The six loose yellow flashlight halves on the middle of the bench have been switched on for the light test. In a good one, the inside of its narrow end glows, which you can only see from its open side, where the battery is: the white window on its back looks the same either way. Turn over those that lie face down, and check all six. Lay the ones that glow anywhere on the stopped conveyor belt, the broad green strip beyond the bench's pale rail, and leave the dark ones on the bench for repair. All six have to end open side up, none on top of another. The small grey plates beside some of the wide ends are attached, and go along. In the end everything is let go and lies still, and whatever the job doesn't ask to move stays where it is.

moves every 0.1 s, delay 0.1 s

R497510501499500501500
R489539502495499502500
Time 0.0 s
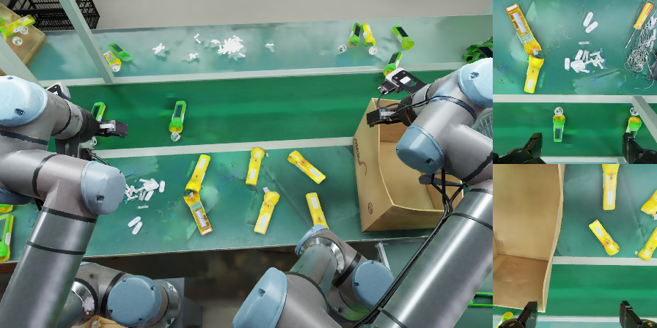C560 R588653369498589546400501495087 L405653361497589545400500495088

R475580502489498504500
R456626496482496504500
R461611495484497504500
R445639481480496502500
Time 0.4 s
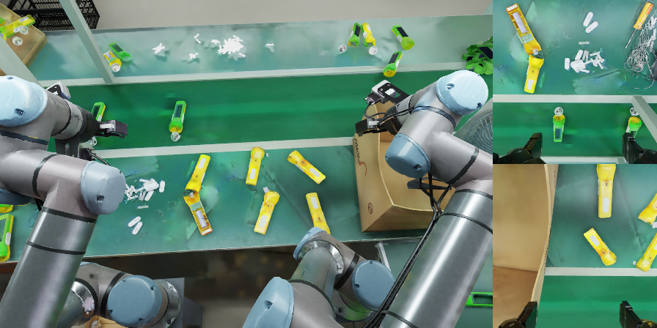C560 R583668369495592539400498494087 L405653361497589545400500495088

R457605482485497501500
R444629463481496499500
R457597468486497499500
R447617448483496497500
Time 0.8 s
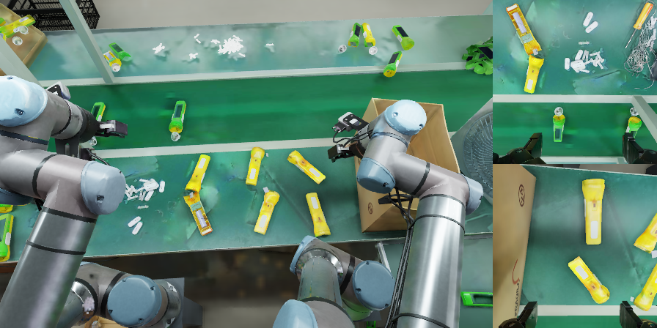C560 R572698365493597525400495491087 L405653361497589545400500495088

R460588457487497497500
R456599440485496495500
R459596433485496494500
R466583437487496494500
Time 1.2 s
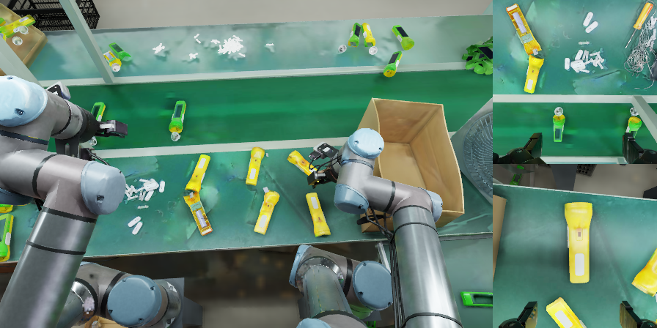C560 R561722354495599513401497489087 L405653361497589545400500495088

R476560452491497496500
R486537468494498497500
R493519482497499499500
R497509491
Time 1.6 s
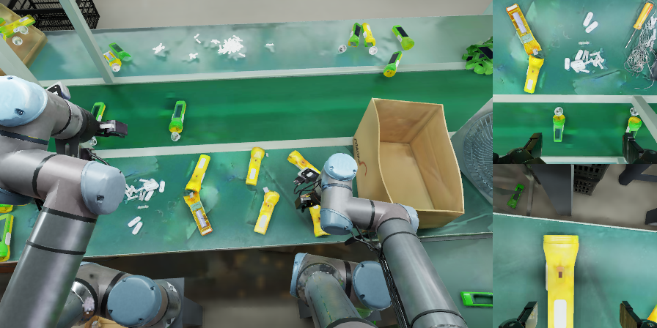C560 R554738341499600504401500487087 L405653361497589545400500495088

R498504496
R499502498
hold
hold
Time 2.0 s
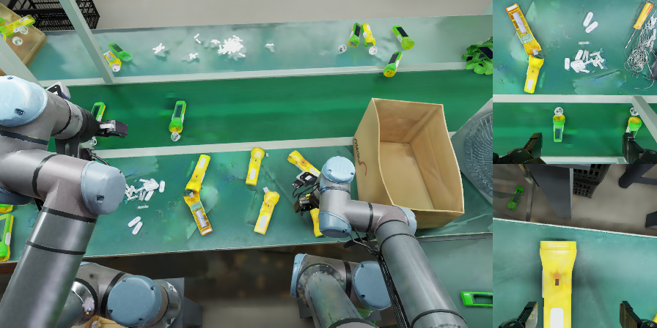C560 R554740340499600503401500486087 L405653361497589545400500495088

hold
R504504500500500500478 L505503501499499498479
R509508500500500500478 L510507502498498496479
R513511500500500500478 L515510503496497495479
R516513500 L518512503496496494490
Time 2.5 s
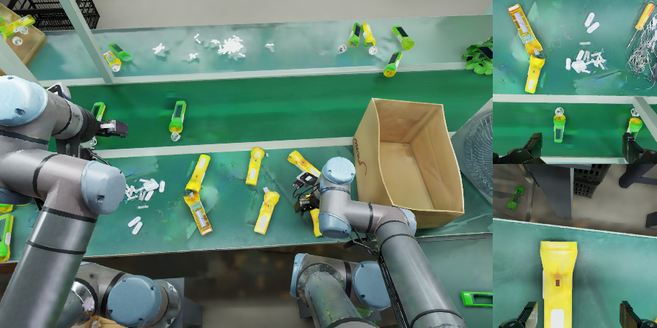C560 R555741340499600503401500486082 L406654361498590544400501494081

R516515500500500500489 L519513504495496493492
R516517500 L520514503495496492500
R515518500 L520515503495496492500
R512520499 L521515504494495492500
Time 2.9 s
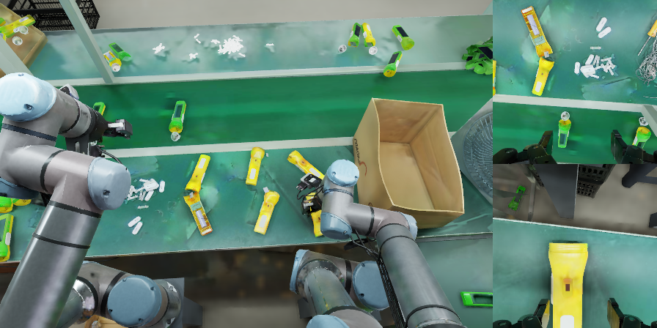C560 R558744340499600503401500486065 L410657362502591541401506491067

R509521499 L521515504494495492500
R507522498 L521514504494495492500
R505521498 L521514504494495491500
R503520498 L521514504494495491500
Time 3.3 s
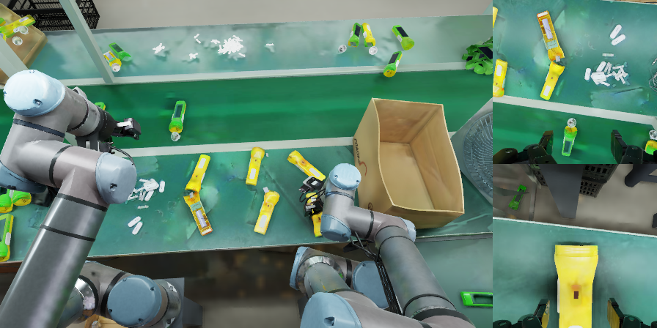C560 R561749339499600503401500486065 L415660363507593537402512486067

R502516498500499500460 L521514504494495491500
R501514499500499500460 L521514504494495491500
R501509499500500500460 L520514504494494491500
R500506500 L521514504494494490500
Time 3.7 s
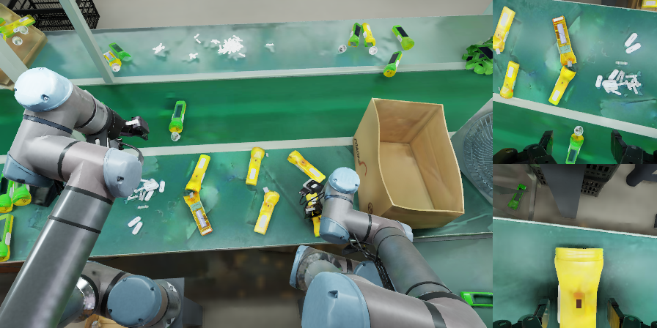C560 R561753339499600504401500486060 L420663364512594533404519482067

R500503500500500500460 L521514504493494490500
R500502500500500500460 L520514503493494490500
R500493498500500500462 L520514503493494490500
R500487498500500500462 L520514503493494490500
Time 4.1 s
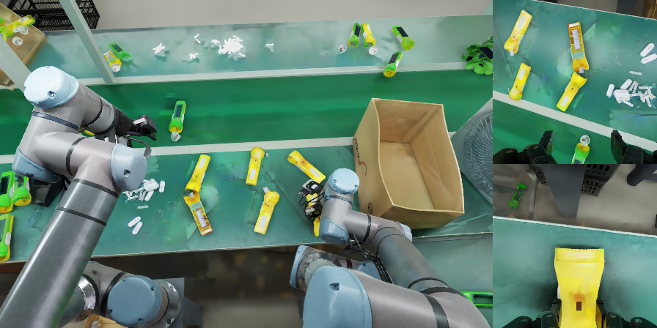C560 R561754339499600504401500486038 L425667365519594528406526476067

R499482500499501500462 L520514504493494490500
R498478502499501501490 L520514504493494490500
R495478504497503503490 L520514504493494490500
R493478505496504504490 L521514504493494490500
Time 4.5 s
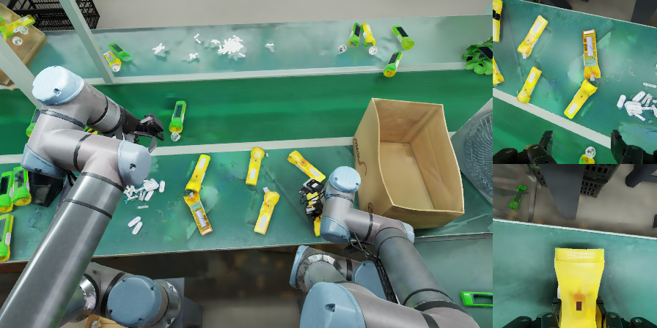C560 R561750339499600503401500486038 L430670366525594524410532470067

R490480507495506506490 L521514504493494489500
R488481509494507506490 L521514504493493489500
R486482510493507507490 L521514504493493489500
R485483510493507507490 L520514504493493489500
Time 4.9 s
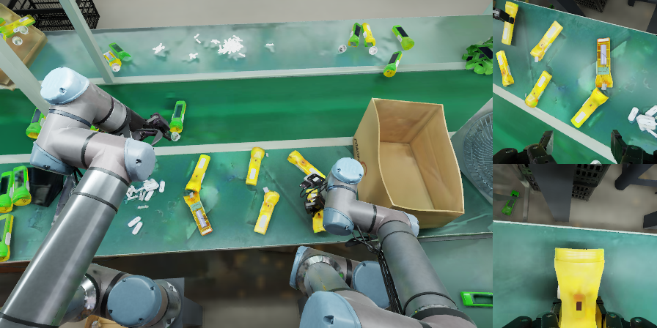C560 R559745340495600499401495491038 L435673367532592520415538463067

R485485511492507508490 L520514503493493489500
R484486511492508508490 L520514503493493489500
R484487512492508508490 L521514504493494489500
R483487512492508508490 L520513504493494489500
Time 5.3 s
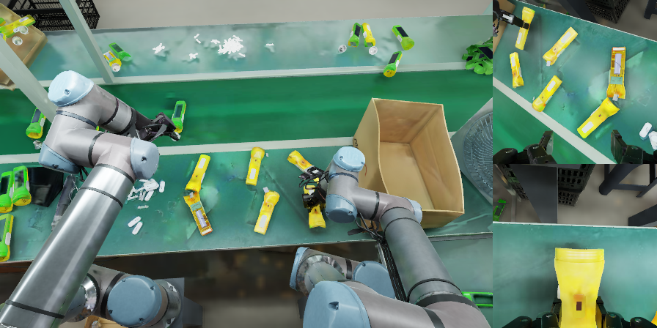C560 R555742343489599493401489497038 L440676367540590517421543456067

R483487512492509508490 L521513504492494489500
R483487512491509509490 L521513504492493489500
R483487512491509509490 L521514504492493488500
R483488512491509509490 L520514504492493489500
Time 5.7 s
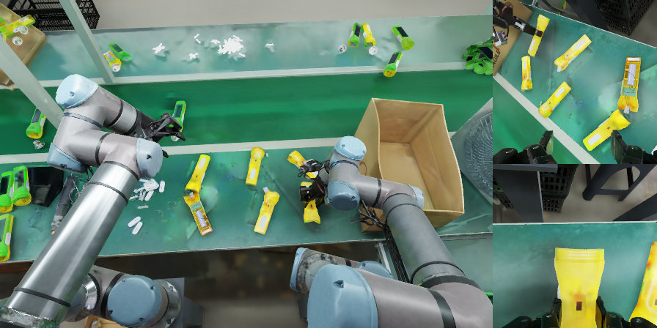C560 R551739345481597488402482505038 L445679368547587514428547449067

R483488512491509509490 L520514504493493488500
R483488512491510509490 L520514504493493489500
R483488513491510509490 L520513504493493488500
R483488512491510509490 L520513503492493489500
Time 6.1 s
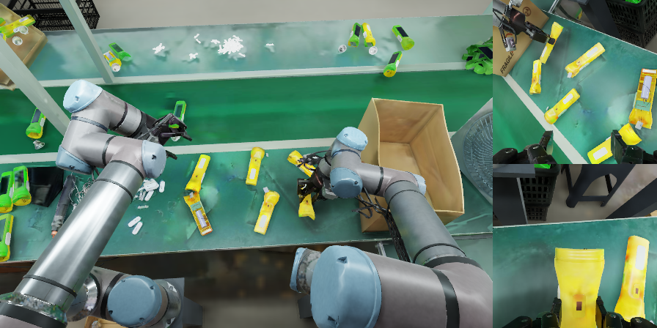C560 R547736348473595482404475514038 L450683369555583512436551442067

R483488513490510510490 L520513503492494489500
R483488513490510510490 L520513503492494489500
R483488513490510510490 L521514504492494488500
R483488513490510510490 L520513504493493489500
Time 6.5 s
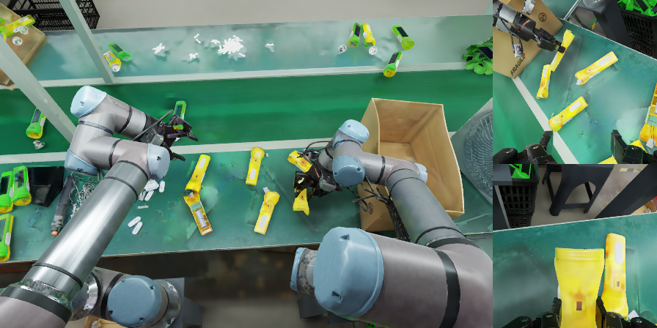C560 R543733351464591477408470524038 L455686370562578510444553436067

R483487513490510510490 L520514504493493488500
R483487513490510510490 L520513504493493489500
R484487513490511510490 L521513504492493488500
R484488513490511510490 L520513504492494489500
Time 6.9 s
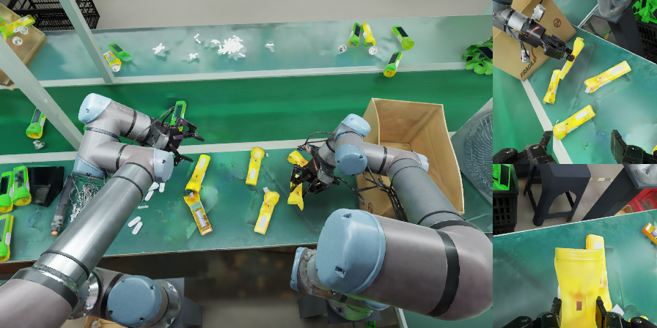C560 R539730354455585473413465534038 L460689371568572510453554430067

R484488513490511510490 L521513504492494489500
R484488513490511510490 L521514503492494489500
R483487513490511510490 L521514503492494489500
R484487513490510510490 L520513503493494489500
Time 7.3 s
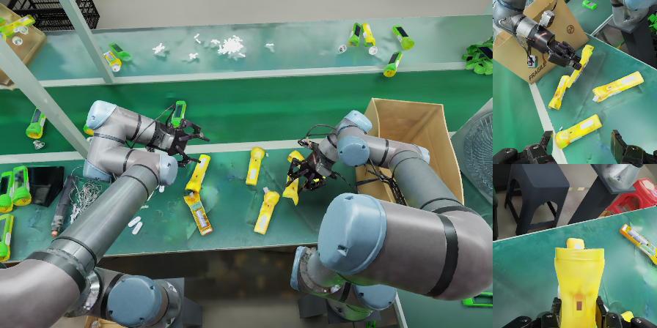C560 R535728356446579471420461545038 L465692373574566509462553424067

R484487513490510510490 L520513503493493489500
R484487513490510510490 L521513503493493489500
R483487514490511510490 L521513504493493489500
R484488513490511510490 L521513503493494489500
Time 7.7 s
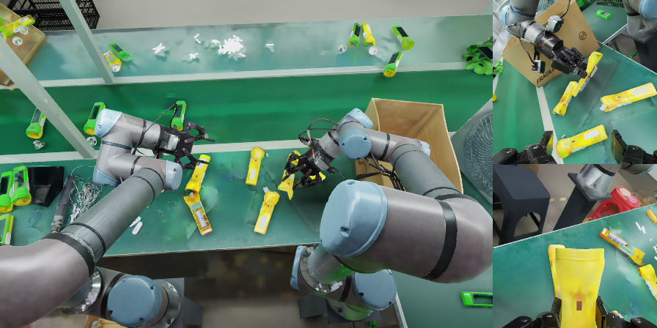C560 R530725359437571469427459555038 L469695374580559510471552419067

R484488514490511510490 L520513503493494489500
R484488514490511510490 L520513503493494489500
R484487514490510510490 L520514503493494489500
R484487514490510510490 L520513503493494490500
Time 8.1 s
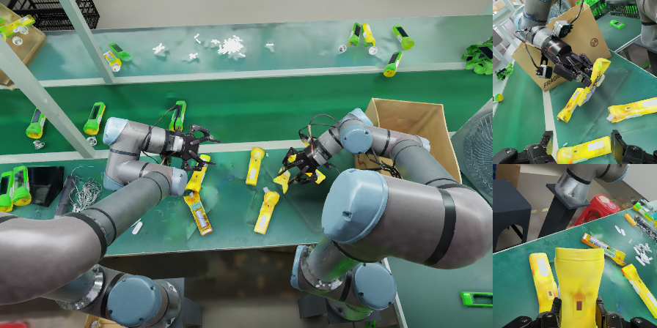C560 R526722362429563470436458564038 L474698375584552511481549415067

R484487514490510510490 L521513503493495490500
R484487514490510510490 L521513503493495490500
R484487514490510510490 L521514503493495490500
R484488513491510509490 L520513503493495490500
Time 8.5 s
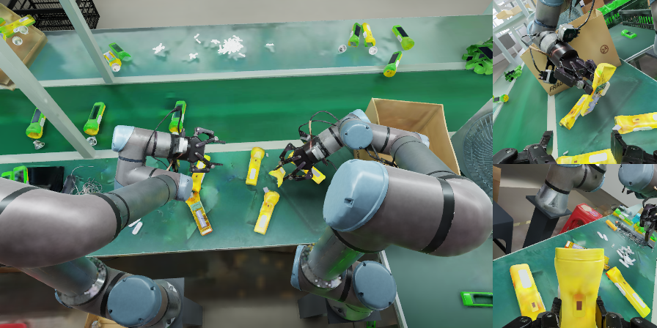C560 R522719365421554471445459573038 L479701376588546513489546412067

R484487513491510509490 L520514503493494490500
R484487513491510509490 L520513503493494490500
R484486513491510509490 L520514503494494491500
R485487513491509509490 L520513503494495491500
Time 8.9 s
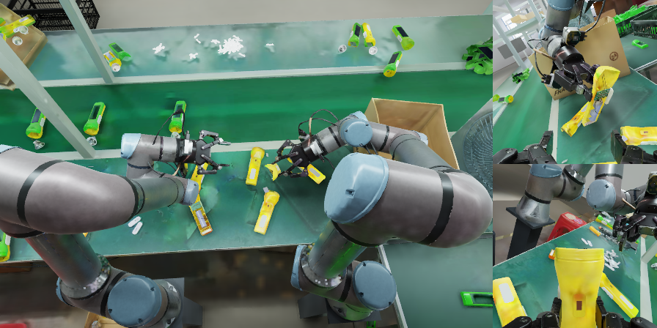C560 R518716368415546474454461580038 L484704377591539515497541409067

R485486513491509509490 L520513503494495491500
R485486513492509508490 L519513504494495492500
R486486512492508508490 L519512504495496492500
R487487511493507507490 L518512504495496493500
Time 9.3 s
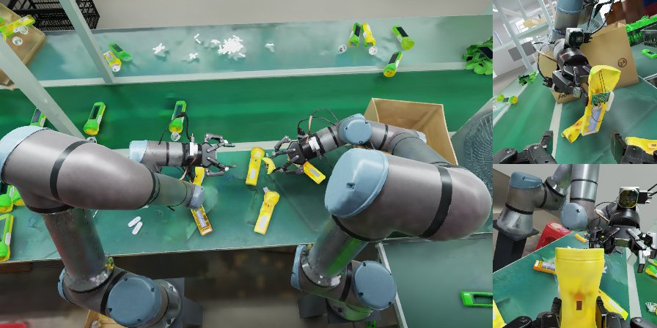C560 R515712371410538477463464586038 L489707377593533517504537407067

R488488510493507507490 L516511504496496493500
R489489510494506506490 L515510503496496494500
R491491508495505505490 L511508503497497495500
R492492507496504504490 L510507502497498496500
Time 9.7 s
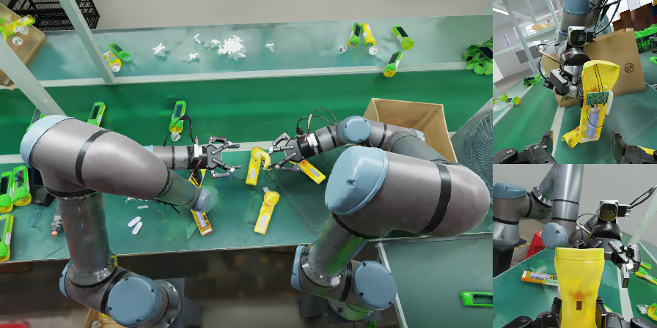C560 R512710373407532481470468590038 L493710378594528519509533406067

R493492506496504504490 L509506502498498496500
R494493506497503503490 L509506502498498496500
R494493505497503503490 L509506502498498497500
R494493505497503503490 L508505502498498497500
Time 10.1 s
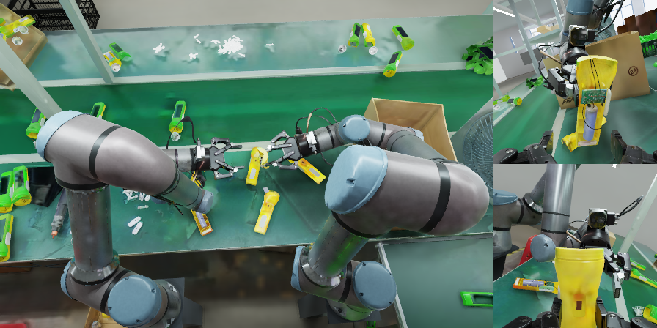C560 R510708375406528483474470592038 L495711379595525520512531406067

R495494505497503503490 L508505502498498497500
R495494505497503503490 L507505502498499498500
R496495504498502502490 L506504502498499498500
R496495504498502502490 L506504502
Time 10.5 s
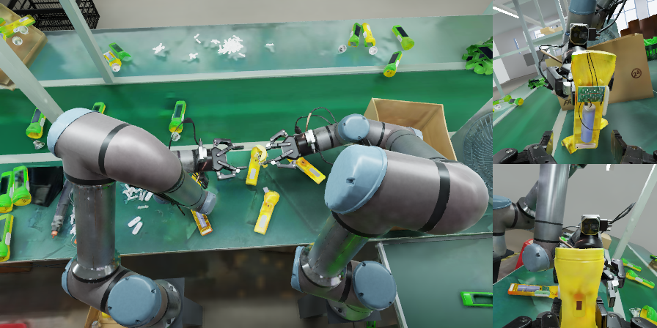C560 R508706376405525484477471593038 L497712379595523521514529405067

R496495503 L505504502499499498500
R497496503498502502490 L505503501
R497496503 L505503501
R497496503 L504503501499499498500
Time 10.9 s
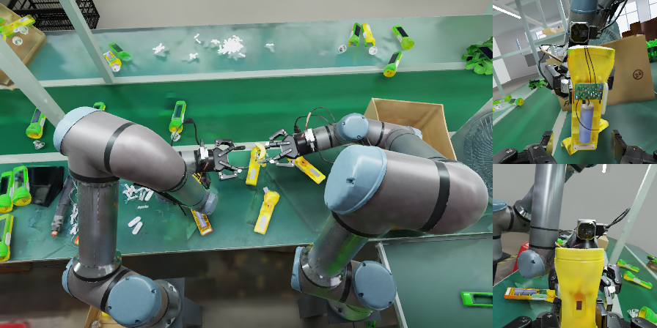C560 R508705376404524485479472594038 L498713380595522521515528405067

R497497503 L504503501
R498497503499501501490 L504503501
R498497503499502501490 L504503501
R498497503 L504503501499499499500
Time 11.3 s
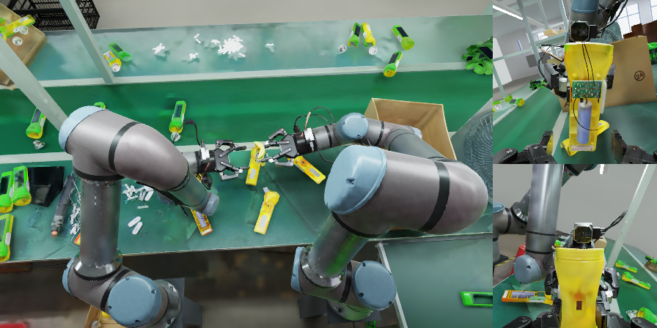C560 R507704377404523486480473594038 L499714380595521522516527405067

R498497503498502502490 L504503501
R497497502 L504503501499499499500
R497496502 L504503501
R497497502 L503502501499499499500
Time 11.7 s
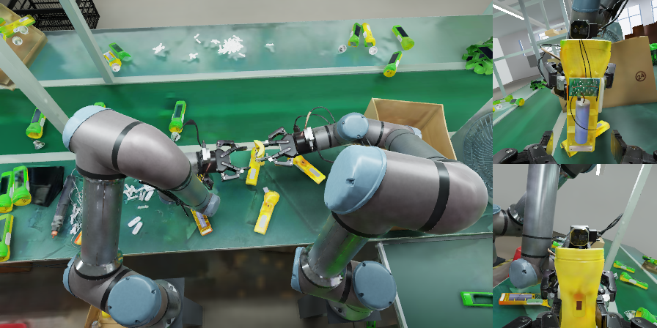C560 R506704377403522487482474595038 L500714380595521522517526405067

R498498502 L502502501
R499499501 L501501501
hold
hold
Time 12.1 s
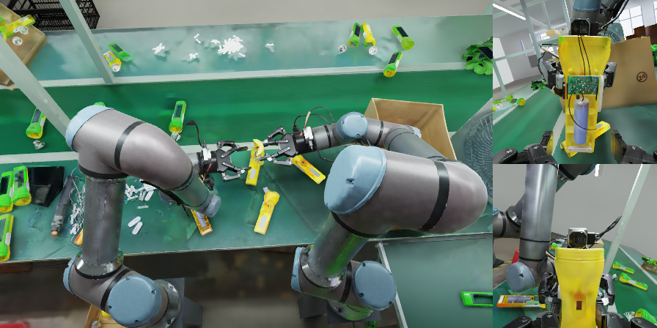C560 R506703377403521487482474595038 L500715380595520523517525405067

hold
L506498501
L511496502
L517495502501500500500
L520494503
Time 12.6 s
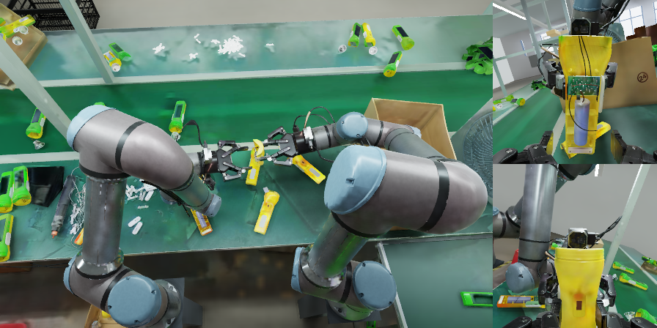C560 R506703377403521487482474595038 L501715380595520523517525405067

L520494502
L519494502
L516495502501500500460
L514496502501500500460
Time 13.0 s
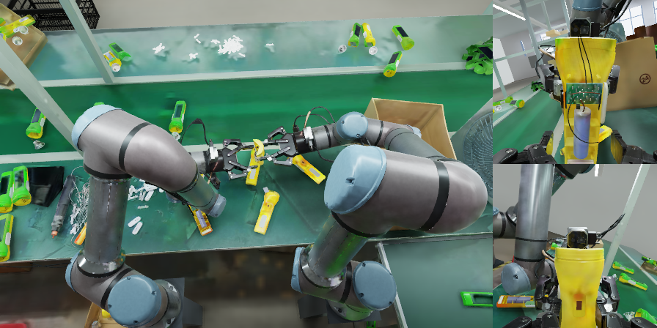C560 R506703378403521487482474595038 L506714381595520523517526405067

L509497501501500500460
L506498501
L503498501500500500460
L502498500500500500461
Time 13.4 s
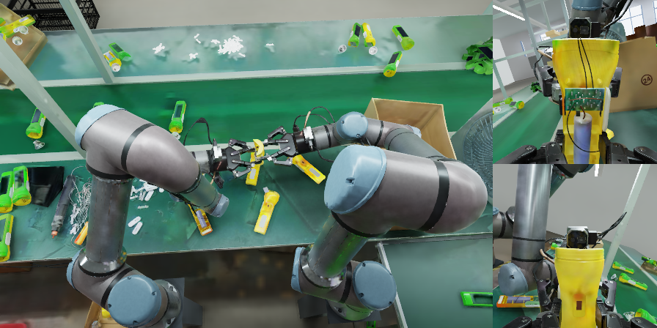C560 R506703378403521487482474595038 L508713381595520523517526405040

R500500500499500500528 L502498500500500500461
R501500500499500500528 L501498500500500500461
R502499500499500500528
R504499500499500500528
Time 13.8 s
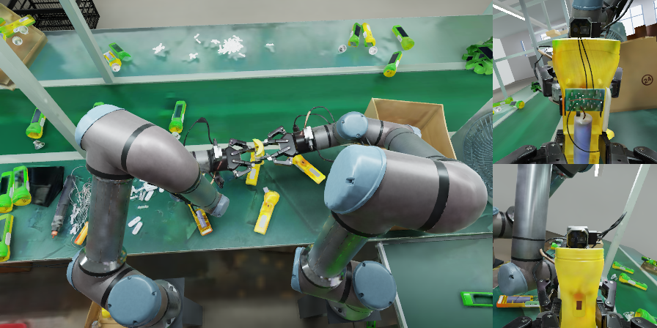C560 R506703378403521487482474595040 L508713381595520523518526405040

R507499500500500500525 L498499499
R509498501500500500510 L495500499
R511498501 L492502498
R511498501 L490503497
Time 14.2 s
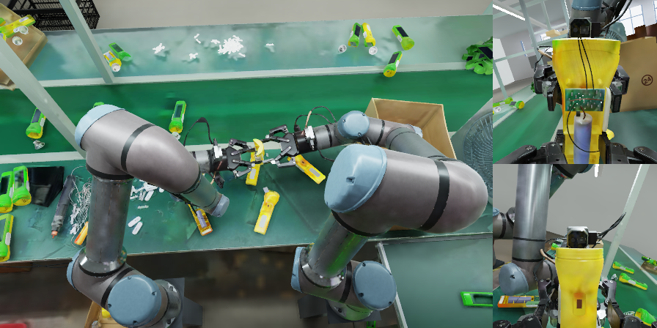C560 R507703378403521487482475595066 L508713381595520523518526405040

R512500500 L490505497
R512501499 L490507496
R512505495502499497500 L489510495503504505490
R512509492504498493500 L487513493506507509490
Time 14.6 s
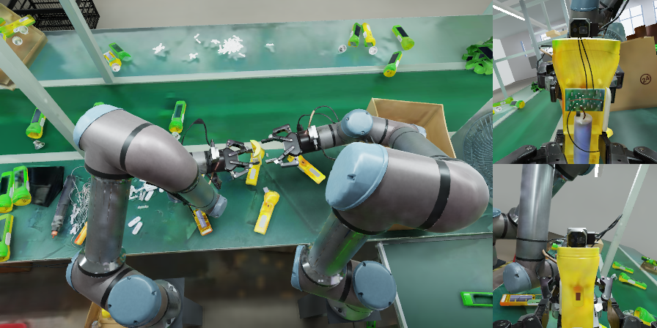C560 R510703378403521487482475595066 L506714381595520523517527405040

R510513489507497489500 L486516492509510514490
R508516486509496487500 L485516491511513517490
R506517485510495484500 L485517490513514520490
R505518484511494483500 L484517490514516522490
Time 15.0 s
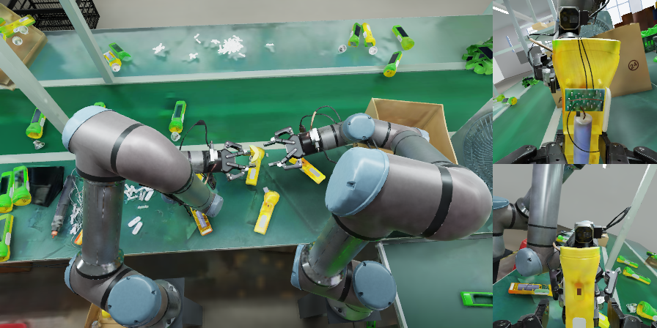C560 R512705376405528486478471593066 L503717379594528518508534406040

R503519484512494482500 L484517489515517523490
R502519484512493481500 L485517489515517524490
R501519484513493480500 L485517489515517524490
R501519484513493480500 L485517490515517524490
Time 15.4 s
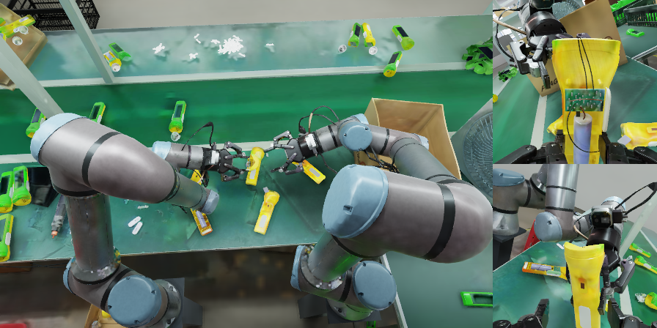C560 R513710372411543485468466589066 L500721377589545510488544411040

R501519484514493479500 L486516489515518524490
R501519484514493479500 L486516490515518525490
R501519484514492478500 L486516490515518525490
R501519485514492478500 L486515491515518525490
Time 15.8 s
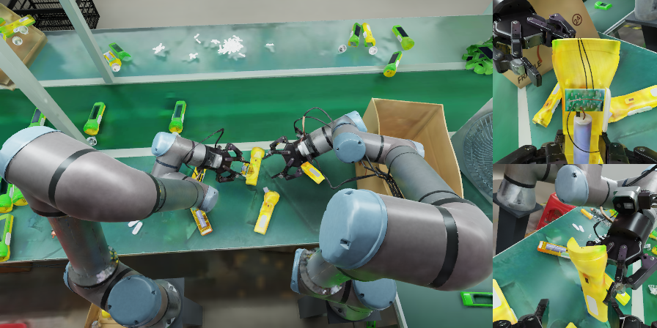C560 R513714368421559485457463582066 L496726375579561505466550420040

R501519485515492477500 L486515491515517524490
R502519485515492477500 L486514492515517524490
R502519485515492477500 L486514492515517524490
R502519485515492477500 L487514493515517524490
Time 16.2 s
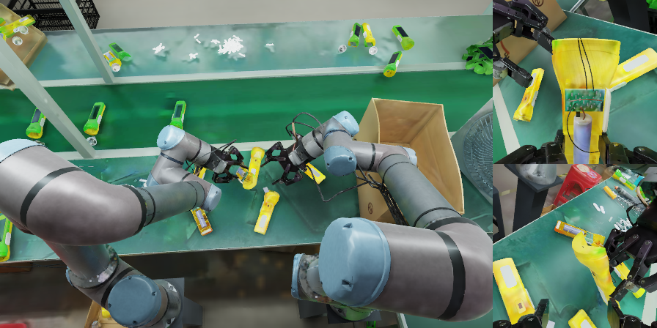C560 R513719364434575489444462574066 L493729372565576503445550433040

R502519485515492477500 L487514493515518524490
R502518485515492477500 L487514493515518524490
R502518485515492477500 L487513493515517524490
R502518485516492477500 L487513493515517524490
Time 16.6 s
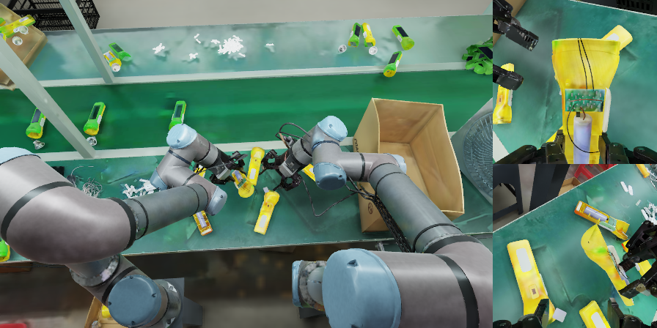C560 R514724361450587495433465565066 L490733371549587504427544448040

R502518485516493477500 L486514493515517524490
R502518486515493477500 L486515493515517524490
R502517486515493478500 L486516493515517524490
R502517486515493478500 L486516493515517524490
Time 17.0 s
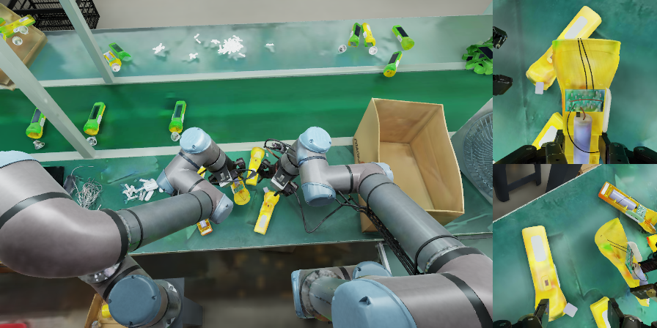C560 R514728357468595504422472556066 L487737369532594510413533464040

R501516486514493479500 L487516494515516523490
R501515486513493480500 L488516494514516522490
R501513489511494484500 L490513496511513518490
R501512490510495486500 L491513496510511516490
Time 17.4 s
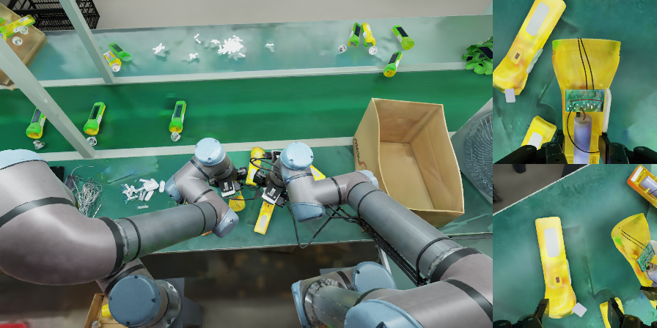C560 R514732354483598513416479549066 L484740368517597517405520478040

R501511490509495487500 L492512497509510514490
R501511491508496488500 L493512497508509513490
R501509492506497491500 L495510498506507510490
R501508493506497491500 L496511498505506508490
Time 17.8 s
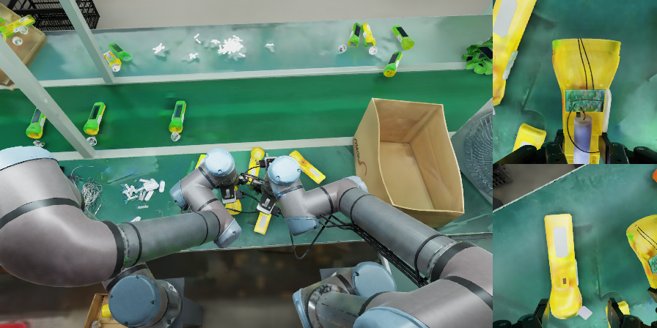C560 R514735351495598521411486543066 L482743367505597525401508489040

R501508493505497492500 L496510498504504506490
R501508493505497492500 L497510498503503505490
R501507494505498493500 L497510498502503504490
R501507494504498493500 L497509499502502503490
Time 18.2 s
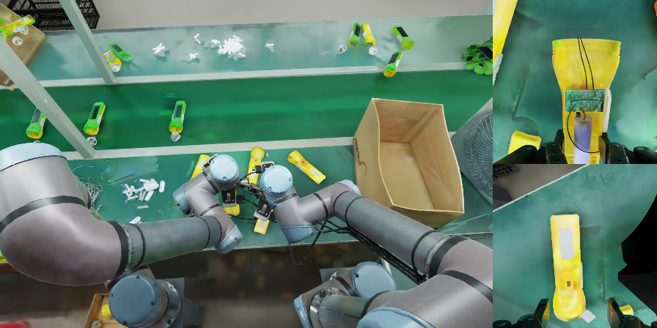C560 R515737350501597525409490540066 L481746366500596528400502493040

R501506495504498494500 L498509499501502502490
R501506495503498495500 L499508499
R501505495503499495500 L499508499
R501505496503499496500 L499507499
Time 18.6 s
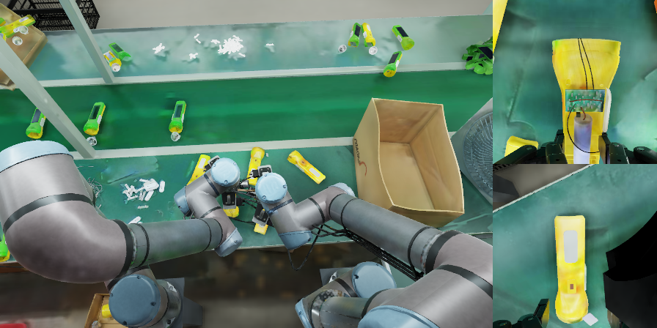C560 R515738348505596529408493538066 L481748366499596529400501495040

R501505496503499496500 L499506500
R501504496502499496500 L499506500
R501504497502499497500 L499505500
R501504497502499497500 L499505500
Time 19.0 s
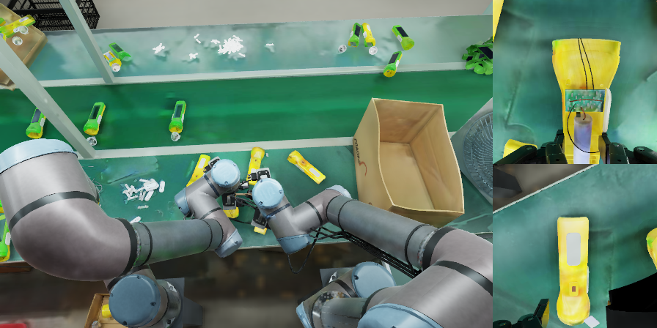C560 R515739348508595531407496537066 L481749366499596529400501495040

R501503497502499497500 L499505500
R501503497502499497500 L499505500
R501503497502499497500 L499505500
R501503497502499497500 L499505499
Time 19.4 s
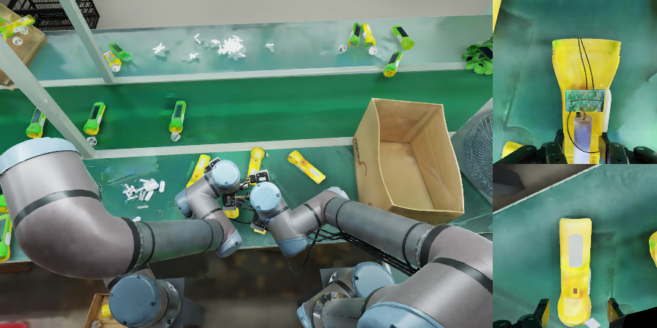C560 R515740347510594532407497536066 L481750366499596529400501495040

R500504497502499497500 L499505499
R500504497502499497500 L499505499
R500504497502499497500 L499505500
R501503497 L499504500
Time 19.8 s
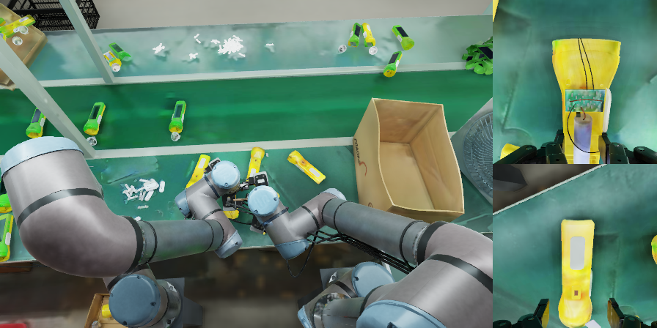C560 R515741346512593534407499535066 L481751366499596529400500495040

R501502498 L499503500
L499502500
hold
hold
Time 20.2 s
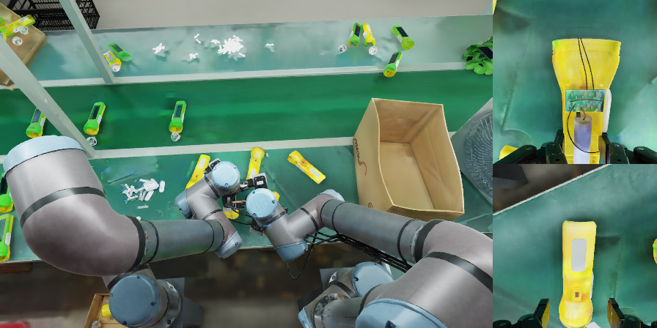C560 R515741346513593535406500535066 L481752366499596529400500495040

hold
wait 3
R500506501 L501499500500500500527
R500511502 L501499500500500500527
R500517503 L501497500500500500527
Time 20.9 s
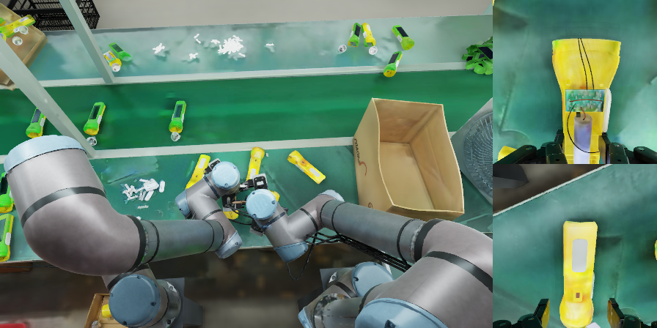C560 R515742346513593535406500535066 L481752366499596529400500495040

R501520503 L501496500500500500527
R502522504 L501490500500500500522
R502523504 L501484500500500500506
R502522504 L502481500500499499500
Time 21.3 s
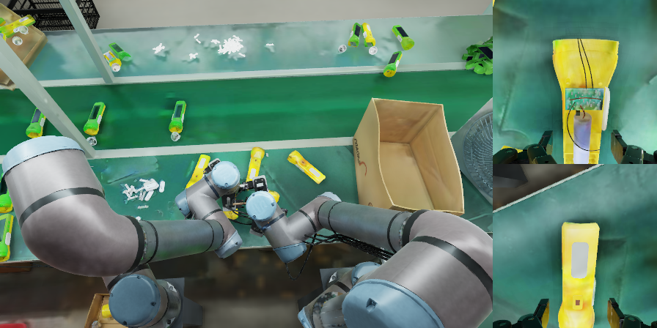C560 R515746346513593535406500535066 L480751366498596529400500495067

R501520504 L502479500499499498500
R501517503500500500460 L504479500497497495500
R501514503500500500460 L505480500495496492500
R501509502500500500460 L506480500493494489500
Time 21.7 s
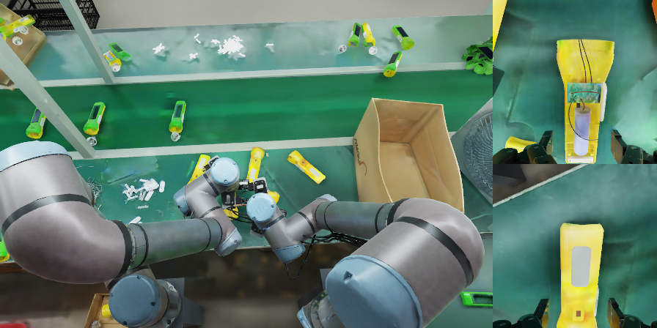C560 R515751347513593535406500535066 L481747366500596528400501494067

R501506501 L507481500492493487500
R500503501500500500460 L509481500492493486500
R500502501500500500460 L510481500491492485500
R500496500499500500463 L511482500491492484500
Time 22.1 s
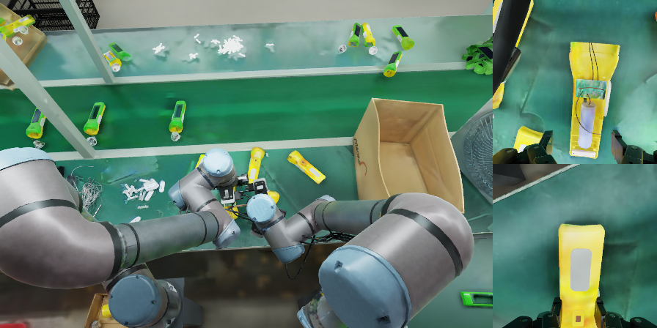C560 R515753348513592536406500535037 L482742366508597523401510488067

R501490500499500500463 L511482500490492484500
R501484501498502503463 L512482500489491483500
R500479503498503506490 L512481501489491482500
R500477505498505509490 L513482501489491482500
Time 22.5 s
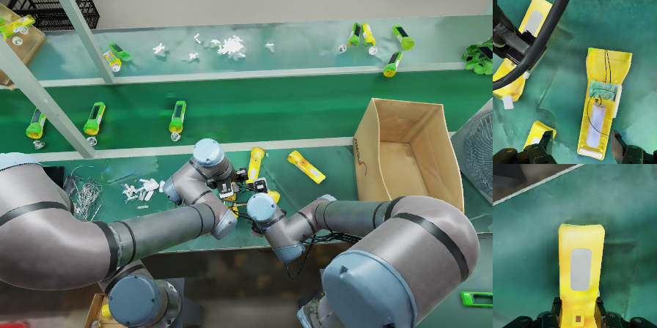C560 R516751347513593535406500535037 L484739366519597516404522480067

R500477506497507513490 L513482501489490481500
R500477508497509517490 L513483501489490481500
R501477510496511520490 L513483501488490481500
R501478511495512522490 L513483501488490481500
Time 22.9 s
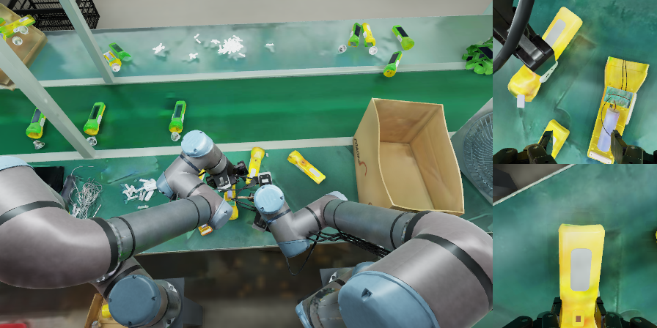C560 R516746349506595532409492540037 L487735366533594509411534470067

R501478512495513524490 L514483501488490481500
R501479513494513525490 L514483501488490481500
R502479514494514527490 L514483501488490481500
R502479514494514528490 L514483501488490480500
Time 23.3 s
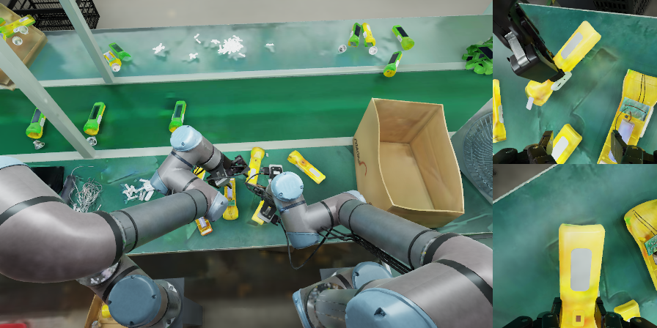C560 R516741351490596528417477550037 L490731366547588503420544459067

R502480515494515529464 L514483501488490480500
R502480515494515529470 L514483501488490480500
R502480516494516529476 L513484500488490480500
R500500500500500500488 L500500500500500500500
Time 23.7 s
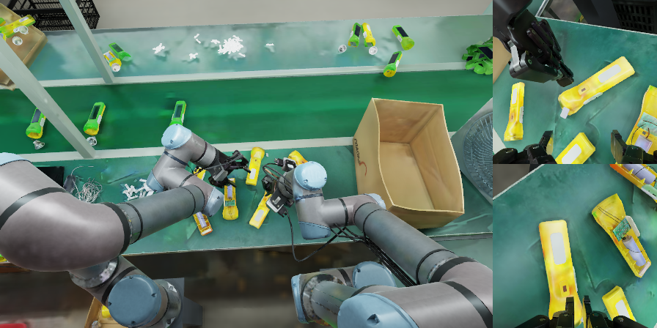C560 R516736355471593525431462562006 L494727367561579500432552448067

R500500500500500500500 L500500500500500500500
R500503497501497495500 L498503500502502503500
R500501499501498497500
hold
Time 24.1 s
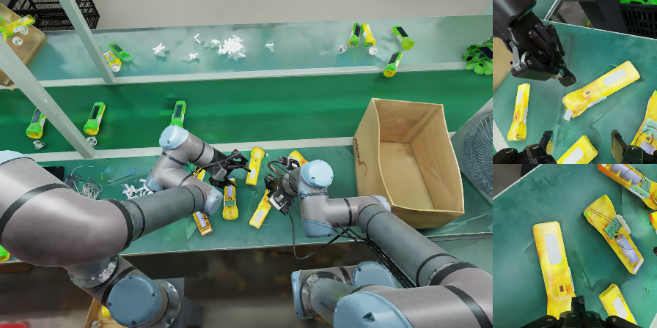C560 R516736355468592524434460563000 L494727367563578499434553446067

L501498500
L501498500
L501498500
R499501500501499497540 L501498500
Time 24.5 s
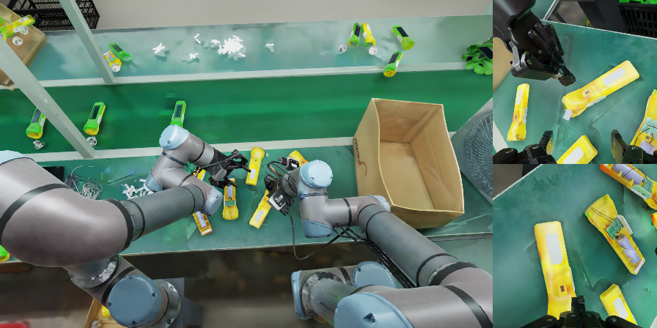C560 R517736355469592524433461563000 L494727367562578499434553447067

R498502499501498493540
R497505497502497487540
R496506496503496483540
R496507496503496482540
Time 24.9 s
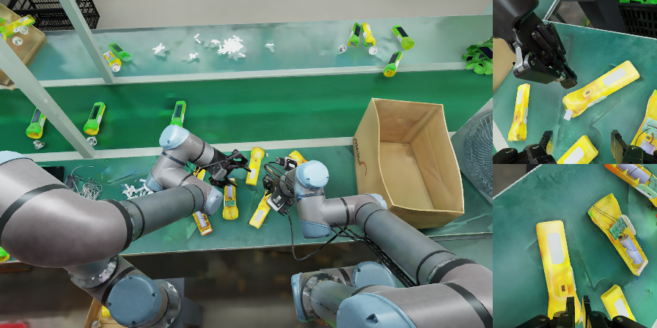C560 R516736355473593525430464562018 L494727367563578499434553447067

R497507496503496481540
R497506496503496482527
R497506496503496482526
R498504497503497485518
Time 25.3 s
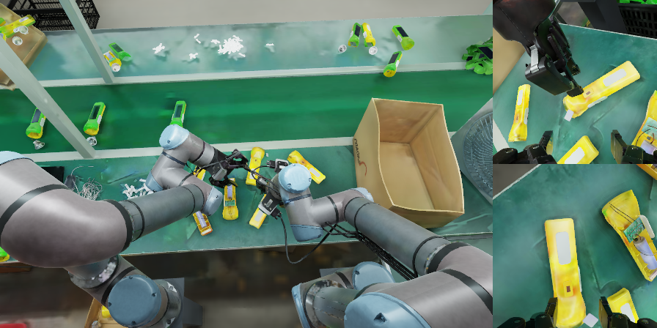C560 R515738353487596526423474558054 L494726367563578499434553447067

R498504497503497486505
R498504498502497488500
R498504498502497488500
R498504498502497489500
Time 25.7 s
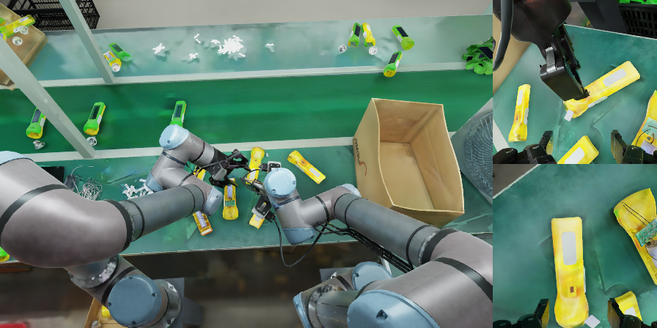C560 R515739353498596529419482555066 L494726367563578499434553447067

R498504497501497489500
R499503498501498491500
R499503498501498492500
R499503498501499493500
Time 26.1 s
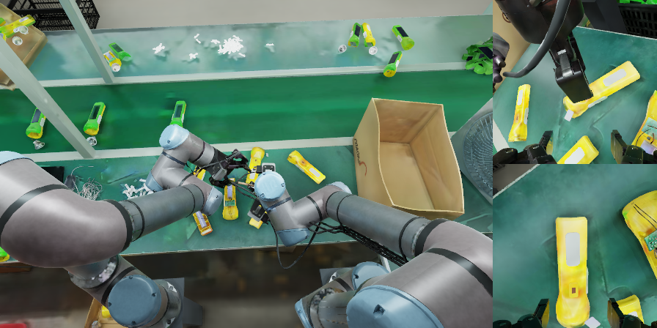C560 R514740352506595530416489553066 L494726367563578499434553447067

R499503498501499493500
R499503498501499493500
R499503497501498493500
R499503497501498492500
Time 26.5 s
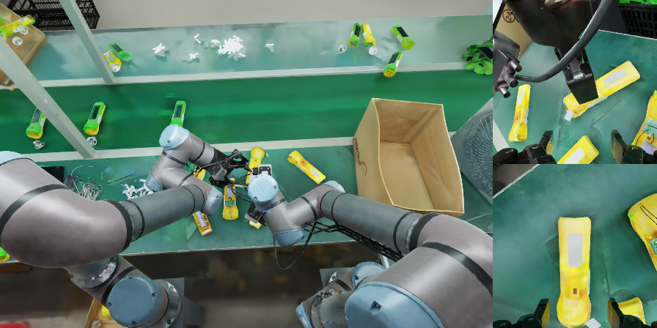C560 R514741352511594531415493552066 L494726367563578499434553447067

R499503497501498492500
R498503498501498492500
R499503498501499494500
R499502499501499496500
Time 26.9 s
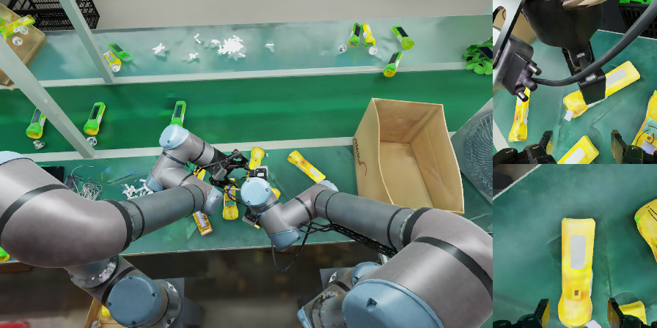C560 R514741351517593532413498550066 L494726367563578499434553447067

hold
hold
hold
hold
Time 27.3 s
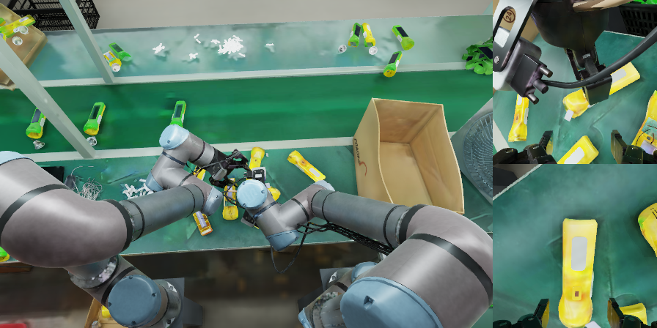C560 R514742351519592533413500549066 L494726367563578499434553447067

hold
R500503500 L502498500499499499500
R500506500 L503495500498498497500
R501512500 L504494500497497496500
R502517501 L504494500497497495500
R502521501 L504494500497498495500
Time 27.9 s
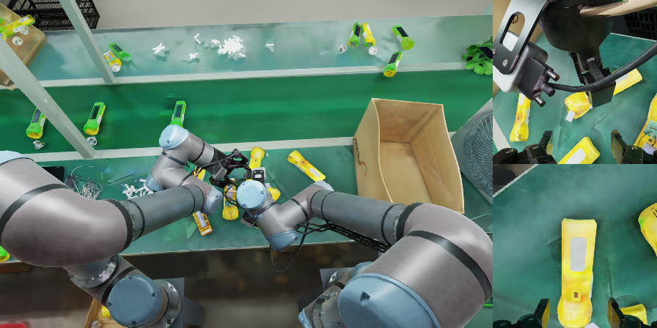C560 R513743351519592534413500549066 L495726367564577499435553445067

R503523502 L504495500497498495500
R503523502 L504495500497498496500
R503522502 L503496500497498496500
R503520502 L503496500498498496500
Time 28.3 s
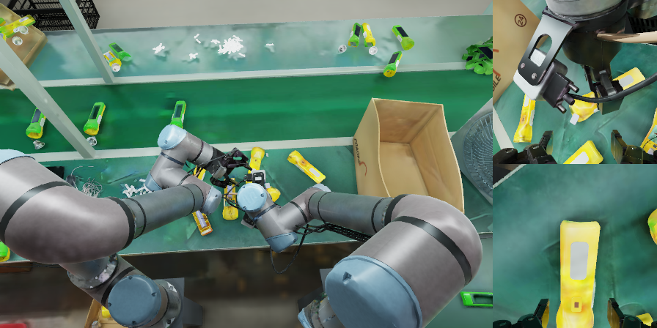C560 R514748352519592534413500549066 L495725367567574499438554443067

R503517502499501500460 L503496501498498496500
R502514502499501500460 L503496500498498497500
R502510501499500500460 L503496500498498497500
R502506500 L503496500498498497500
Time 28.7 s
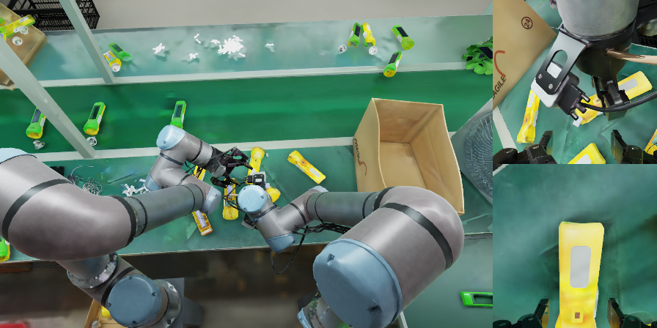C560 R514752352519592533413500550060 L496724367569572498441555441067

R501504500500500500460 L503496500498498496500
R501502500500500500460 L503496500497498496500
R501496499500500500462 L503496500497498496500
R501490499499500500462 L503496500497498496500
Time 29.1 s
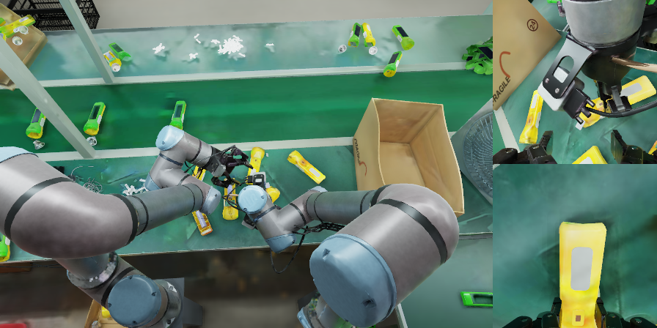C560 R514753353519592534413500550038 L497723367571570498444556439067

R501485499499502503462 L503496500497498496500
R501479501499503506490 L503496500498498496500
R501478503499504509490 L503497500498498496500
R501477504498506513490 L503497500498498496500
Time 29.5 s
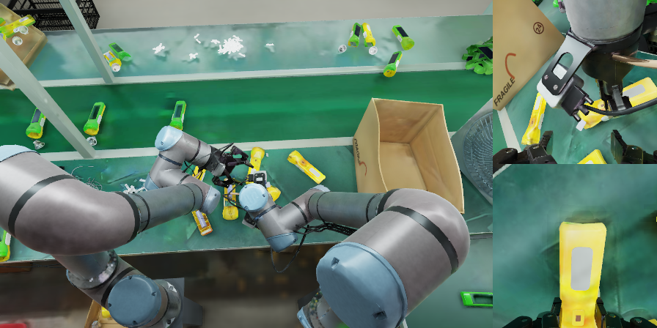C560 R514750353518593533414499551038 L498722367573568498446556437067

R501477505497507517490 L503497500497498496500
R502478506496509521490 L503496500497498496500
R502478507496510523490 L503496500497498496500
R502478508496511526490 L503496500497498496500
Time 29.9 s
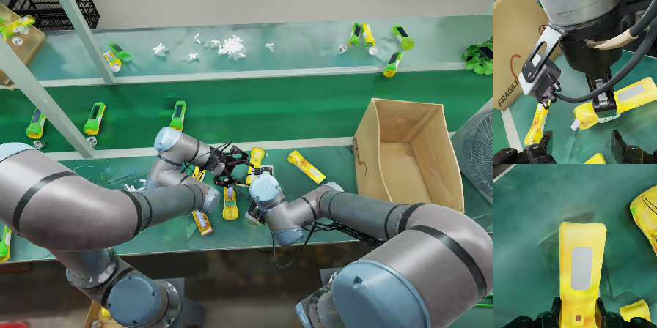C560 R515744354507595530418489556038 L498721367576566498449557435067

R502478509496511527490 L503496500498498496500
R502478509496512528490 L503496500498498496500
R502478510496512529490 L503497500498498496500
R502479510496513530490 L503497500497498496500
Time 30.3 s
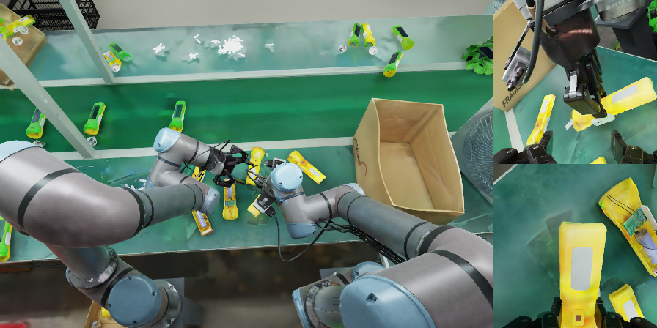C560 R515739356489596526427474564038 L499720367578563498452557433067

R502479511496513530490 L503497500497498496500
R502479512496513531490 L503496500497498496500
R503479512496513531490 L503496500497498496500
R503479513496513531490 L503496500497498496500
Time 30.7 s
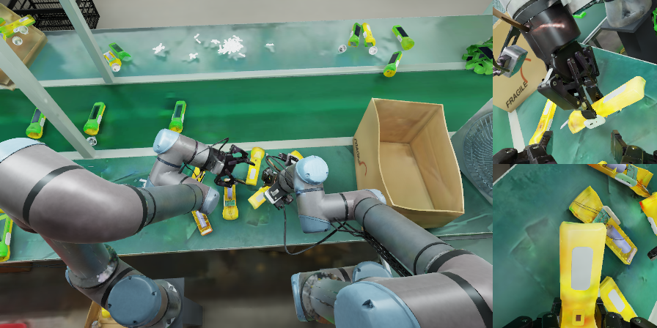C560 R515735359468591525443460572038 L500720367580560498455557431067

R503479513496513531490 L503496500497498495500
R503479513496513530490 L503497500497498495500
R503480513496512528490 L503497500498498496500
R503483511497510523490 L502497500498499496500
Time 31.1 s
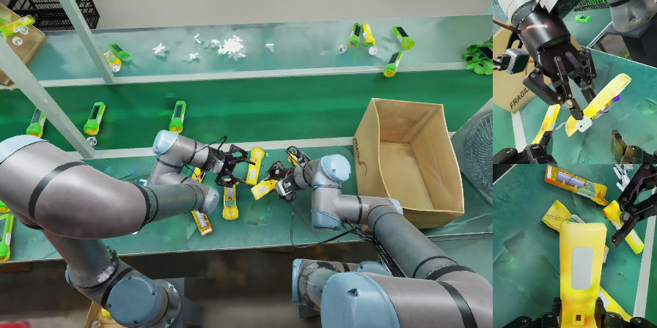C560 R516730362449582526463451579038 L500719367582557498458557429067

R503484511497510522490 L505494500495496493500
R503484511497510522490 L508490500493494488500
R504484512497510523490 L511488500490492485500
R504484513497510523490 L513486500489491482500
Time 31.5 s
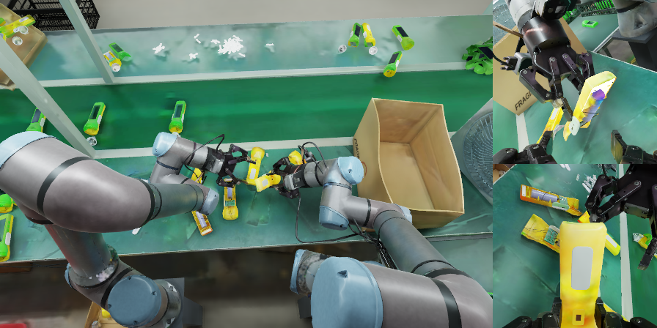C560 R516726364437573528477448583038 L501718367584554499462557427067

R504484514497510523490 L514485500488491482500
R505484514497509522490 L514485500488491482500
R505484514497509521490 L515484500489492483500
R505484514497508520490 L515484501490493484500
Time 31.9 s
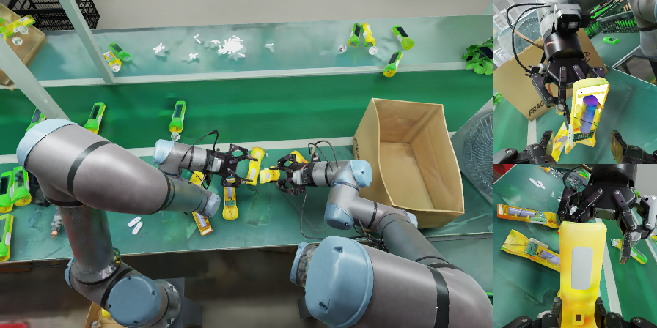C560 R517723367427561532494448585038 L504715367591541501477554419067

R504488511498506515490 L512488500493495488500
R503492507499504510490 L508492500495497492500
R502495504500503505490 L505495499497498495500
R501498502500502503490 L503497499
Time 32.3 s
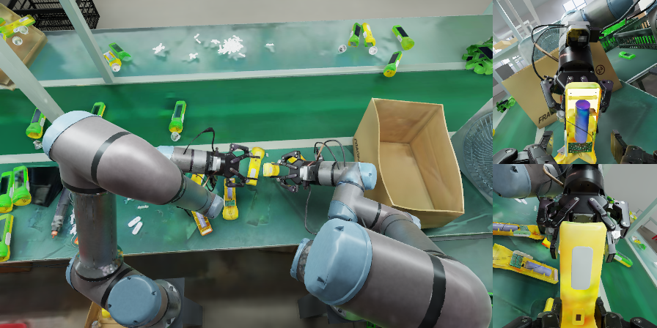C560 R518719370421550535507450586038 L508711368595530504488550414067

L502498499
L501499500
hold
hold
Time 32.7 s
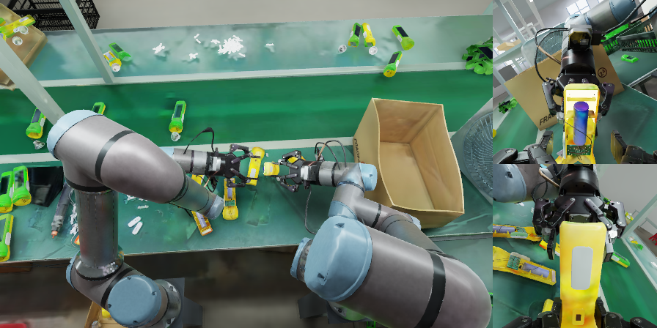C560 R518719371420549536509450586038 L508711368596528504490549414067

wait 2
L506498499
L511497497
L515496496
L519495495
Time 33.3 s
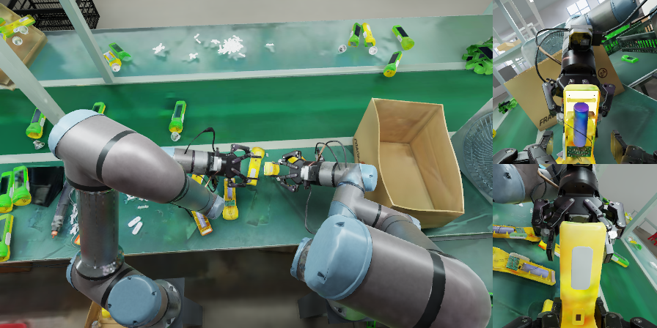C560 R518719371420548537509450586038 L509711367596528504490549413067

L521494495
L517495496
L514495497501500500460
L511496497501500500460
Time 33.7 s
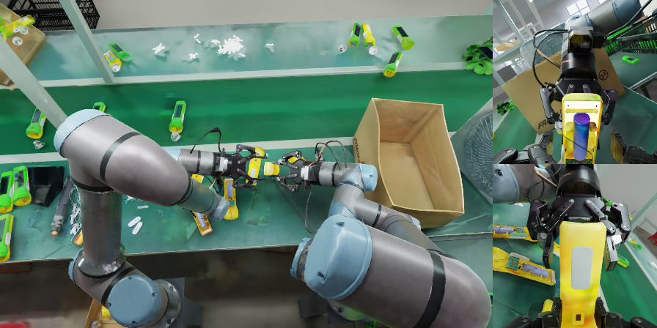C560 R518719371420548536509450586038 L514710366596528504490549413067

L508497498501500500460
L505498499
L503498499500500500460
L502498499500501500461
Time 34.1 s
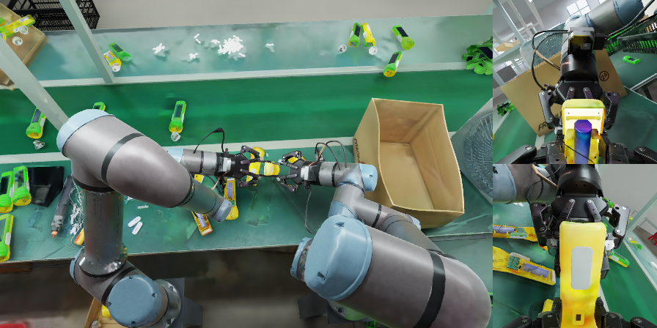C560 R518719371420548536509450586038 L516709366596528505490549414040

R500499500500500500528 L501498499500501500461
R500499500500500500528 L501498499500501500461
R502498499500500500528
R503497499500500500528
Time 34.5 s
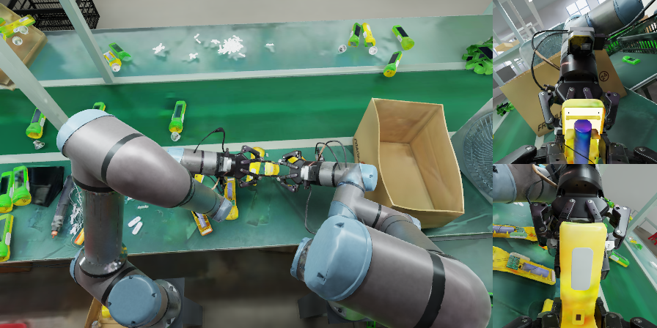C560 R518719371420548536509450586038 L516709366596528504489549414040

R507495497500500500525 L496500503
R512493496500500500511 L492502506
R516494497499501499500 L490504511501500501490
R519496498498502498500 L490507515502500502490
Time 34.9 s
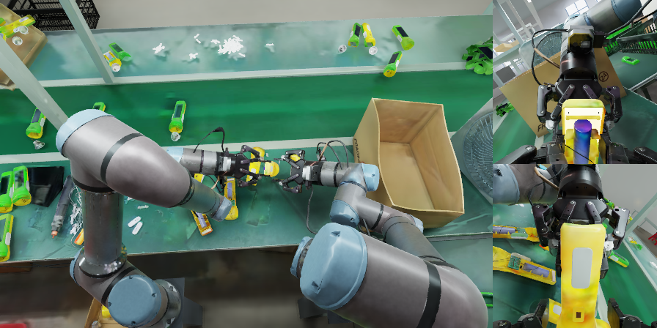C560 R520718370420548536509450586066 L515709366596528504489549414040

R520500501495504495500 L492509518504501505490
R521503504493506493500 L493510520506502508490
R520506507491508491500 L495510521508504510490
R519508509490510490500 L495509522509504512490
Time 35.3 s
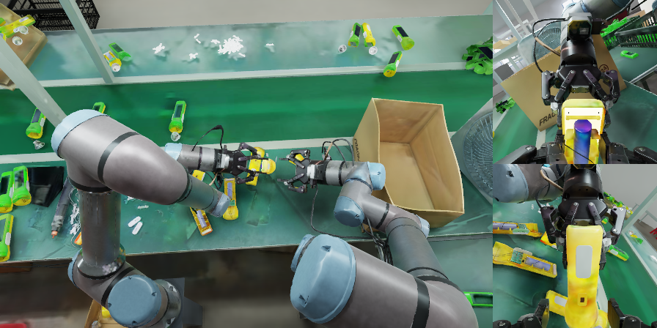C560 R524717370423552537510453588066 L513711370595531504486551415040

R518509510489511489500 L496509522510505513490
R516510511489511489500 L496510523510505514490
R515510511488511489500 L496510523511505514490
R514510511488511489500 L496509522511505514490
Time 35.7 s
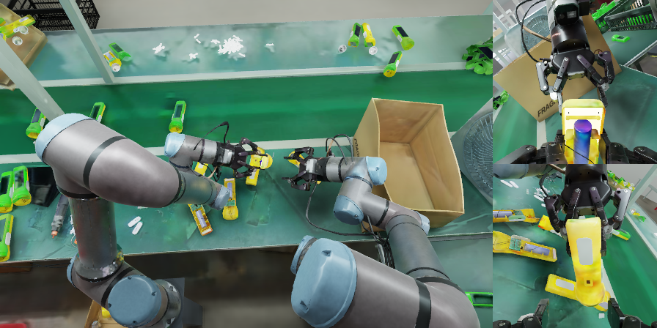C560 R529720372431562538513460591066 L512714376591541503478556420040

R513510511488511489500 L496509522512505515490
R513510511488511488500 L496509522512505516490
R512510510489511488500 L497509522512505516490
R512510510489511488500 L497510522512506517490
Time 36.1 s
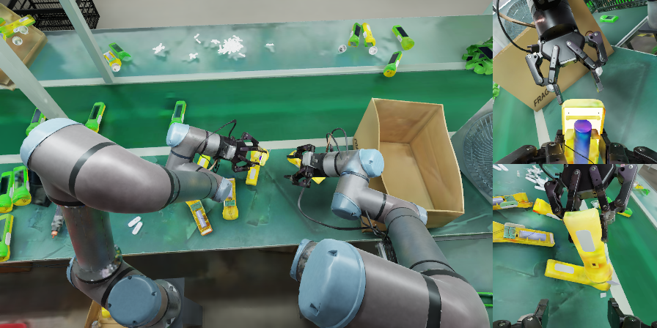C560 R532722375440571537517467593066 L511716380586550504469559426040

R512510510489511489500 L497510522513506517490
R511510510489511489500 L497509522513506517490
R511509509489511489500 L497509522513506518490
R511509509489511489500 L497509522513507518490
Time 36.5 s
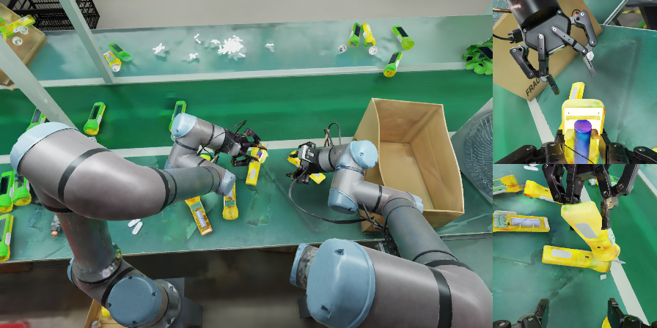C560 R535724377452581534524474594066 L511719386577563506455561435040

R510509509489510489500 L497509522513507518490
R510508509490510489500 L497509522513507518490
R510508508490510490500 L497509522514506518490
R510508508490510490500 L497509522514506518490
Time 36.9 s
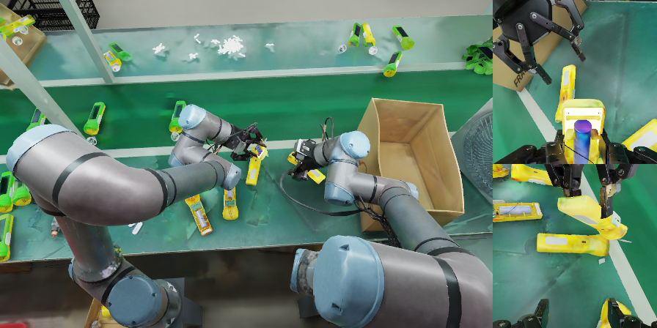C560 R537726379463588531530480593066 L510721392568573509443560444040

R510508507490510490500 L496509522514506518490
R509508507490510490500 L496508522514506518490
R509508507490509490500 L496508523514507519490
R509508507490509491500 L497508523514507519490
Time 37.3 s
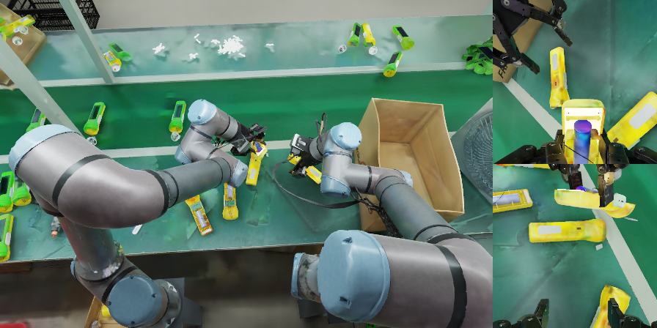C560 R540728381473593526536485592066 L509724397556581515431556453040

R509508507490509491500 L497508523514507519490
R508508507490509491500 L497509523514507518490
R508508506491509491500 L497510523514506518490
R508508506491508491500 L497510523513506518490
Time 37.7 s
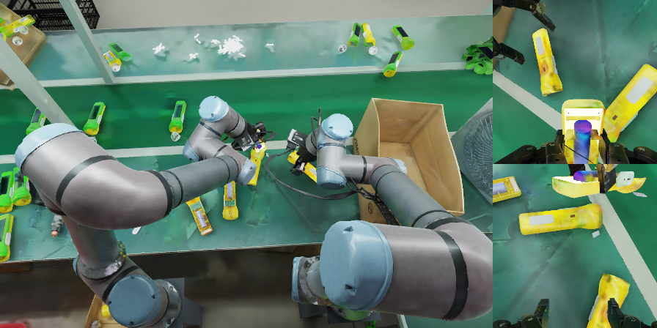C560 R542730383482596520542489590066 L508726403544587522421549464040

R508507506491508491500 L497510523513506519490
R508507506491508492500 L497509523513506518490
R508507506491508492500 L496509523513506518490
R508507506492508492500 L496510523513506518490
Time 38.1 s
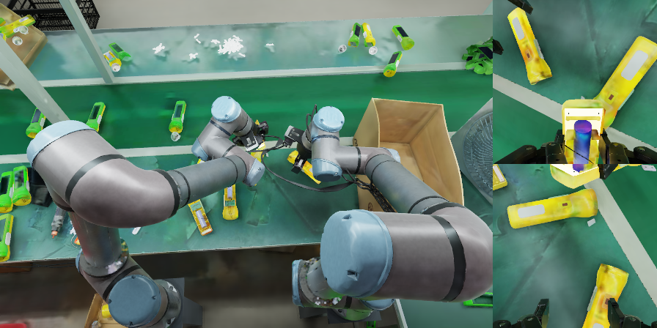C560 R544732384490599514547492588066 L508728408532590529412540473040

R507507506492507492500 L496510523513506517490
R507507505492507492500 L497510523513506517490
R507507505492507492500 L497509523512506517490
R507506505492507493500 L497509522512506516490
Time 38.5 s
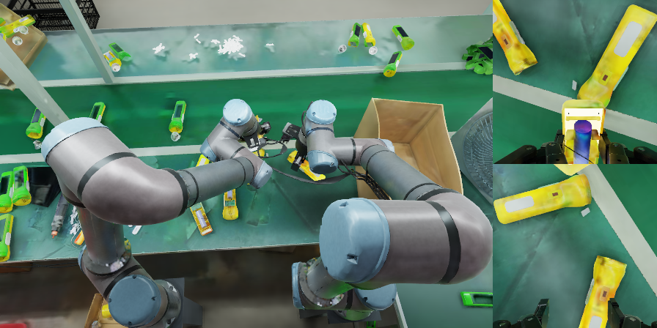C560 R546733386498600507552495585066 L507730414520590538406529481040

R507506505493507493500 L497509523512505516490
R507506505493507493500 L497509523512505516490
R507506505493507493500 L497509523511505515490
R507506505493506493500 L498509523510505514490
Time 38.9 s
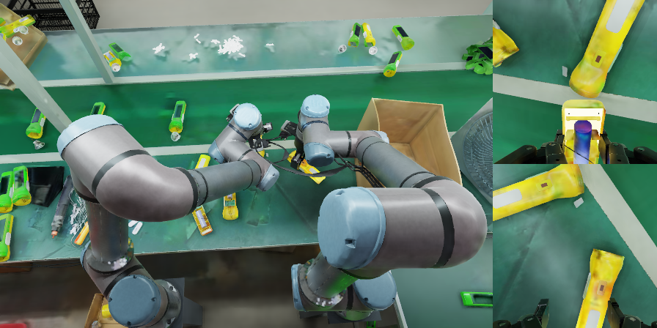C560 R547734387504600501557497582066 L506733419510588546402518488040

R506506505493506493500 L498509523509505513490
R506506505493506494500 L498509523509504512490
R506506505493506494500 L498509523508504511490
R506506505494506494500 L498509522508503511490
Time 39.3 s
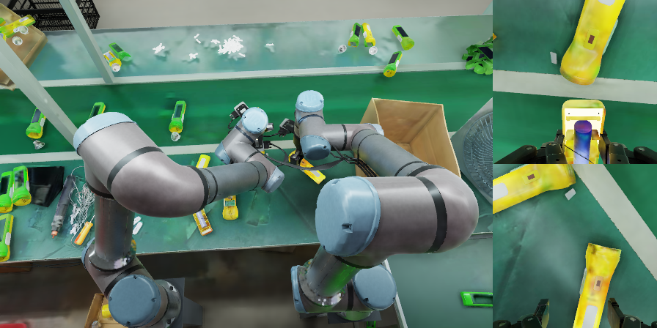C560 R549736388509599495561498580066 L505735425502585552401507493040

R506506505494506494500 L498509522506503508490
R506506505494505494500 L498510522504502505490
R506506505494505494500 L498510522502501503490
R506506505494505495500 L497511523
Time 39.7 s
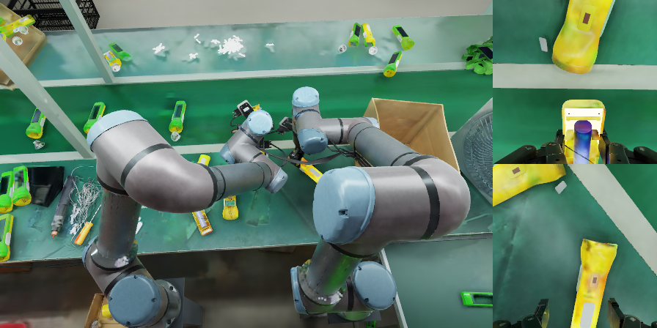C560 R551737389514598490564499577066 L505737430498582557400501496040

R506506505495505495500 L497511523
R506506504495505495500 L497511523
R506506504495505495500 L497511522
R505506504495505495500 L497511521
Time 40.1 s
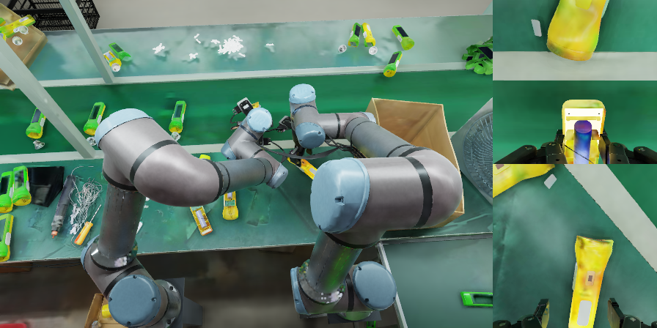C560 R552738391518597485567499574066 L504739435497582557400500496040

R505505504495504495500 L497511519
R504505504496504496500 L498512516
R504504503496503496500 L498512514
R504504503497503497500 L498512512
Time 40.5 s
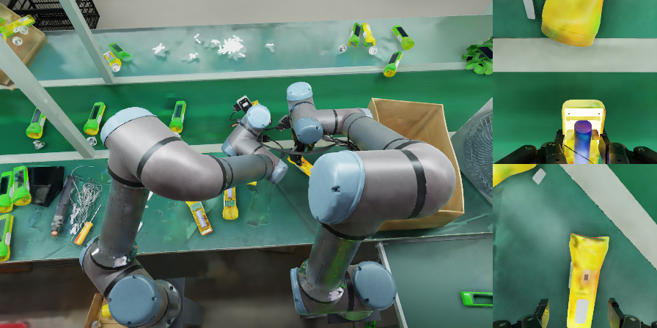C560 R553739392521596481570499572066 L504742440497582557400500496040

R503504503497503497500 L499512511
R503504502497503497500 L499511509
R502503502498502498500 L499509508
R502503502498502498500 L499509506
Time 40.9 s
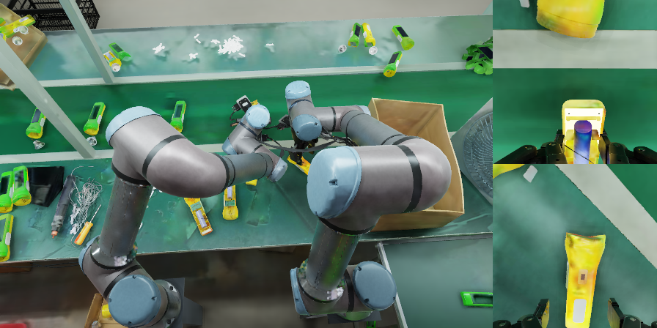C560 R554740392523595478571499570066 L504744442497582557400500496040

R502503501 L499509504
R502502501 L499509503
R502502501498501499500 L499509502
R502502501 L499508501
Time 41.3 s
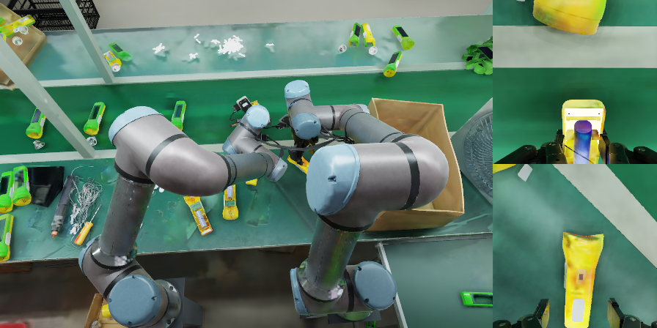C560 R555740393524594476572499569066 L503747443497582557400500496040

R502502501 L499507501
R502502501499501499500 L499507501
R501502501 L499506501
R501502501499501499500 L499506501
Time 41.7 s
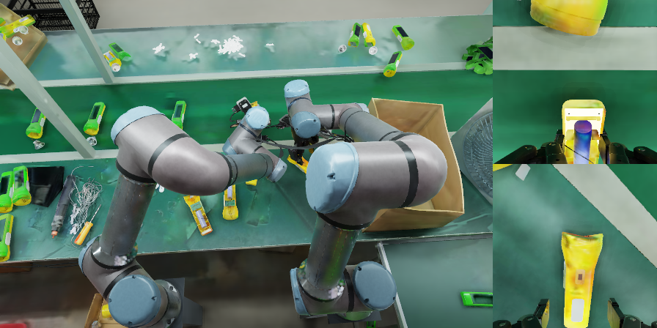C560 R555740393524594475572499569066 L503748444497582557400500496040

R501502501 L499505501
R501502501499501499500 L499505501
L499505500
L499505500
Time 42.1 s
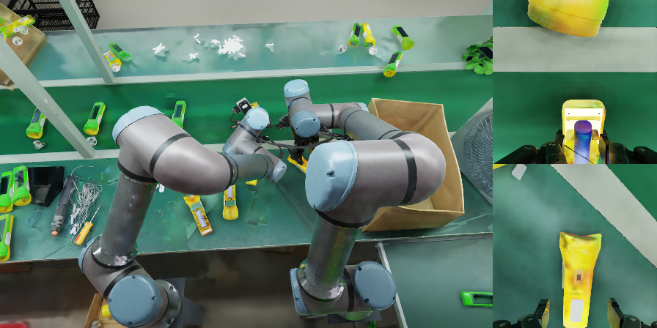C560 R555741393525593474573499568066 L503749444497582557400500496040

R501501500499501499500 L499505500
L499505500
R501501500 L499506500
L499506500
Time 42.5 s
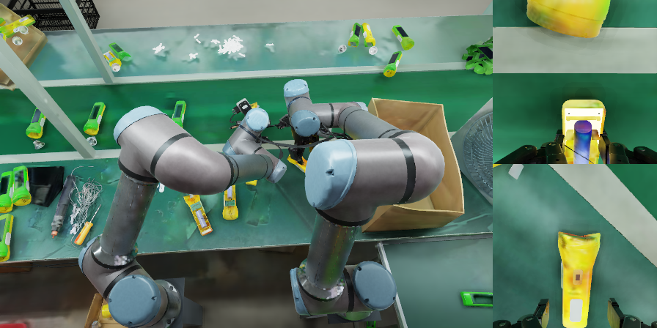C560 R555741393525593474574499568066 L503750444497582557400500496040

R501501501499501499500 L499506500
L499505500
L499503500
L499502500
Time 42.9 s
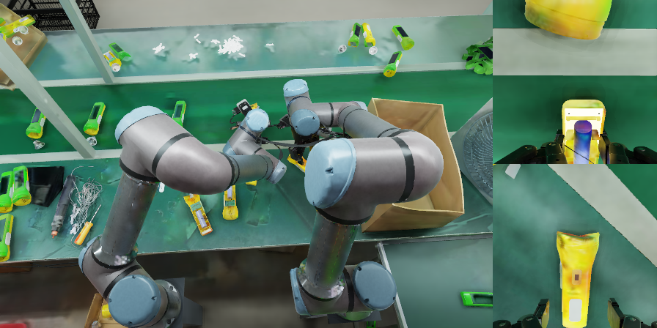C560 R556741394526593473574499567066 L503751444497582557400500496040

hold
hold
hold
hold
R498506500 L499501500500500500527
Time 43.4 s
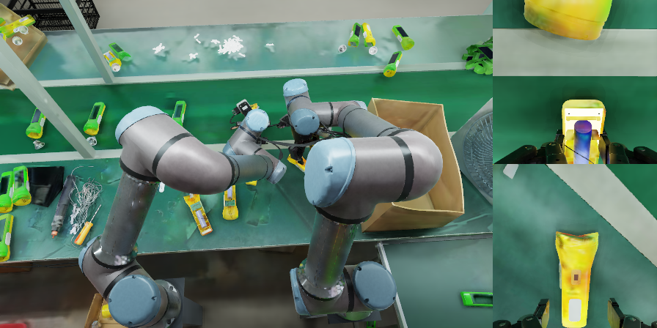C560 R556741394526592472574499567066 L503751444497582557400500496040

R497512501 L499500500500500500527
R497517501 L500498500500500500527
R497521501 L500497500500500500527
R497523501 L500491500500500500522
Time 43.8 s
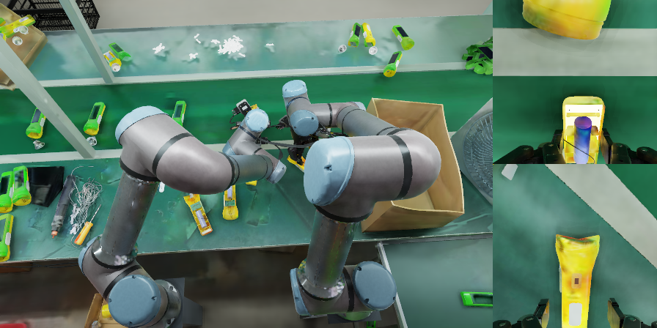C560 R555743394526592472574499567066 L503751444497582557400500496052

R498524501 L500485500500500500506
R498523501 L501480499499499499500
R498521501 L501478498498498498500
R499518501500500500460 L502479496495495494500
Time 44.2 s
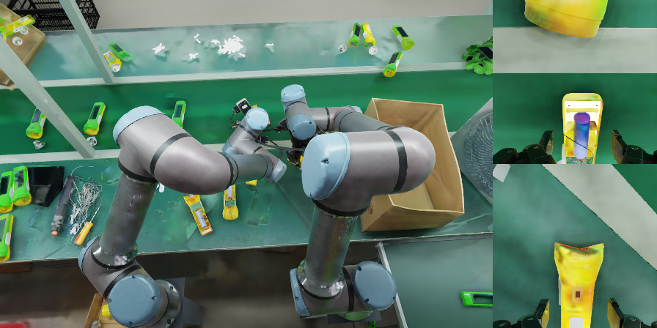C560 R555749394526592472574499567066 L503749444497582557400499495067

R499515501500500500460 L503481494492493492500
R499510500500500500460 L504483491490491489500
R499507500 L505485489488490488500
R500504500500500500460 L506487487487489487500
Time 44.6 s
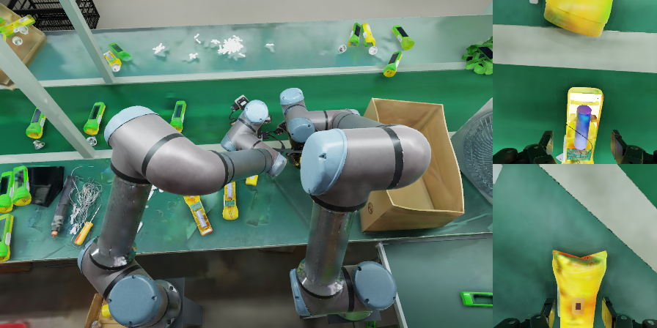C560 R555752395526592472574499567048 L504745442499585552401505490067

R500502500500500500460 L507489486486488486500
R500496499500500500463 L507490485486488485500
R500490499500500501463 L507492485486487485500
R499485500501499502463 L507493485486487485500
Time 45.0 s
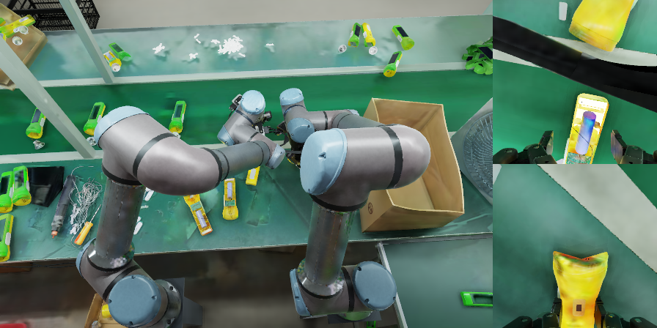C560 R555752395526592473574499567037 L505743439505591542403514480067

R498480501502498503490 L507494485485487485500
R495478503504496507490 L507494485485487485500
R493478505505495510490 L507494485485487485500
R491479505506493514490 L507495485485487485500
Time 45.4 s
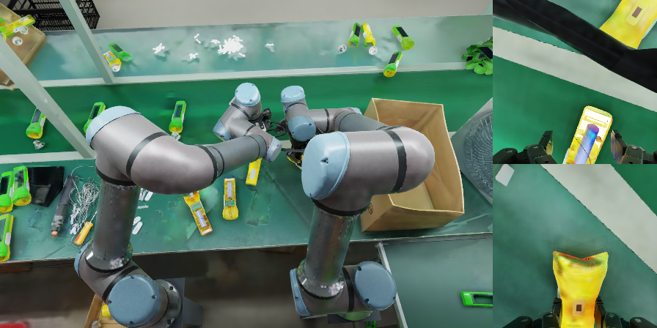C560 R554749395524594474573500568037 L507743435512594532408523467067

R489480507507492516490 L507495486485488485500
R488481508508491518490 L507496486486488485500
R486481508509490519490 L507496486486488485500
R485482509510490520490 L507496486486487486500
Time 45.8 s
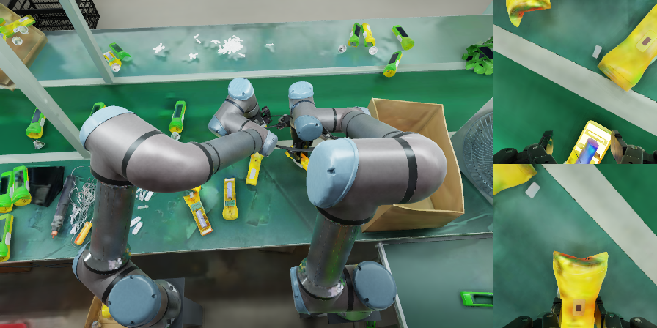C560 R551744396514597480568505573037 L508742432522595522416529455067

R484482509511489520490 L506495486485487486500
R484483509511489521490 L506495487485487486500
R484483510511489522490 L506495487485487485500
R483483510511489522490 L506496487485487485500
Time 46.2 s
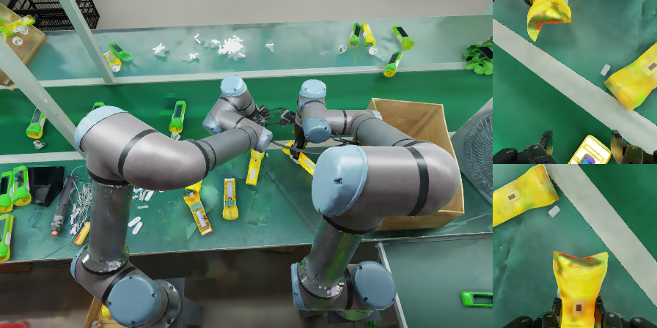C560 R547740398498599489560510579037 L510741429531594513425533443067

R483483510511488523490 L507497487485488485500
R483483510511488523490 L506497486485488485500
R483484510512488523490 L506497486485488485500
R483483510512488524490 L506497486485487485500
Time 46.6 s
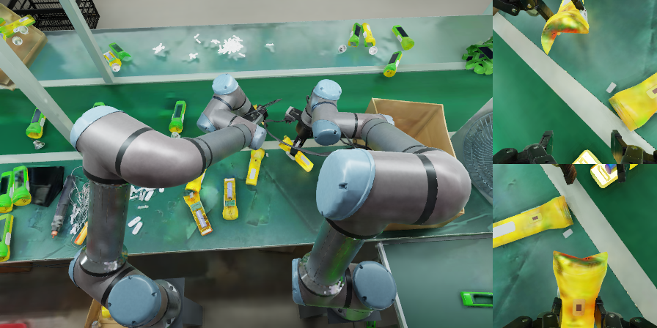C560 R543736400480598496550514586037 L511740426542591506436534431067

R483483510512488524490 L506497486485487486500
R483483510512488524490 L506496486485487486500
R483483510512488523490 L506496486485487486500
R483482510512488523490 L506495486485488485500
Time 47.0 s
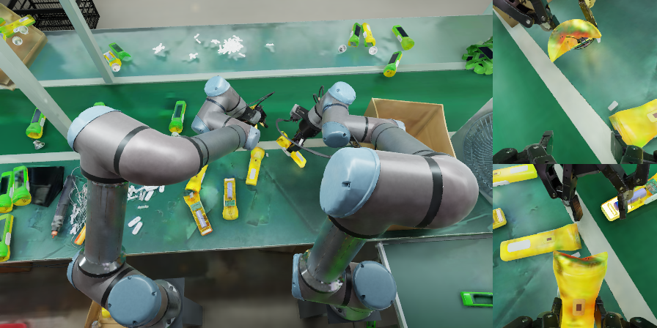C560 R538733403461592502538514592037 L513740422553585500448532421067

R484482509512488523490 L506495486485488485500
R488486507509491518490 L504496490488491489500
R489487507508492517490 L504495490488491489500
R489488506507492516490 L504495490489491490500
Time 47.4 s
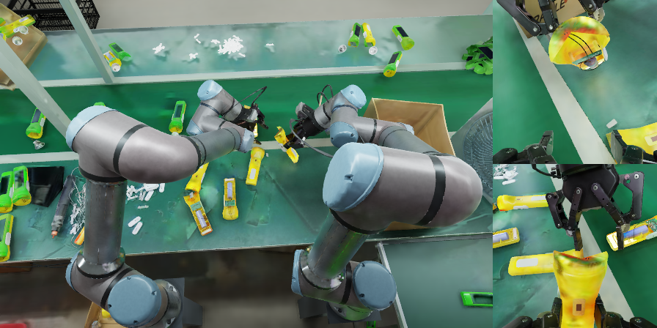C560 R534728405444583505526512596037 L514739419563578496460528413067

R490490505506493514490 L504496492490492491500
R490489506506493513490 L504495491489491490500
R491489506506494513490 L504494490489491489500
R491490506506494512490 L504494490489490489500
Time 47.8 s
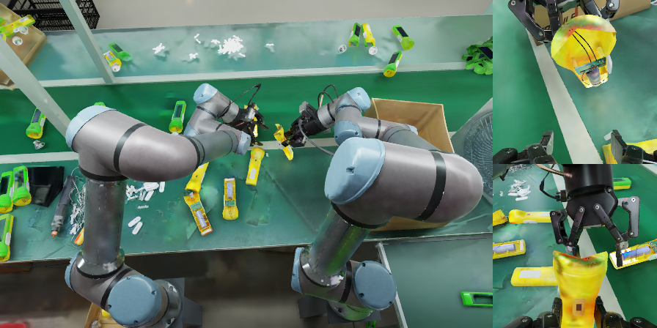C560 R532726406434575505519510598037 L515737417569572494468523408067

R491489506507494513490 L505492488487489487500
R490488507507493514490 L506490487485488486500
R489486507507493515490 L506488486484487485500
R488485508507493515490 L506486486483487484500
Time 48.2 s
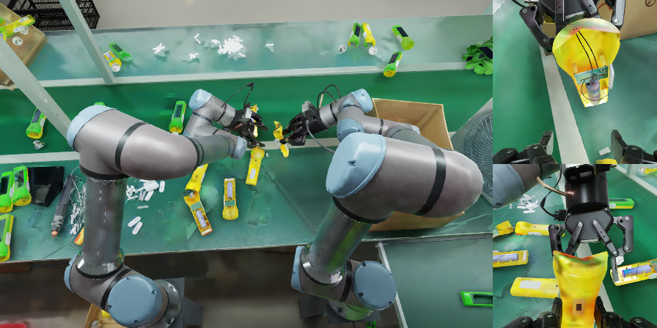C560 R529723407426568505512506599037 L516736415577564494479516404067

R488485508507493515490 L506486485484487484500
R488485508507493514490 L506485485484487485500
R491488506505495511490 L504489488488491489500
R494492504504497507490 L503492492492494493500
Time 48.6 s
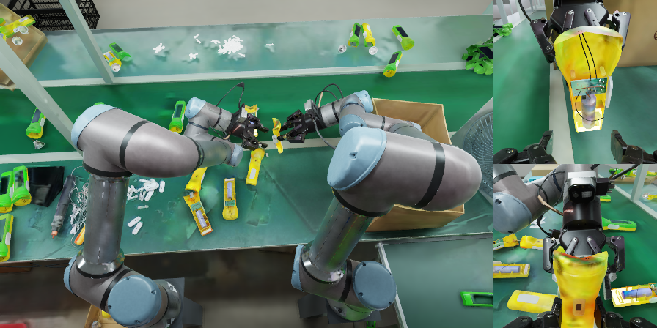C560 R526720409418558503505502600037 L518732412585552495491505401067

R497495503502498504490 L501496495495497496500
R499498502 L501498497498498498500
hold
hold
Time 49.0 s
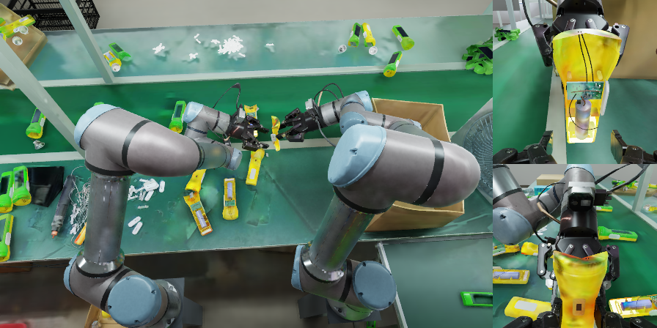C560 R525719409416554503503500600037 L519731410588548496495501400067

hold
hold
hold
hold
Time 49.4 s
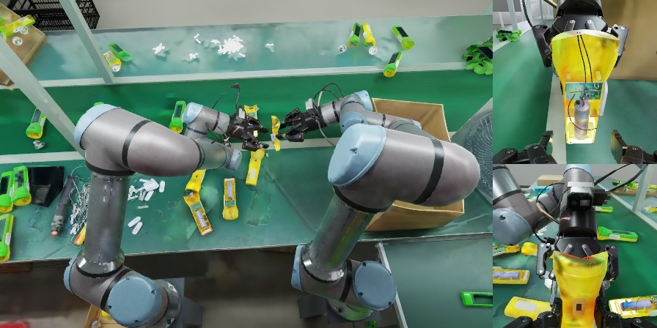C560 R524719410416554502503500600037 L518731410588547497496501400067

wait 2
L505499500
L511498500500501499500
L517497500500501498500
L518496501
L517496500
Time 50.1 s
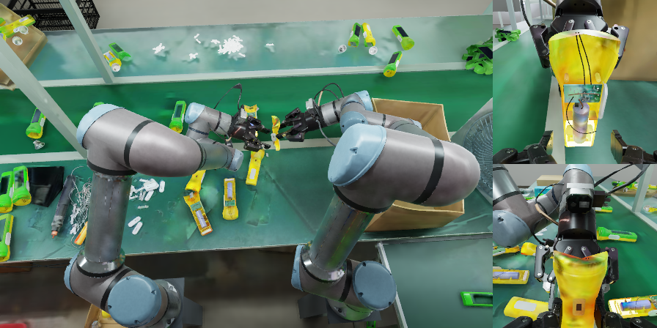C560 R525719410416554503503500600037 L521731410588547496495500400067

L516496500
L513496500500500499460
L511497500500500499460
L508498500500500499460
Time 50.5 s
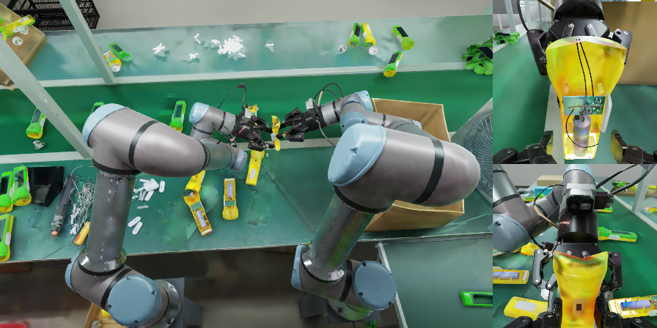C560 R525719410416554503503500600037 L525730410589546496495500400067

L505498501
L503499501500500500460
L502498500500500500460
R500499500500500500529 L501498500500500500461
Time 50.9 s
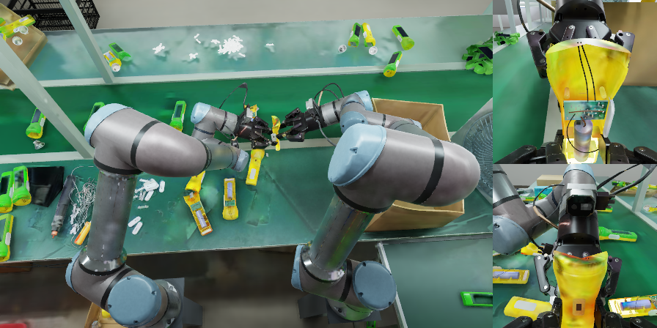C560 R525719410416554503503500600037 L526730410589546496495500400040

R500499500500500500529 L501498500500500500461
R502498500500500500529
R503497500500500500529
R508494499500500500525 L496496501
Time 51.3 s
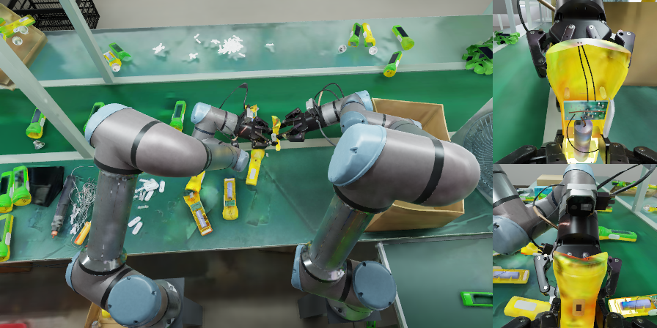C560 R525719410416554503503500600040 L526730410589546496495500400040

R512491500501500500511 L490495503
R514487499 L485495507504503501490
R515484499 L481497509507505503490
R515482499 L479498511510508504490
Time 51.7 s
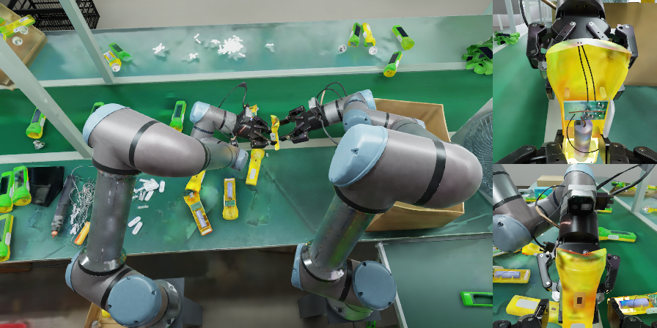C560 R527717410416554503503500600066 L524729410588546496495501400040

R514481499 L480499513511509505490
R513480499 L480499514514511506490
R511479500 L480500515516513507490
R509478500 L480501515518515508490
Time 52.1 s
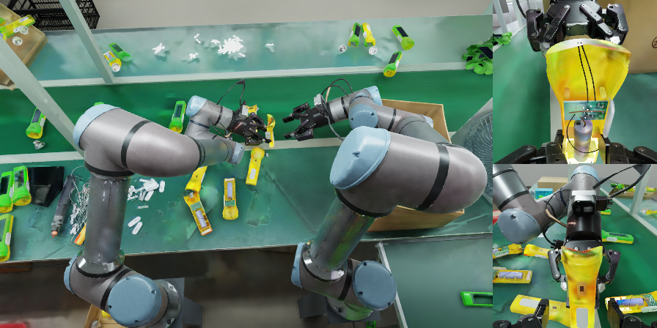C560 R530713409416554503503499600066 L520729413586551494487509401040

R508477500 L480502515520516509490
R507477500 L479502515521518509490
R507476499 L479502516521519509490
R505482499 L479502516522520510490
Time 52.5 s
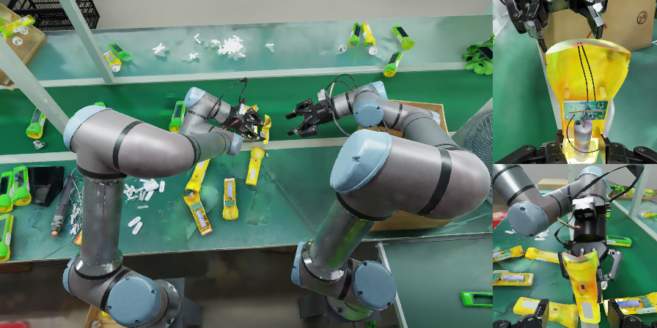C560 R532707409416554503503499600066 L515730416581558491473523406040

R504487499 L480501516522520510490
R502492500 L480501516522521510490
R501496500 L480501516523522510490
R501498500 L480502516523522510490
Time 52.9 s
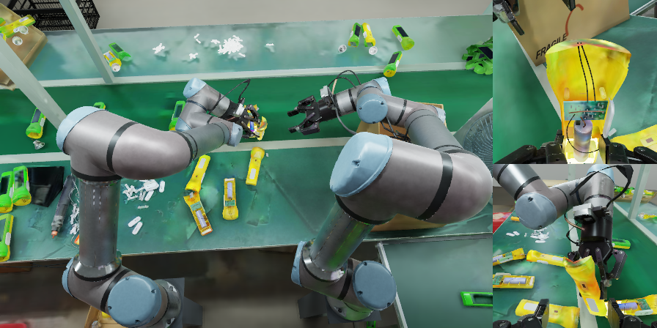C560 R533704409416554503503499600066 L510731420574566489456536418040

L480502516523523510490
L480502516523523510490
L480502516522523510490
L480502516522524510490
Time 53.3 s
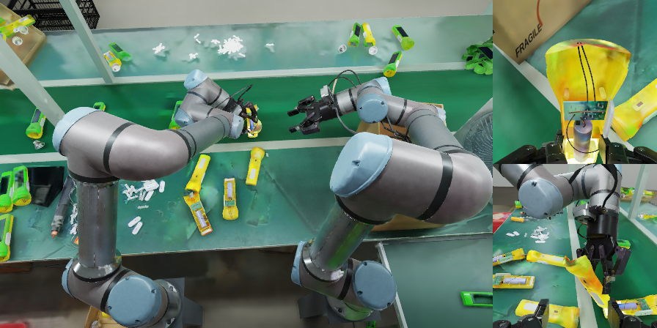C560 R533704409416554503503499600066 L506732424566575490438545436040

L480502516522524509490
L480502516522524509490
L481503516522524509490
L481503516522524508490
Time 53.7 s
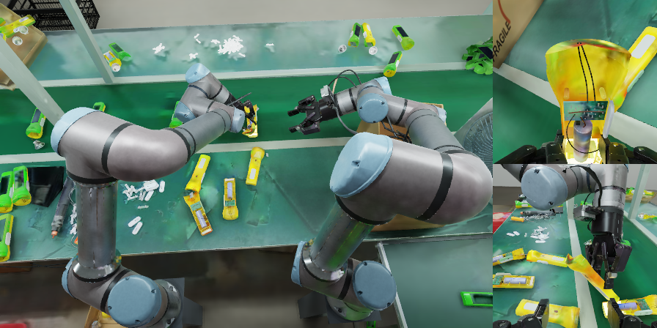C560 R533704409416554503503499600066 L501733427557581492424549458040

L481503516522525508490
L482503516522525508490
L481503516522525508490
L482503516522525508490
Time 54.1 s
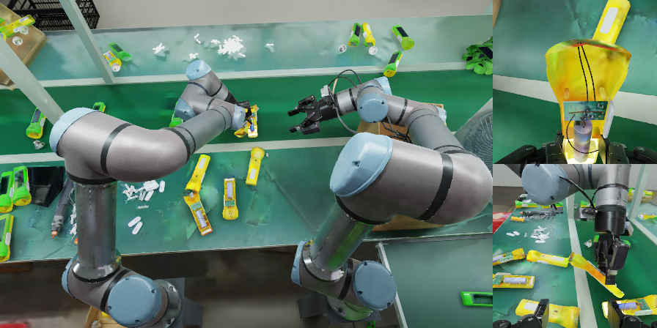C560 R533704409416554503503499600066 L496734431550586496414549484040

L481504517522525507490
L482504517522525507490
L481505516521525506490
L481505516521524506490
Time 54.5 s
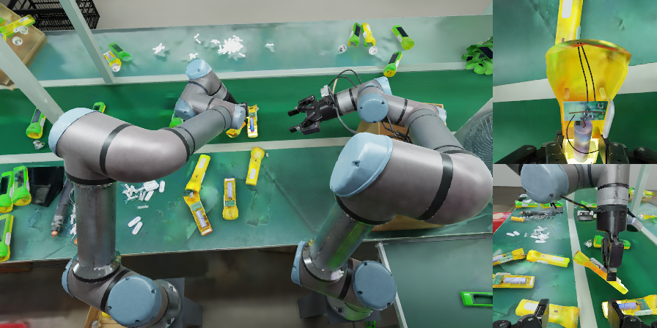C560 R533704409416554503503499600066 L492735435544590502411544511040

L481505516521524505490
L481505516520523505490
L481506516520523505490
L481506516520522504490
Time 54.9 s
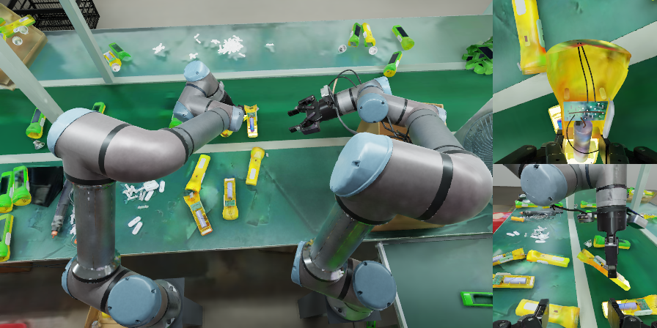C560 R533704409416554503503499600066 L488736438541591509414536536040

L481507516519522504490
L481508516519521503490
L481509516518521503490
L481511515518520503490
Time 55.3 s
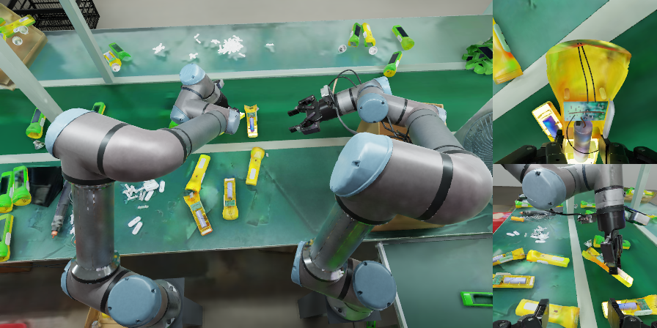C560 R533704409416554503503499600066 L483737442540590516421525556040

L482511515517520502490
L486510511513515502490
L487511510512514501490
L489511509512513501490
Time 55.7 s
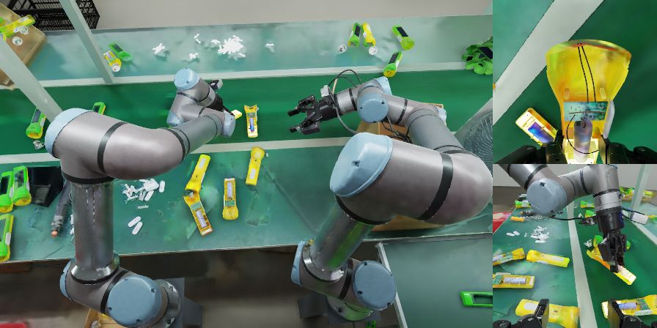C560 R533704409416554503503499600066 L479739445542588522431515571040

L490510507510511501490
L491512507510510501490
L492512506509509501490
L493513506509509500490
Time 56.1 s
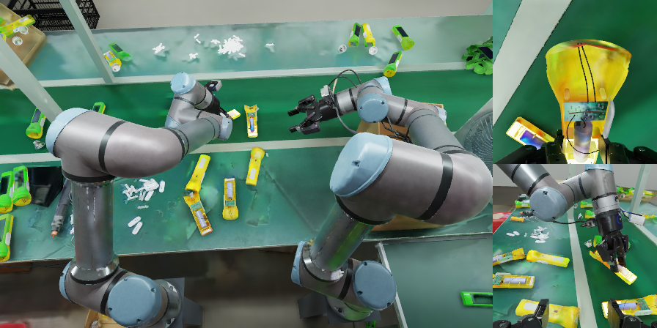C560 R533704409416554503503499600066 L477742447543586526438507578040

L494511504507507500490
L496511503505506500490
L497511502503504500490
L497511501502503500490
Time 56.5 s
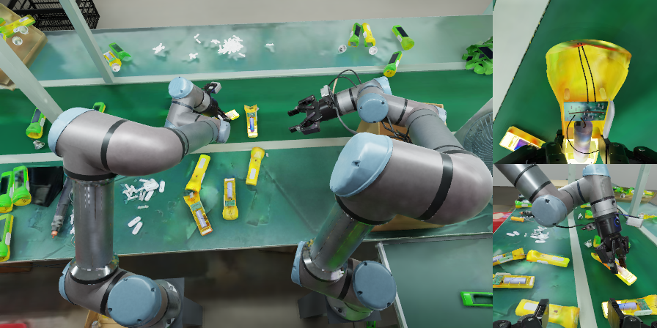C560 R533704409416554503503499600066 L476744449545585529443502582040

L498511501
L498511500
L498510500
L498510500
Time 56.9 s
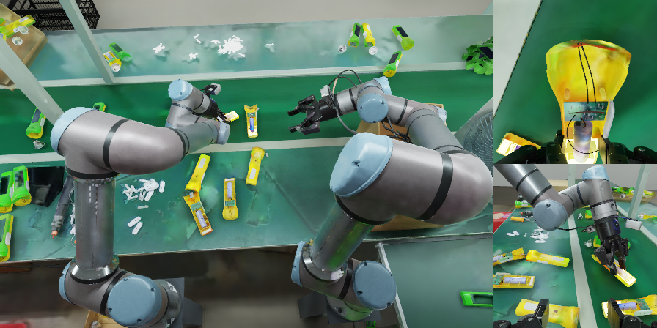C560 R533704409416554503503499600066 L476746449545584529445501583040

L499509500
L499508500501501500490
L499507500
L499507500
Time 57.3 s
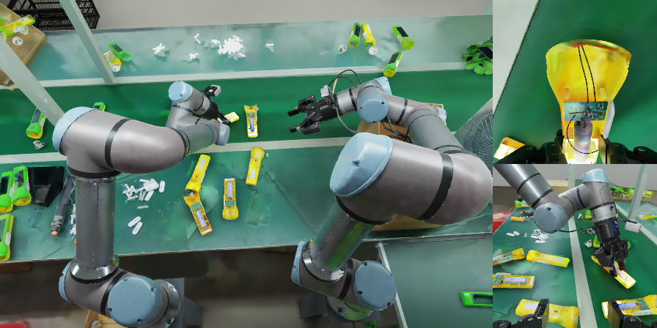C560 R533704409416554503503499600066 L475748449545584529445501583040

L499506500
L499506500
L498506500
L498506500
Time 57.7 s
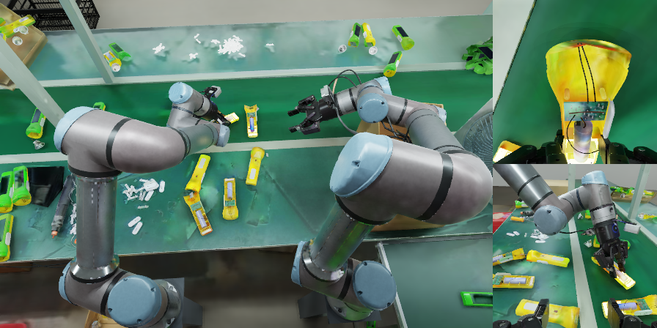C560 R533704409416554503503499600066 L475749449545584530445500584040

L498506500
L499506500
L499506500501501500490
L499506500
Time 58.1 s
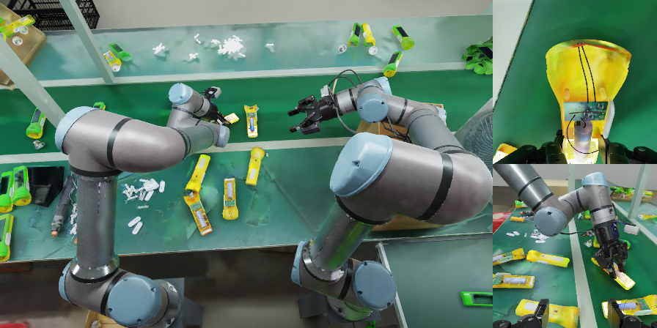C560 R533704409416554503503499600066 L475750449545584530445500584040

L499506500
L499505500
L499504500
L499503500
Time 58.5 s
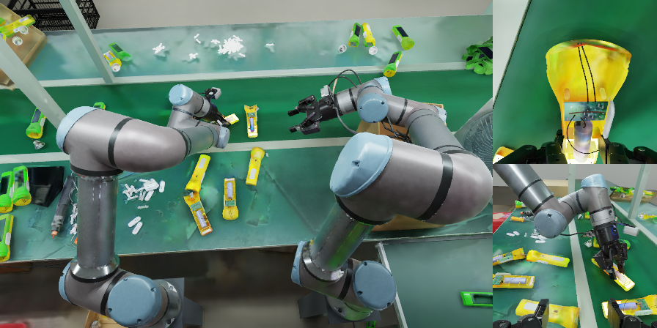C560 R533704409416554503503499600066 L475751449545584530446499584040

L499502500
L499502500
hold
hold
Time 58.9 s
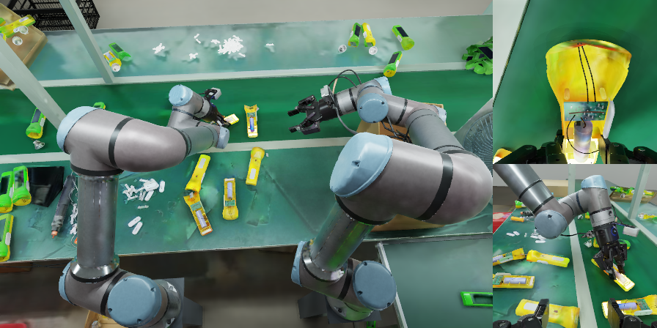C560 R533704409416554503503499600066 L475752449546584530446499584040

hold
hold
hold
L500499500500500500527
L500498500500500500527
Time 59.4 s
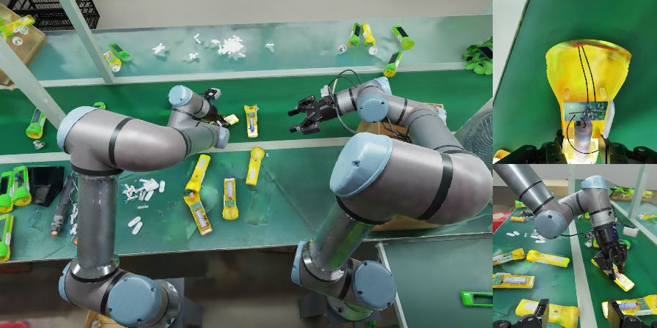C560 R533704409416554503503499600066 L475752449546584530446499584040

L500497500500500500527
L500495500500500500527
L500489500500500500522
L500483500500500500506
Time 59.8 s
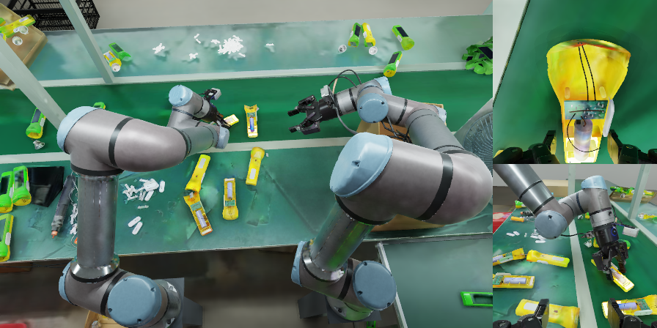C560 R533704409416554503503499600066 L475752449546584530446499584063

L501478500
L501475501
L501473501
L501473501
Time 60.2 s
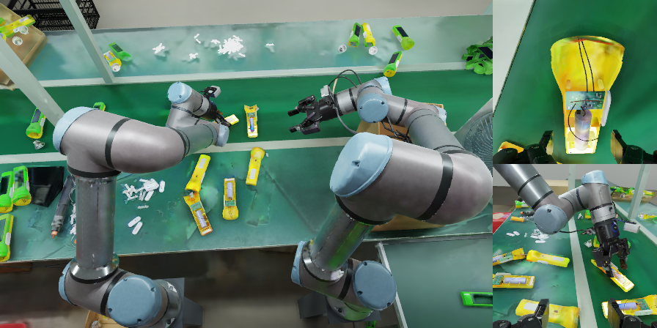C560 R533704409416554503503499600066 L475749449545584529446500584066

L501472501
L501475500
L501481500
L501487500
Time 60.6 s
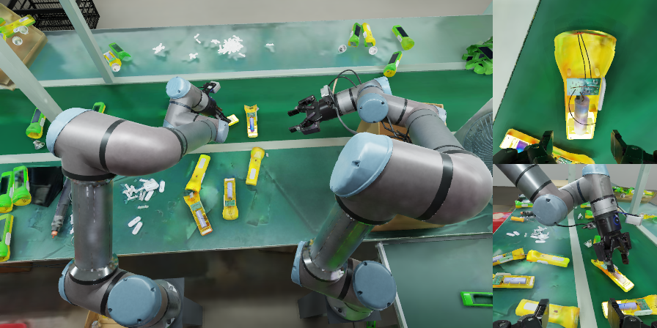C560 R533704409416554503503499600066 L475742449545584529446500584066

L501491501
L501494501
L501496501
L500498500
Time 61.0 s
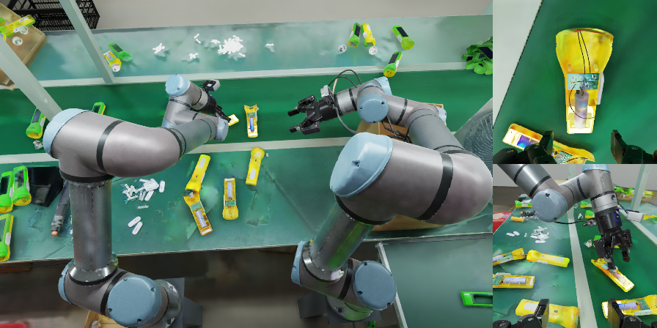C560 R533704409416554503503499600066 L475740449545584530446500584066

L500498500
L502499498
L507500494498497500500
L515502486496494501500
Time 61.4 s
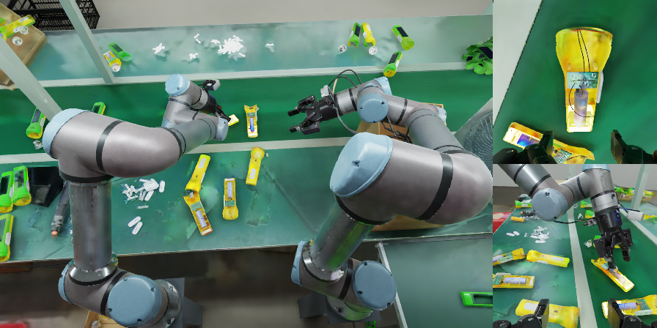C560 R533704409416554503503499600066 L475740449546584530446499584066

L524504476493490502500
L532506466491487504500
L539507456490483505500
L543507447489480506500
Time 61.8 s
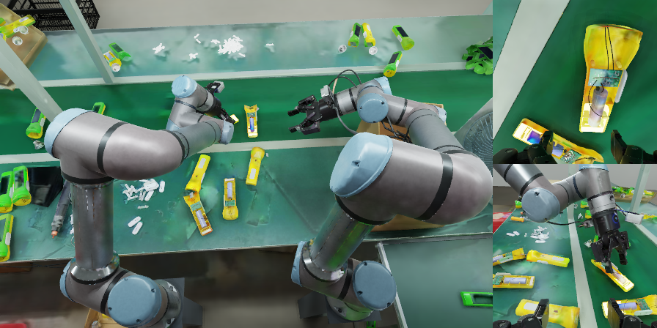C560 R533704409416554503503499600066 L480740444542586529440503580066

L545507440489476506500
L544506434490474507500
L542506430491472507500
L538505427493471507500
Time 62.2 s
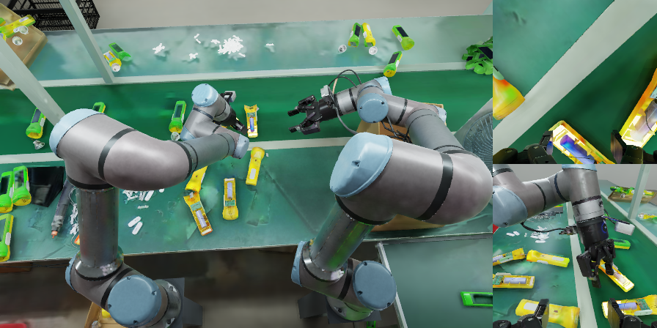C560 R533704409416554503503499600066 L491742431533590527426506567066

L533503427495471507500
L528502429498471506500
L523501433500473505500
L518500439502475504500
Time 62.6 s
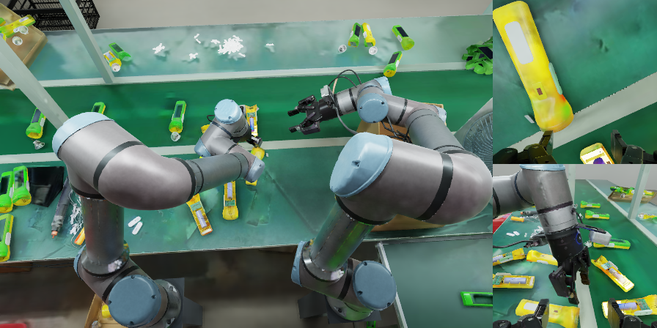C560 R533704409416554503503499600066 L500742413521593529412505547066

L514499446503477503500
L510498454503480503500
L507498463503484502500
L504498473503488501500
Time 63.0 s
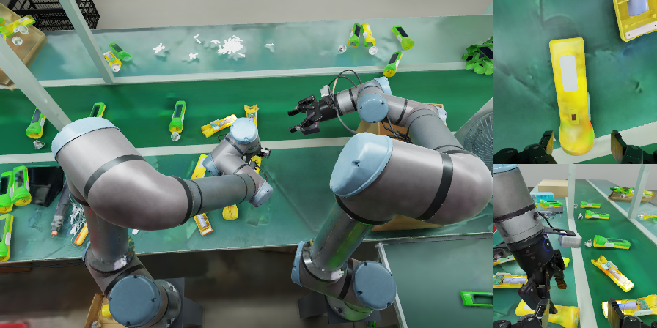C560 R533704409416554503503499600066 L504742400512593534404501529066

L502499482502493501500
L501500490501496500500
L500500495
L500501497
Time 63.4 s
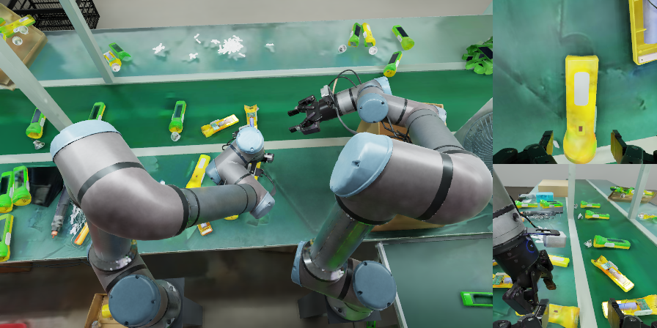C560 R533704409416554503503499600066 L505742395508593536402500522066

hold
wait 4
R494501501 L500506502
R489502501 L500511504
R484502502 L500517505
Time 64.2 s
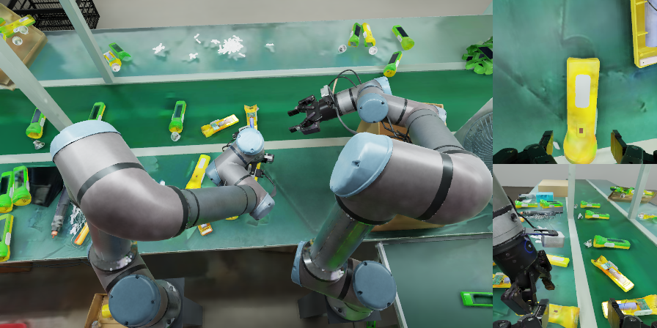C560 R533704409416554503503499600066 L505742395508593536402501521066

R482502502 L500521505
R482502502 L500523505
R483501501 L500524505
R484501501 L500523505
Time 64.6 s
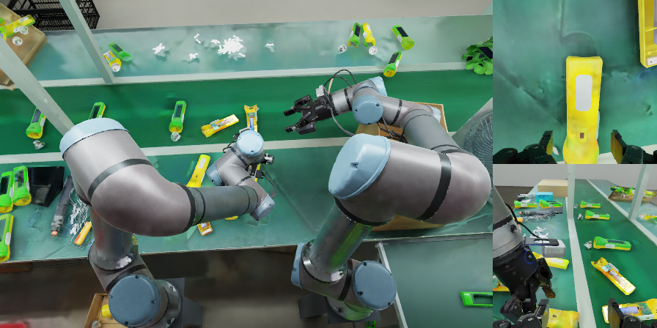C560 R529704410416554503503499600066 L506746396508593537402501521066

R484500501501501500500 L500521504
R485500501 L500518503500500501460
R485499502502502499500 L500515503500500501460
R485498502502502499500 L500511502500500501460
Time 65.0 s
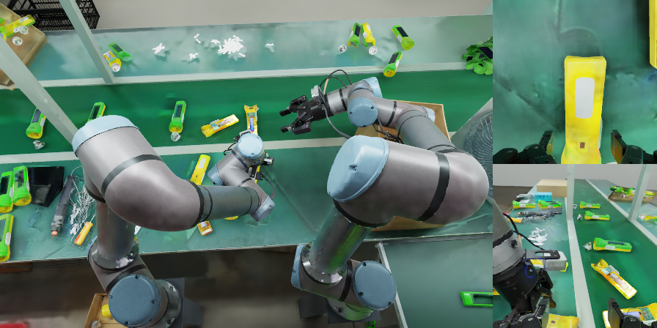C560 R526704410416554504504499600066 L506751397508593537402500521066

R485497502502502499500 L500507502
R485497501502502499500 L500504501500500500460
R485497501503502499500 L500502501500500500463
R484498501503502498500 L500496501500500500463
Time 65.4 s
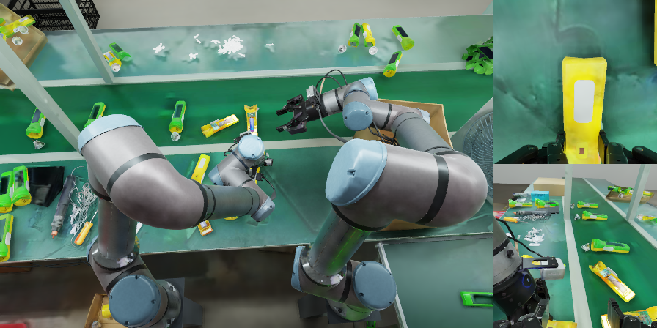C560 R522704411416555506505497600066 L506753397508593537402500521038

R484498501503502498500 L499490501499500500463
R484498501503502498500 L499485501
R485499501503502499500 L497481503496497497490
R485499501503502499500 L496479504493495494490
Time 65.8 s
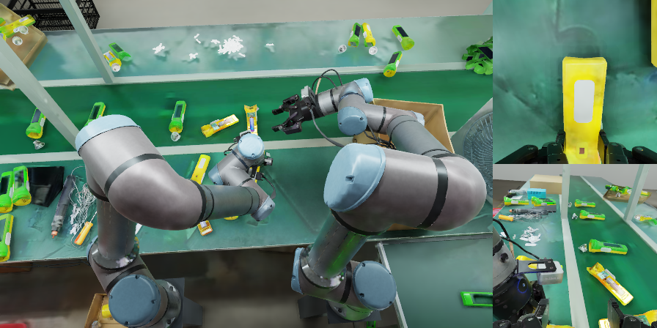C560 R519704411417556509507495600066 L506751397508593536402500521038

R485500502503502499500 L493480507489491491490
R485500502503502499500 L491481509486489488490
R485500502503502498500 L490483511483487486490
R485501501503502498500 L488484512482485484490
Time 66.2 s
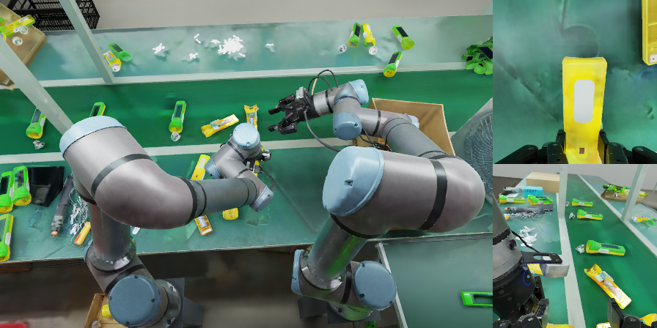C560 R516704411418556512509492599066 L504747398512595530401508515038

R485502501503502498500 L487486512480484483490
R485503501503502498500 L487486513479483483490
R486503501503503498500 L487488513479483482490
R486504501503503498500 L486490514478483482490
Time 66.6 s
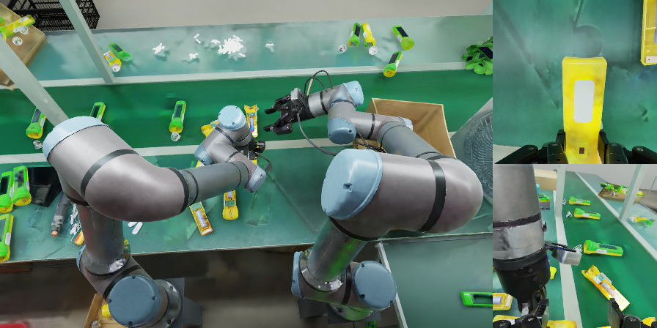C560 R512704412419557514510489599066 L501743401522596517403523500038

R486505501503502499500 L486491514478483482490
R486506501503502499500 L486491514478483482490
R486507501503502499500 L486491514478483482490
R487507501503502499500 L486491514478483482490
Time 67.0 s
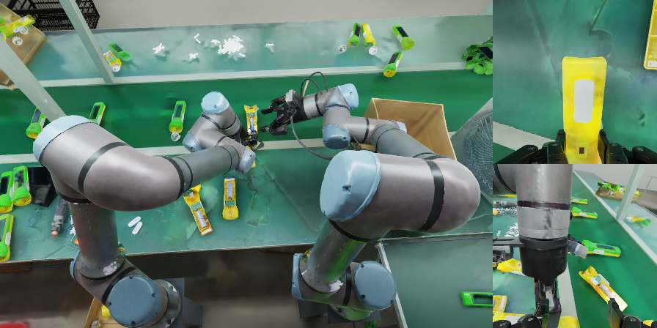C560 R509705412420558517512487598066 L498741404534594505407534483038

R487507501503502498500 L487491514478482482490
R487508501503502498500 L487491513478482482490
R487508501503502498500 L487490513478482482490
R487508501502502499500 L487490513478483482490
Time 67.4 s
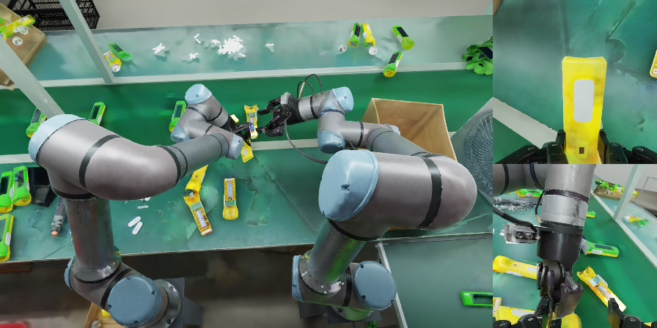C560 R506707413421558521514484598066 L495739407549587493419543461038

R487508501502502499500 L487490514478483482490
R488508501502502499500 L487489514478483481490
R488509501502502499500 L487489514478483481490
R488509501502502498500 L487488514478483482490
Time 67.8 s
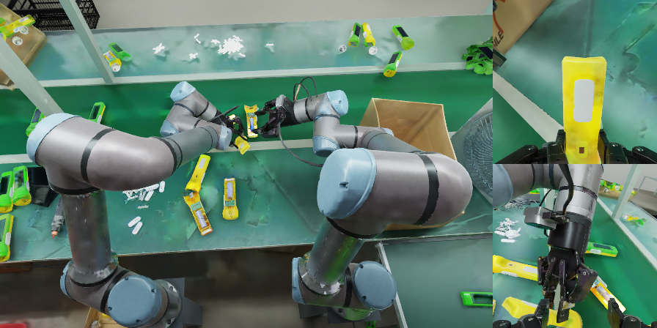C560 R503709413422559523515482597066 L492736410563576487433546442038

R490507501 L490491511483487486490
R490507501502501499500 L490491511484487487490
R490507501502501499500 L491491510485488488490
R490507500 L491491509486489489490
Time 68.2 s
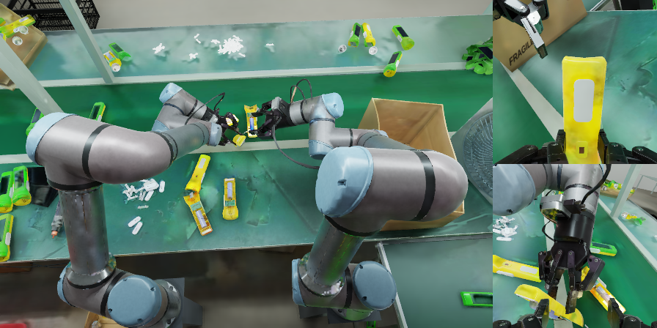C560 R501710413423559525516480597066 L490734412574566484445544429038

R490507500502501499500 L492491509486489489490
R489507500502502499500 L492491509487490489490
R489507501 L492491509488491490490
R491506501 L494493507491493492490
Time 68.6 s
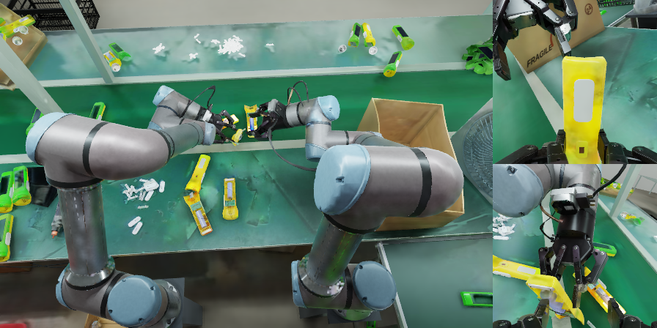C560 R498712413424559527517478596066 L488732414581557484456540419038

R491505501501501499500 L494494506492494493490
R492505500 L495494506493494494490
R492505500501501499500 L495494506493494494490
R492504500 L495494506493494494490
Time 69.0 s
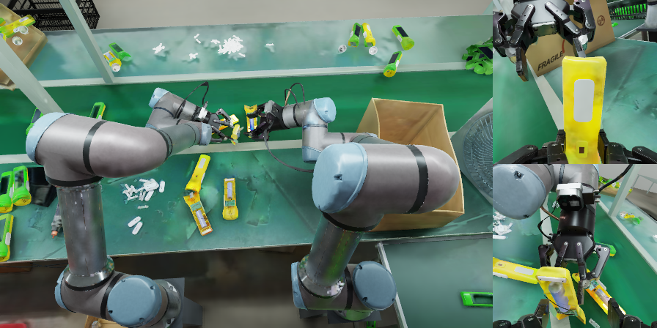C560 R496713414425560528518477596066 L486730416586549485465536414038

R493504500501501499500 L495495505494495495490
R493504500 L496496504494496495490
R494503500 L496496504495496496490
R494503500501501500500 L496497504495497496490
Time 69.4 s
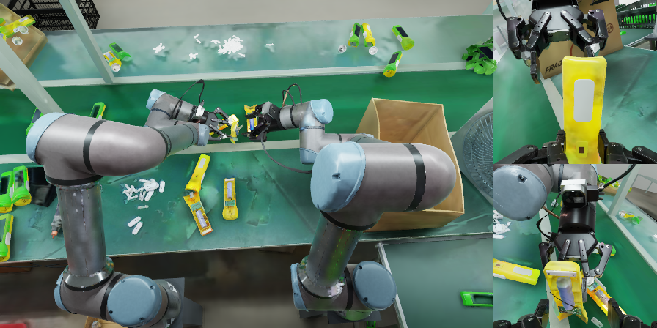C560 R494714414426560530519476595066 L485728417588545487470533410038

R494503500 L497497504496497496490
R495503500 L497497503496497497490
R495502500 L497497503497497497490
R495502500501500499500 L497497503497497497490
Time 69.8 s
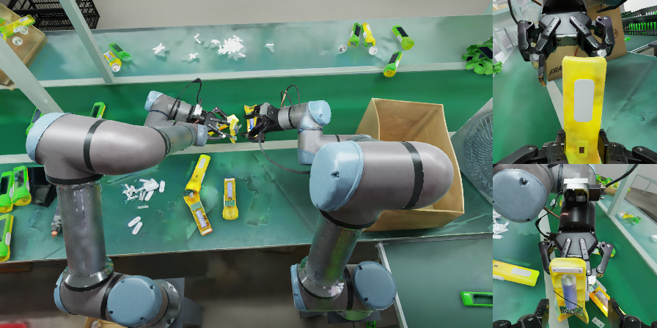C560 R493715414426560531519475595066 L484727418590542487473530409038

R495502500 L497497503497497497490
R496502500 L497498503497498497490
R496502500 L497498503497498498490
R496501501 L497498503497498498490
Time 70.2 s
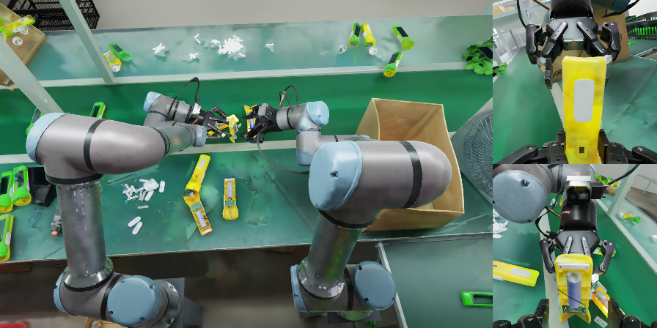C560 R492715414426560531519475595066 L484726418591540489476529407038

R496501501501501500500 L497498503497498498490
R495501501 L497497503497498497490
R496501501 L497498503497498497490
R496502500 L498498502498498498490
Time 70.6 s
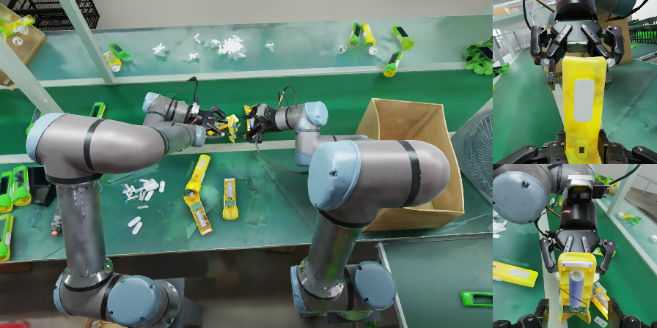C560 R491715414426560532519474595066 L483726419592538489478527406038

R498502499 L499499502
R498501499
hold
hold
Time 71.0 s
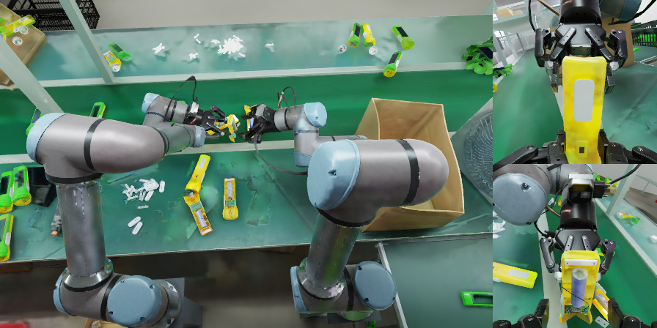C560 R491715414427560532520473594066 L483725419593536490479526406038

hold
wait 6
R495501502
R489501503
R483501504
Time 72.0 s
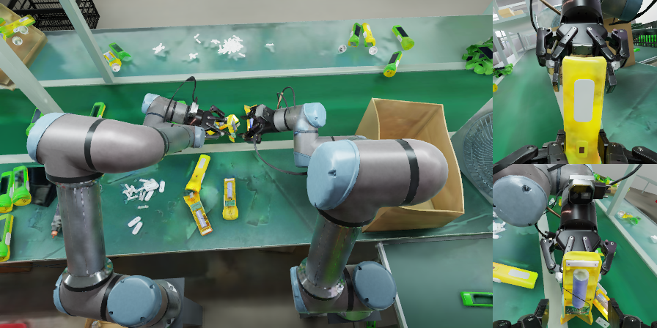C560 R490716414427560532520474594066 L483726419593536490480526406038

R481500505
R482500505
R483500505
R486499504501500501460
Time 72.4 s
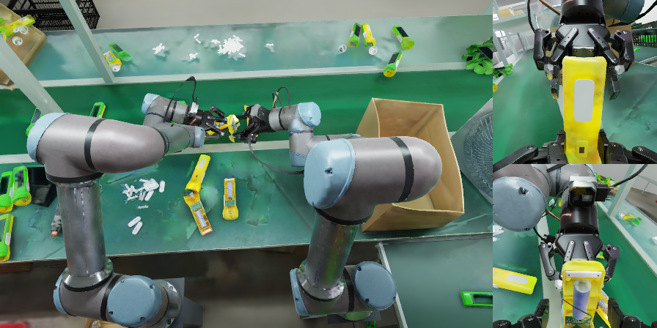C560 R486716415427560532520474594066 L483726419593536490480526406038

R488499504501500501460
R492499503501500501460
R495499502
R497499501500500500460
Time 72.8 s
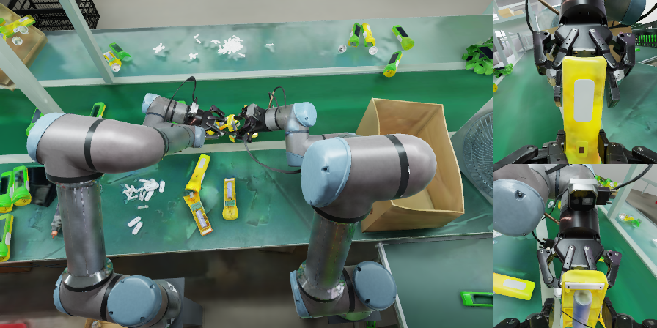C560 R483716416426559533520473594048 L483726419593536490480526406038

R498500500500499500460
R498500499499499500460 L499499500500500500529
R498500499500499500460 L499499500500500500529
R498500499500499500460 L498498500500500500529
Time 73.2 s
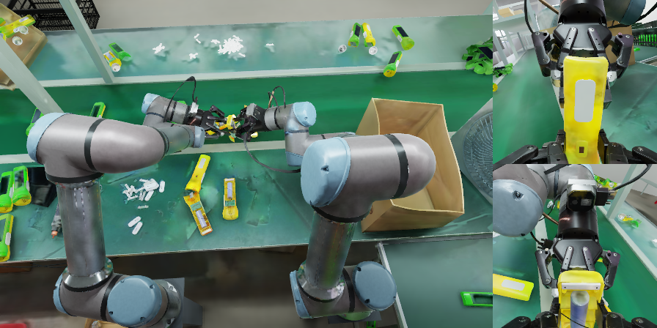C560 R483716416426559533520473594040 L483726419593536490480526406038

L497497500500500500529
R505498499 L491496501500500500522
R510496498 L486494501500500500508
R513496497 L485495501
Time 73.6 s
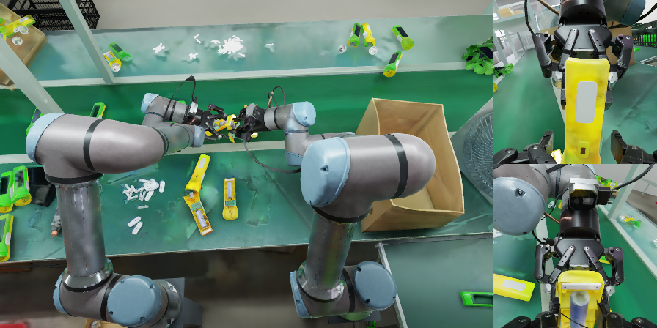C560 R483716416426559532519473594040 L482725419593537490479526406067

R515495497 L485495500
R516497495 L484498496504502505500
R518500493 L483500493507505511500
R518503491 L482503490511508517500
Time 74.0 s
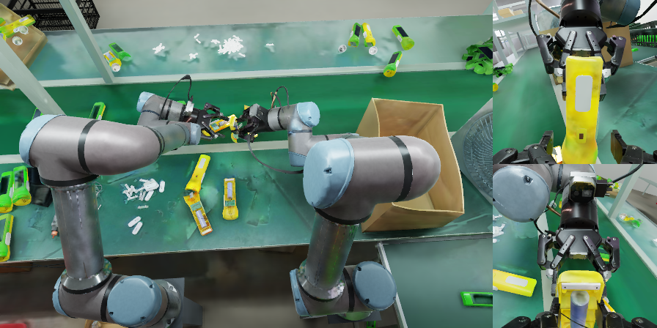C560 R486716415426559532519473594040 L479724419592538490479526406066

R518506490 L482505487513510522500
R518509489498501497490 L482506486515512524500
R517512489497502493490 L484506485516513526500
R516513489493504487490 L484507485516514526500
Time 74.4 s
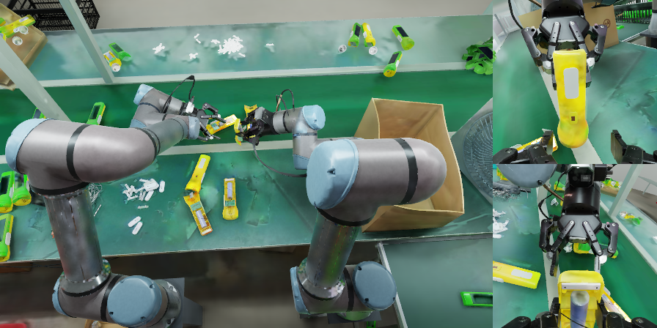C560 R490717412426560532519474595040 L474725417584553488467531411066

R516515489491506481490 L485508485516514526500
R514515488488507476490 L485509484515515526500
R513514488487508473490 L486509485515515526500
R513514489486508472490 L486509484515516525500
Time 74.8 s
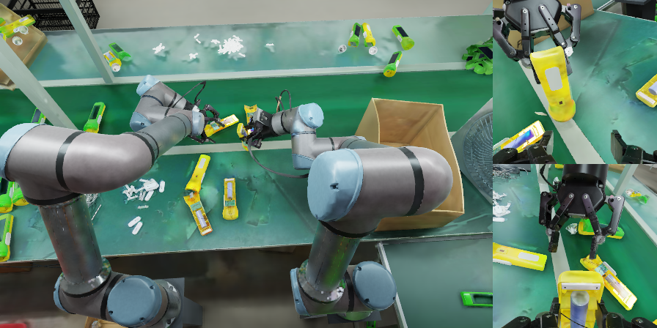C560 R494721410437572530520478595040 L471727413568572487450533420066

R513513489486508471490 L486509484515517525500
R512513489486508471490 L486508484515517525500
R512512490486508471490 L486508484515518525500
R512512490486508471490 L486508484514519524500
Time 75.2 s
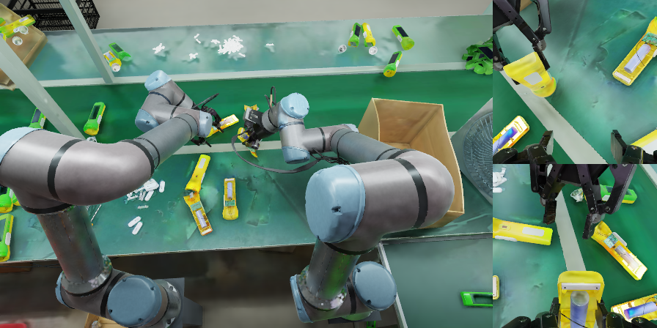C560 R497726407458588524522484596040 L468729409550586489433530432066

R512512490486508471490 L486509484514520524500
R511513490486508471490 L486509484514520523500
R511513490486508471490 L485509483514521522500
R511513491486508472490 L485509483514522521500
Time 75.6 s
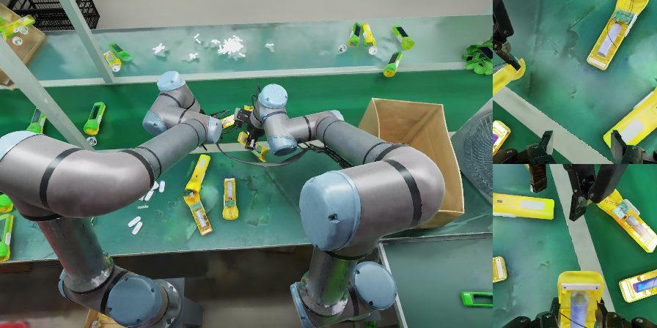C560 R500729405482597515525490596040 L465731406530595493418522447066

R511513491486508472490 L485509483514523520500
R510514491486508472490 L485509483513523519500
R510514491486508471490 L485509483513523517500
R510515491486508471490 L485508483513523515500
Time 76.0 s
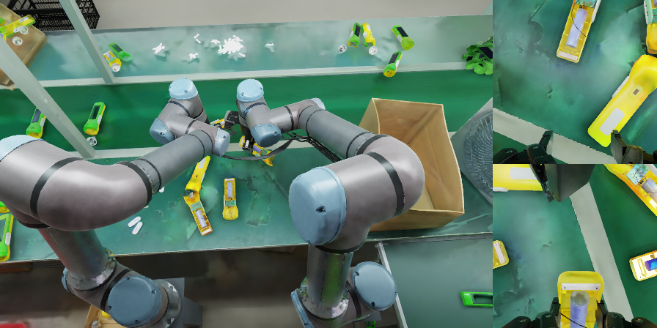C560 R502733402506600503530495595040 L461734402513599500407512466066

R510515491486508471490 L486508482513523513500
R509516492486508472490 L486508482513522511500
R509517492486508472490 L486509482512522509500
R506513494490506479490 L489507486509516507500
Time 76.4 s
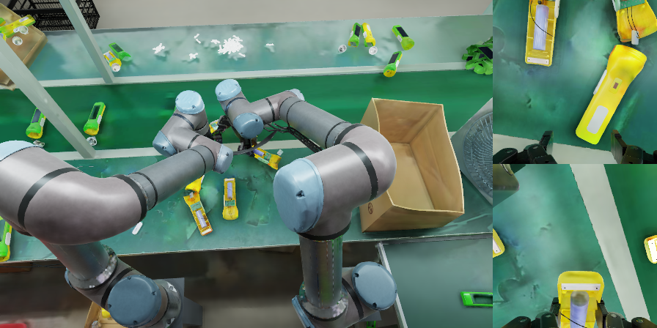C560 R505737400530595490536498593040 L458736397502599510401504485066

R506513495491505480490 L490507487509516505500
R505513496491505481490 L490507487508515504500
R505511496492504484490 L492506489507513503500
R504512497492504484490 L492506489507512502500
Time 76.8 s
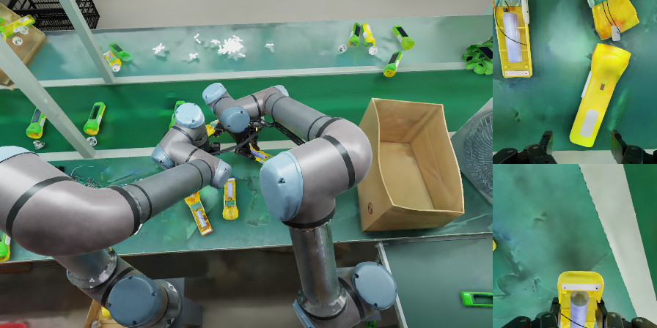C560 R506740399546587481540499591040 L455737394499598518400500499066

R504512497493504485490 L492506489507511501500
R503512497493504486490 L492506489507511500500
R502509498495503489490 L493504491506509500500
R502509499496502492490 L494504491505508500500
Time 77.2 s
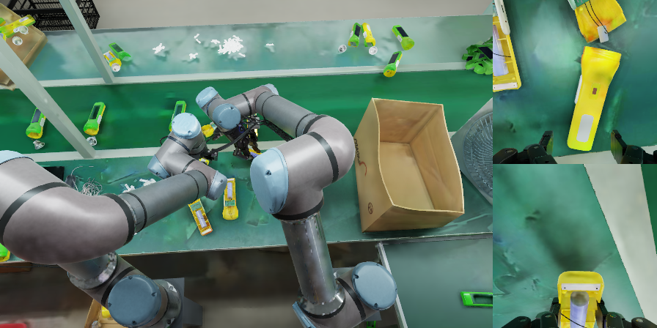C560 R507743398555579474543499590040 L454739392500597523400498509066

R501508499497502494490 L494504492505507499500
R501508500498501495490 L494504492505507499500
R501508500498501496490 L494504492505507499500
R501508500498501497490 L495504493504506499500
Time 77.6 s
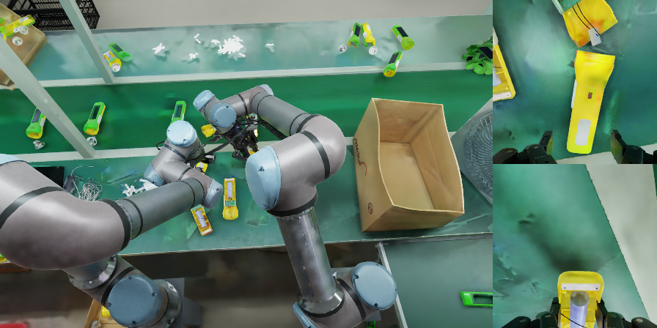C560 R507745397560575471545499589040 L452739390502596528401498515066

R501507500 L495503493504505499500
R500507500 L495503494503504499500
R500506500 L496503494503504499500
R500505500 L496503494502504499500
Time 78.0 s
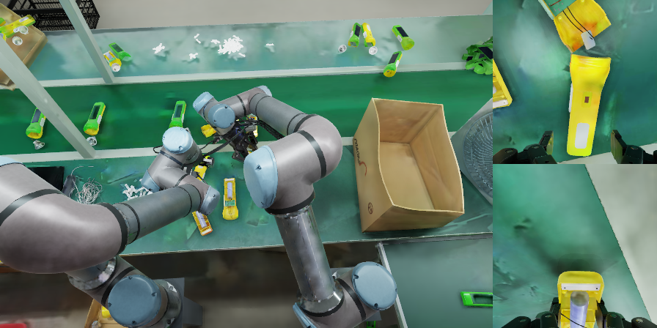C560 R508747397561573470545499589040 L451740388504595531402498519066

R500505500 L496503495502503499500
R500504501 L496503495502503499500
R500504500 L497502496502502499500
R500504500 L497502496502502499500
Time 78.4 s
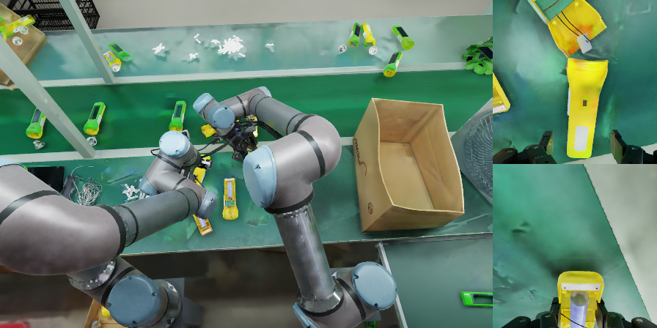C560 R508749397561573469545499589040 L451741387506594532402499522066

R500504500 L497502496502502499500
R500504500 L497502496502502499500
R500504500 L497502496502502499500
R500504500 L497502496502503499500
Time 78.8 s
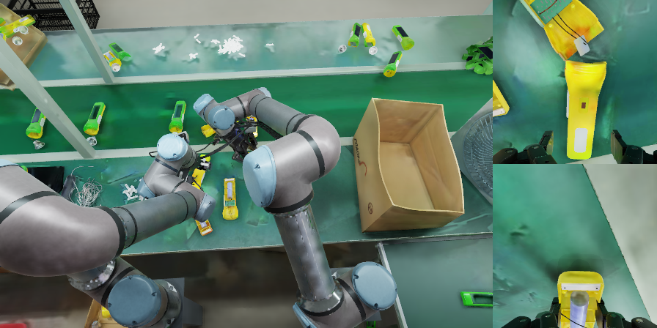C560 R508749397561573469545499589040 L450741387507594534403499524066

R500504500 L497502496501503499500
R500504500 L497502496501503499500
R500504500 L497502496
R500504500 L498502497501502499500
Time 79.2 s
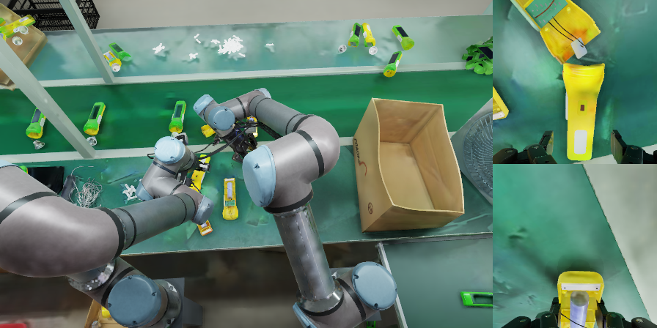C560 R508750397561573469545499589040 L449741386509593535403500526066

R500503500 L498502498
L499501498
L499501498
L499501499
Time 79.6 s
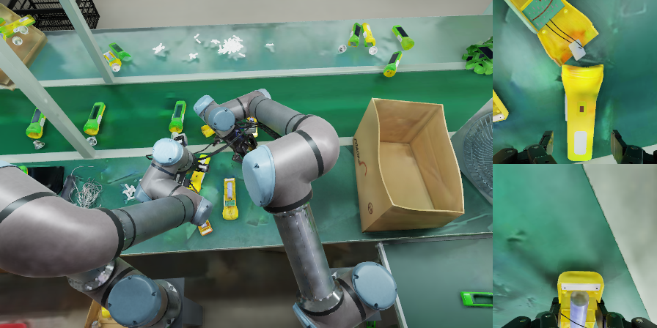C560 R508751397561573469545499589040 L449741385510593536404500527066

hold
hold
R500499500500500500526 L499507498
R500499500500500500526 L499512497
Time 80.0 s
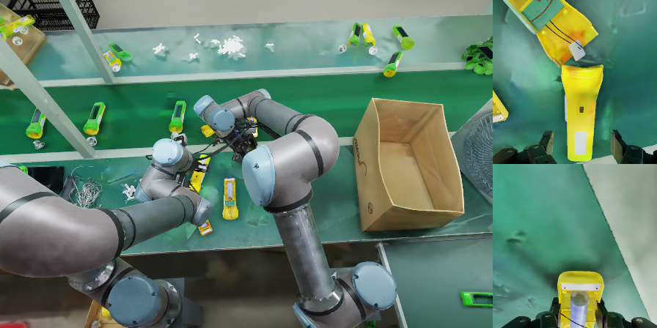C560 R508751397561573469545499589040 L449741385510593536404500527066

R500497500500500500526 L498518496
R500496500500500500526 L498522495
R500490500500500500525 L499524496
R500484500500500500510 L499525496
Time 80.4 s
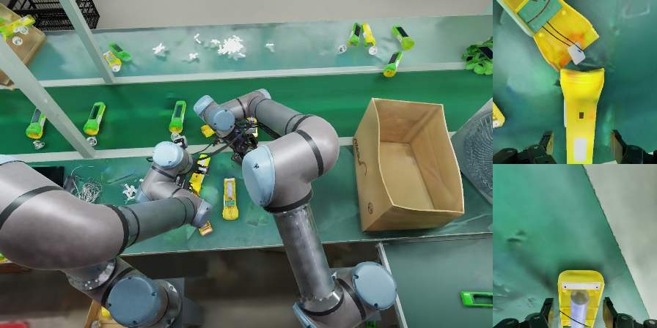C560 R508751397561573469545500589061 L449745385510593536404500527066

R499481501501499501500 L499523496
R498479502502499502500 L499522496
R497481503504497506500 L499518497500500500460
R496483504505496508500 L499515497500500500460
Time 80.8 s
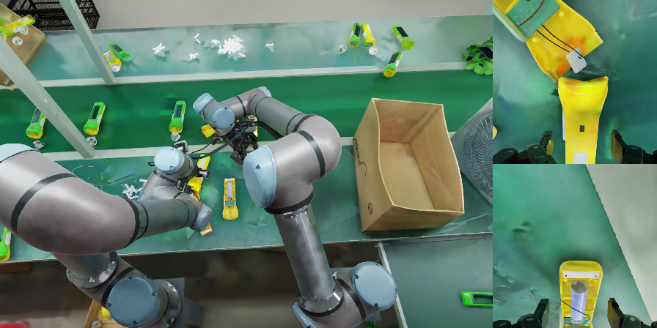C560 R508748397561573470545499589066 L449750384510593536404500527066

R495486505506494511500 L500511498500500500460
R494488507507494513500 L500507498
R493490508507493514500 L500505499500500500460
R492492509507493515500 L500503499500500500463
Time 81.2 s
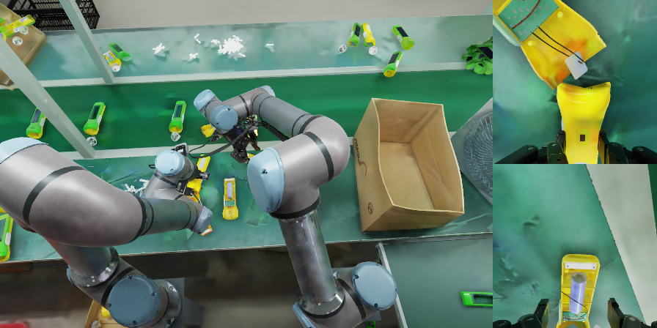C560 R506745398557578475542499591066 L449753384511593536404500527038

R493493508507494513500 L498502501499500501463
R494494508506495512500 L496502503499500501463
R493495508506495512500 L494500507
R493496508507494513500 L491498510
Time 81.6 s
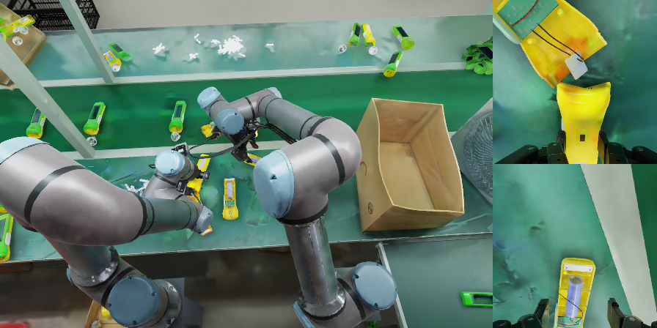C560 R504744400548586483537499593066 L449753384511593536404500527038

R492496509507493514500 L492492509
R492497509508493515500 L494486507
R492497509508493515500 L497482505
R492497509508493515500 L499479504499499499490
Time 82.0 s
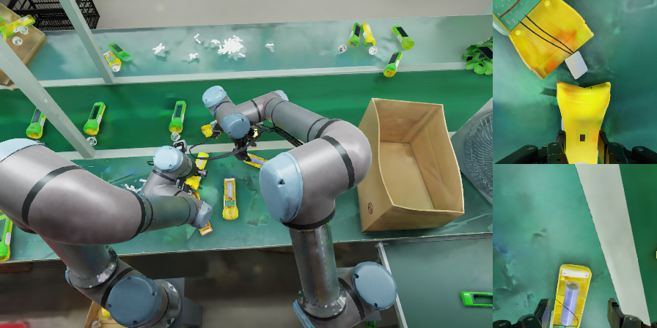C560 R502743402538592490532497595066 L447751386510593536404500527038

R492497509508493515500 L501478504499497499490
R492497509508493515500 L504479506496494498490
R491498510508492515500 L507480508495490497490
R492498509508492515500 L508481510493488497490
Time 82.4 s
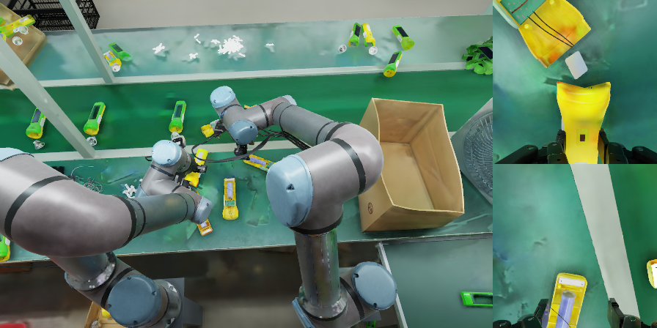C560 R500743404527596497527495596066 L447746388510593535403501525038

R492498509508492515500 L510483512492485495490
R492498509508493515500 L511484513491484494490
R492498509508493515500 L512486514491483493490
R492498509508493515500 L513487514490483491490
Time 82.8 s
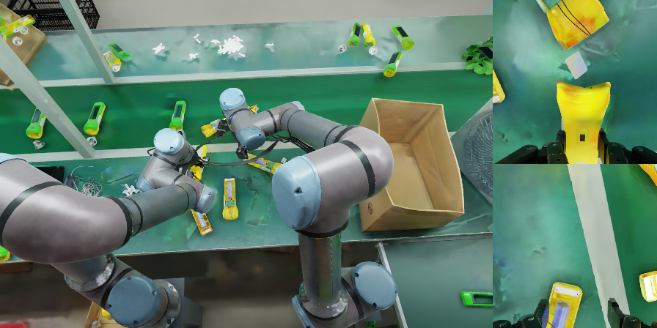C560 R498743406514599505521492597066 L449742390510595530401506514038

R492497509508493515500 L514488515490482490490
R492497509508493515500 L514490515489481488490
R492497509508493515500 L515491516489480487490
R492497509508493515500 L515492516489480485490
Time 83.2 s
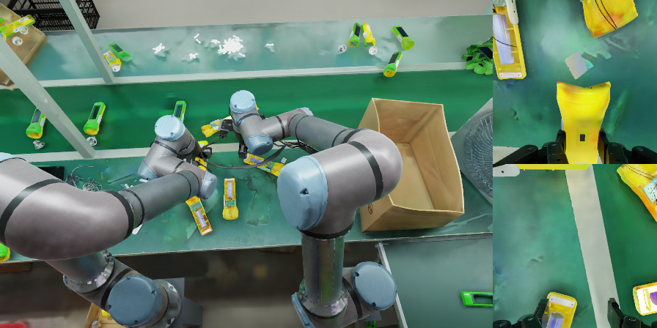C560 R496743408502599511517489598066 L452739394514596524401515498038

R492497508508492515500 L516493516489480484490
R492496508509492515500 L516493517488480482490
R492496508509492515500 L516493517488479480490
R492496508509493516500 L516494517488479479490
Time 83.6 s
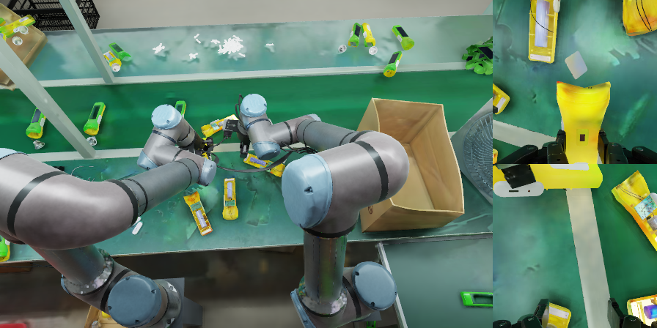C560 R494743409488598517512484598066 L456737398523596518406527480038

R492496508508493516500 L516494517488479477490
R493495508508493516500 L516494517488480476490
R493495508508493515500 L515494517487481475490
R493494509508493515500 L515493516487482475490
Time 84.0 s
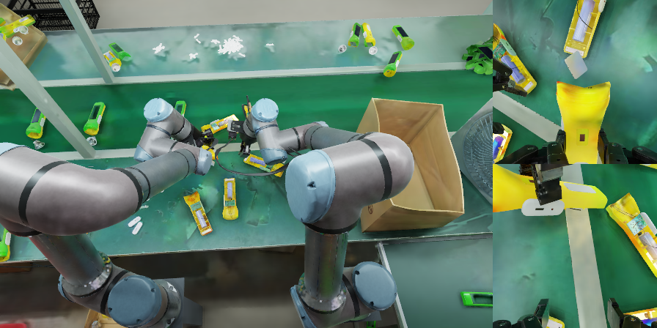C560 R492743411474594522509479597066 L460736402538591515417541461038

R492495509508493515500 L515493516487483474490
R492496508508492515500 L514493515487484474490
R492496508508492515500 L514492515487484473490
R493495508508492515500 L513492515487485473490
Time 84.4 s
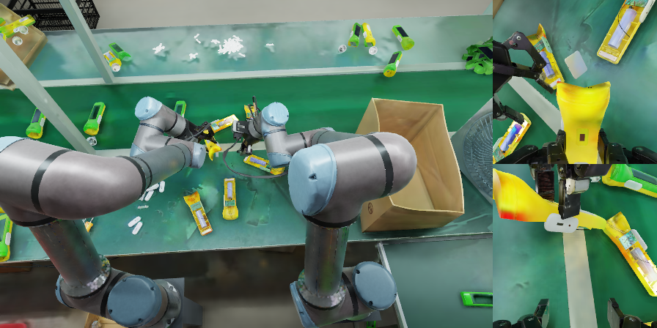C560 R490742413461588526506474596066 L464734406555583512434552445038

R493495508508493515500 L513491514487485473490
R495495506506494512500 L510493511489489479490
R494494507507494513500 L509493510490490480490
R493493507508493515500 L508493509490491481490
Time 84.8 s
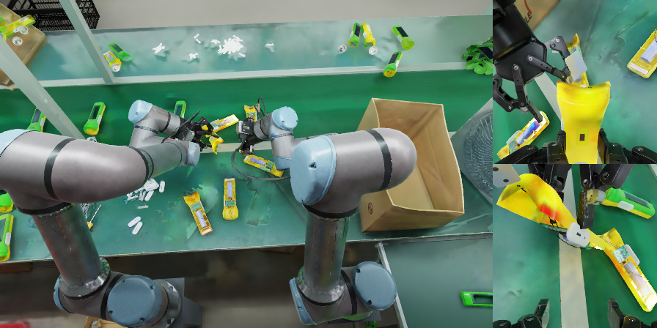C560 R488741415449581529504469595066 L467732409570570512453558433038

R493493507508493515500 L507493508491492483490
R491491508510491518500 L508492509490492481490
R490489509511490520500 L509490510488491478490
R489487510512489522500 L510488510487491476490
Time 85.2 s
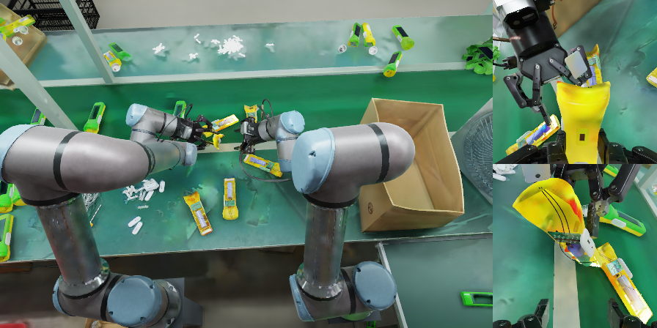C560 R486739416437572530502463593066 L469730412579560513468559426038

R489485511512489523500 L510487511486490475490
R489484511512489523500 L510486510486491475490
R490483511512489523500 L509485510486491475490
R493487508509492517500 L507489507489494482490
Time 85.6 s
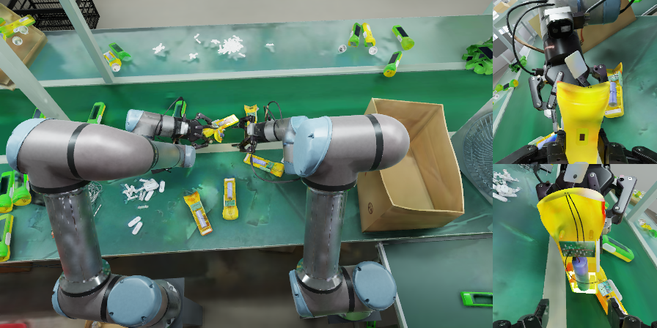C560 R482736419423556530502455589066 L471727414589544514486555418038

R496491506506494511500 L504493504493496488490
R498494503504497506500 L502496502496498493490
R499497502502499503500 L501499501498499496490
R500498502
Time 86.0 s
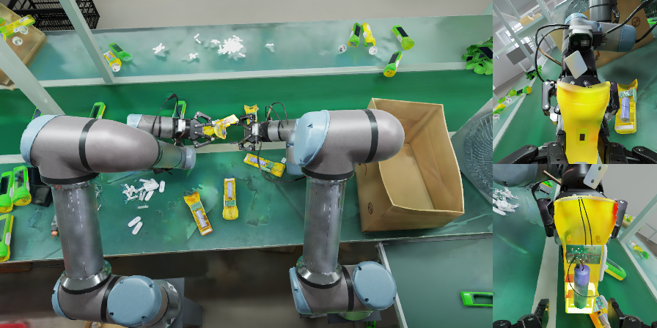C560 R481734420415545528502450587066 L473724416593533515496551414038

R501498502
R501499502
R501499502
R501499501
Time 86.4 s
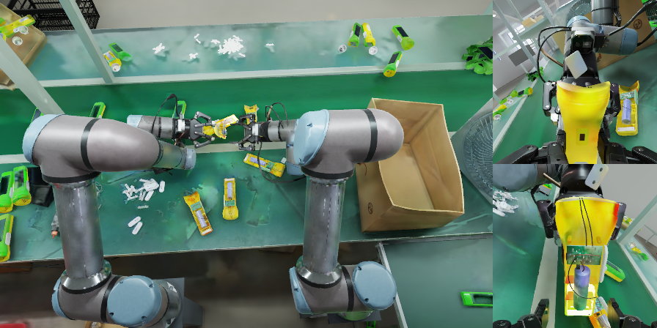C560 R481734420415544528503450586066 L473724416593532515497550414038

R501499501
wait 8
R494499500
R488500500500499501500
R483500500500499502500
R478501500
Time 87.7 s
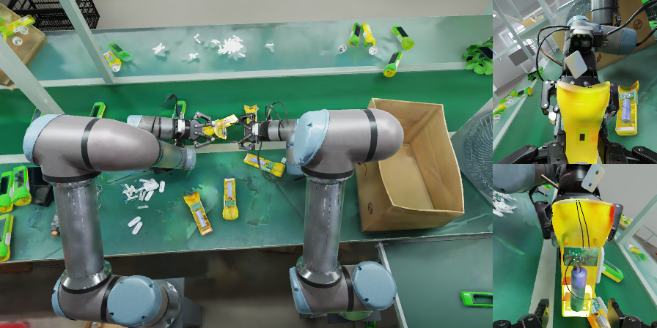C560 R480733420415543528503450586066 L473724416594532515497550413038

R476501500
R480501500
R483501500500500501460
R487501500500500500460
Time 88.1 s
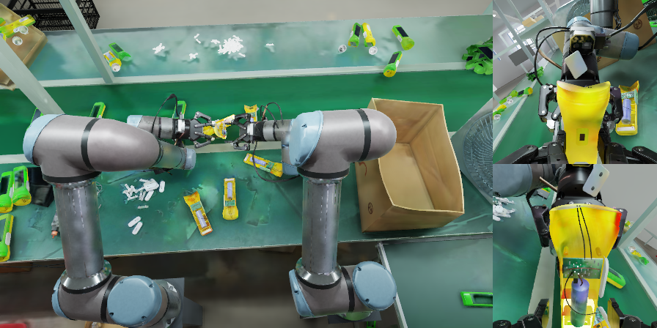C560 R475733420414542528503450586066 L473724416593532515497550413038

R491501500500500500460
R494502500
R496502499500500500460
R497502499500500500460
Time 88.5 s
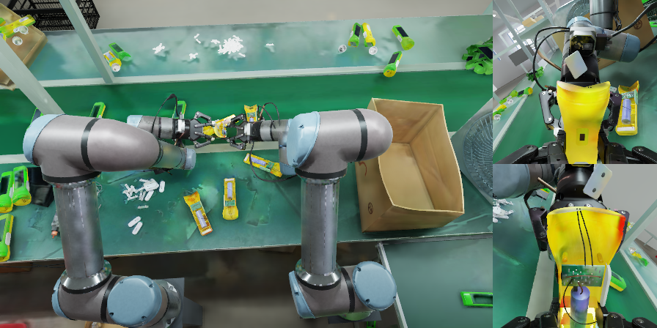C560 R473733421414542528504450586040 L473724416593532515497550413038

R497502499500500500460 L500499499500500500529
R498502499499500500460 L500499499500500500529
R498501499 L498499499500500500529
R498501499 L497498499500501500529
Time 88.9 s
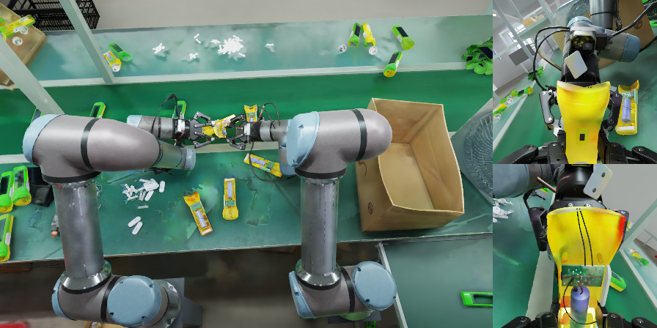C560 R473733421414542528504449586040 L472724416593532516497550413041

R501499499 L494498499500501500522
R503497499 L492497499500500500508
R505495501 L491497499
R506493503 L490496498
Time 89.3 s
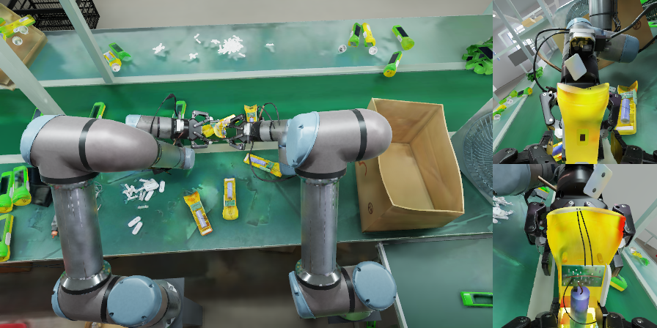C560 R473733421414542528504450587040 L471724416593532515497550413066

R506494508501499499490 L488494498
R506494513501499497490 L486492498
R504496518501498494490 L486488498
R503497521501498491490 L486485498
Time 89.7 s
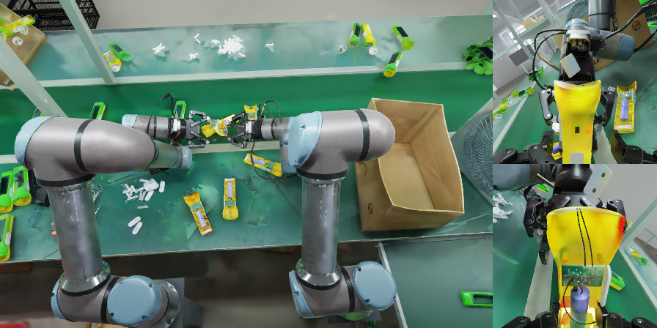C560 R474732422414543528503450587040 L469722415593532515497550414066

R502499523501498489490 L487483498
R501499523502497488490 L488482498
R500500523502497487490 L489481498
R500500523502497486490 L491480498
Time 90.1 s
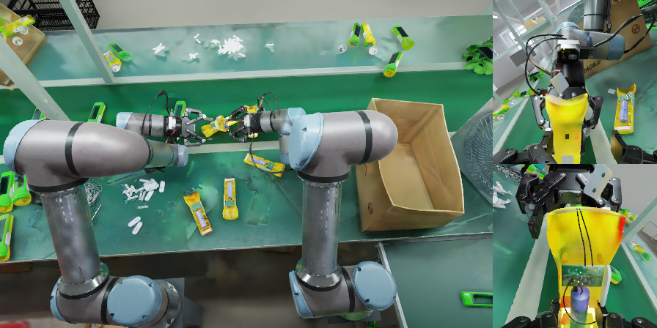C560 R475732428417549527497449586040 L466719415593532516497550414066

R499500524502497485490 L492479499
R499500523502497485490 L493479499
R499500523502496484490 L495484499
R499500523502496484490 L496489499
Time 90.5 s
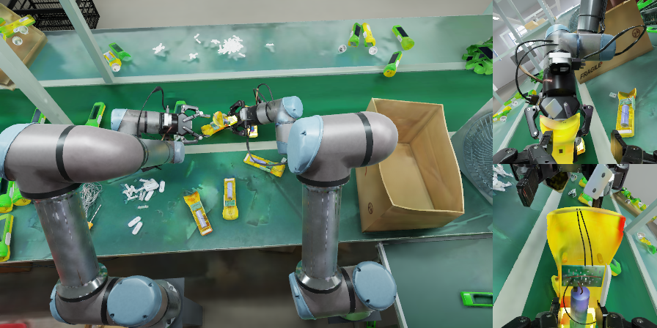C560 R475732434423558526489449585040 L464714414593532515497550413066

R499500523502496483490 L498494500
R499500523502496483490 L498497500
R499500523502496483490
R499500523502496482490
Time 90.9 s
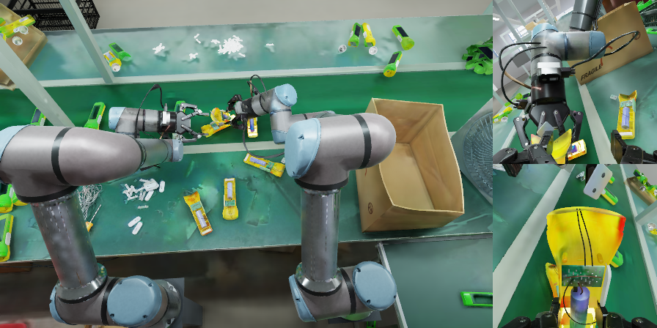C560 R475732439431568525480449584040 L463712414593532515497550413066

R499500523502496482490
R499501523502496482490
R499503523502496482490
R499504523502496481490
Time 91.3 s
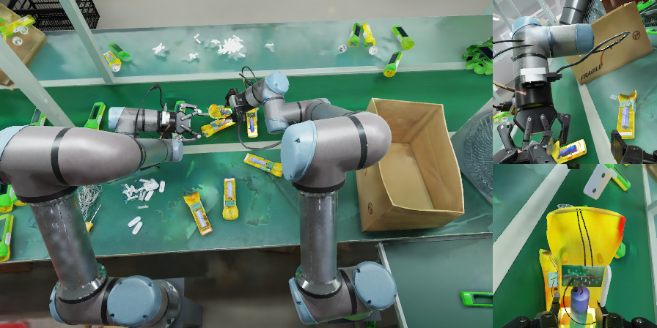C560 R475732445441577524470451582040 L463712414593532515497550413066

R499504523502496481490
R499504523502496481490
R499504523502496481490
R499504522502496481490
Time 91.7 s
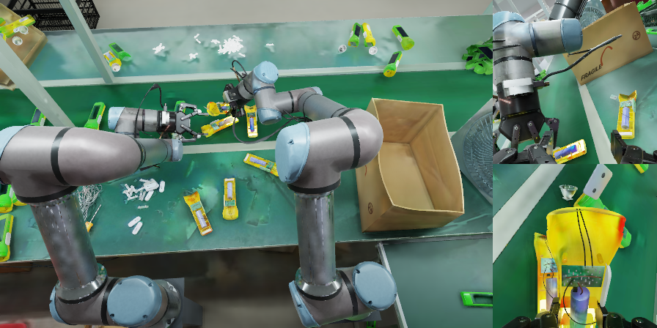C560 R475733451453585524460455580040 L463712414593532515497550413066

R499505522501496481490
R499505522501496481490
R499505522501496482490
R499506523502496482490
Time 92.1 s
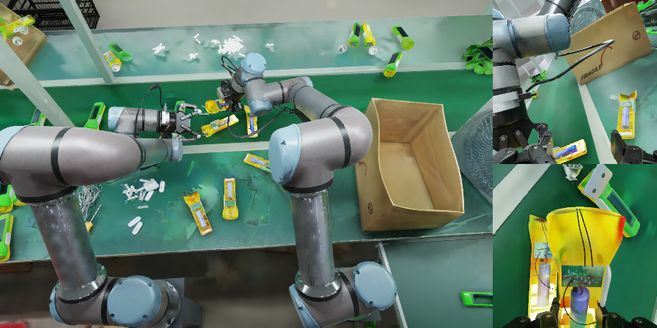C560 R475733456464590524452460578040 L463712414593532515497550413066

R499506523502496482490
R499507522502496482490
R499507522502496482490
R499507522502496482490
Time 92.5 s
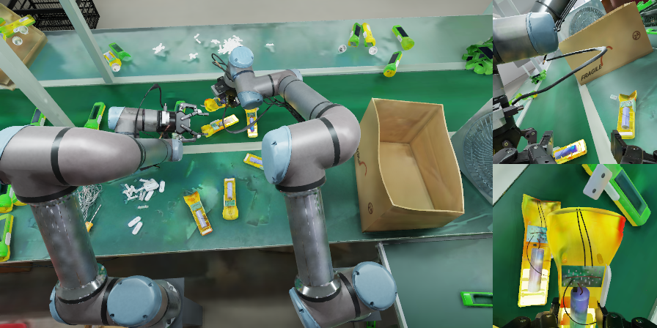C560 R475734463479594525444467576040 L463712414593532515497550413066

R499507522502496482490
R499507522502496482490
R499507523501496482490
R499508523501496483490
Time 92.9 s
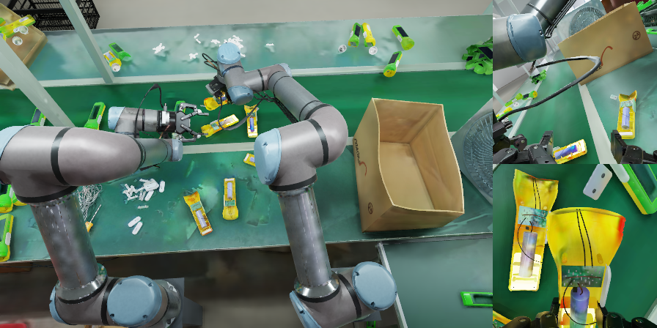C560 R475736468492596527437474573040 L463712414593532515497550413066

R500508522501496483490
R500509522501496484490
R499510521502497484490
R499511521502497484490
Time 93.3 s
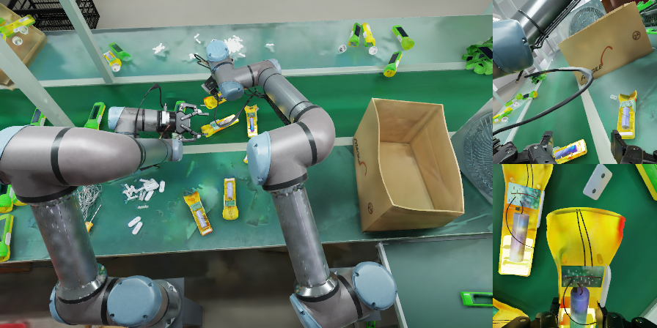C560 R475737474505596528432483571040 L463712414593532515497550413066

R499511520502497485490
R499513519501497486490
R499515518501497486490
R499517516501497487490
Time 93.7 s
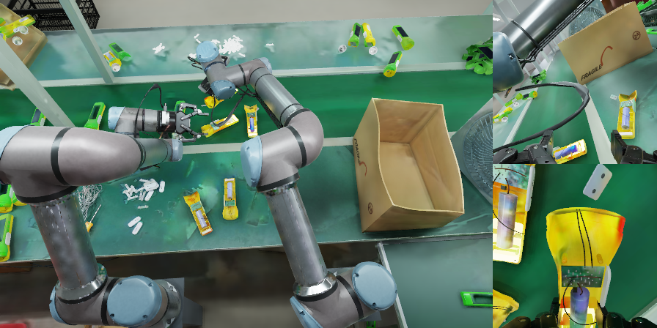C560 R475740479516594530429490569040 L463712414593532515497550413066

R499519513501497488490
R499522510501497489490
R499523508501498490490
R499524505500498492490
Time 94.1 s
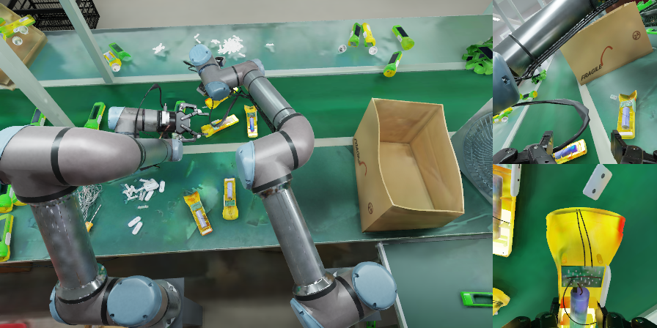C560 R476744483525592531427496568040 L463712414593532516497550413066

R499525503500499495490
R499522501500499497490
R499519500
R499515499
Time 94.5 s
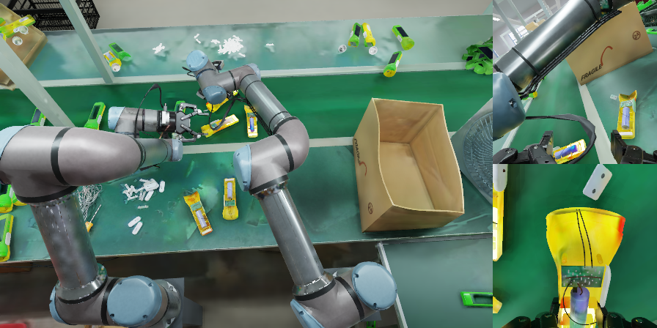C560 R476749484529590532426500567040 L463712414593532516497550413066

R499512499
R499509498
R499506498499500499526
R499504498499500499526
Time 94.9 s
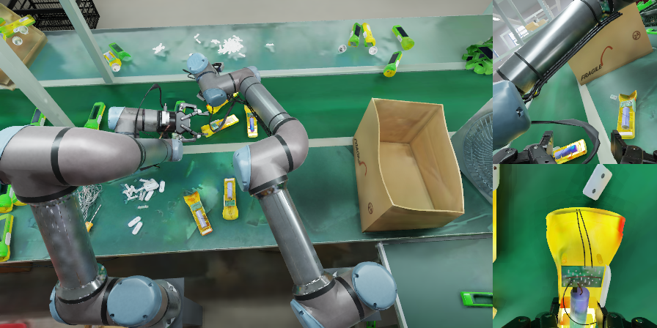C560 R476751484529590532426500567040 L463712414593532515497550413066

R498501498499500499526
R498498499500500500526
R498494499500499500525
R498490499500499500510
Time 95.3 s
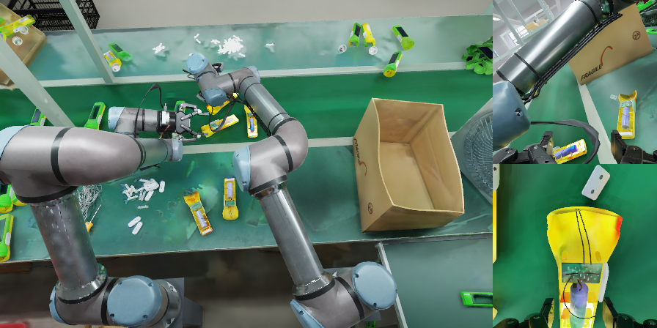C560 R476752484529590532426500567061 L463712414593532515497550413066

R498487499
R498484499
R499484499
R499484499
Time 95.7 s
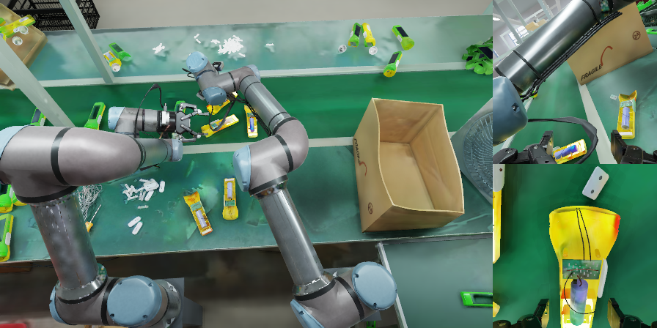C560 R476750484529590532426500567066 L463712414593532515497550413066

R499485499
R499487499
R498488499
R498489500
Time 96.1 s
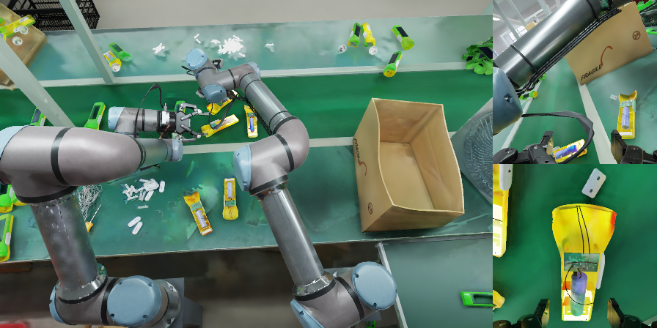C560 R476746484529590532426500567066 L463712414593532515497550413066

R498490500
R498490500
R498491499
R499492499
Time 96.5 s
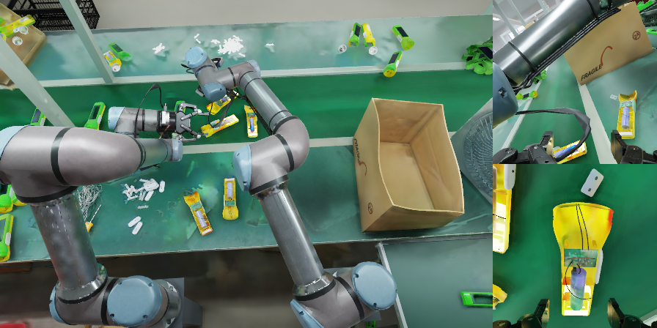C560 R476745484529590532426500567066 L463712414593532515497550413066

R499492499
R499493499
R498493499
R498493499
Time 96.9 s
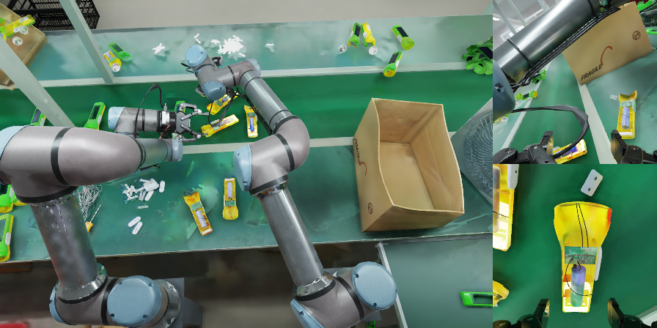C560 R476743484529590532426500567066 L463712414593532515497550413066

R498493499
R498494499
R498494499
R498494499
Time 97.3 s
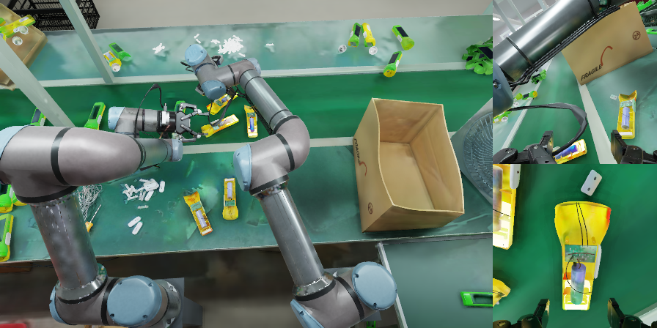C560 R476742484529590532426500567066 L463712414593532515497550413066

R498494499
R498493499
R498494499
R498495499
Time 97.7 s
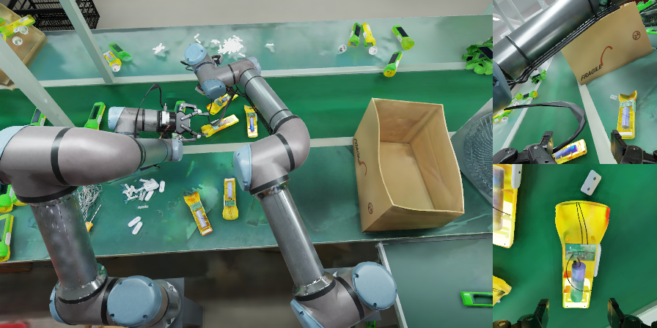C560 R476741484529590532426500567066 L463712414593532515497550413066

R498496499
R498497500
R498497500
R499498500
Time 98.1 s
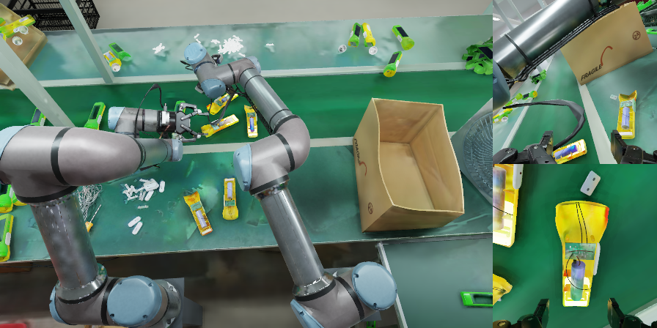C560 R475740484529590532426500567066 L463712414593532515497550413066

hold
hold
hold
hold
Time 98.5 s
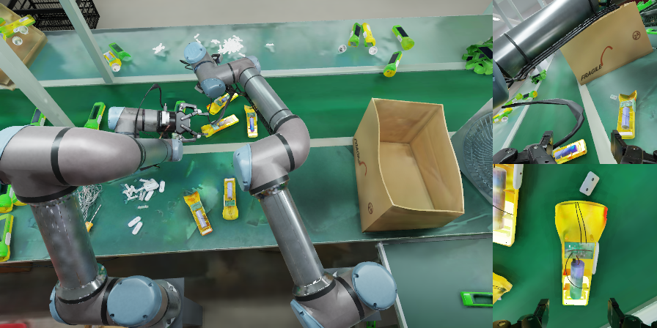C560 R475740484529590532425500567066 L463712414593532515497550413066

hold
hold
hold
hold
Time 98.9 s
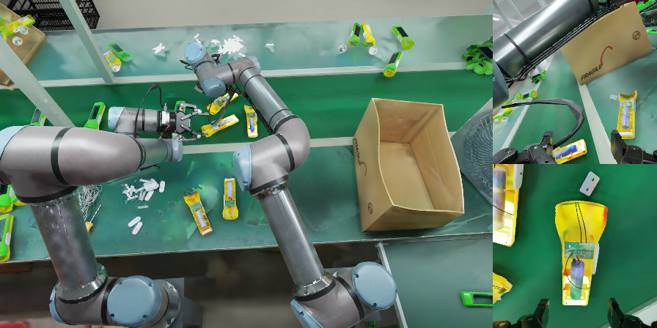C560 R475740484529590532425500567066 L463712414593532515497550413066

hold
hold
hold
hold
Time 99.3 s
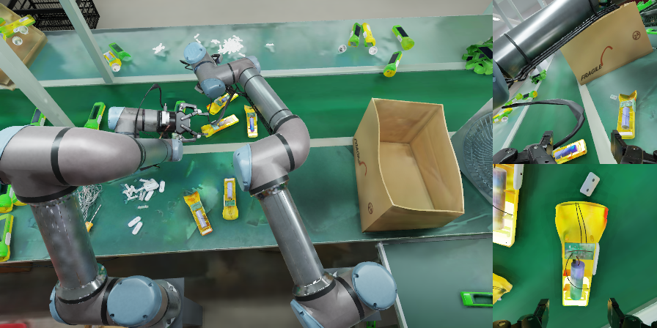C560 R475740484529590532425500567066 L463712414593532515497550413066

hold
hold
hold
hold
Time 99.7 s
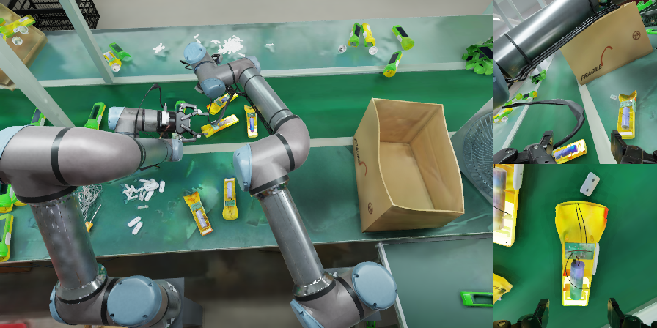C560 R475740484529590532425500567066 L463712414593532515497550413066

done
